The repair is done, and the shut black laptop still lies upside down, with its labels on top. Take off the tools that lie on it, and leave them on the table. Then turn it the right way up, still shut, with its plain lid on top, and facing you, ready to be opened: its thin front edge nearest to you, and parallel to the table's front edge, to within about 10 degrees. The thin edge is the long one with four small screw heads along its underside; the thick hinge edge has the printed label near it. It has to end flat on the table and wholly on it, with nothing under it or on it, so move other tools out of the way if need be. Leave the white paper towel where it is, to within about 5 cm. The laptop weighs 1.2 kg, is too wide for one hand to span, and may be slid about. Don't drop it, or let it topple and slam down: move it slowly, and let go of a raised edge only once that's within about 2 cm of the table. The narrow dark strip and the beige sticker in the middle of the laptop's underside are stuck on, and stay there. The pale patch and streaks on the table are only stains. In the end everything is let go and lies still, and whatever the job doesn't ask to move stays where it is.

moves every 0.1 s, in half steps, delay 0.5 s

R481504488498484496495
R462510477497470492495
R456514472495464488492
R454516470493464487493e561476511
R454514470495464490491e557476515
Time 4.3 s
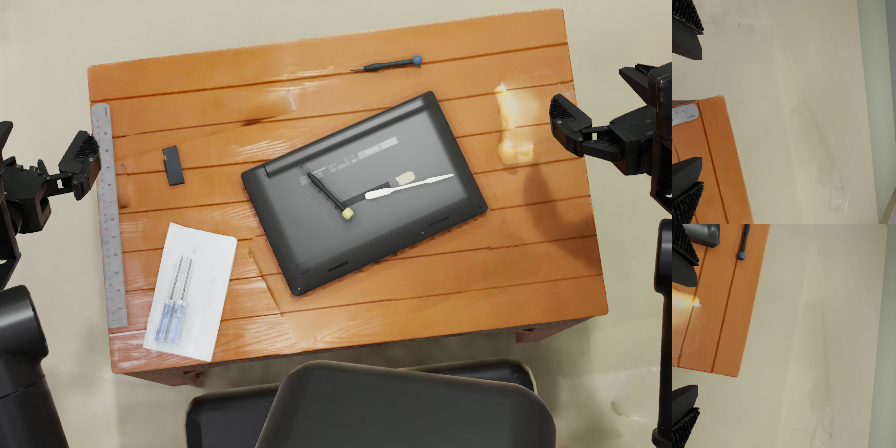C581 R577758337469561573592501538083e588713208 L411752321509558581599502487083e435713192

R452516470495464490493
R452518470493464489491
R454512472495464490494
R456510474497464490491
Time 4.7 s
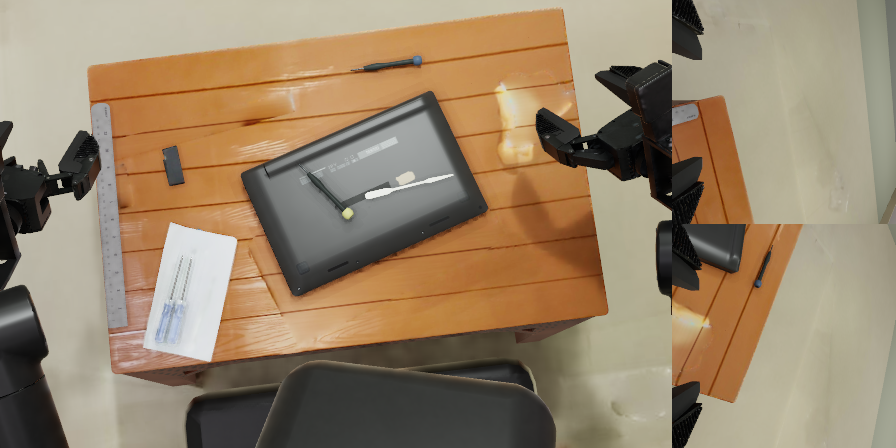C581 R569760332457566562581496559076e596710210 L411752321509558581599502487083e435713192

R454512472495462490494
R454512474495464488491
R454512476497464488494
R452512474495462490491
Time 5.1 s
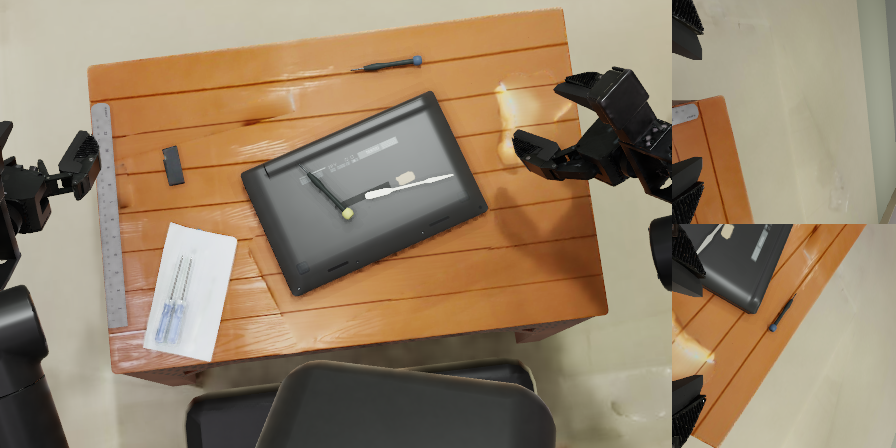C581 R559762326448571547562494578067e605706214 L411752321509558581599502487083e435713192

R456512474495464490493
R456510476497464490491
R454510474495464490494
R456510474495464490491
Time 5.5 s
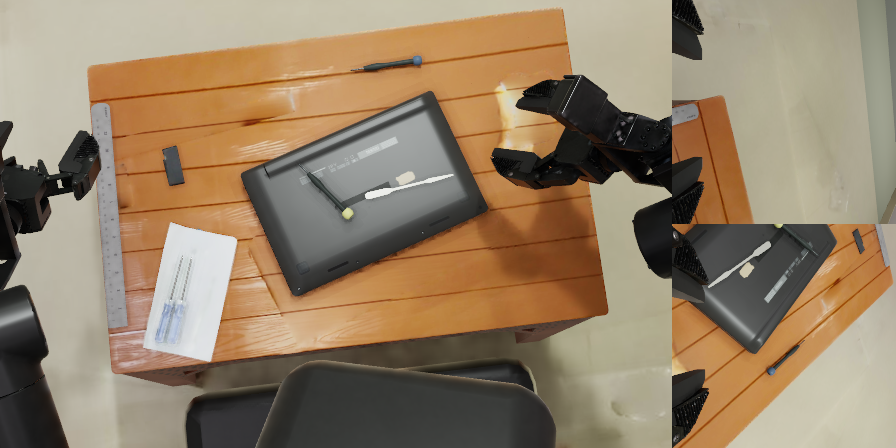C581 R550765320444577530538493592058e610702222 L411752321509558581599502487083e435713192

R456510476497464490494
R456514476497464490491
R454516476495464490494
R459522481497470492493
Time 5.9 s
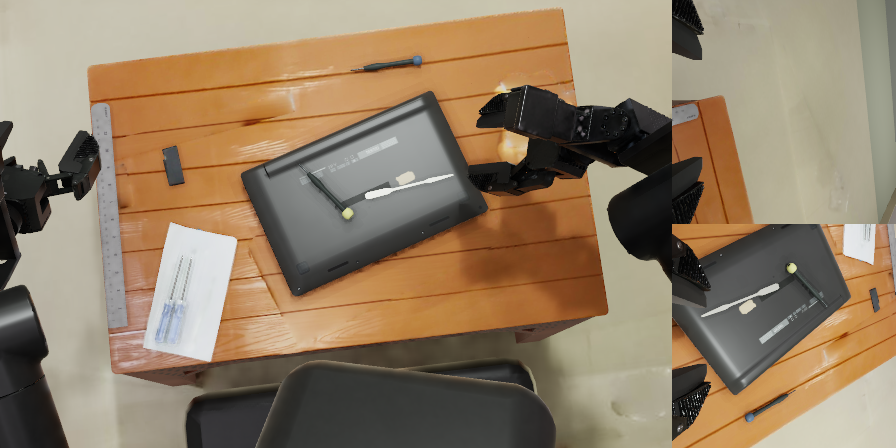C581 R541767314444582511512495599050e611700231 L411752321509558581599502487083e435713192

R469524488498480494495
R479522488498486494500
R484520495500492498500
R490518497
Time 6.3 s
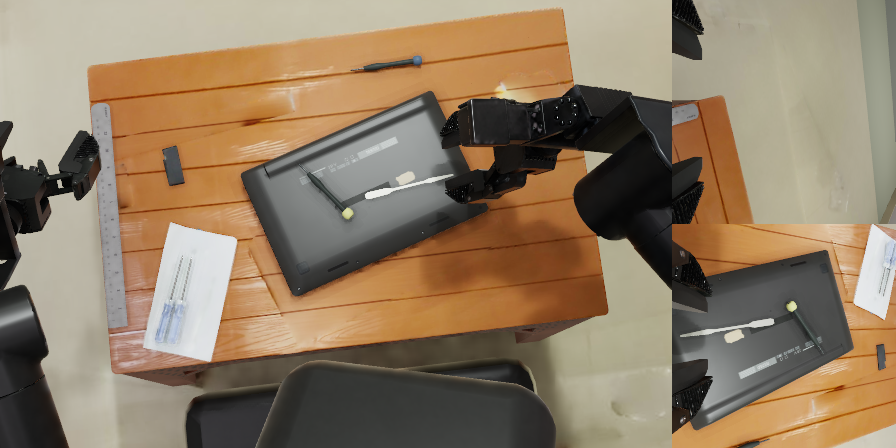C581 R532770308450586494486499599041e608700239 L411752321509558581599502487083e435713192

R494518498
R492514497
R492514497
R492514497
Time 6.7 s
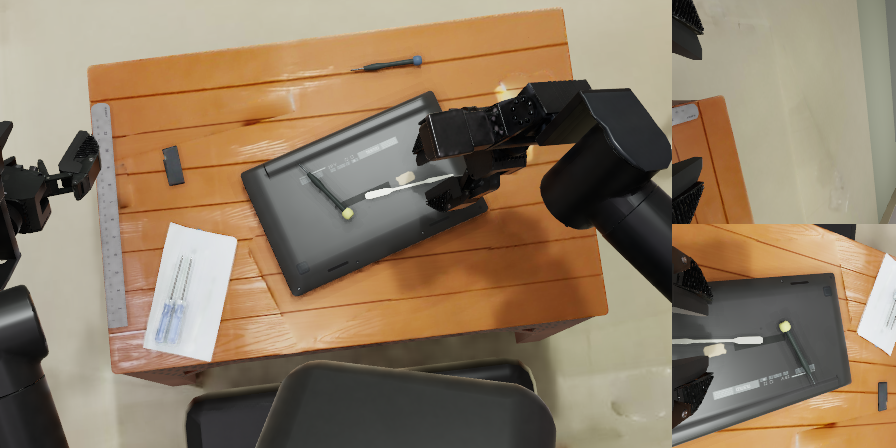C581 R526774306453588488475500597037e603700244 L411752321509558581599502487083e435713192

R492514497
R496510500
R500504500
hold
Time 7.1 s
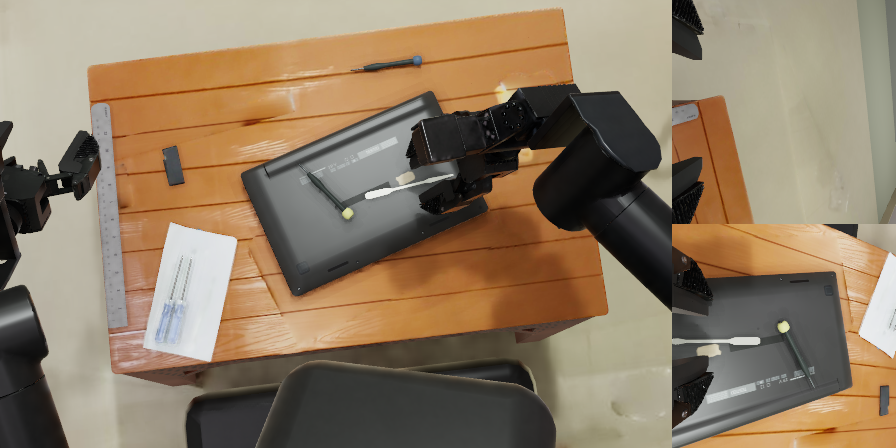C581 R525777306453588488475500597037e602701244 L411752321509558581599502487083e435713192

hold
hold
R498506504503500490500
R498512506506502480500
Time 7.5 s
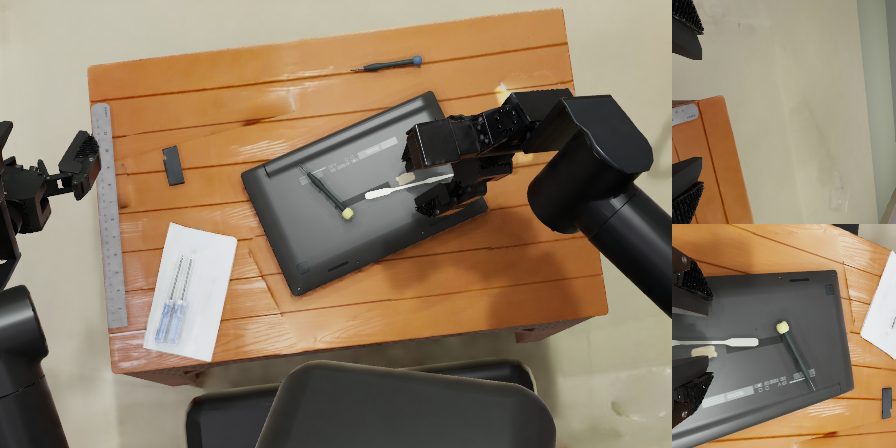C581 R524779305453588488475500597037e601702244 L411752321509558581599502487083e435713192

R492508501503500482500
R494508500503500482492
R496510504506500478492
R492508501503498482494
R492510501503498482493
R500514504506500478494
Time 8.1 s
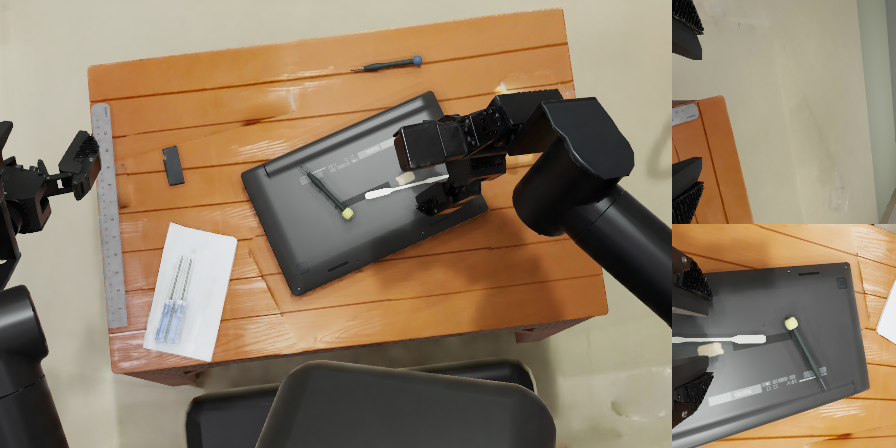C581 R525781306463592490475500597037e598702246 L411752321509558581599502487083e435713192

R494512500503500482500
R496512500503500490500
R500512502
R502514500
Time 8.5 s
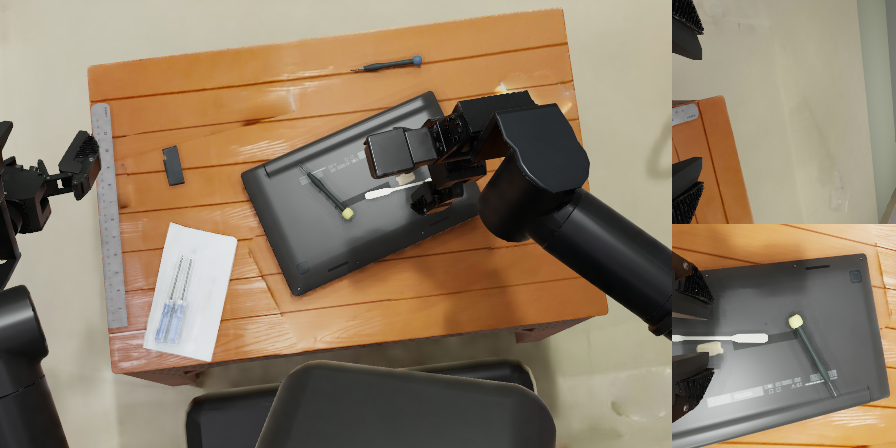C581 R524783307475597493475500597030e594703248 L411752321509558581599502487083e435713192

R500514500
R500516498
R500516496
R500516496
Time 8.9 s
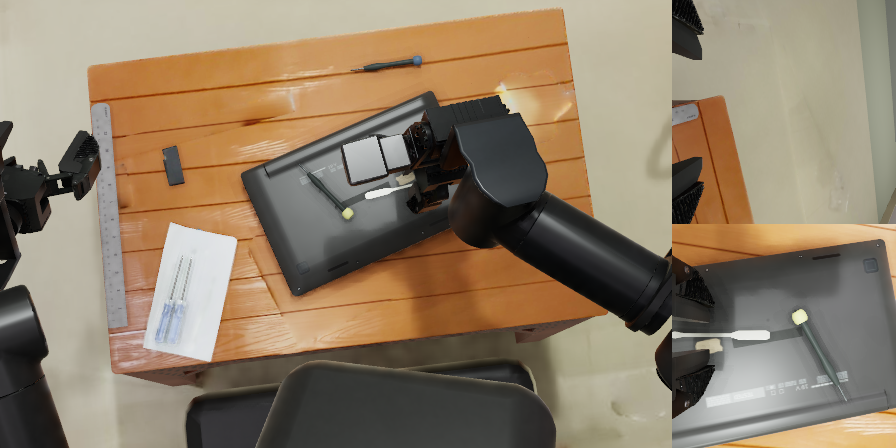C581 R524786307485599496475500597025e589703251 L411752321509558581599502487083e435713192

R500500500
R500500500
R500504500
hold
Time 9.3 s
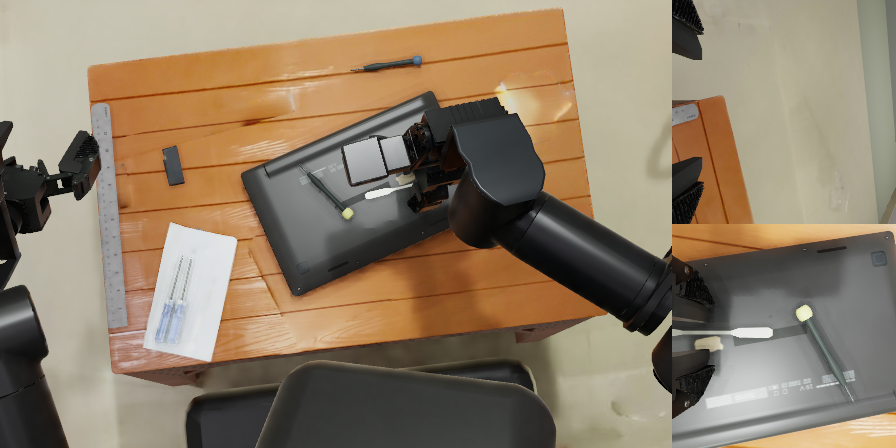C581 R524788308485599497475499597025e589704251 L411752321509558581599502487083e435713192

hold
hold
R500502500502500500475
R500500500502500500475
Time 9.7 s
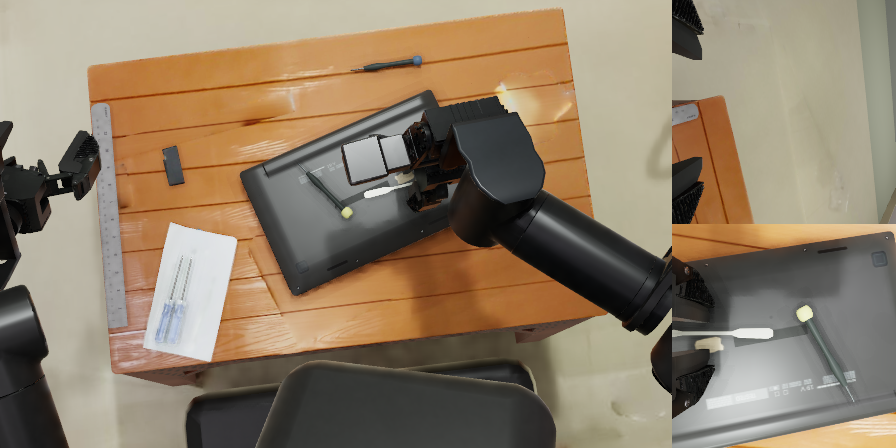C581 R524788308485599497475500597025e588704251 L411752321509558581599502487083e435713192

R500502494498500500484
R502502494498500500494
R502496496500500500494
R500490496500500500494
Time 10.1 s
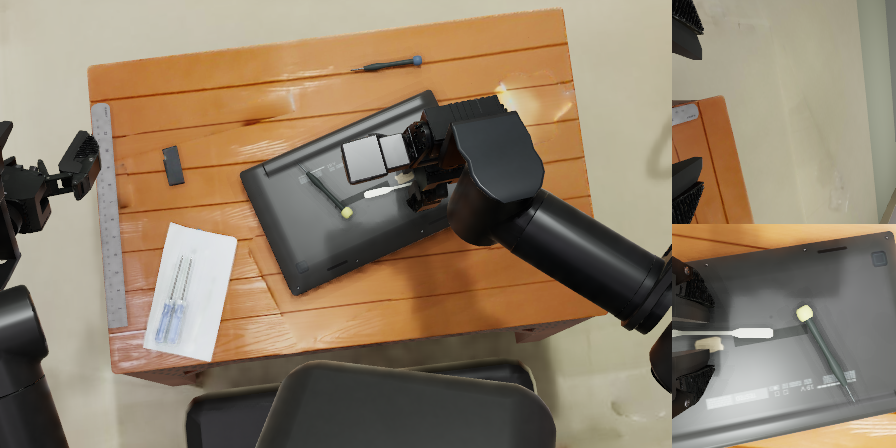C581 R524788309485599497475499597021e588704251 L411752321509558581599502487083e435713192

R500472500
R500456504
R497468510
R495486510
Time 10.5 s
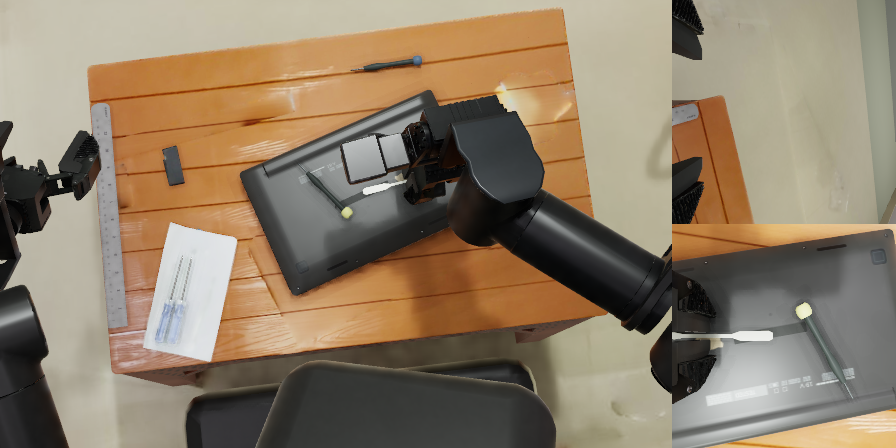C581 R524788308485599497475499597007e589704251 L411752321509558581599502487083e435713192

R500494506
R500496506
R500496506
R500496506
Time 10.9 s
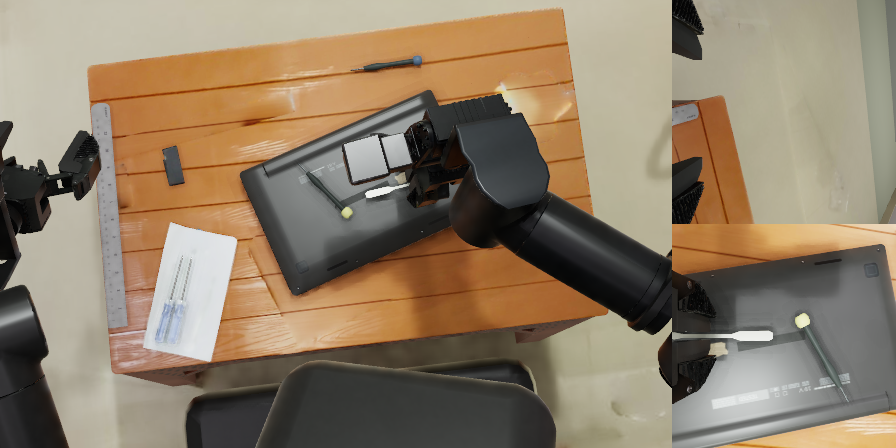C581 R524782307485599496475500597007e590703251 L411752321509558581599502487083e435713192

R500496506
R500498504
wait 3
R522500522500508500494 L516504497500510502500
R543500543500518500494 L531508494498522506500
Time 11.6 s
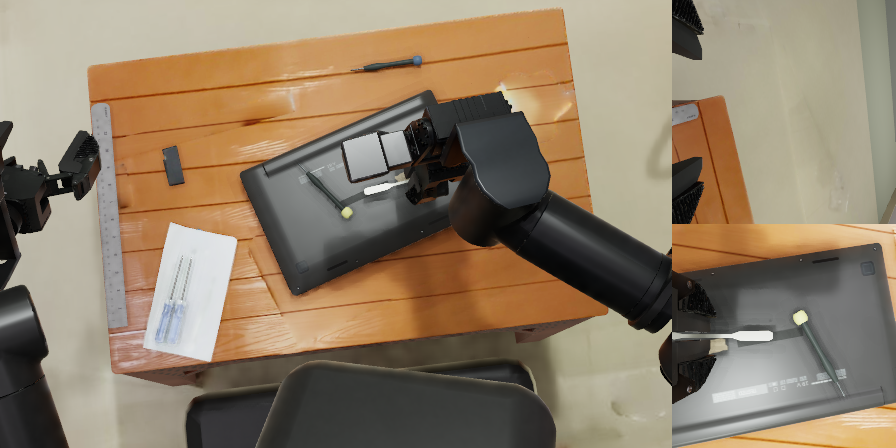C581 R524782308485599497475499597007e590703251 L411752321509558581599502487083e435713192

R554502552500522500494 L537514493496526506500
R552502548498520500494 L537514493496526506494
R554504548498520500494 L537514491498526506494e457482491
R552502550500520500494 L537512491497524508495e458482493
R552502548500520500494 L535514491495524508494
R552502550498520500494 L541514491496528506500
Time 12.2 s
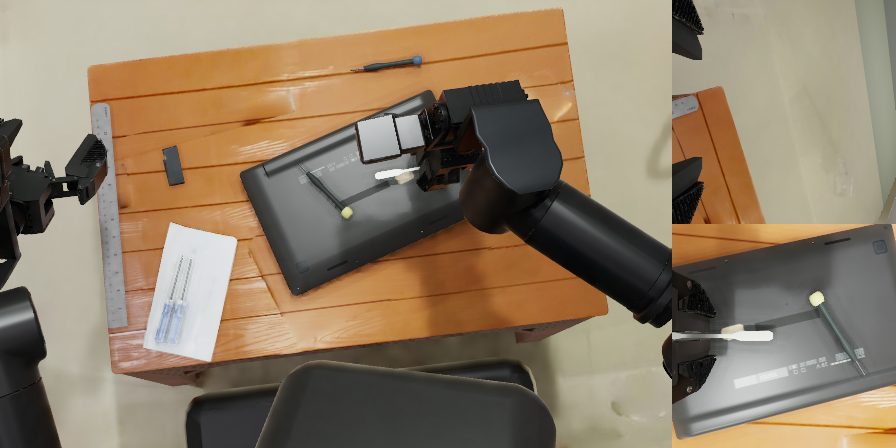C581 R530782315484599499485499599007e591702252 L416752321517559579597504475083e431712191

R552502548498520500494 L535512493498526506500
R550502550500522500494 L537512495497526508500
R550504548500522500494 L541512493497528508500
R545504542498520500494 L537510495498524506500
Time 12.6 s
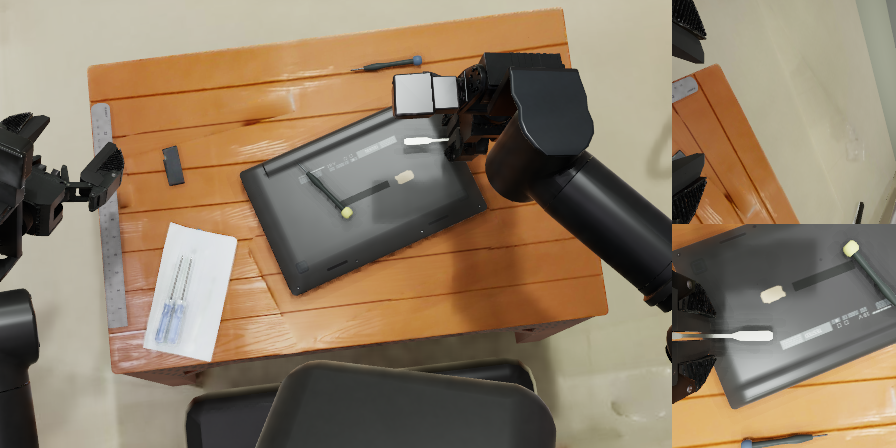C581 R540782323484599500497499600007e592700254 L422754319527561575592508461077e424709190

R543514542498514500494 L539512493495528508494
R543526543500512500494 L547512492495534508494
R530520526500508500494 L530508496498522506494
R526530520 L532510497498522506494
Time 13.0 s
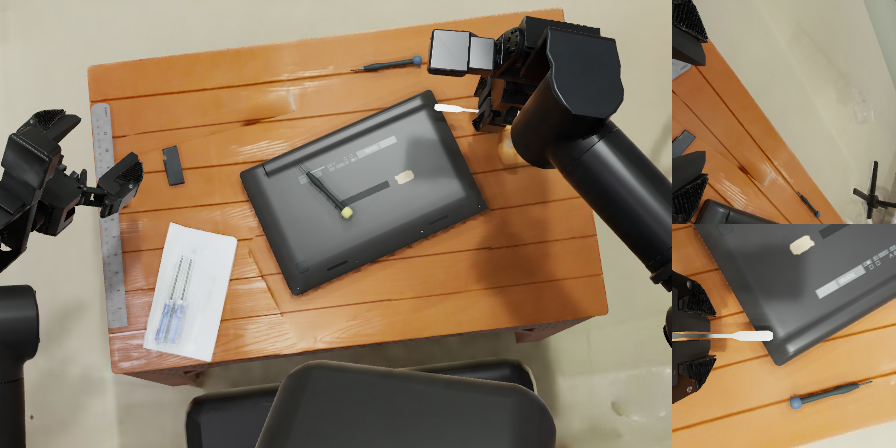C581 R552783335485599503514499599007e590698258 L431757318539564566580511441074e418706192

R526546526 L547512492497532508500
R523540516 L553514492497538510494
R512526501 L553516492497538510500
R498514496498500500520 L553514492497538510494
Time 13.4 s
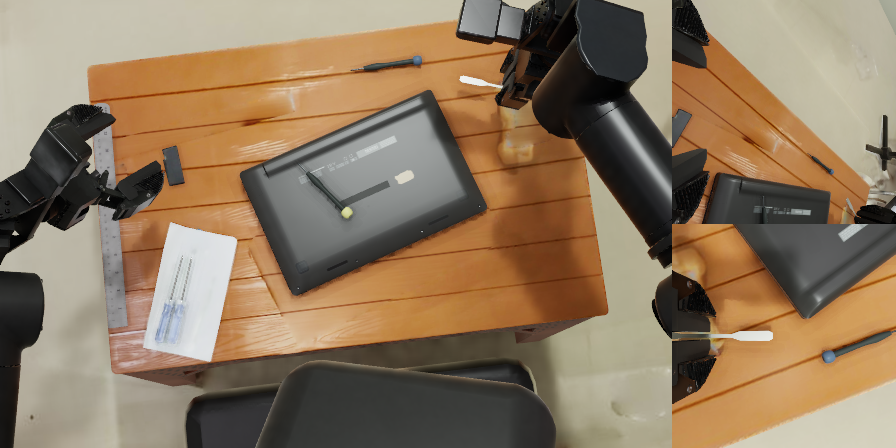C581 R560786343486599504523499597007e587695263 L439759316548567556568513427069e413704197

R496506496498500500519 L553514492495538510495
R496502500500500500516 L551512492495538510494
R498502498500498500507 L551512494497538510500
R498488496 L553514494497538510494
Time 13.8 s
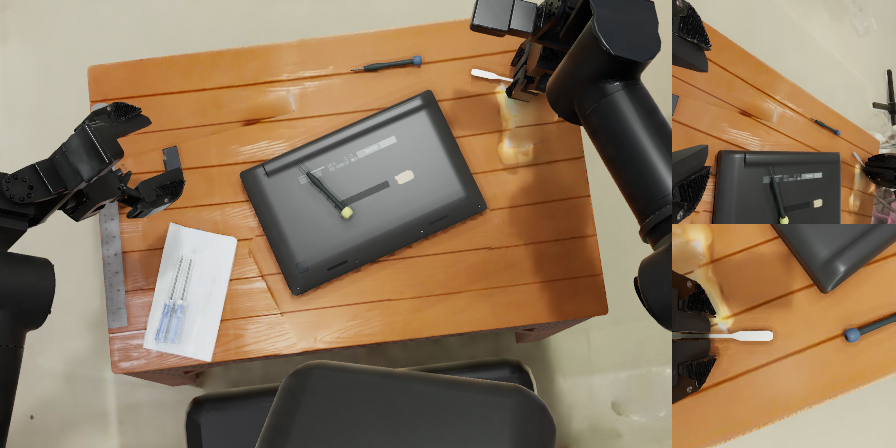C581 R564792347485599504523499597007e583693267 L447761315555571544550515414064e411702202

R498476494 L555514492497538510500
R500458494 L555512492497538508494
R499444490 L553512494497538508500
R497438490 L553512494497538510494
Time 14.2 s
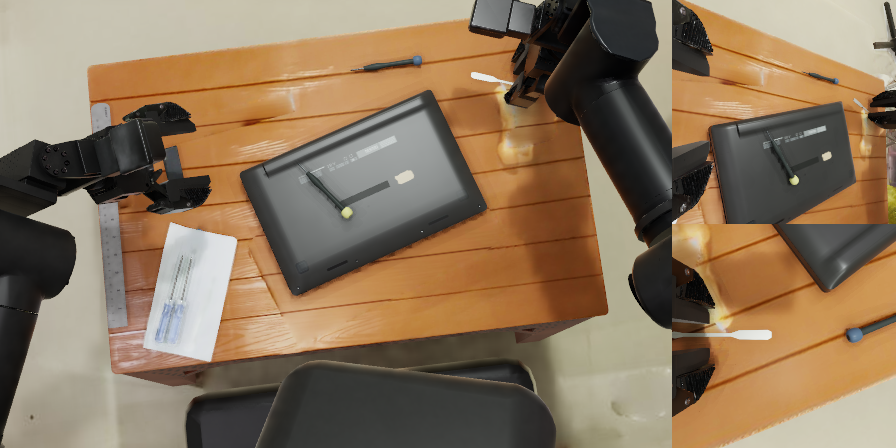C581 R563793347486599504523499597024e583693267 L459764312560577524520514403058e411701213

R495438490 L553512494497538510500
R496464494 L553512494495538510494
R496488500 L553512494495538510500
R500502496 L553510494497538510494
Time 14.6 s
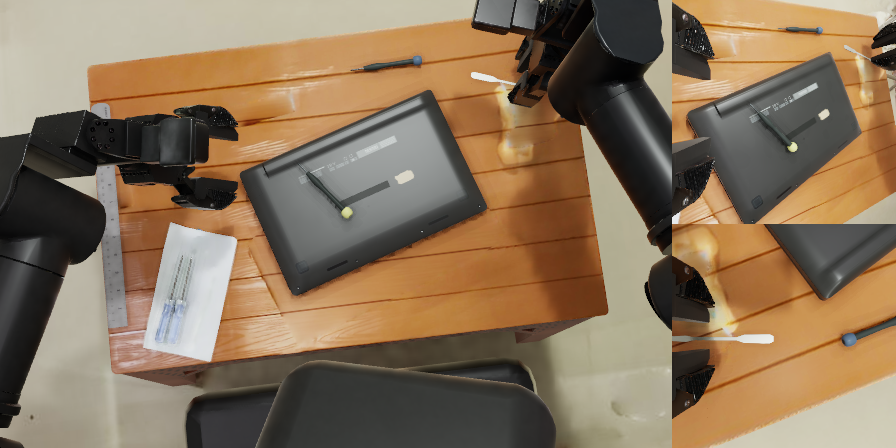C581 R564785345486599503522500597025e587693265 L470767310559581505492512401052e414700224

R500504496 L551512494497538510495
R500502496 L551514494497538510494
L551516492497538510495
L543522491497530508495
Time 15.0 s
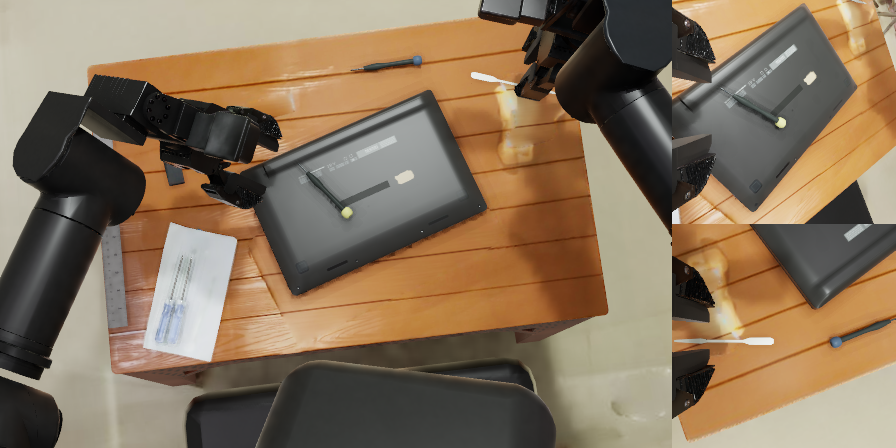C581 R563777344485599504522499598025e593693263 L481770308552584487464508407046e422699236

L531524492498520506500
L521522494498514504500
L514520495500508502500e516484521
L510518497e503488512
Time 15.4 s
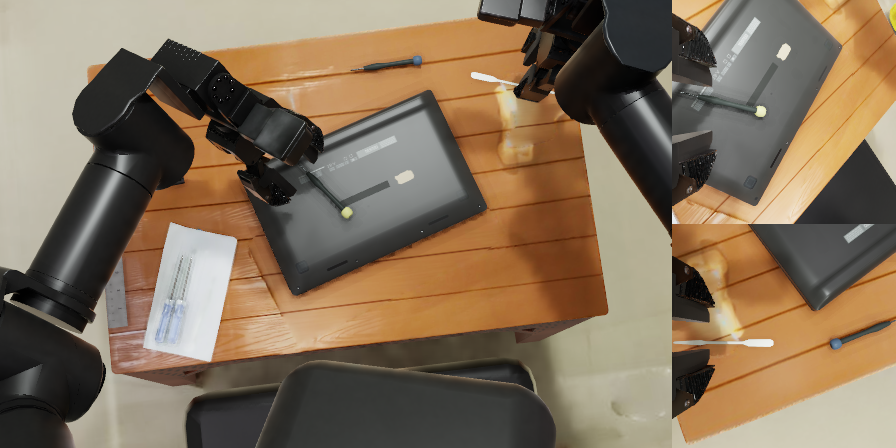C581 R563777344485599504522499598025e593693263 L491773306541587472440503420040e433696248

L500518496
L502516496
L506514496
L504514496
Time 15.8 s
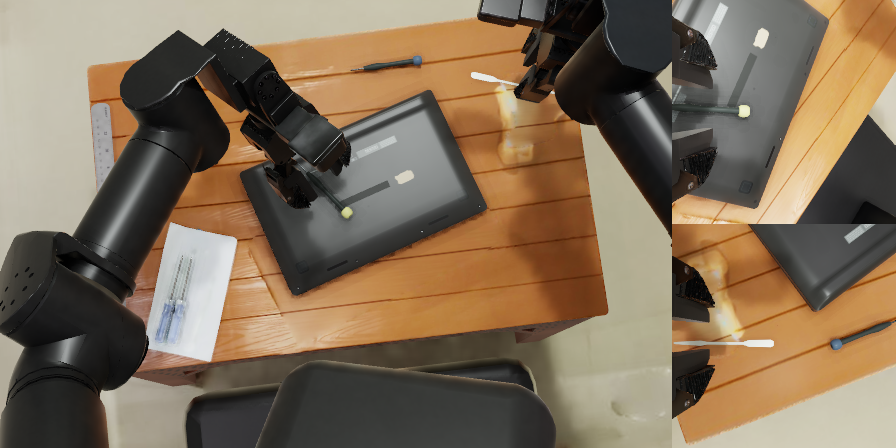C581 R563777344485599504522500598025e593694263 L497777304536587467432501427037e441693254

L504512496
L504508496
L502504498
hold
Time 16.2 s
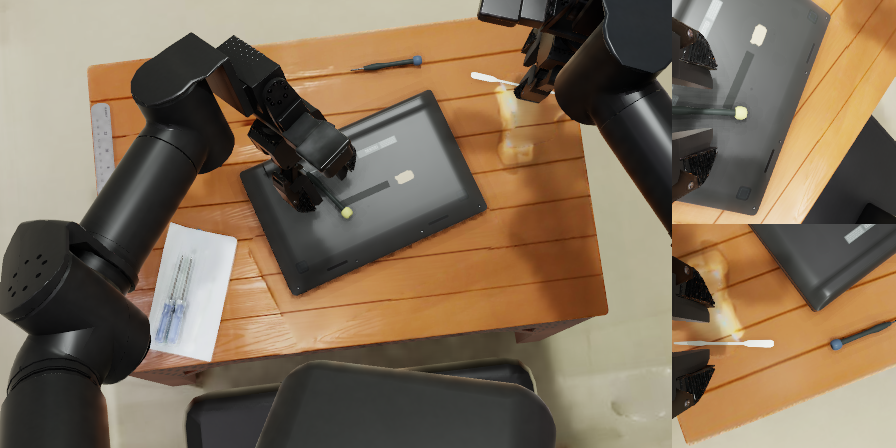C581 R563777344485599504522500598025e593694263 L498780304535588467431500427037e443692255

hold
hold
hold
L500508498500502500500
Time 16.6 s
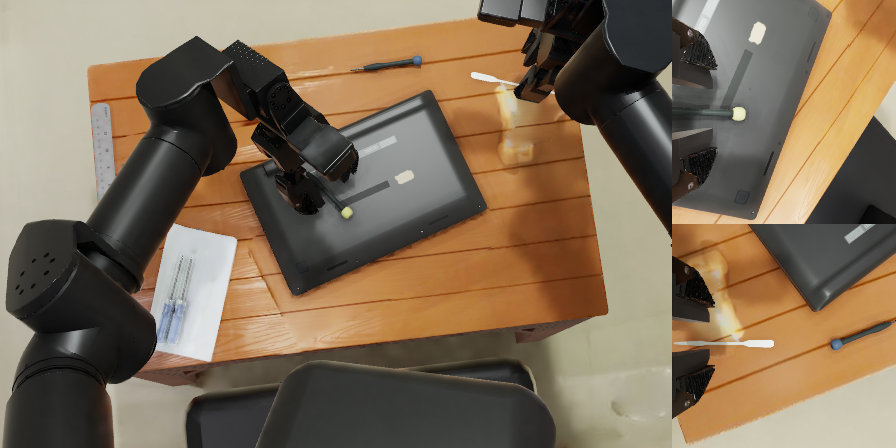C581 R563777344485599504522500598025e593694263 L498782303535588467431500427037e444692256

L500514496500506500500
L498514498500506502500
L498512502
L498514502
L498514502
L500508502
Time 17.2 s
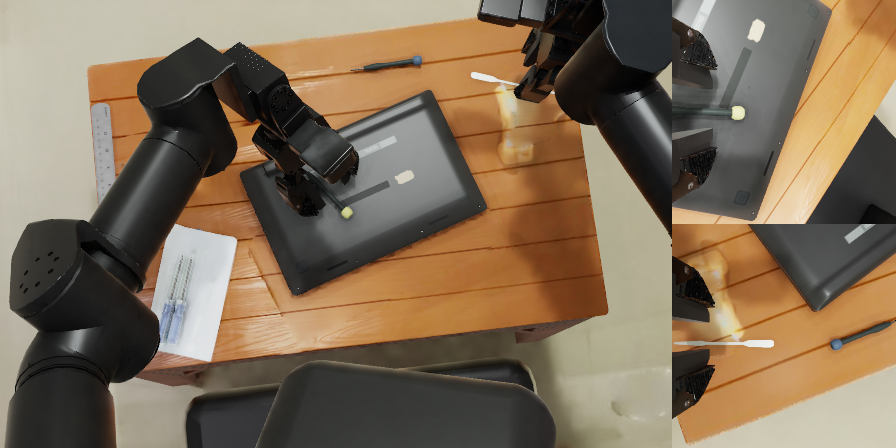C581 R563777344485599504522500598025e593694263 L498784302535587466430500429037e446692256

hold
hold
hold
hold
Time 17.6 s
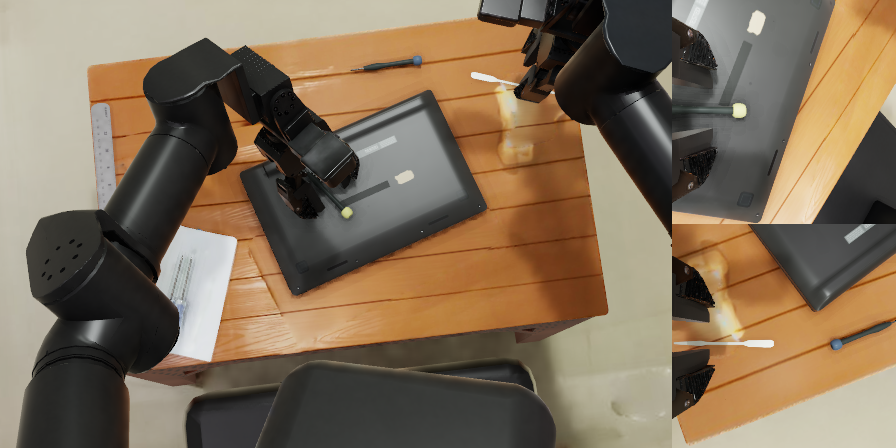C581 R563777344485599504522500598025e593694263 L498787302534588466429500429037e450690258

L500498500500500500464
L500500500500500500464
L498500498500500500472
L498500500500500500491
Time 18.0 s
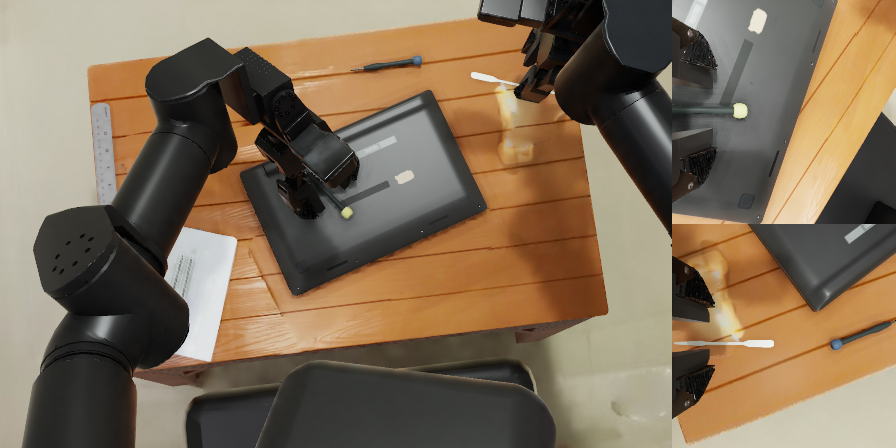C581 R563777344485599504522500598025e593694263 L498787302534588466429500429037e452689259

L498500498500500500493e504498502
L500500500500500500493
L500500500500500500493e506498502
L496474504500488500493
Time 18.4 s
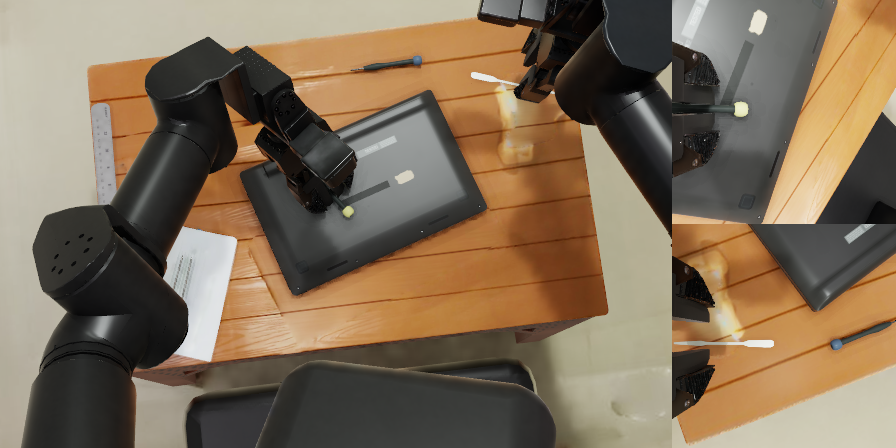C581 R563777344485599504522500598025e593694263 L498787303534588466429500430009e452689259

L493448508500476500493
L474454520500466498493
L459474533500464496493
L445492540500464498493
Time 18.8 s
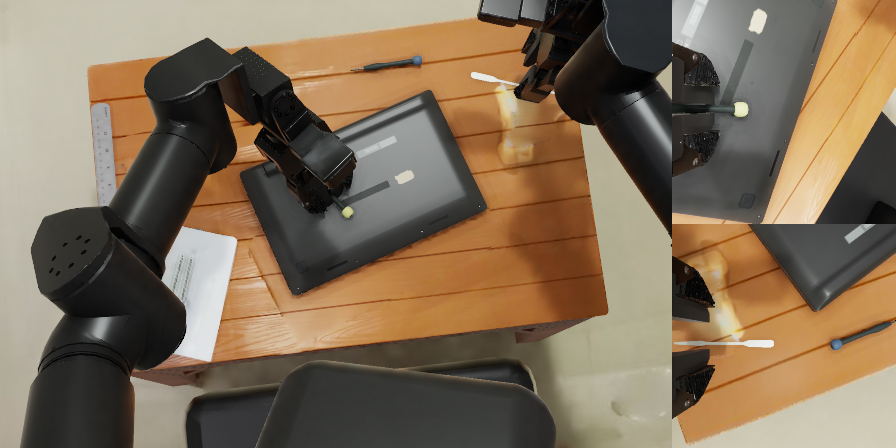C581 R563777344485599504522500598025e593694263 L498787302534588466429500430008e450690258

L442498546502464500493e463494491
L461498533502476500493e474492498
L459498533502478500493
L455498541502472500493
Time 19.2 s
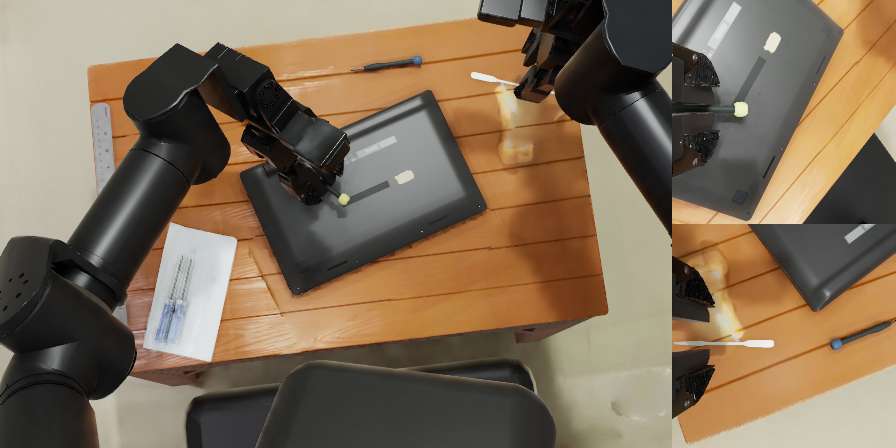C581 R563777344485599504522500598025e593694263 L495780306539588472443499418008e437694251

L457498533500476500493
L457500533500476500493
L451500540500470500493
L455500533500476500493
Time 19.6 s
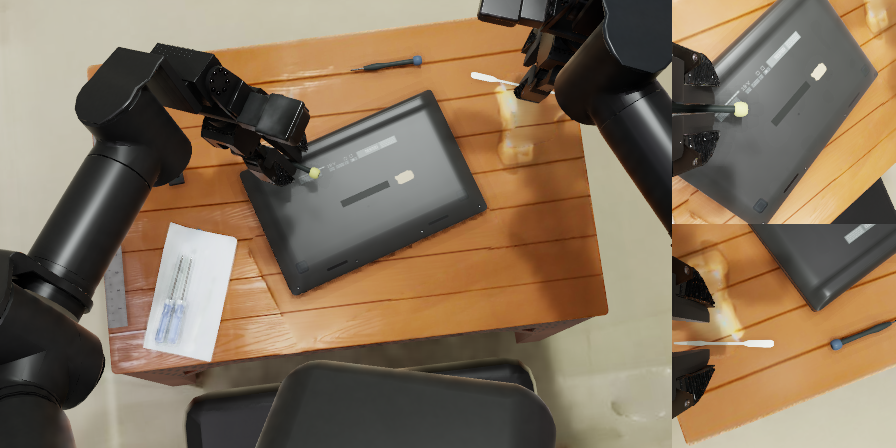C581 R563777344485599504522500598025e593694263 L484780314545588483464500407008e430694249

L457500533500476498493
L451502542502468500493
L461500533502476500493
L472516524500480500493
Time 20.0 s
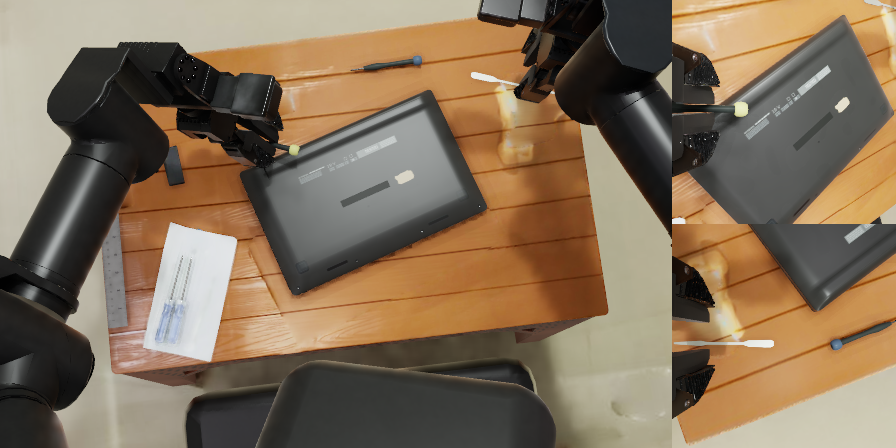C581 R563777344485599504522500598025e593694263 L475780321547588492483500401008e428693248

L472530524500476500493
L478520518500482500493
L489520511500488498493
L495524510502488498493
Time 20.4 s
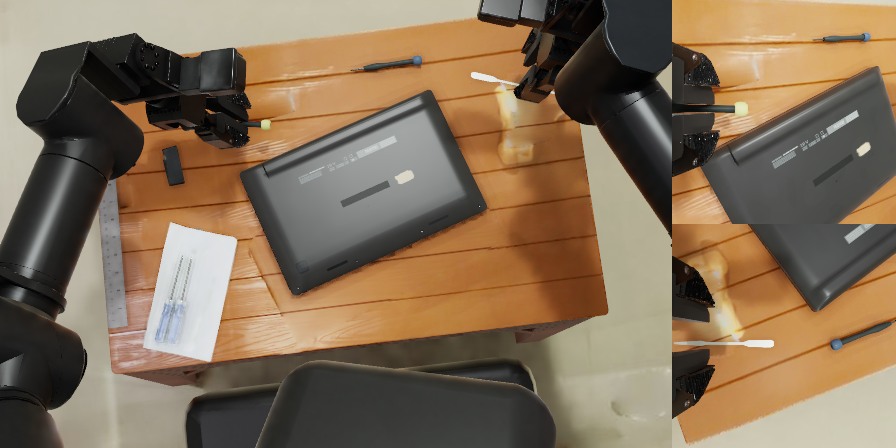C581 R563777344485599504522500598025e593694263 L467780327548588499499500400008e427693248

L493524508500490500493
L496520504500492500493
L498514506
L498512506500496500493
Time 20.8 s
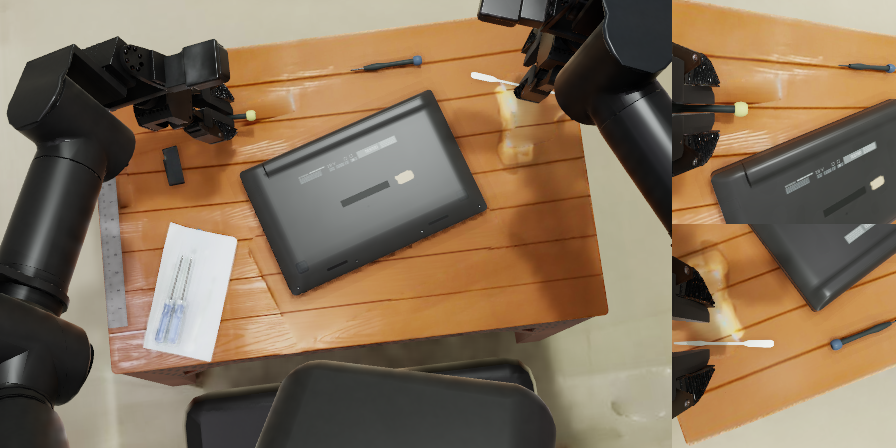C581 R563777344485599504522500598025e593694263 L462786331547588506513500401008e429693249

L498510506500496500493
L502508506
L502510502
L502510502
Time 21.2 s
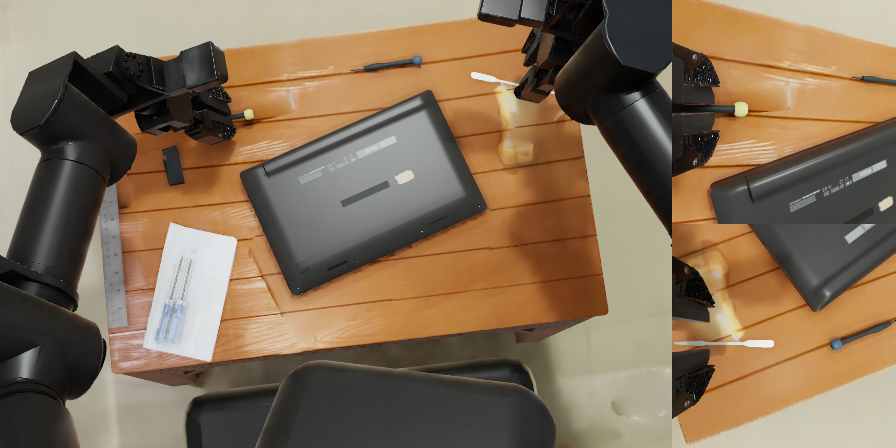C581 R563777344485599504522500598025e593694263 L461790332547588509519500402008e432693251

L500504504502500500523
L500500504502500500523
L500498502500500500519
L500500502500500500508
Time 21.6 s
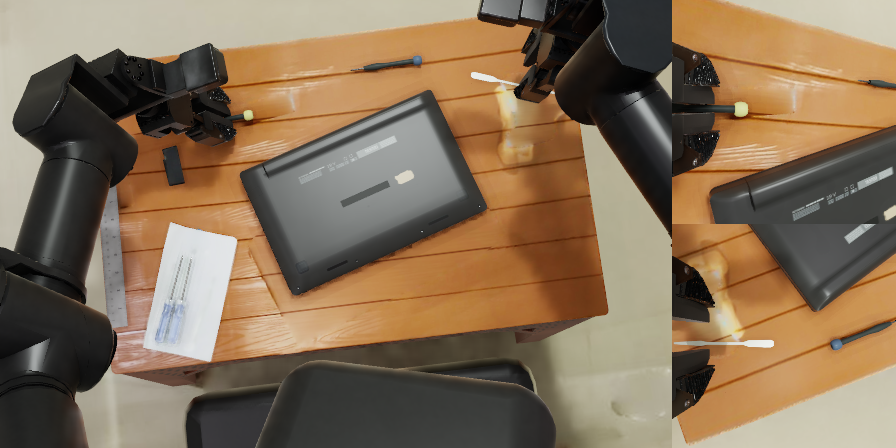C581 R563777344485599504522500598025e593694263 L461793332547588509520500402008e434692253

L500498502
hold
hold
hold
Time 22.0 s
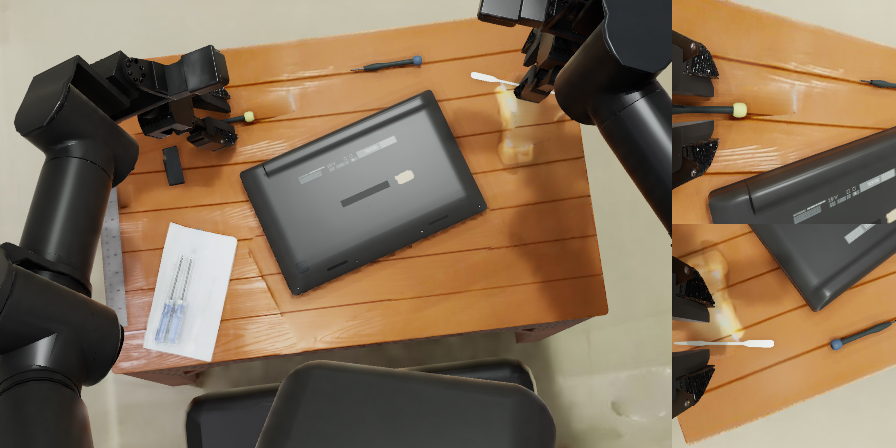C581 R563777344485599504522500598025e593694263 L461794332547588510521500402028e435692254

hold
hold
hold
hold
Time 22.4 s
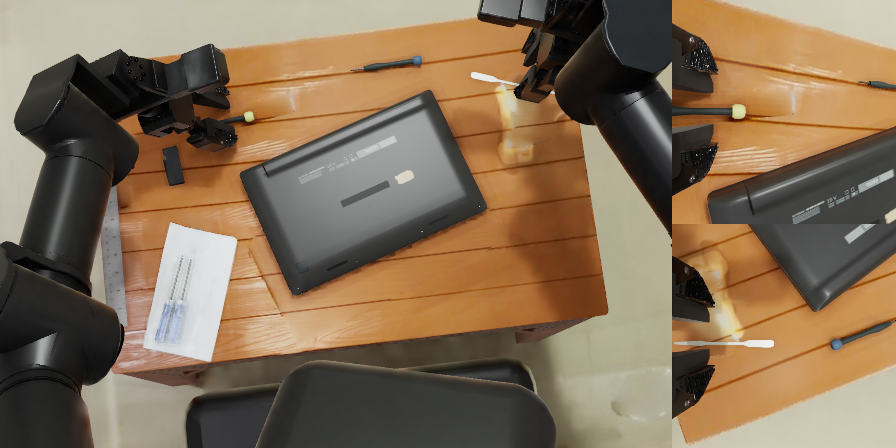C581 R563777344485599504522500598025e594694262 L461793333547588510520500402029e435691254

R493502483502486504500
R487504467505470508500
R483506457505464510506 L500488500
R481502456507464511506 L500474500
R483502463507466509507 L506450500508512499500
R483502463507468509500 L510434499516524499500
R486502473506478506500 L506450498512520501500
R488502471506478506500 L508466497514522501500
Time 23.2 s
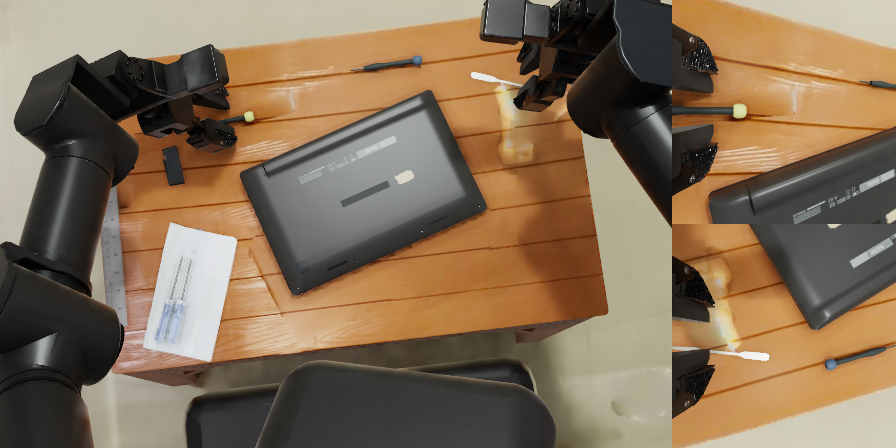C581 R562778340481598504508498600026e598694259 L461793332547588510521500402029e434692253

R483500465509470509500 L510468497518528499500
R483502459511466509505 L510474495520530500505
R481504456511464511505 L512482495520532502505
R481504456511464511506 L517490493522532502506
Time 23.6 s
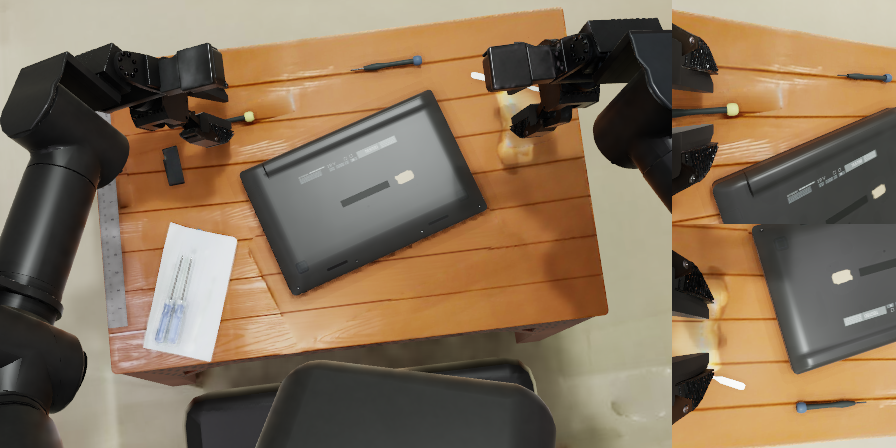C581 R559778332475597503486493599032e606694252 L461783332548587511511506401029e426693247

R484506455511466509505 L519494493522530502500
R484504455511466509506 L519502491520530502506
R484504455513466509500 L521504492520532502505
R483504457513466509505 L519504493522530502506
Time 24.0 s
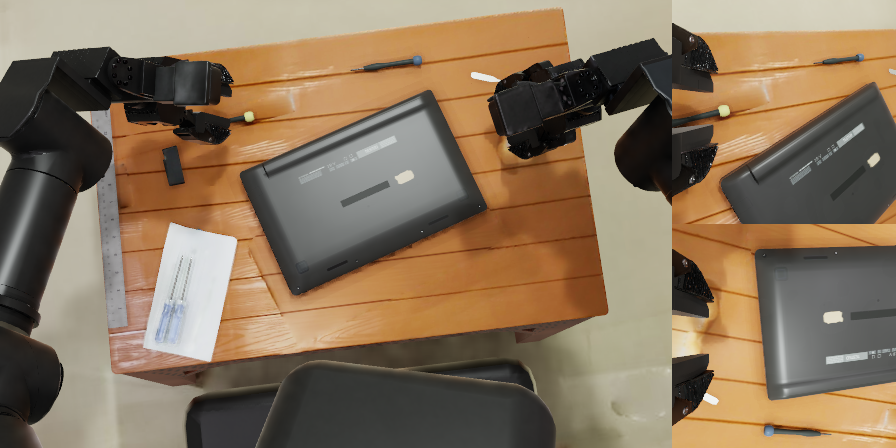C581 R556778325468595504465484592034e611693248 L463777331550586512492518402031e421693245

R484506455513466509500 L521504494522530502500
R483506457515468509505 L519506491522530502506
R486506455515468509500 L518506495522530502505
R484504453515468509505 L519504493522530502506
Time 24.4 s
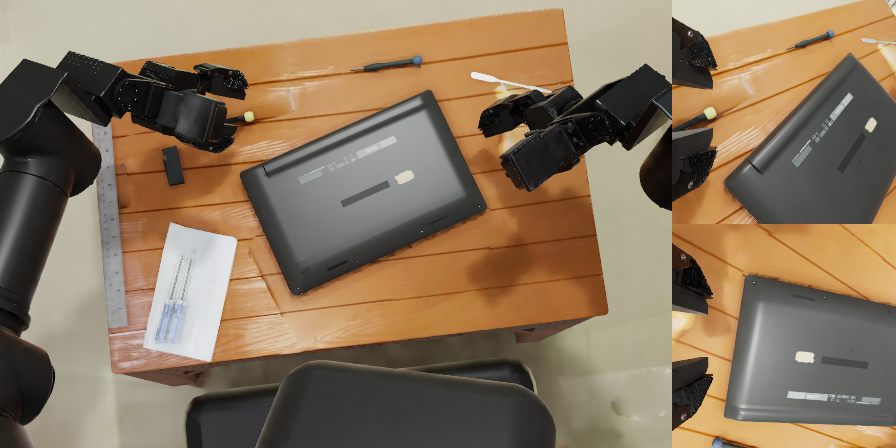C581 R552779316459591504443471577041e617690244 L467777329552584513467534412038e420691245

R484502455517468509500 L519504493522530504500
R482502454517468509505 L519506493522530504506
R482502454517470509500 L523508492522530502500
R482504454517470509505 L521512492522530504506
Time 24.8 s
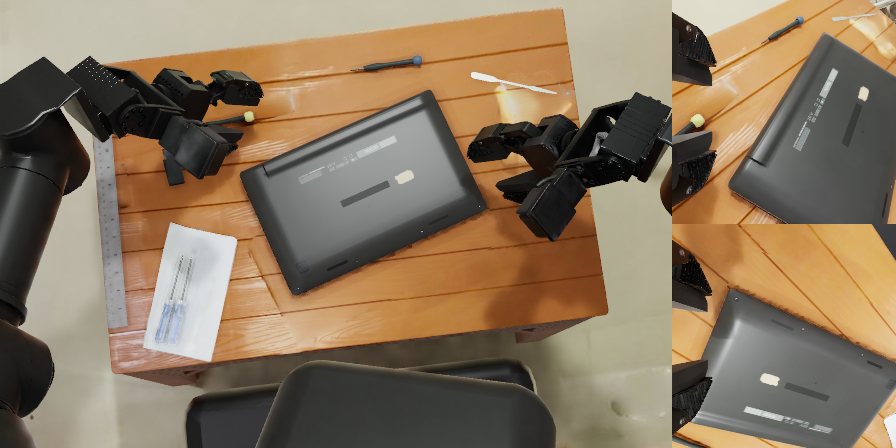C581 R548779307452588504429459557046e620688242 L471778328555582516449547428044e421690247

R482506452517470509500 L519516491522530504500
R483514461519470510500 L515518493524530504505
R486522469519470510500 L510522495524530504500
R491514481509482507500 L506512496514518503500
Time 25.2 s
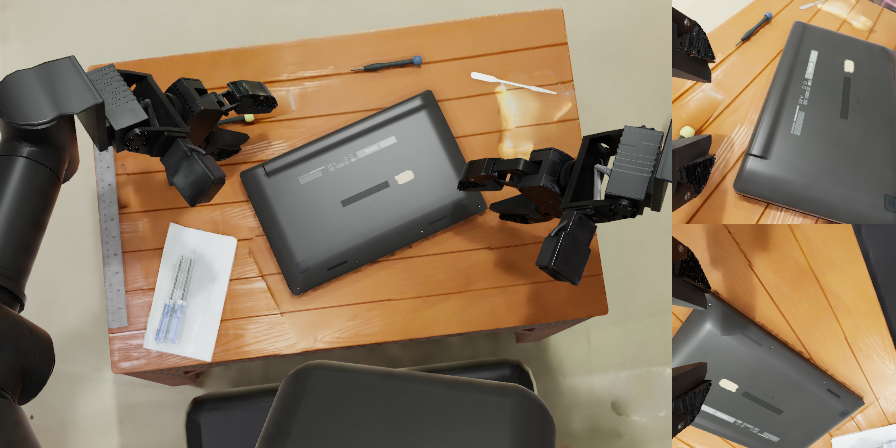C581 R545780300446584504422449536050e622686240 L474779327556581517437555446049e422688250

R494516494 L504512498502506500500
R498522504 L506516500
R498524500 L504520498
R498518500 L504514498
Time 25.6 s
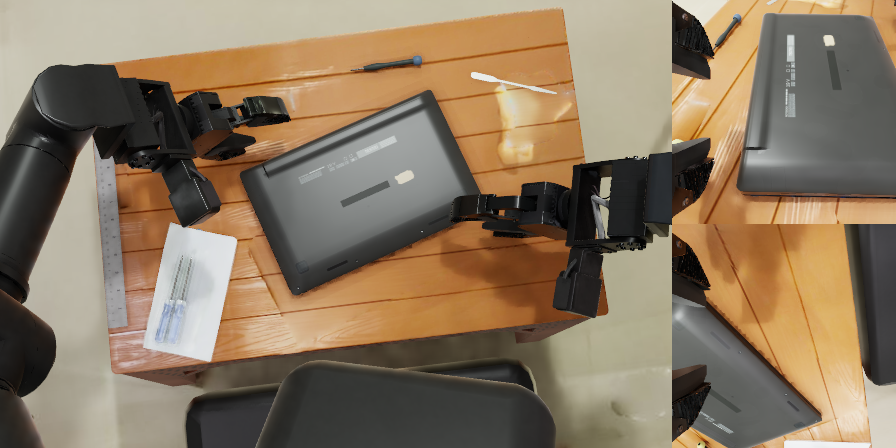C581 R542783292439579504421439506053e623686238 L477784325559579519426562474055e423686252

R498514502 L502510500
R498512502 L504508500
R500512500 L504510502
R498512500 L504510502
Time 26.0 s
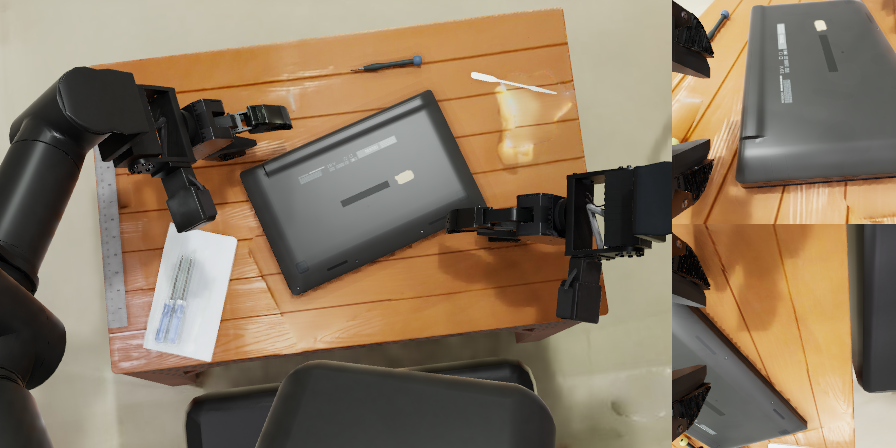C581 R541786291438579503422438504053e622687239 L477787324559579518425562476056e425686254

R498512500 L502508502
R498506500 L502504502
hold
hold
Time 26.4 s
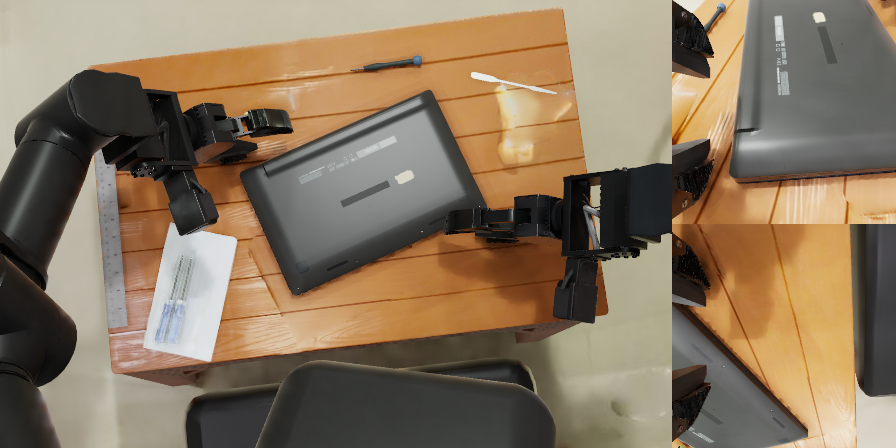C581 R541789291438579503421438504053e620689239 L477789324559579518425562476056e428687255

hold
hold
R498500506 L506498494
R495498512 L509496489502502502500
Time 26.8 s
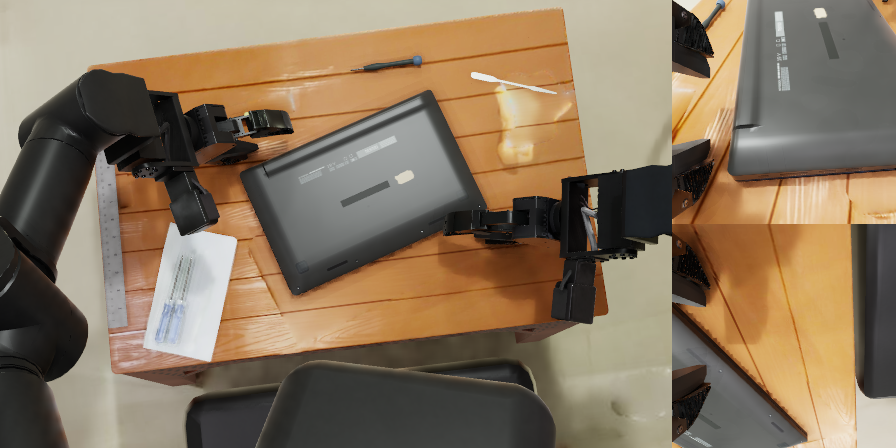C581 R541791291438579503422438504053e619689239 L477791324559579518425562476056e430687256

R493498517 L509496483
R493498517 L511496483
R503498516 L506498470
R513500513500502498500 L503498458
R519500518 L503500442
R522498522 L508502426
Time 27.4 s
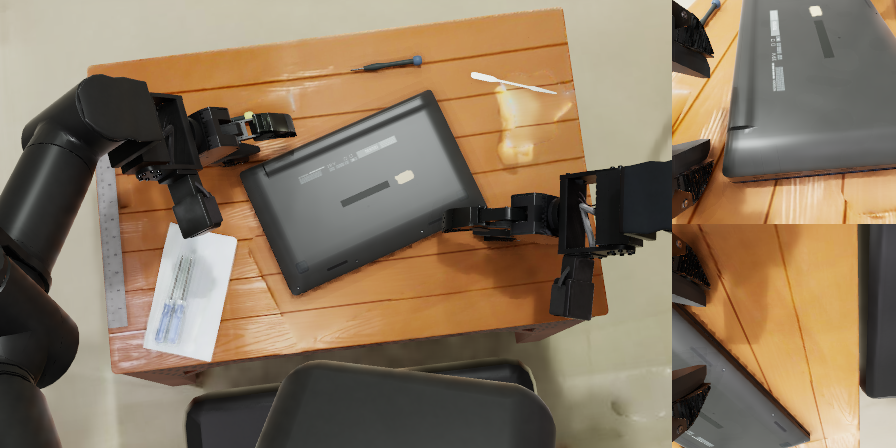C581 R540791293438579503421438504053e619690240 L478790323558579518424561478056e426688253

R524498528 L516502419498504498500
R522498528 L520502419
R514498525 L519500437
R510498529500504500500 L523500438
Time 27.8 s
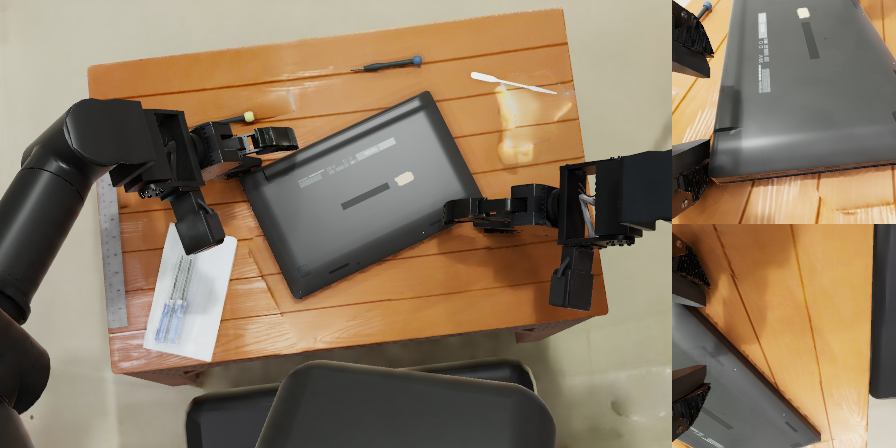C581 R541791295439579503421439505053e618690242 L479790317558579519424561478056e419690246

R507498535 L527498432
R505498533 L525500438
R499498540 L529500436498504496500
R492498548 L531498434
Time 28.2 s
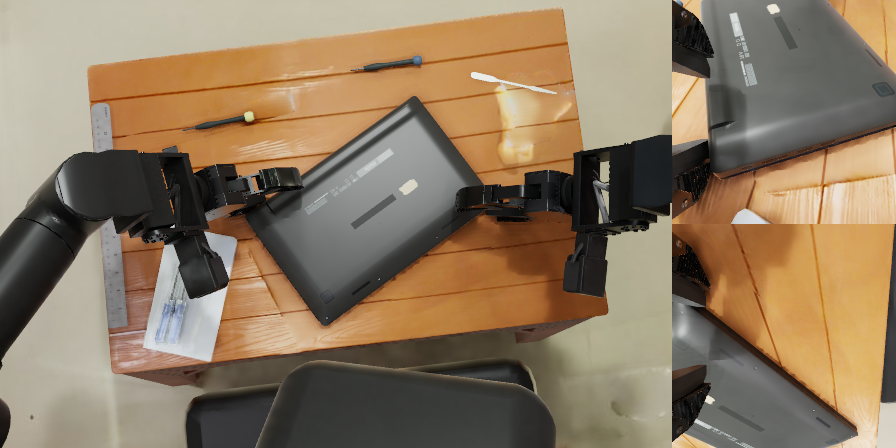C581 R546791300439579503421439505053e617689245 L481790304558579518424561479056e411692235

R481498559502502500500 L538500427496504498500
R475498558 L540500429496506498500
R466498553502502502500 L541500435
R500500500500500500500 L500500500500500500500
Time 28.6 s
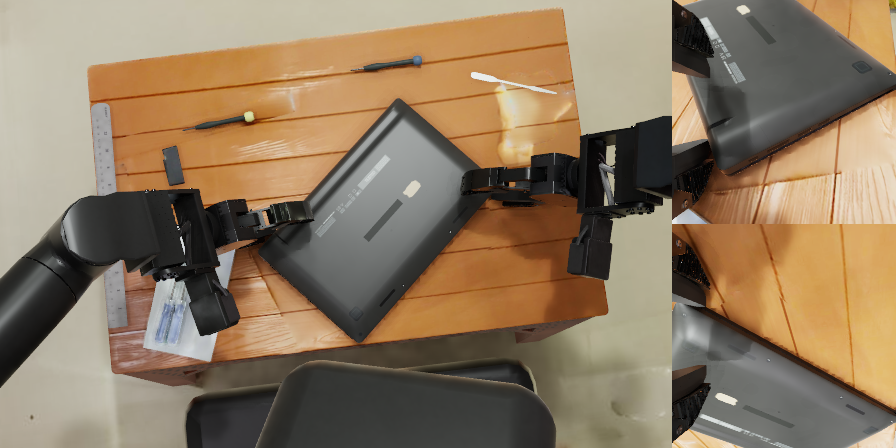C581 R548791306439579504421439506054e614689249 L484790292558579519424561479056e406693226

R500500500 L500500500
R494504506 L497496508
R500496504 L507500487
R506500496e502500498
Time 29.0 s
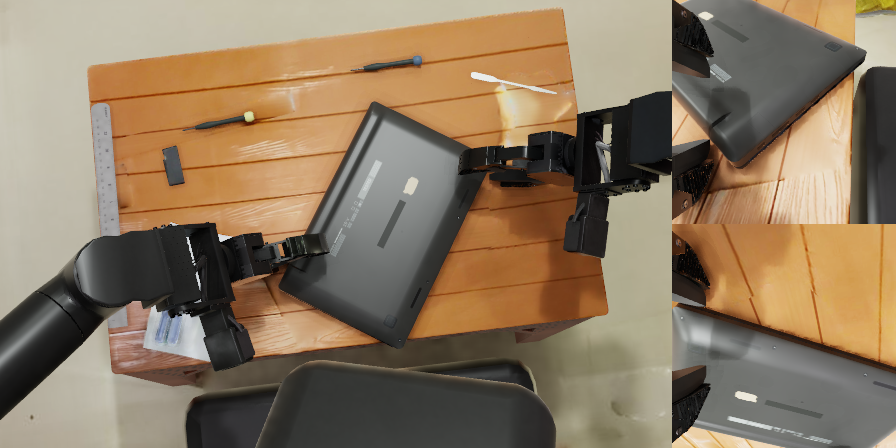C581 R546790314439579505421439507055e610689253 L491790281559579517423561480057e404694221

hold
hold
hold
hold
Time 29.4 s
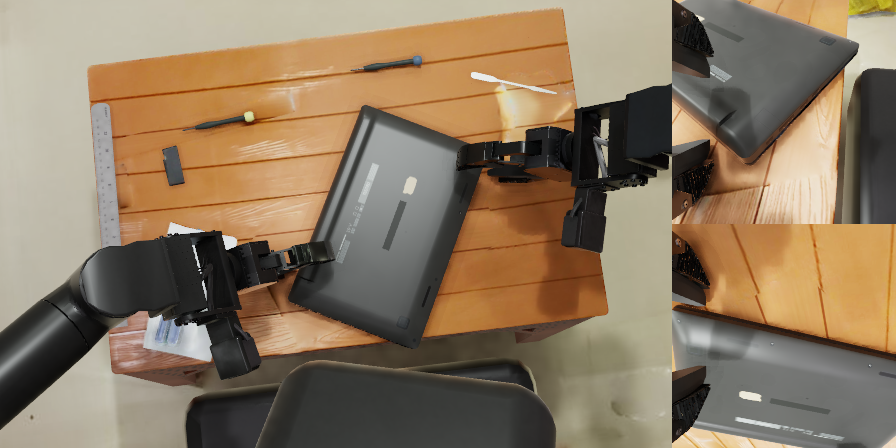C581 R547790313440580505421440506055e609690254 L491790280559579517424561480057e404694220

R492496505498502502500 L507494489498502500500
R485492513 L514490479498504500500
R478492524 L523492468
R478496530502502502500 L527496460498504498500
R471498534 L538498449498504498500
R465498535500504500500 L544498449498504498500
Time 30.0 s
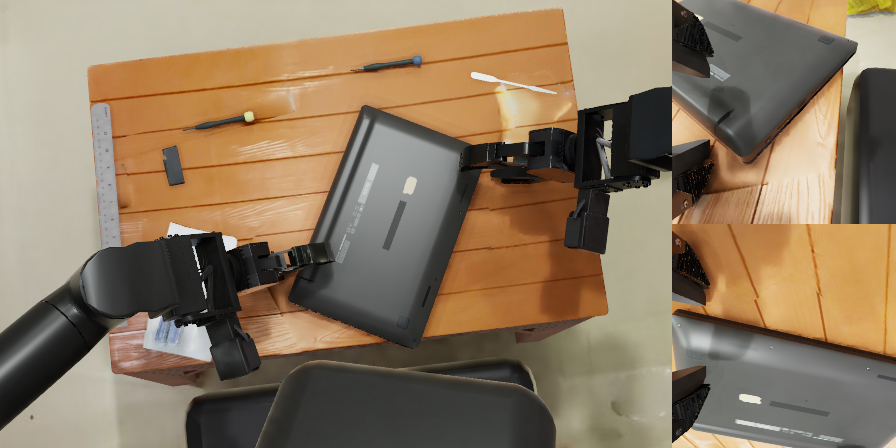C581 R547790313439579504421439507055e609690255 L491790280559579517423561480057e404694219

R459496537 L552498448498504498500
R459496537 L556498456498504498500
R457496535500502502500 L559496461498504496500
R455496531500504502500 L559496465500504496500
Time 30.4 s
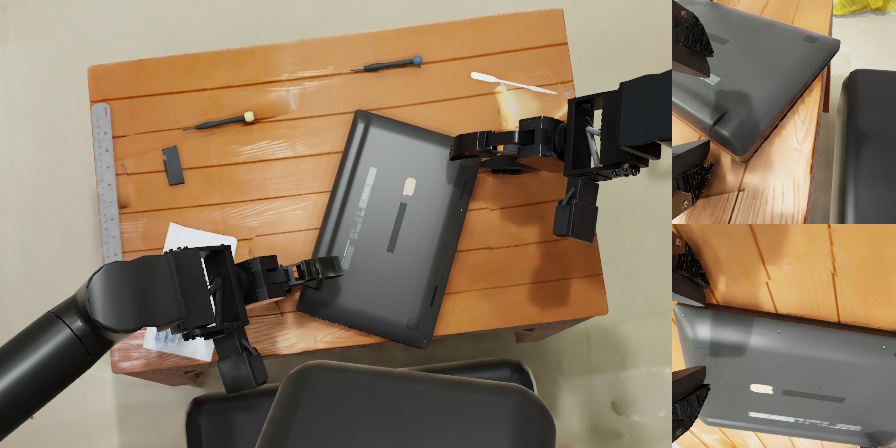C581 R543790318439579505421439508055e604690258 L495789274558580516423560481057e404694217

R500500500500500500500 L500500500500500500500
R500500500 L500500500500500500500
R498504502 L503500508
R486498505 L498500504
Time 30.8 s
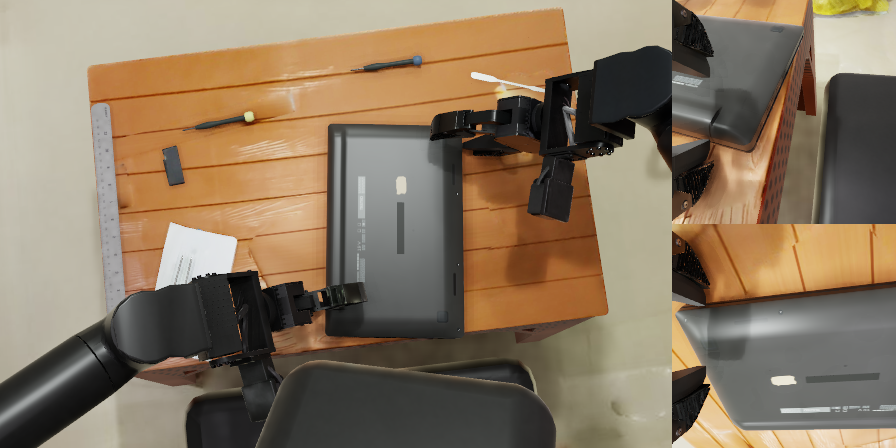C581 R536790324440579506421439509055e598691263 L502790266559580514422560482057e405696215

L496500504
L500498504
L500498504
hold
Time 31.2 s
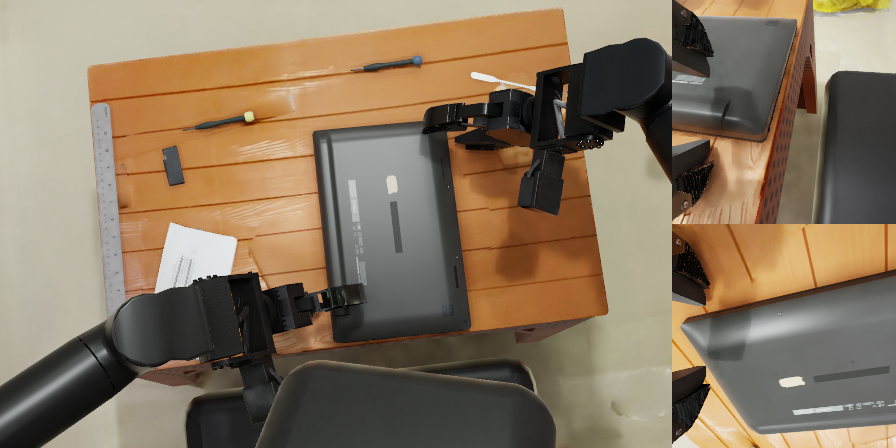C581 R532790326439579506421439509055e595690265 L502790267557581515422559482057e405696214

R500494502 L506492496500500496500
R498490504502502500500 L511486491499500492500
R489492507 L519490483
R485498509 L524496480
R477500512 L530498476
R473500514 L538498471500504500500
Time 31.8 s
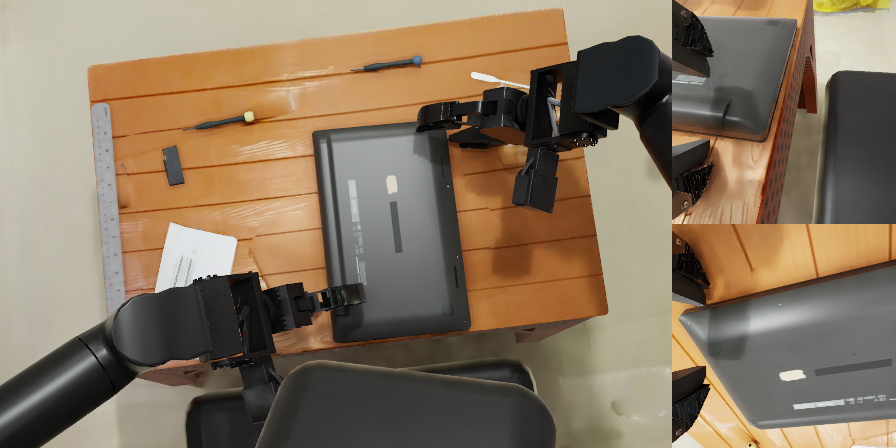C581 R533790326440579506421439509055e594690265 L501790267558580515422560482057e405696214

R467502513500502500500 L545498469
R465504511 L546498472
R459504509 L550498474498504498500
R500500500500500500500 L500500500500500500500
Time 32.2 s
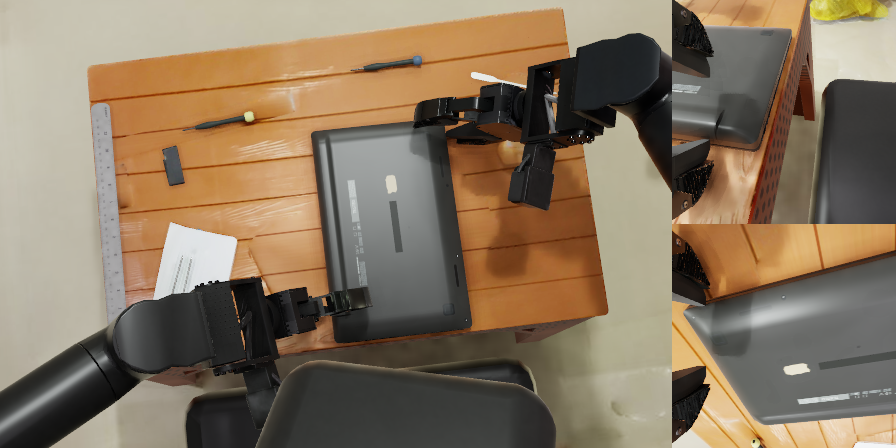C581 R531789328439579507421439510055e593690265 L504788265560579515423561482057e405697213

R500500500500500500500 L500500500500500500500
R517510493
R502502494 L512498497
R504502496
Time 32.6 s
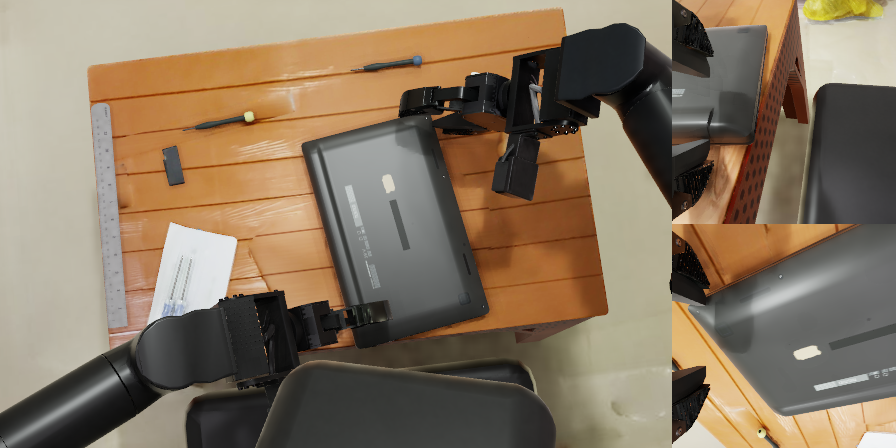C581 R526788332440579509421439511055e590690268 L512789260559579514423561483057e408699212

hold
hold
hold
hold
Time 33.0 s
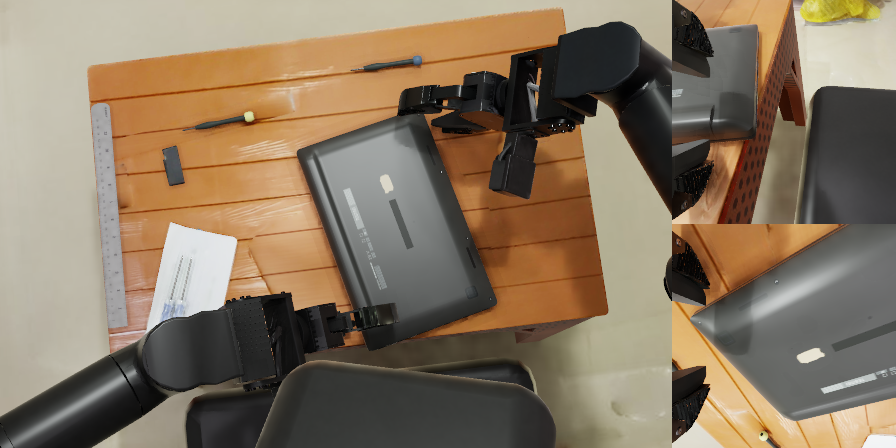C581 R527788332440579509421439511055e589690268 L512788260560579514423561483057e409700212

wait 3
R506484506 L499500492500516500500
R509470513 L499500486498532498500
R506468523500508500500 L496500494500536498500
R500474526502516500500 L496500498500536500500
R496486528502526502500 L499500492500536500500
R492496527500534502500 L498498494502536500500
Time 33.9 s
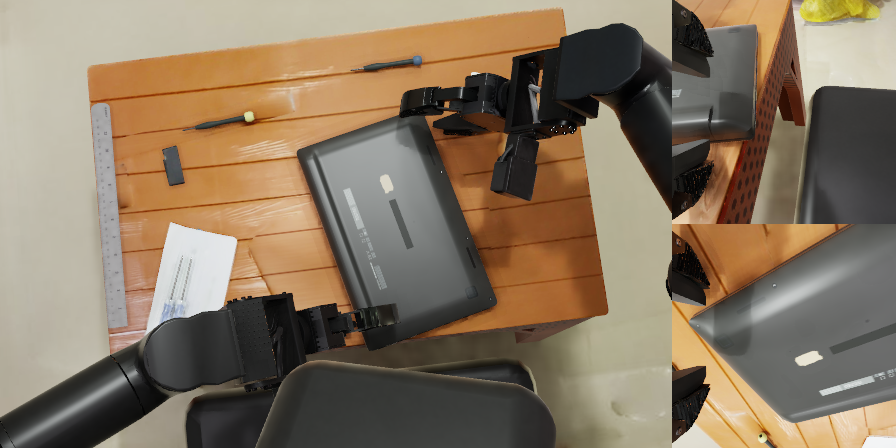C581 R527788331440580508421439511055e590690267 L512789258560579511422561487057e409699215

R488498529500536502500 L499500492502538500500
R488498527500536502500 L498500494500538500500
R486498527500536502500 L498500494500536500500
R486498527500534502500 L496500494502536500500
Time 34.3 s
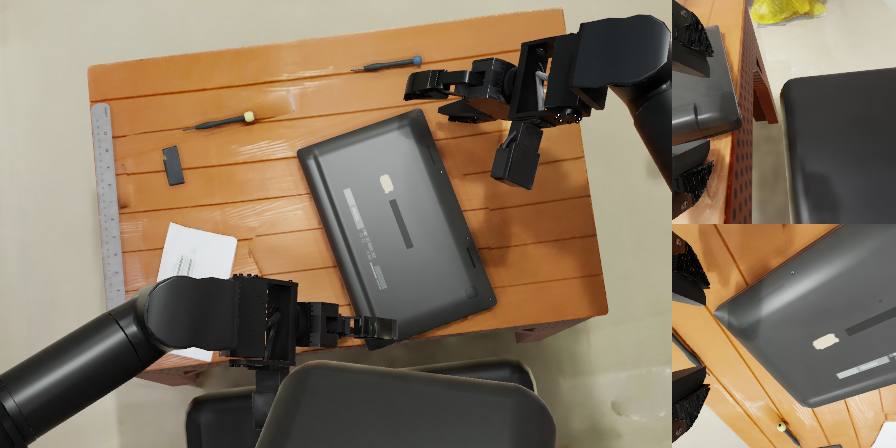C581 R528783336441580514422439517055e593691265 L512789256561579495421562504057e411698223

R487498515502520502500 L497500492502538500500
R492498503 L497500492500538500500
L494500494500536500500
L491502493500536500500
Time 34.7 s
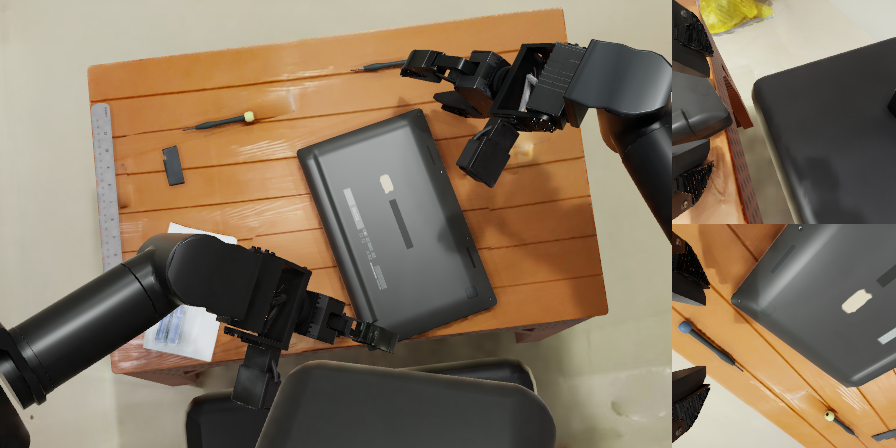C581 R527782343448580530431440540055e594698257 L512789253557579477426562528057e417696235

L491502491500538502500
L491502491502538502500
L502500498502522500500
L508500505500506500500
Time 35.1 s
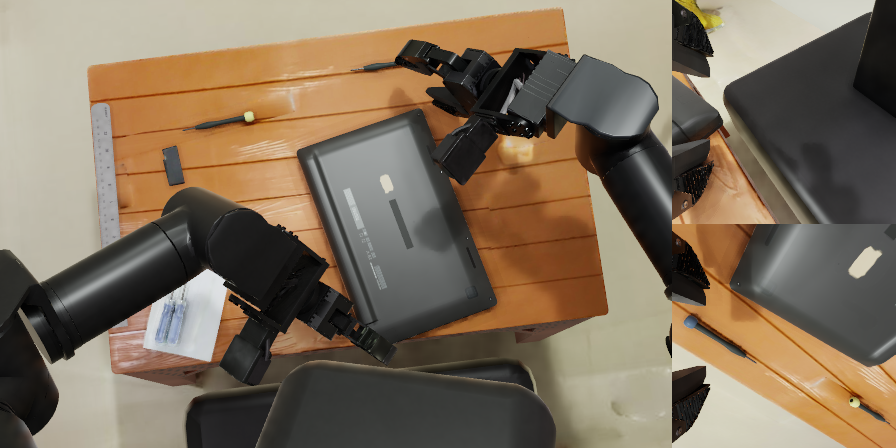C581 R525782345450579535435439545055e593701253 L511789251550578463437562547057e425694245

L510500505
L510498505
L520498504500496500500
L528496502500492500500
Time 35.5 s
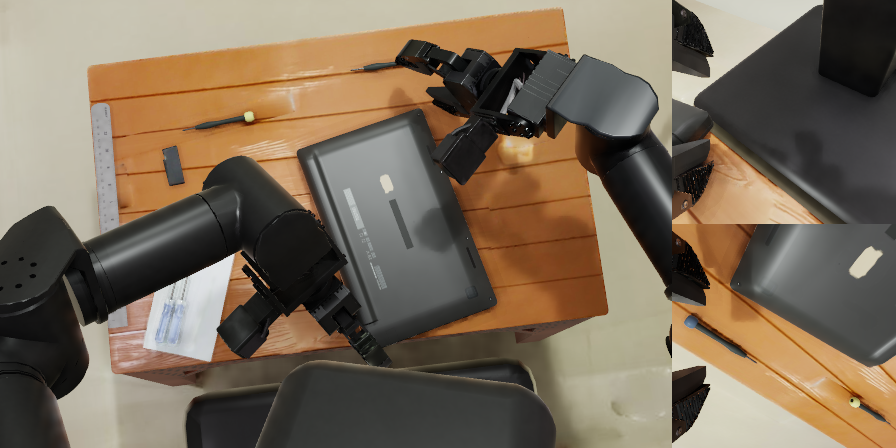C581 R526782345450579536435439545055e593701253 L511790249540579453449561561057e432691252

L538496499500488498500
L546494498500486498500
L552494498498484496500
L556494500498482496500
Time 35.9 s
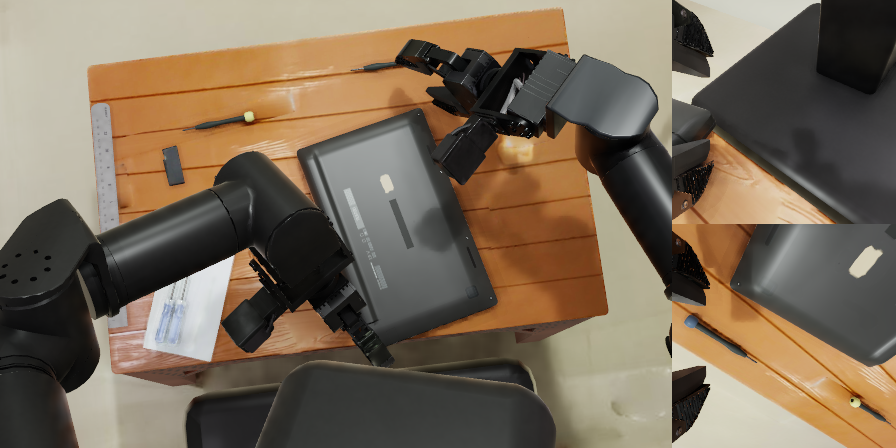C581 R525782345450579536435439545055e593701253 L512790249539579453449561560057e434691253

L554496502500482498500
L556494502498482498500
L556492504498482496500
L554494506500482496500
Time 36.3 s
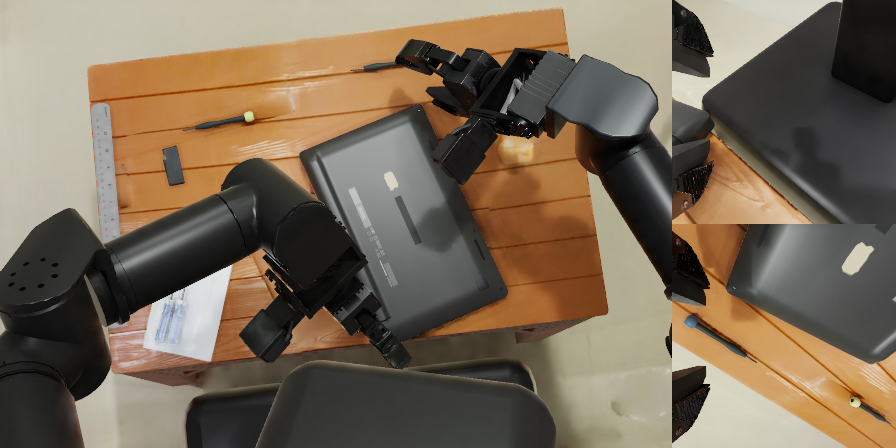C581 R525782345450579536435439545055e593701253 L518790249542580457444560556057e436694252

L552494508500482498500
L549494510498482498500
L534494507498488498500
L528496506500490498500
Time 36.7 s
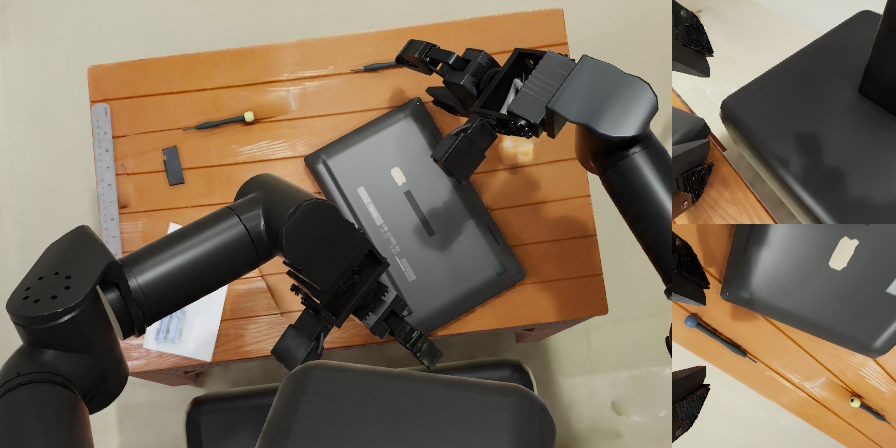C581 R525782345450579536435439545055e593701253 L528790250547580462437561549057e439697249

L529496508500490498500
L529494508498492498500
L523494508498492498500
L515494507500494498500
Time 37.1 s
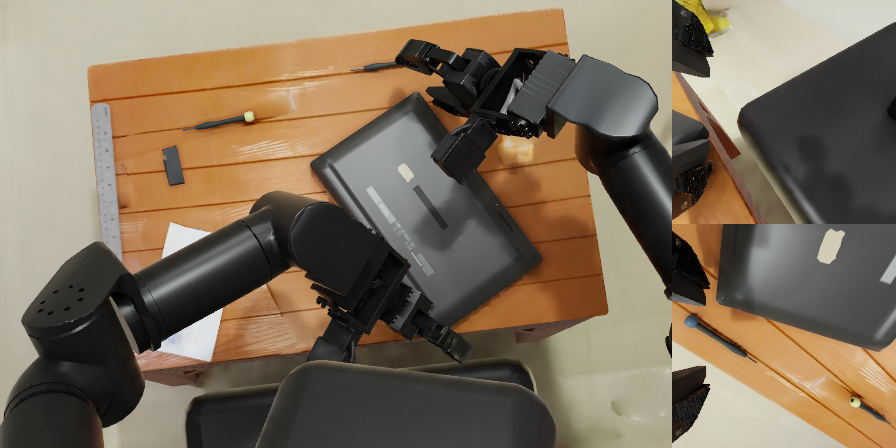C581 R525782345450579536435439545055e593701253 L536790251551579468432561542057e442700246

L516494505
L517494507500494498500
L521494510500492498500
L519496508500494498500
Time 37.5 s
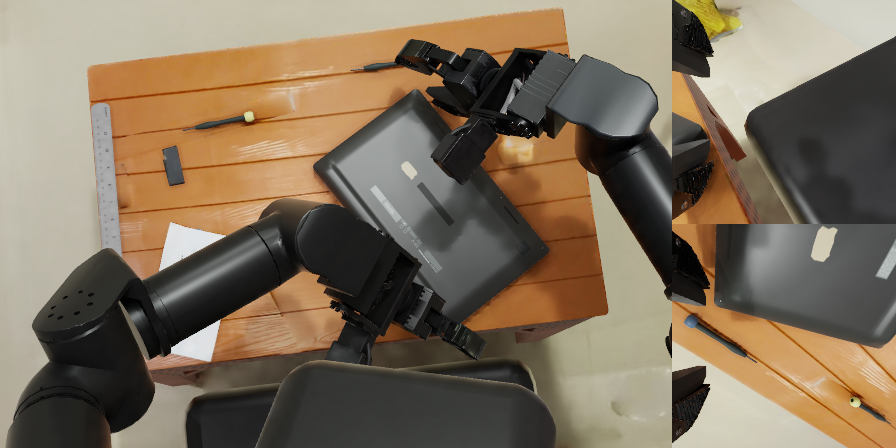C581 R525782345450579536435439545055e593701253 L541790253553579471430561537057e444701245

L516494505
L508494505
L506496504
L506496504
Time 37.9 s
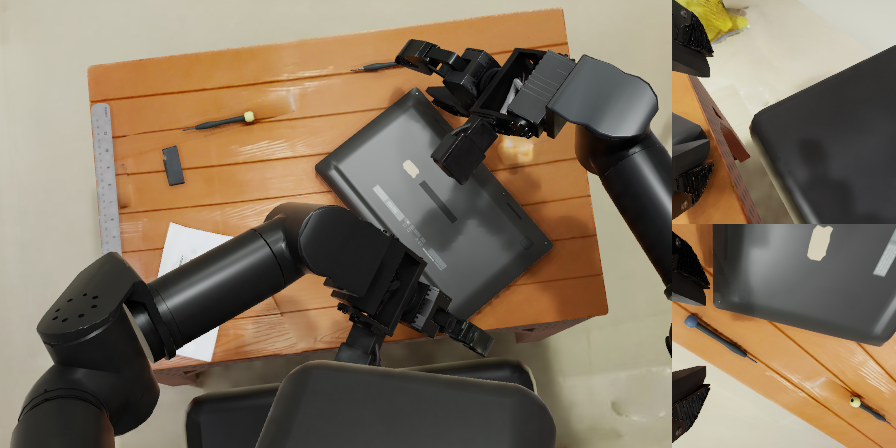C581 R525782345450579536435439545055e593701253 L543790253554580473428561535057e445702244

L504496504
L504496502
L502496502
hold
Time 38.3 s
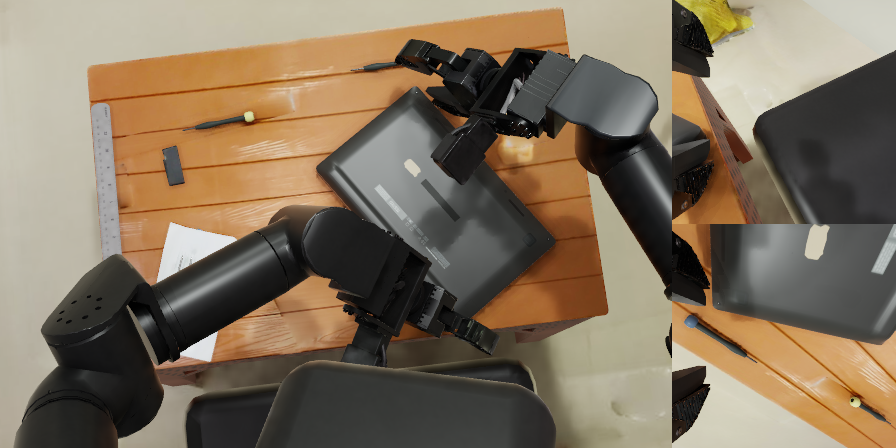C581 R525782345450579536435439545055e593701253 L544790254555579473428561534057e445702244

hold
hold
hold
R515502509498506500500 L494486496
R531506518498512500500 L489474489
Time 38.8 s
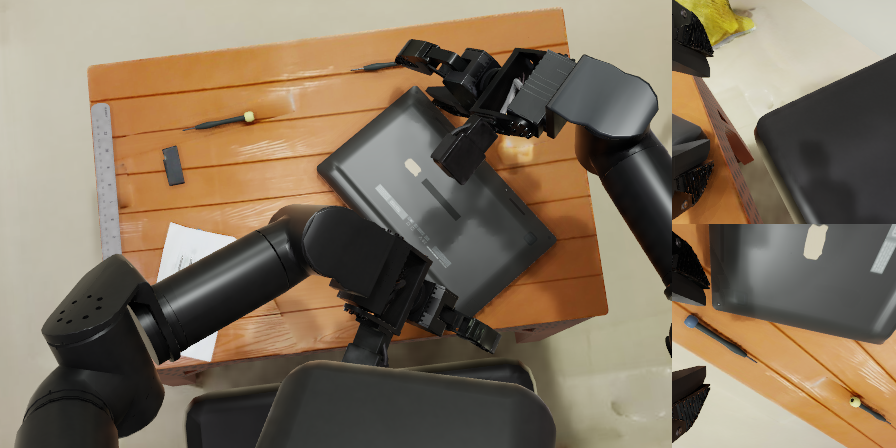C581 R525782345450579536435439545055e593701253 L545790254555579473429561534057e445702244

R534510523500514500500 L479456490
R531514518500514500500 L473444492498498500500
R518528505498508500500 L455460509500490500500
R504536498 L437484515500484500500
R500526496 L447500510500488502500
R500516498 L449504510500488502500
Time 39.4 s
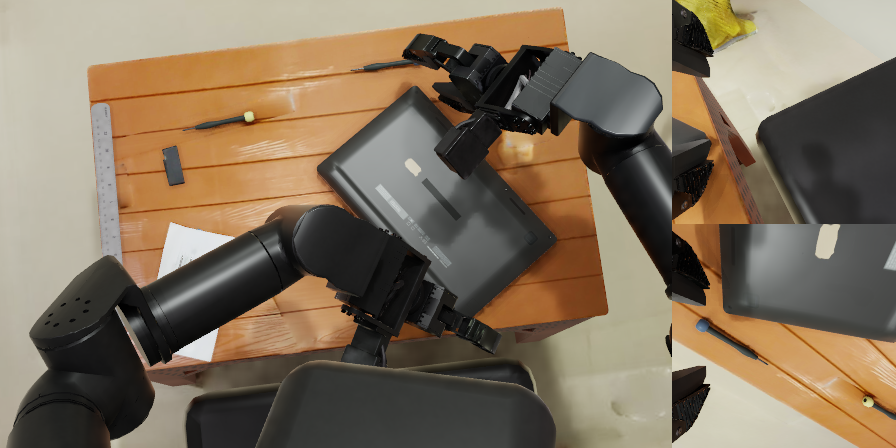C581 R530783348452579539439438549055e593701253 L543784253555579474429561534057e440702242

R500514498 L441502515498486500500
R498514498 L437506515498486502500
R496508494 L438504517500486502500
R493502491 L437504515500486500500
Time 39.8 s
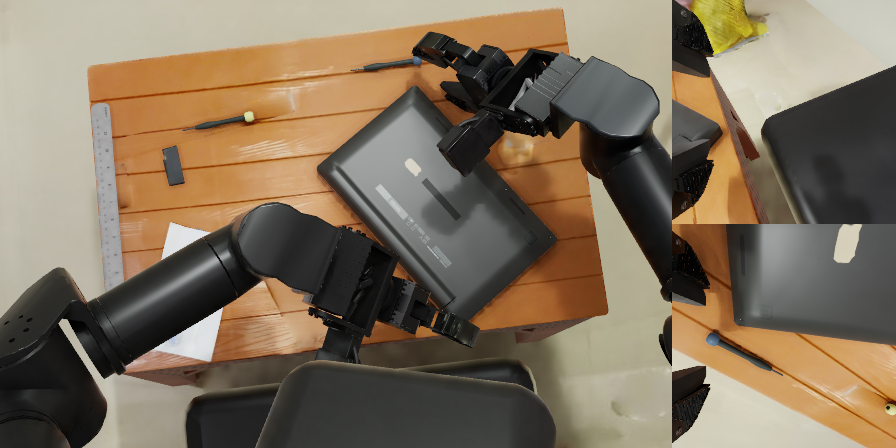C581 R532787349453579540441439552055e591701254 L535778256558579478427562528057e430701239

R495502492 L439506515500488500500
R494502494 L439506515500486502500
R494502494 L434504517498484502500
R494502494 L441504513498486500500
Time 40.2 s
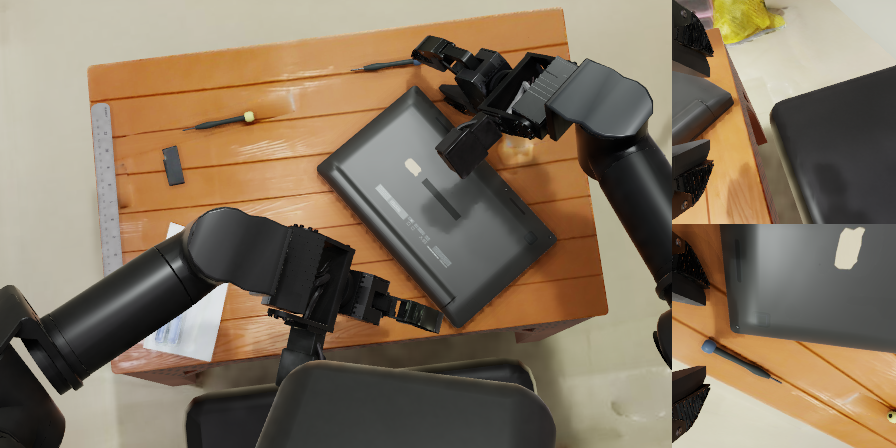C581 R531790349453579540441439552055e590701254 L523778260560579485424562520057e420699234

R491502491500498500500 L441504515500486500500
R485502491500496500500 L435506515500486502500
R485502491500494500500 L437506513498488502500
R481502488500492500500 L441504515498486500500
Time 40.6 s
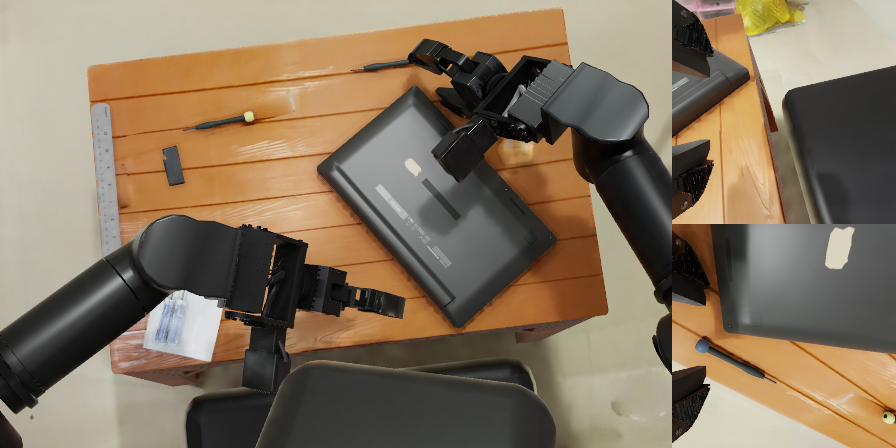C581 R530790348453579540440439552055e590702253 L510778265561579491422562511057e411696229

R473500484500490500500 L434506517500484500500
R471500482498492500500 L437508513500486502500
R466500479498490500500 L439506513498488502500
R460500477500486502500 L434504517498486500500
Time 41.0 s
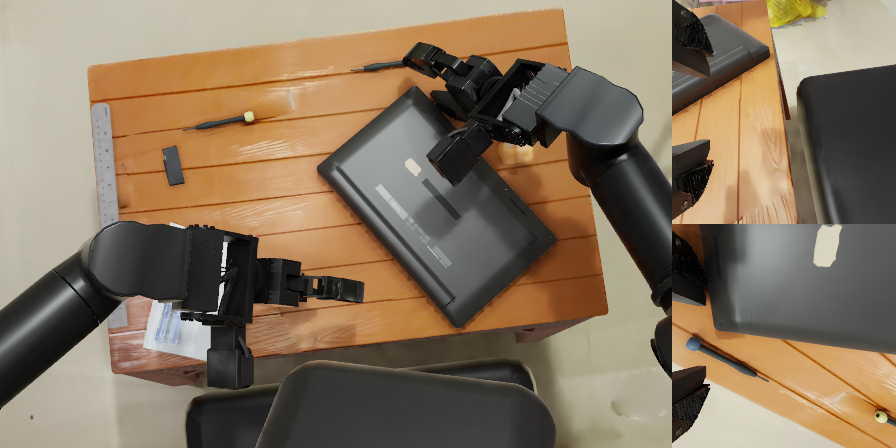C581 R528790347453579539439439551055e589702253 L498778269562579497421562504057e404691224

R462500477500486502500 L437506515498486502500
R462502473498486500500 L466508503498492502500
R456502468498484500500 L490504497
R449502460498482500500 L496504494
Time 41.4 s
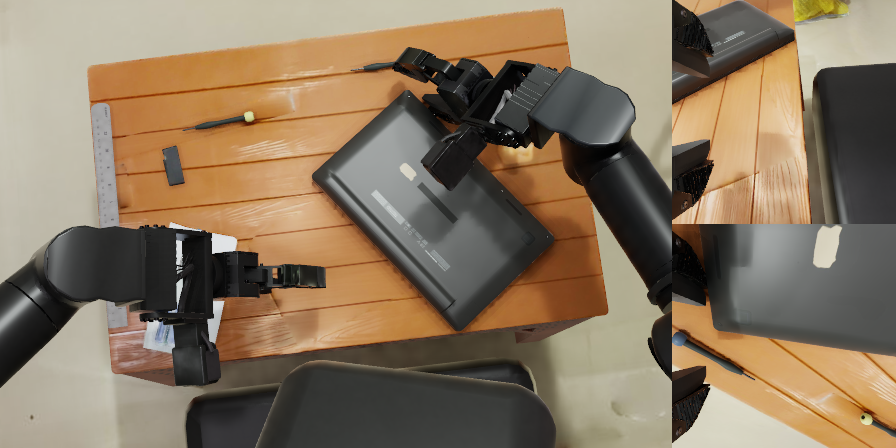C581 R524790345451579537437439548055e589702254 L486778273562578504422562496057e398687220

R451502460500482500500 L496504496
R451502458500482500500 L498504494
R451502456498482500500 L498504494
R453502454498480502500 L498504496
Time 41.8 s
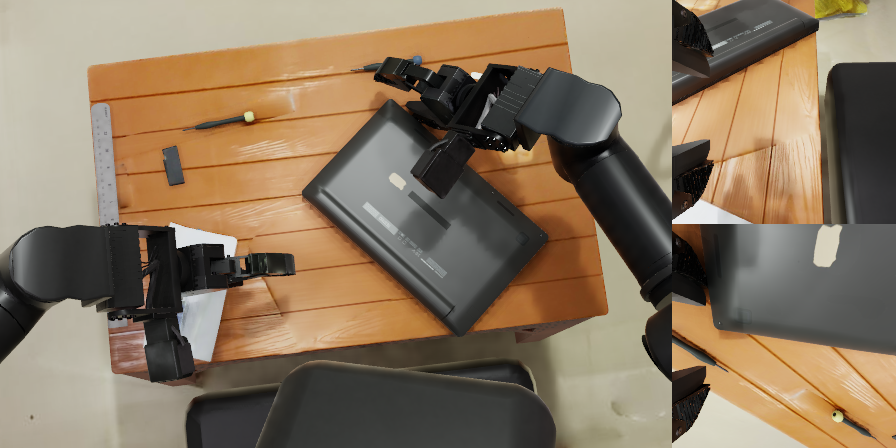C581 R516790340448579532433439541055e587702254 L479778276562578508422562491057e396685218

R457500455500480502500 L498504496
R461502455498482500500
R460502451498482500500
R460502449498482500500
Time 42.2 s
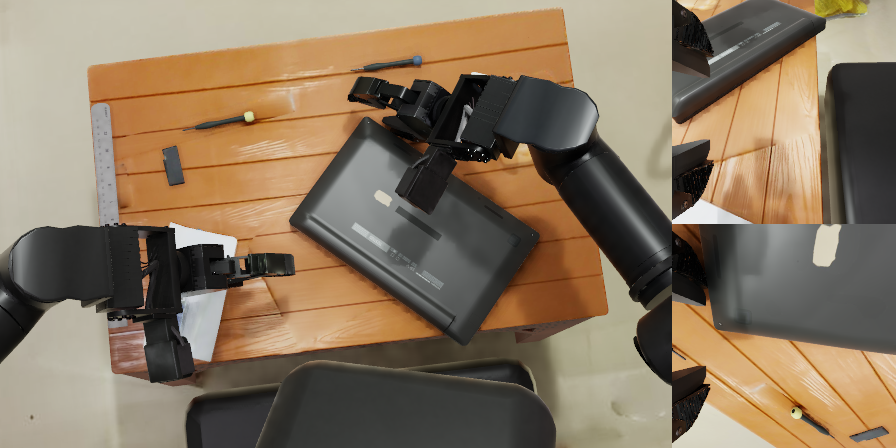C581 R507790333445579526428439533055e585702255 L479779275561579507422562490057e396685218

R462502449500482500500
R462502447500482500500
R466502447498482500500
R477504460498488500500
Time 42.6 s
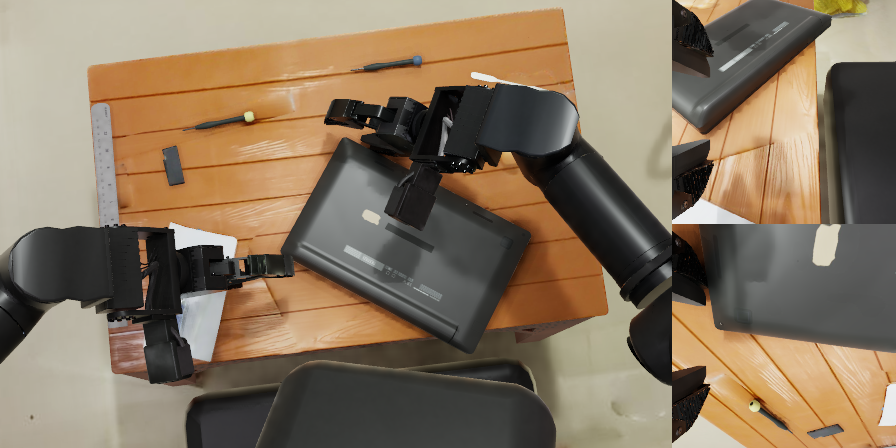C581 R501790327442579520425438525055e583703255 L478779275561579507422562490057e396685218

R484504469498490500500
R486502471498490500500e504496506
R484502469498490500500
R490502475500492500500
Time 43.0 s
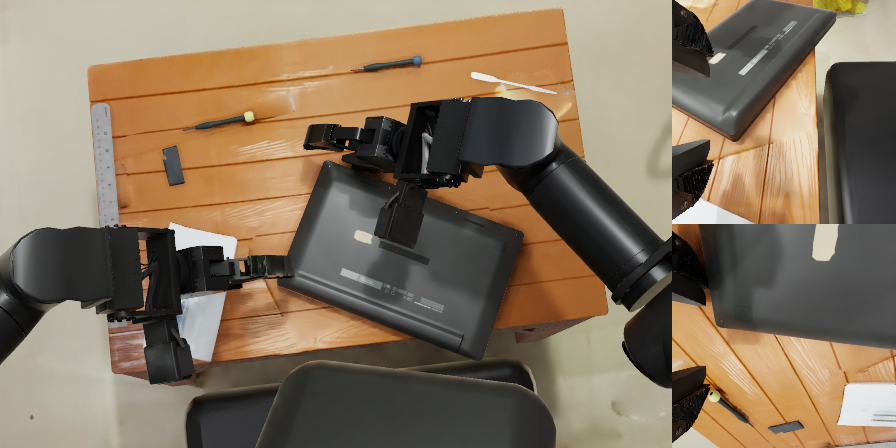C581 R493789317440579512423438515055e582703255 L478779275561579507422562490057e396685218

R493502483
R493504481498496500500
R492504479498494500500
R490504475498492500500
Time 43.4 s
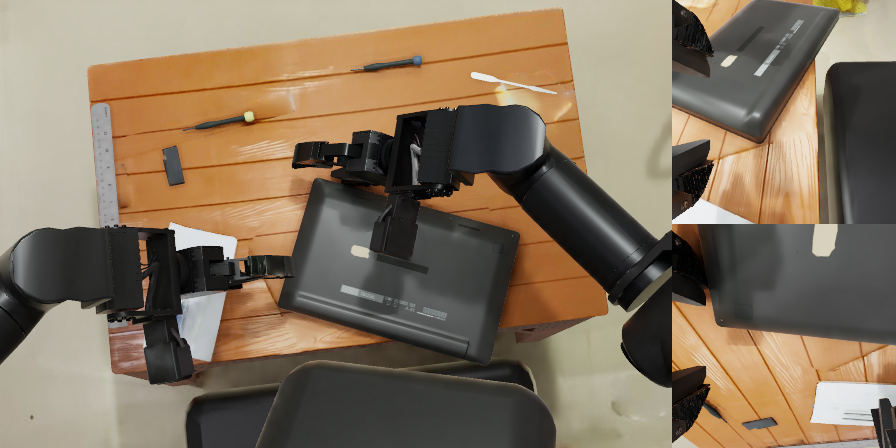C581 R490789312439579509422438511055e582703255 L478779275561579507422562490057e396685218

R490502475498492500500
R495502484
R497502488
R499502492
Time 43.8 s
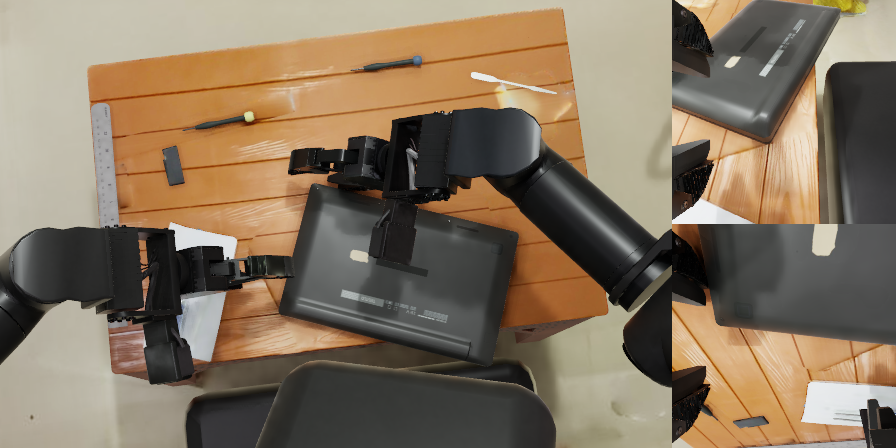C581 R489789311439579508422438509055e582703255 L478779275561579507422562490057e396685218

R499502492
R499502492
R499502492
R498502494
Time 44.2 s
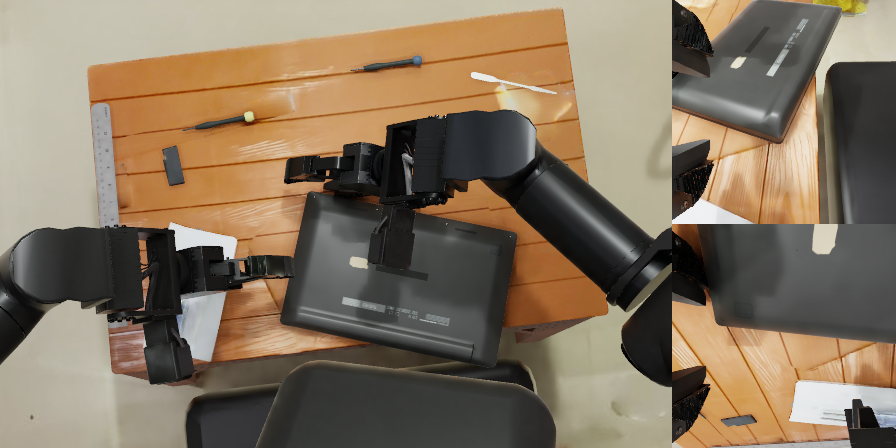C581 R488790308439579505422438507055e581703255 L478779275561579507422562490057e396685218

R498502496
hold
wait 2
R497500492 L500496480502496494500
R493500483500498500500 L499494460505494486500
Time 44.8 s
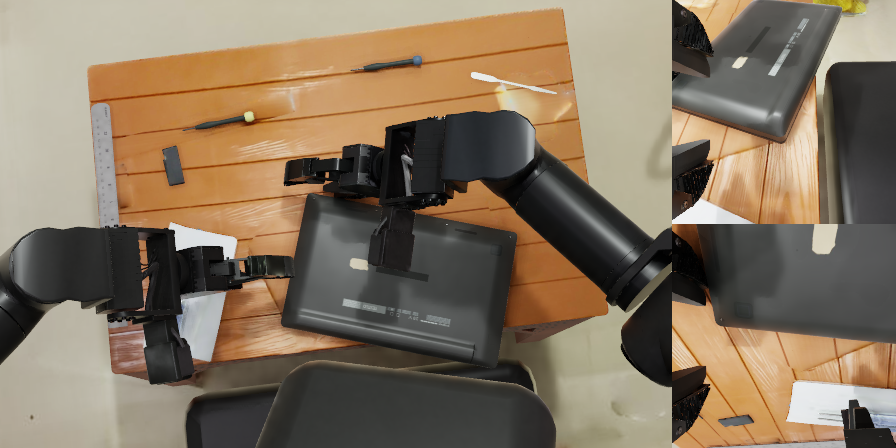C581 R488790308439579505421438507055e581703255 L478779275561579507422562490057e396685218

R488500471500494500500 L496496444503494484500
R487500465500492500500 L496496446503492484500
R485502461500492500500 L496496448503492482500
R487502459500492500500 L496496446503492482500
R487502459500492500500 L498498448503492484500
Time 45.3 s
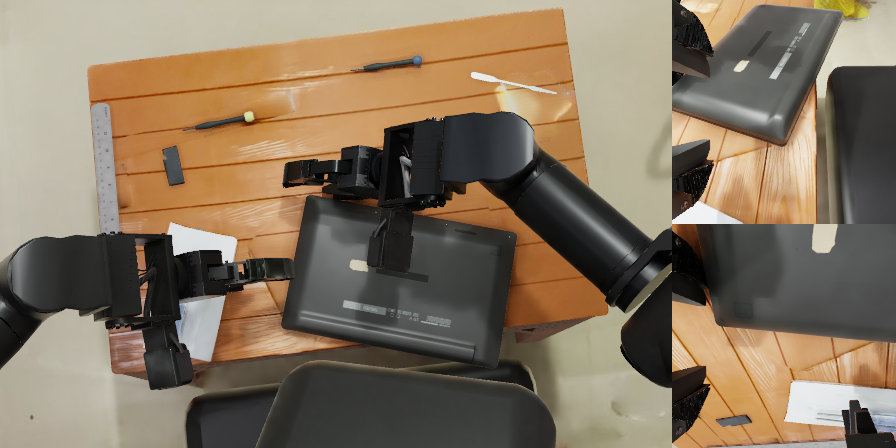C581 R487790306439579504421438506055e581703255 L479778271565575510425566490057e394683214

R489502459500492498500 L500498446503494484500
R491502459500492498500 L500500452503494484500
R491502457500492500500 L501502456503492484500
R493502461500492500500 L503504458503492484500
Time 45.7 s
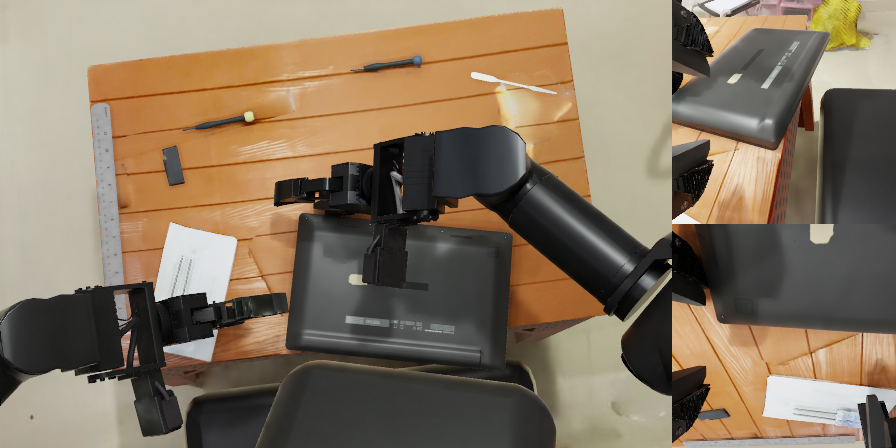C581 R484789300438579501421438502055e582704253 L478777263573567516434574488057e390679206

R493504461500492500500 L503508460501494486500
R496504472500494500500 L505510464501494486500
R500504476e508498501 L508510469503492486500
R503502488 L511512467503492486500
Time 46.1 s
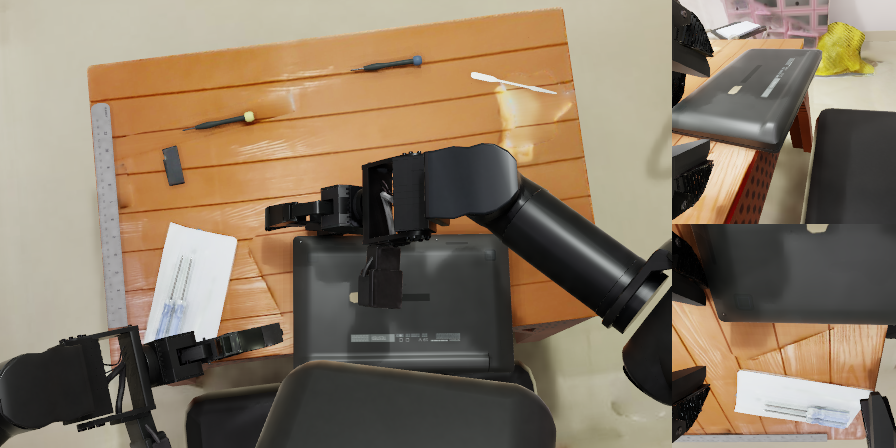C581 R481789291438579497421438497055e582706251 L479776253580555524446583488057e388676199

R502502496 L512514469503494486500
R505482508 L512518475503494486500
R511464515 L512518479503494486500
R521444516 L509520483501494488500
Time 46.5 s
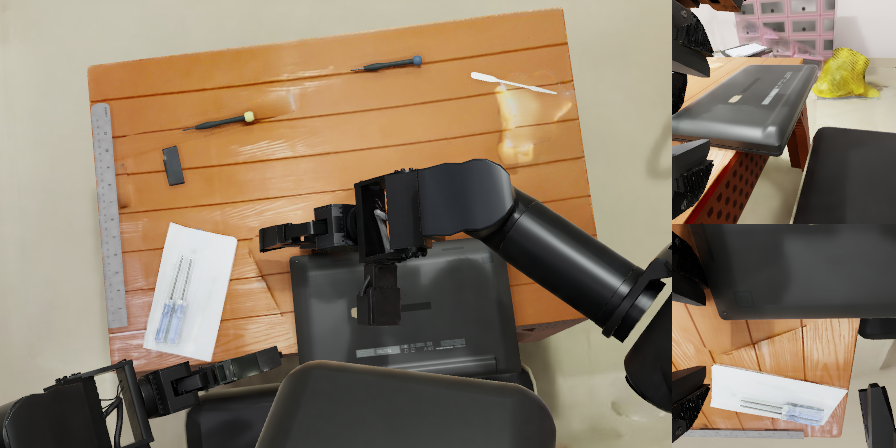C581 R479789285438578495422438494055e583706249 L479777247584547528455588488057e389677196

R529434512 L509522489501494490500
R521452508 L504516494502496494500
R535474495504502506500 L504518496500498496500
R557484484503504510500 L506522500500498496500
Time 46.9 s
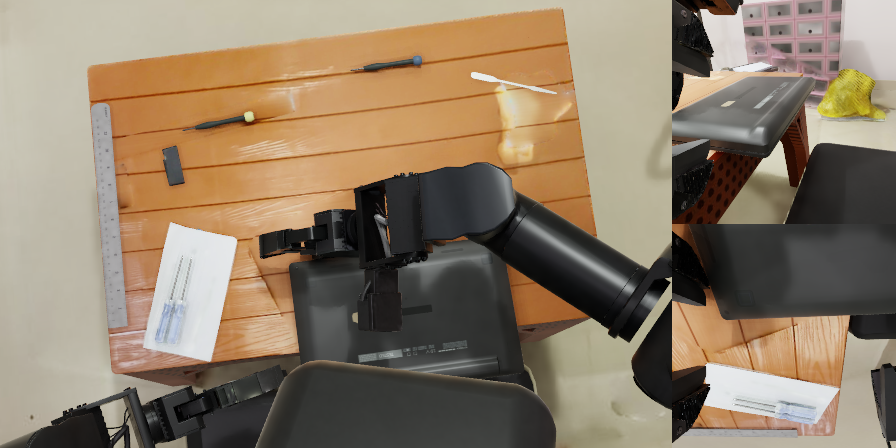C581 R480787284439579493421438494055e586705249 L482779241587535534467594489057e392682193

R559494487502506506500 L506520500500498496500
R553494486501506508500 L506520504502498496500
R560496481501506510500 L506524506502498496500
R570504479501506508500 L506524506502498496500
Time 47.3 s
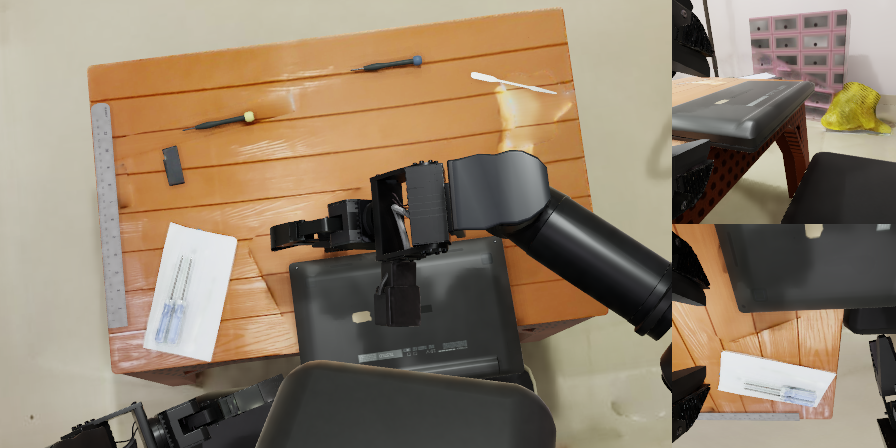C581 R485777284438578494422437494055e592703248 L483782240588530537472595489057e395686192

R566500479501506510500 L508520507500498496500
R568498479503508510500 L511516507
R570500479503508508500 L513512507500500498500
R568500477501506508500 L515510509
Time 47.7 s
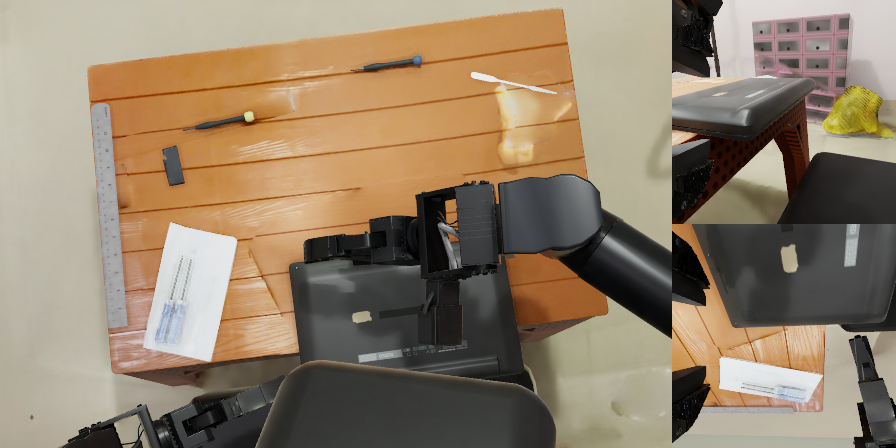C581 R496776280432573496427432496055e604700241 L484786239588527538475596489057e399691192

R568500479501506508500 L517508509
R568502481501506508500 L519504512
R568502479501506508500 L517506511
R570502479503506508500 L517504511e514512497
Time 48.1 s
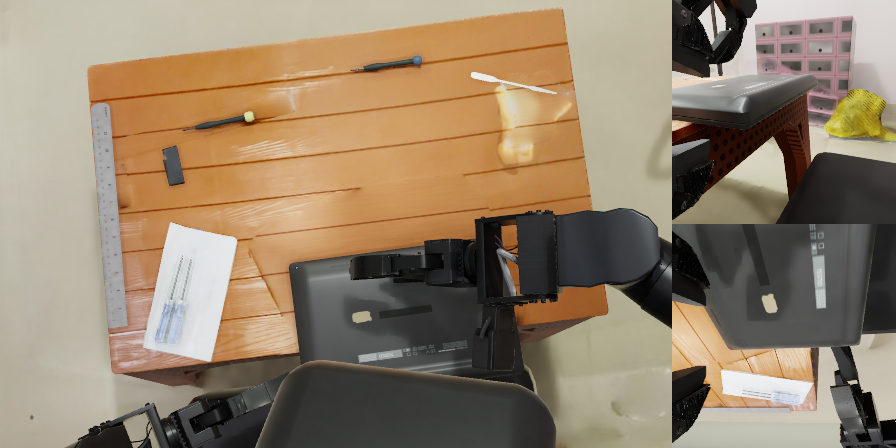C581 R511776273426567500433426498055e618693233 L486790240588525539477597490057e403695193

R568502477503506508500 L519504510e514510495
R568502477501506508500 L517504511
R570502477501506508500 L517504511
R572504480501506508500 L517504511
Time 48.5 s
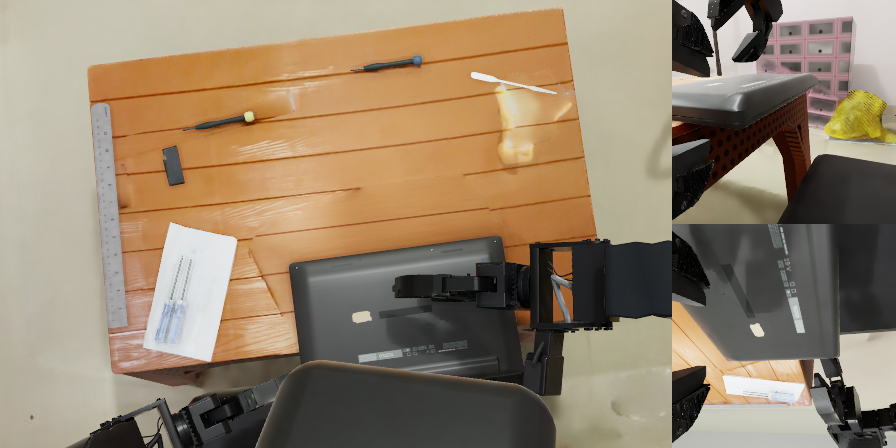C581 R523776269422562502438422500055e626686228 L489791242589524539478597490057e405697194

R570506477501506508500 L509502511
R572506478502506506500 L504502506
R570506475502506506500 L500502504
R570506473501506508500 L500502504
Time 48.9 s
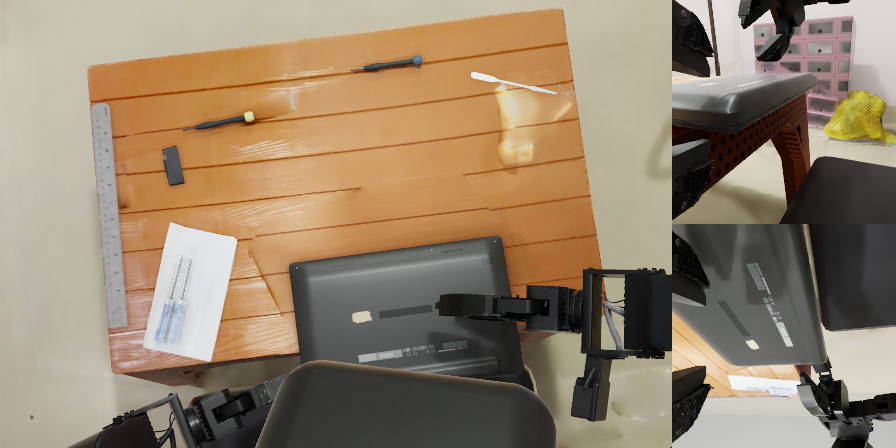C581 R537775263417555506445416502055e633676223 L493792243589525539478597490057e407699194

R570508471501506508500 L500502504
R566510473502506506500 L500500506
R549522470503508514500 L500500504
R535532465504512524500
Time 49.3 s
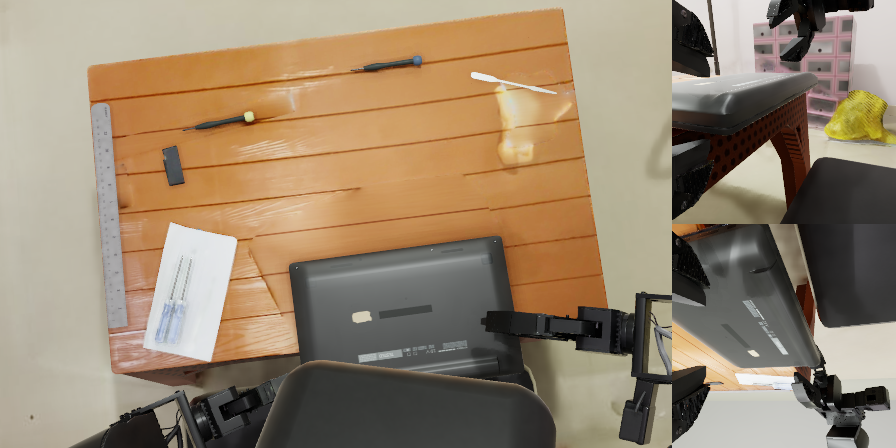C581 R551775257413548510452413504055e636671221 L495792244589524539478597490057e408700194

R520546472500512520500
R515556485501510512500
R508552505503508510500
R505552508502506506500
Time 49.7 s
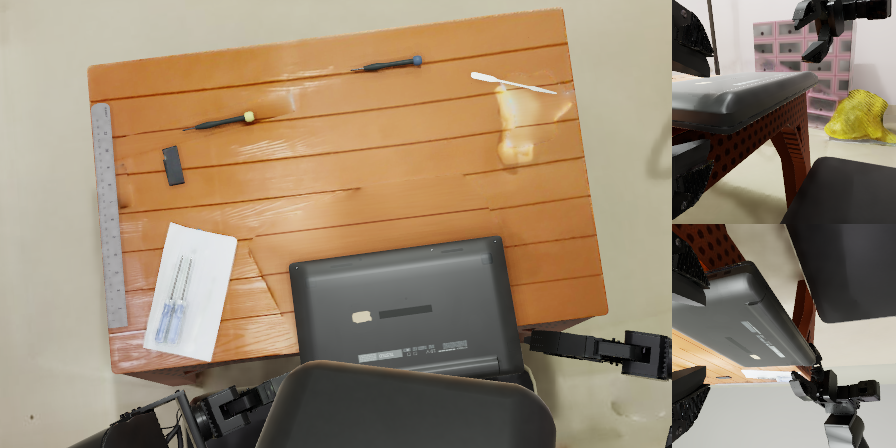C581 R562776251409539515461408504055e636672218 L494793244589525539477597490057e408700194

R497540516
R487528517502502500500
R479514514
R477508512
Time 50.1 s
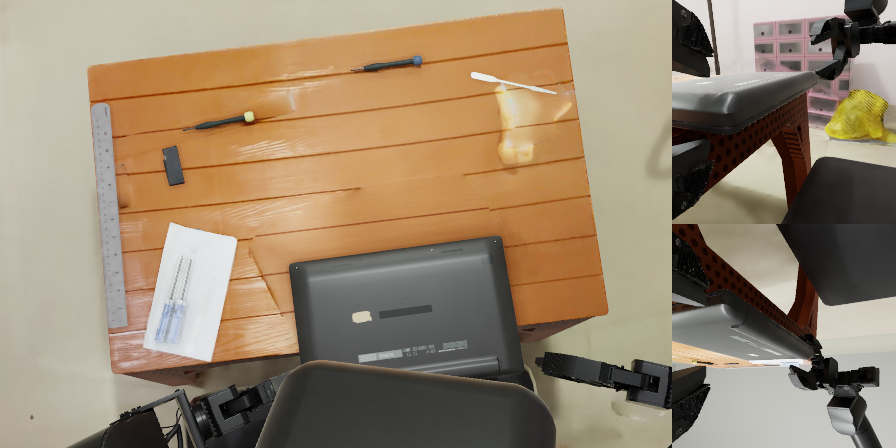C581 R564785246406526521475403507055e629684214 L494793244589525539478597490057e408700194

R481502511
R487500509
R489500509
R489500509
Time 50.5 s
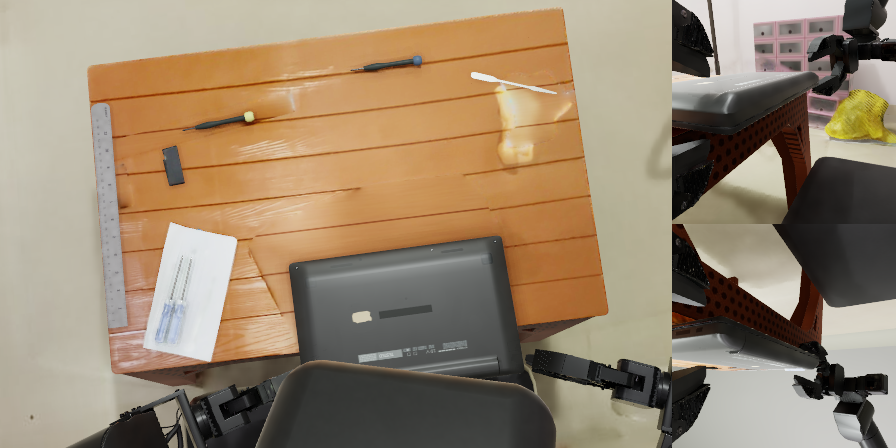C581 R561792248406524523477403507055e623692214 L495793244589525539478597490057e408700194

R487500509
R485500509
R485500511
R491500509
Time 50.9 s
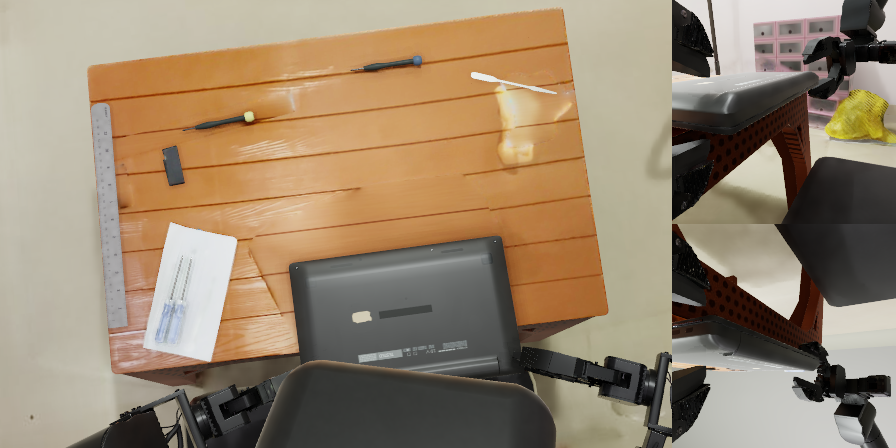C581 R558792248406525523476403507055e621693214 L494793244589525539478597490057e408700194

R497500508
R500500506
R502500506
R502500506
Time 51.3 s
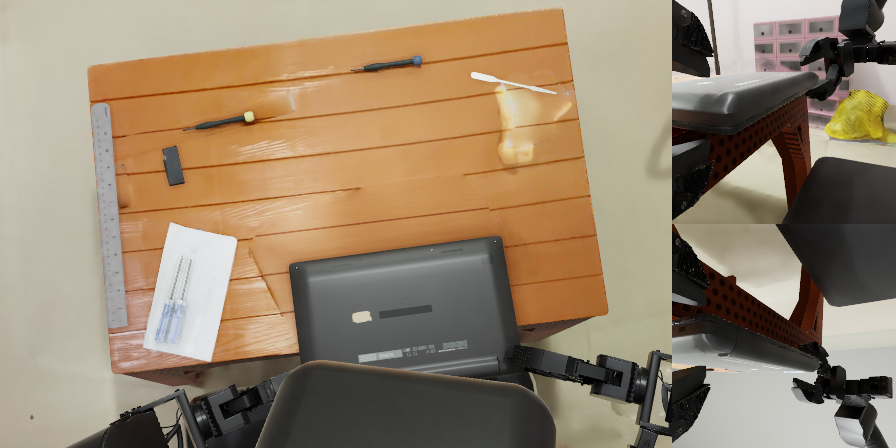C581 R555793249406525523476403507055e621694214 L494793244589525539478597490057e408700194

R502500506
R502500504
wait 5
R508500505502494500500 L509500493500494498500
R515500507502488500500 L517500485502488498500
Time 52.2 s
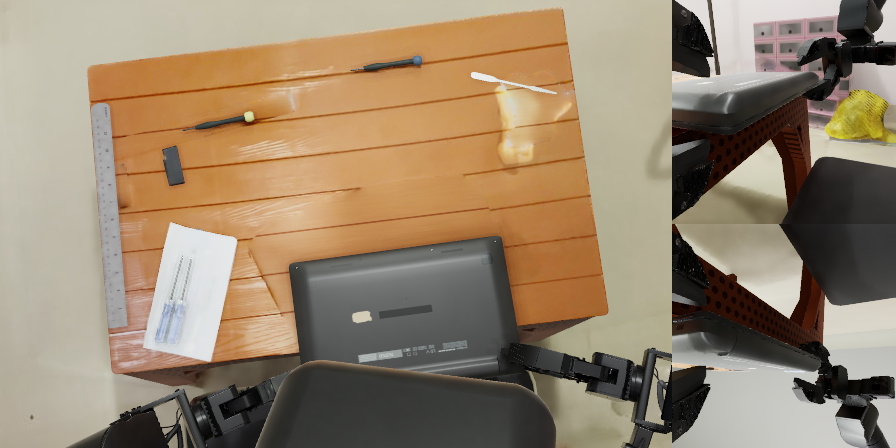C581 R554793250406524523476403507055e620694215 L494793244589525539477597490057e409700193

R511500509500494500460 L516500481500492498460
R504500502500498500460 L507500489498498500460
R500500496498500500460 L500500500500500500460
R498500496498500500468 L500500500500500500462
R498502496498500500468 L500500500500500500462
R498502496500500500468 L500500500500500500462
R500492496496500504490 L500492498496500498490
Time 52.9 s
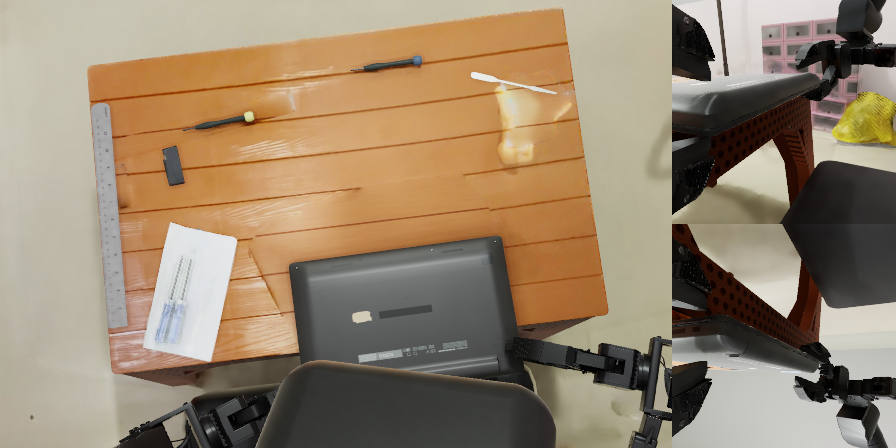C581 R556792251405524519476403504033e620695217 L497793243587524544479597489040e410701191

R500484496490500505490 L500484498492500493490
R500474496485500507490 L500472500489500489490
R500468500485500509490 L500466500487498487490
R498458500481500513490 L500458502485498483490
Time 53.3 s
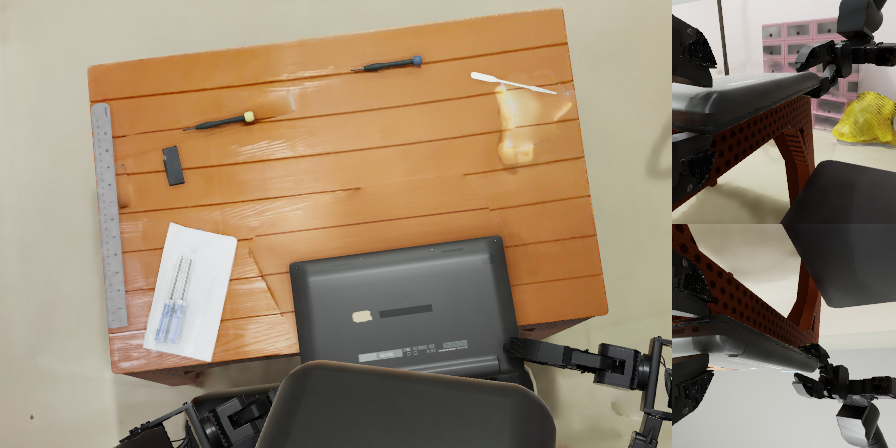C581 R556792251405524519476403504033e620694217 L497793243587524544479597489040e409700191

R498452500479502514490 L500450502483498481490
R498444502475504514490 L500444502479496480465
R496442502473504514472 L502442500477496480467
R496442502473502510472 L504444498475496482468
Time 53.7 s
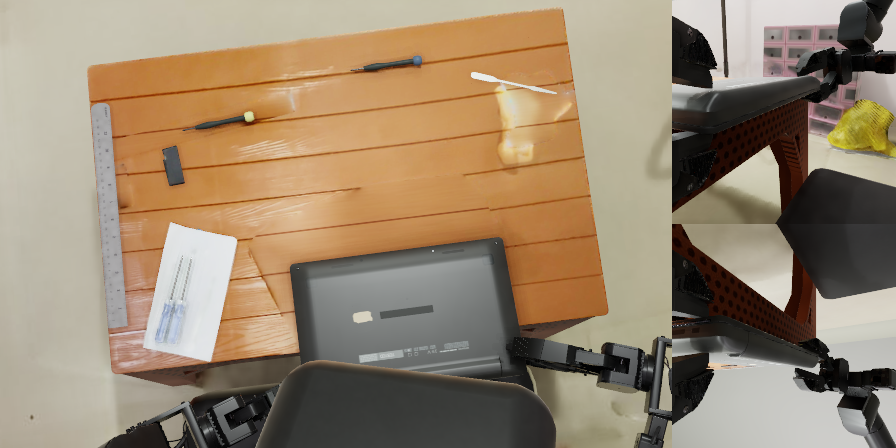C581 R557788251404522517480403513031e622692218 L497788242588522542485597482037e407698191

R496442504473504508473 L502444498473496484469
R496444504471502506490 L504446498473498486470
R496448502470502502490 L504448498471500490470
R496450506470500500490 L504450500469500492490
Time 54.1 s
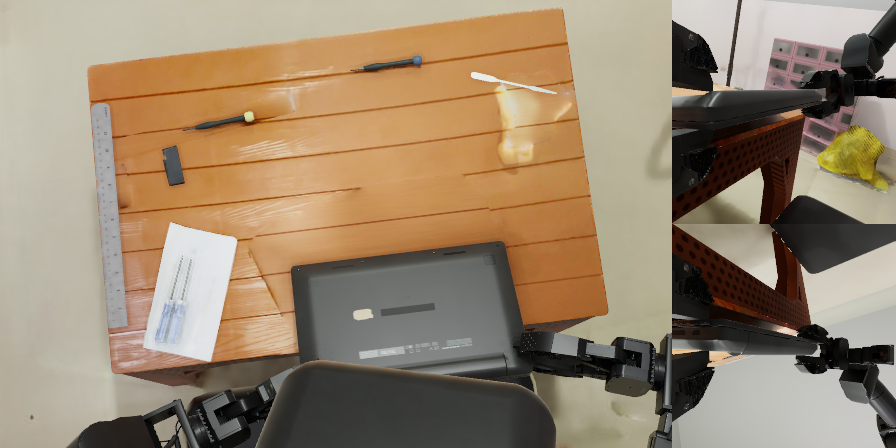C581 R557779250403517516489406532028e626688220 L496779243589517542498594467032e403694192

R496452504470500500490 L504450500471500492490
R496456506470500500490 L504454502471500492490
R496458506470500500490 L506456502471500492490
R496462506470500500490 L506458504471500492490
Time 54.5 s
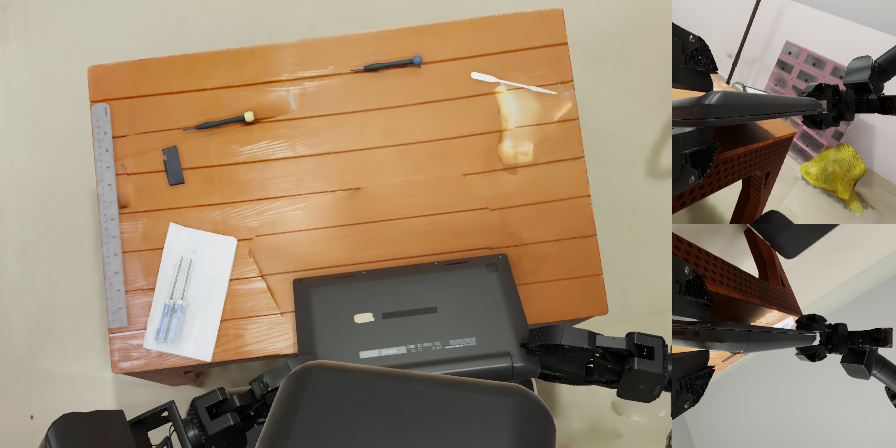C581 R557770250403518515491414550026e630682221 L496771242589518541505587450030e398690192

R495462508470502500490 L506458504469500492490
R495464510470502498490 L503460508469500492490
R495466510470500498490 L503462508471500492490
R495470516470500500490 L505466514471500492490
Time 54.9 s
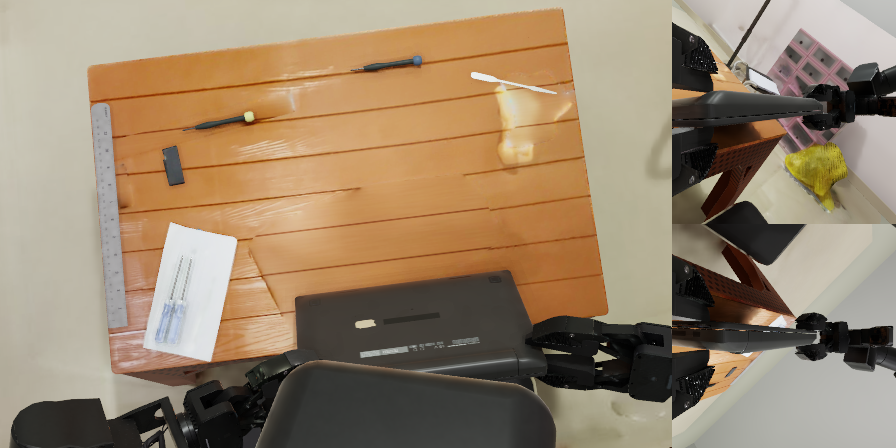C581 R557763250403524510489428569026e634675223 L496763242590524536508572431030e393684192

R496474520470500500490 L504468520471502492490
R496476528470500498490 L504470530471500492490
R493476534470500498490 L503472536471500492490
R493482540472502498490 L501476542470500494490
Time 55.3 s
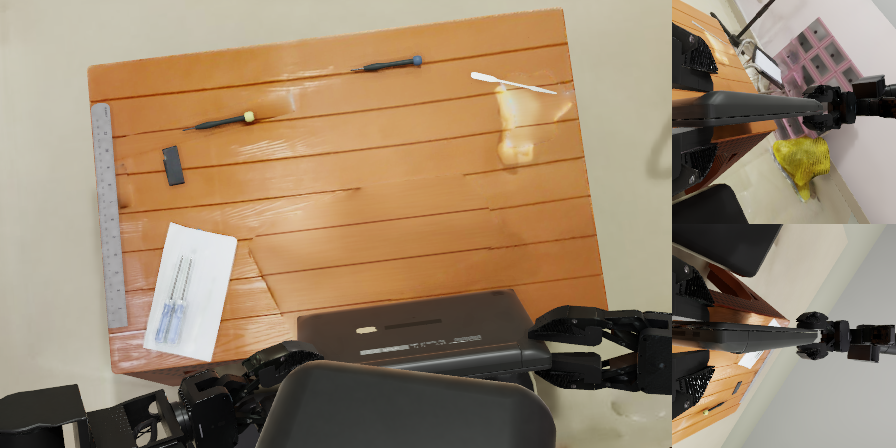C581 R557756251405530504488449585026e636670225 L495757243591529529511551415030e390679194

R493484544472502498490 L500480546470500494490
R492488548470500498490 L500484550470500494490
R490490549470500498490 L500486552470500494490
R490494551472502498490 L498488554472500494490e513520517
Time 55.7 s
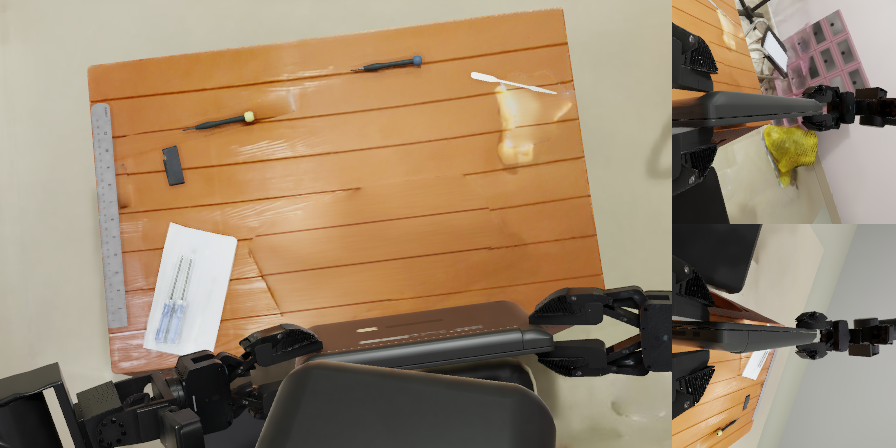C581 R557753256405532496487472595026e636668228 L495754248592532522512529405030e389677196

R490494551472502498490 L498490556472500494490e515524519
R490496553472500498490 L498494556470498494490
R490498553472500498490 L497496558470498494490
R490500555472502498490 L497498558472498494490
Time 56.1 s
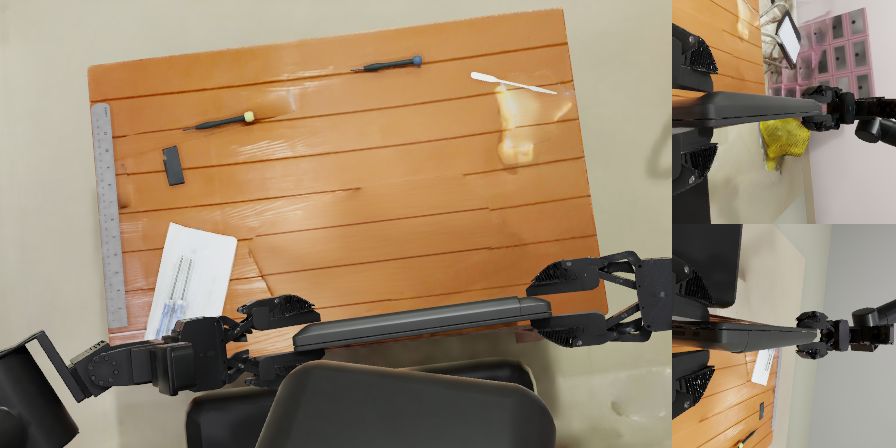C581 R556752263406533490487492599026e636667230 L494752255593534514512508401030e389679199

R490502555470502498490 L497500558472498494490
R490506555470502500490 L497502558473496492490
R492508554472504500490 L497504558473496492490
R492512552474510498490 L498508556474490494490
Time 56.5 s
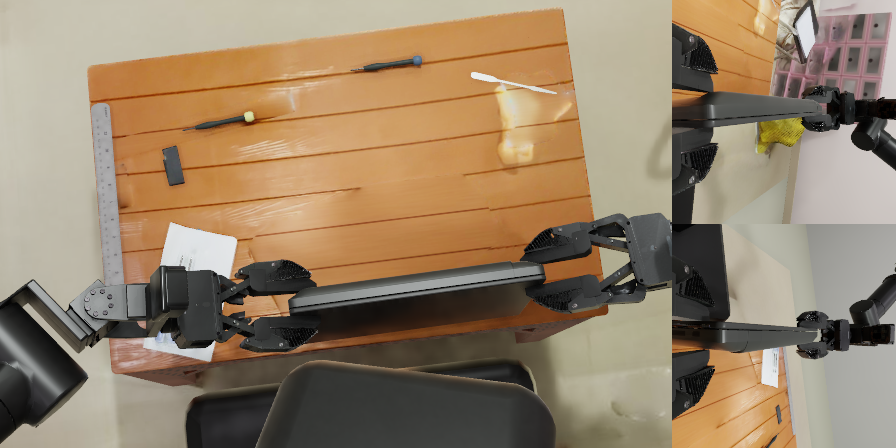C581 R555753274407533482488519597026e634670235 L493753266594533505512481403030e393683205

R494514552476516498490 L498510556476484496490
R494518548476520496490e483520509 L496514552476480498490
R496524546477524492490 L496518550476476500490
R497528544477526490490 L494524550476474502490
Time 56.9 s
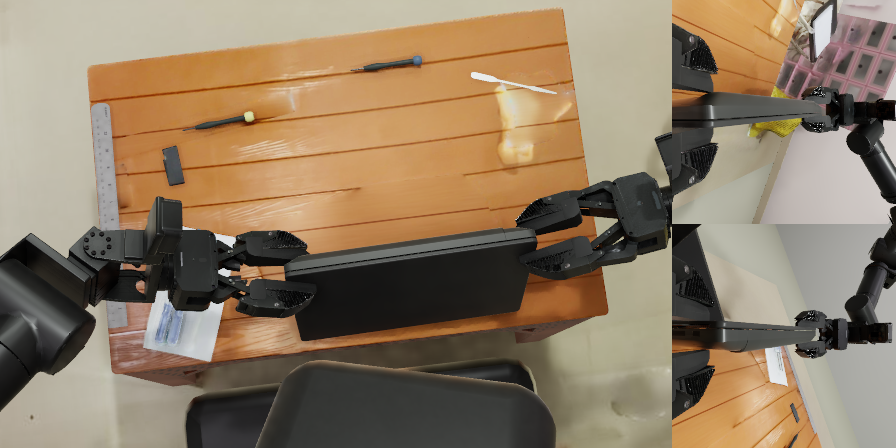C581 R554755282408530476489539592026e630675239 L492756273595531499512461408030e397688211

R497532540477526488490 L494530546476472504490
R497534540477526486490 L493536544475472508490
R497538536475524486490 L491542539473474510490
R497542532475522486490 L493544536471476510490
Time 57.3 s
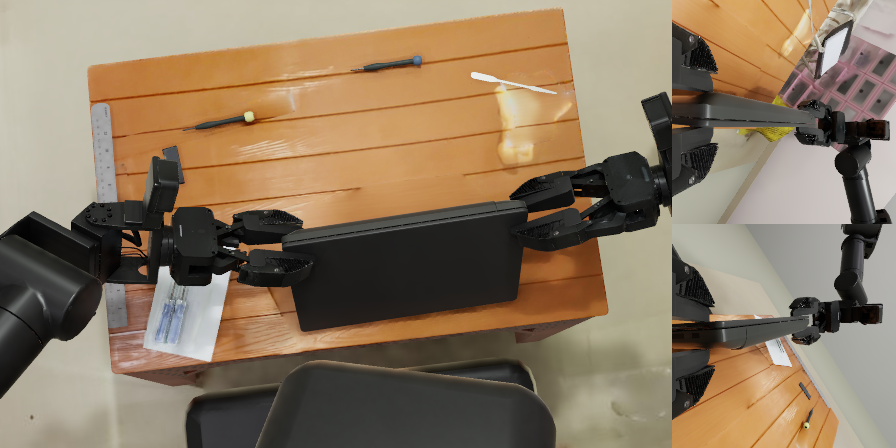C581 R553759290406530482501555583026e626679243 L491760282595530504521444420031e401691216

R498544530473522484490 L493546532471478510490e525520512
R498542524473520484490 L496544526471480510490e527520510
R498540520475518484490 L498540522473478510490
R499536516477518484490 L499536516475480510490
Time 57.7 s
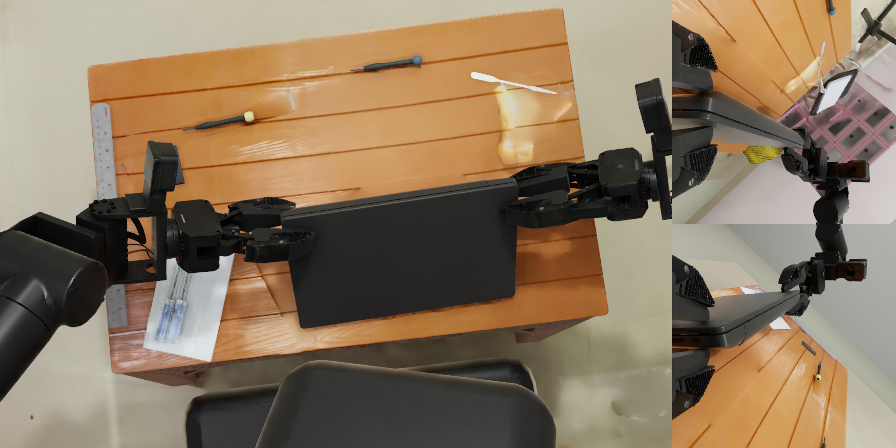C581 R552768299407537495524569568026e623681245 L490768291592537517539430440034e404694218

R499532514479516484490 L499532514475484508490
R500518506487508491490 L501516508486492503490
R500514506489508491490 L503512508488492505490
R499518508485512489490 L503516510483488507490
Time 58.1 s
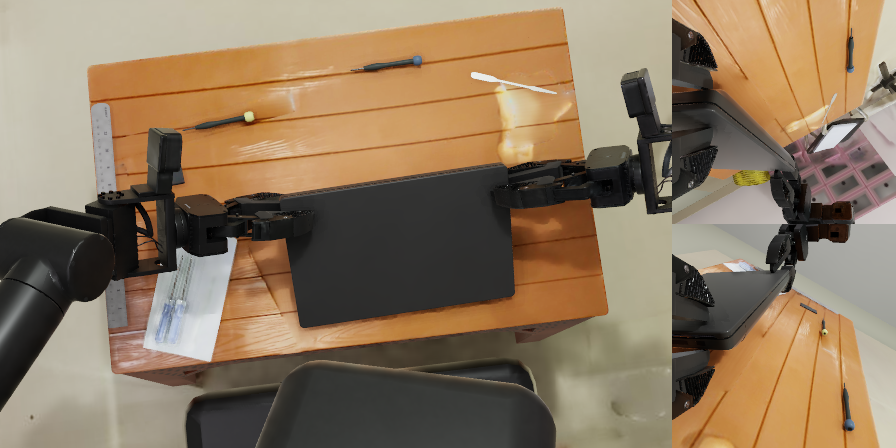C581 R552777305412547501541577549027e620683248 L489777297585548522553424462035e408697221

R500512506491508493490 L503510510490492503490
R498510506492506493490 L505508508492494503490
R498514506491508491490 L505510508490492505490
R498510504491506493490 L505506508490492503490
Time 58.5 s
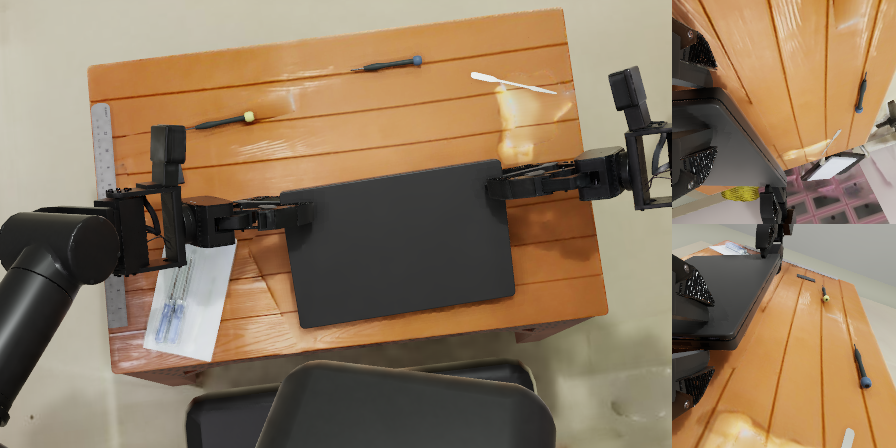C581 R552781306416554502551578537027e618684251 L488782298581554522558422476036e411698223

R498510504491506493490 L506506506490494503490
R498512504491506491490 L505506508490494503490
R498510504492506493490 L507506509492494503490
R498508504492504495490e490510501 L508504507494494502490
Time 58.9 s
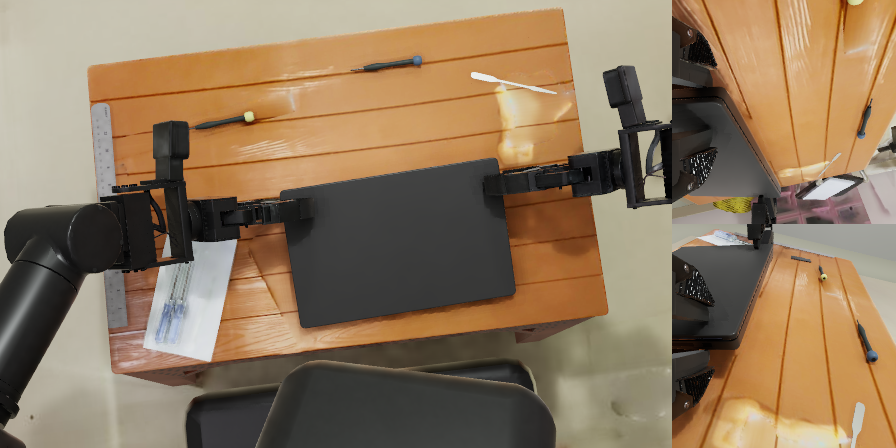C581 R552785308420560503559577526027e616684252 L487786299576561522564424488038e413699225

R498504502 L508498507
L508494505
L508494505
R496498502 L508494505
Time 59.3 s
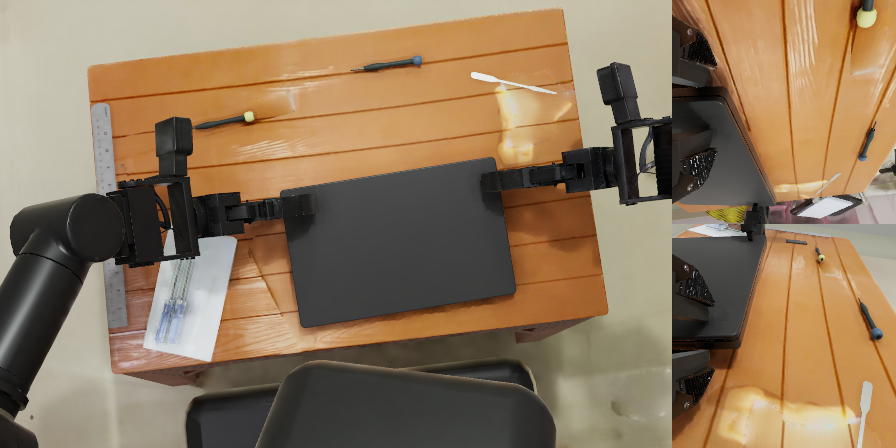C581 R552787308424564503564575519027e614685254 L487788300573565520567426497039e415700227

L508494505
L508494505
L508494505
L508494505
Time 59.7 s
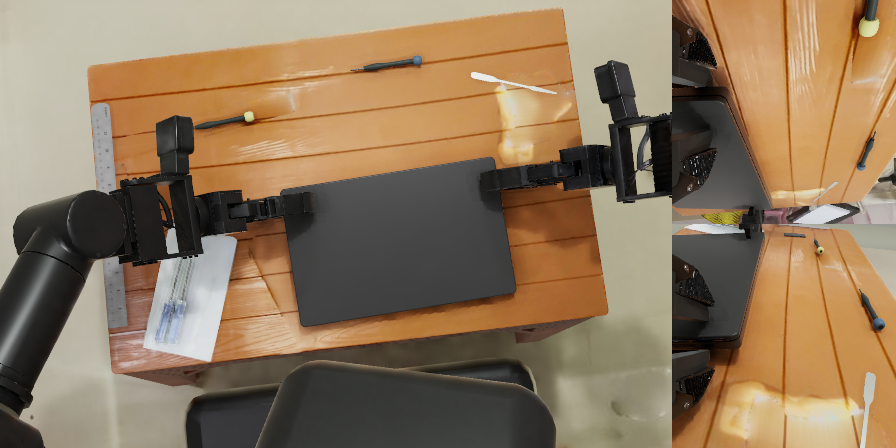C581 R552788308424565502565574517027e613686254 L487789300572566520567426499039e416700227

R496496500500500500518 L508492503500500498514
R496494500500500500518 L510490503500500498506
R506492500502500500515 L500490502500500498505
R522498502500500500507 L486492501
R528502502 L478496500
R530504502 L476496500
R530502502 L474496500
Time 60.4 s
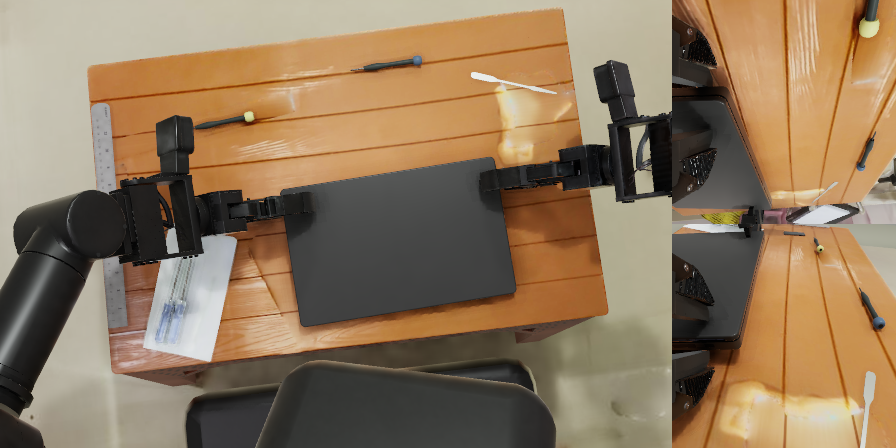C581 R551787308424565502565574517037e613686254 L488789300573566520567426499045e416700227

R534502503 L472496500
R544488501 L462484495
R552476500 L451476490
R548448498 L453452486
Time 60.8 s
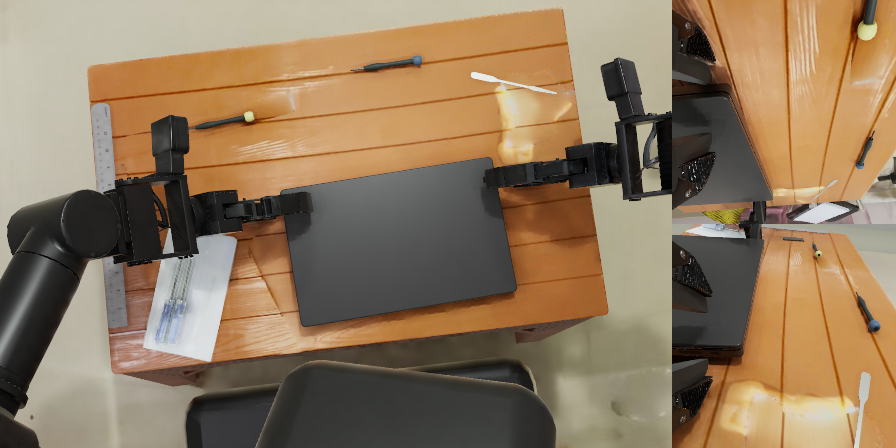C581 R554786309423564502563575517043e614685254 L485788300573565520567425499045e414699226

R537426495 L461434481
R535414495 L463420481
R533412491 L463416481
R521450494 L475454488e480486476
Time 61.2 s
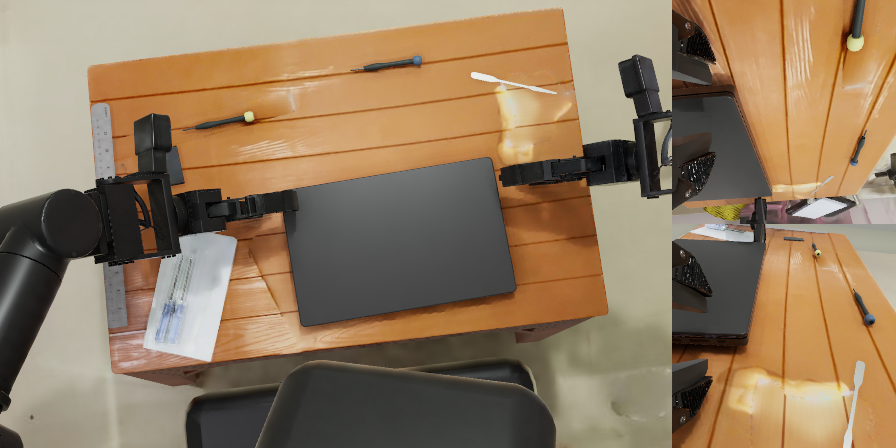C581 R561784309424565502564575517043e617682253 L479783300574564521566425499045e410696225

R508486497 L487492493e499502488
R502502496 L495510492
R506504496 L494508496
R506504496e503506492 L494508496
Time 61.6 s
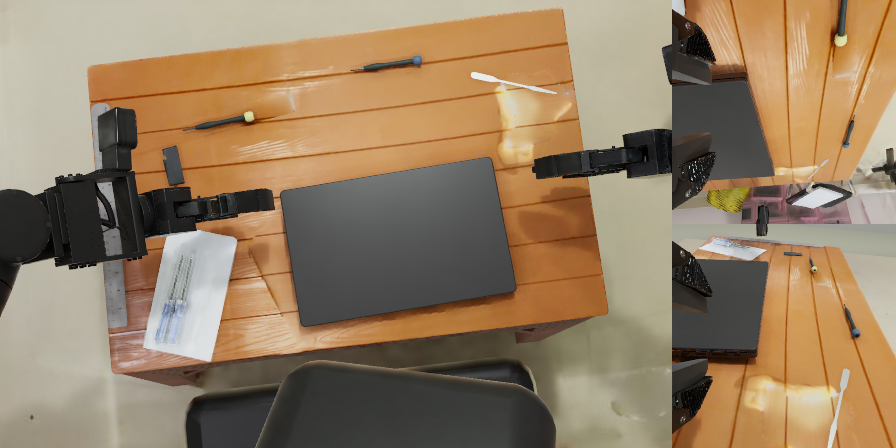C581 R567769309424565502564575516043e625675250 L474769297574564520566425499045e403692220

R506504496 L494508496
L494506496
L496504498
L496502498
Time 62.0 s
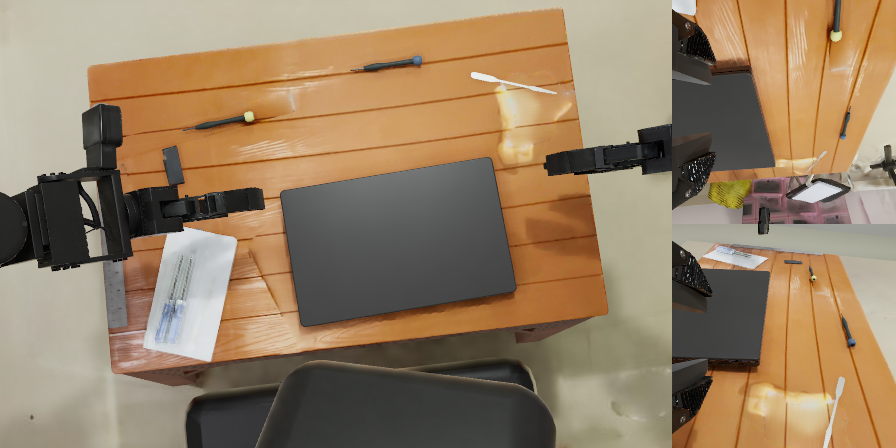C581 R568765308424565502564575517043e628671249 L472765296574564521566425499045e401691218

hold
hold
hold
hold
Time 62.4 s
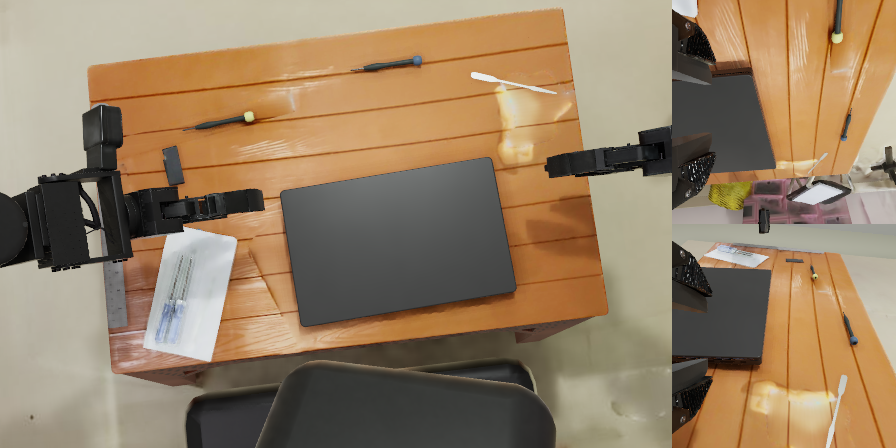C581 R569765308424565502564575517043e628672248 L471765296573565520566425499045e401691218

hold
hold
hold
hold
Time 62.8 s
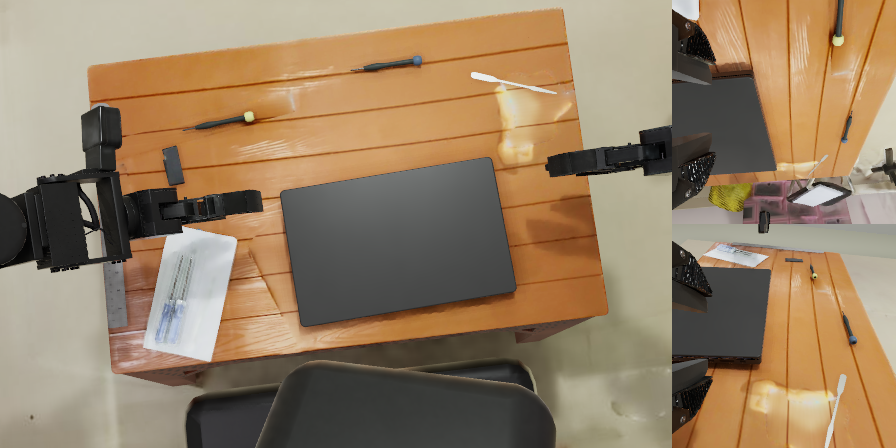C581 R569765308424565502564575517043e628672248 L471766296573565520567425499045e400691218

hold
hold
hold
hold
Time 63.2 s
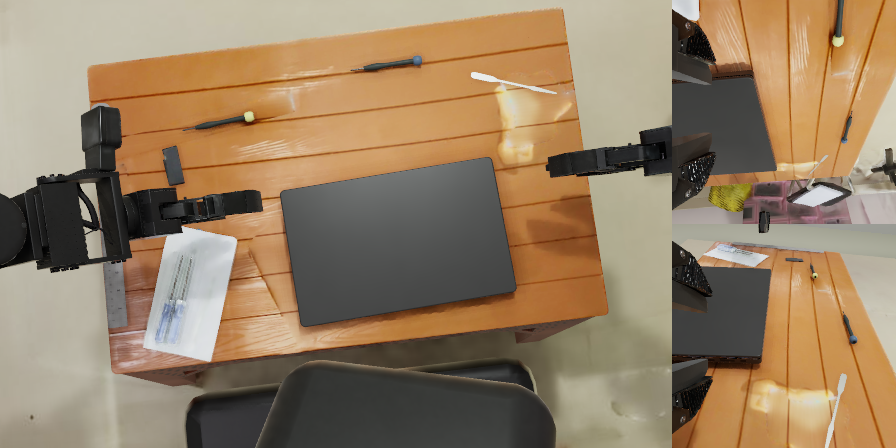C581 R569765308424565502564575517043e628672248 L471766296573565520567425499045e400691218

hold
hold
hold
hold
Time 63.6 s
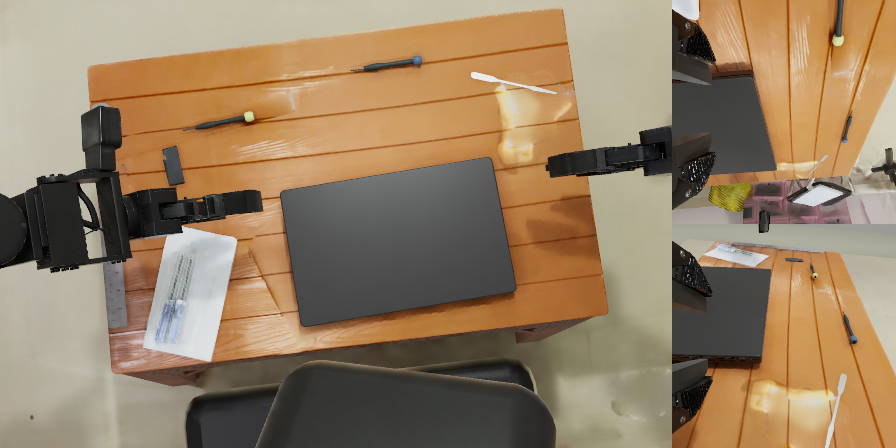C581 R569765308424565502564575517043e628672248 L471765296573565520567425499045e400691218

done
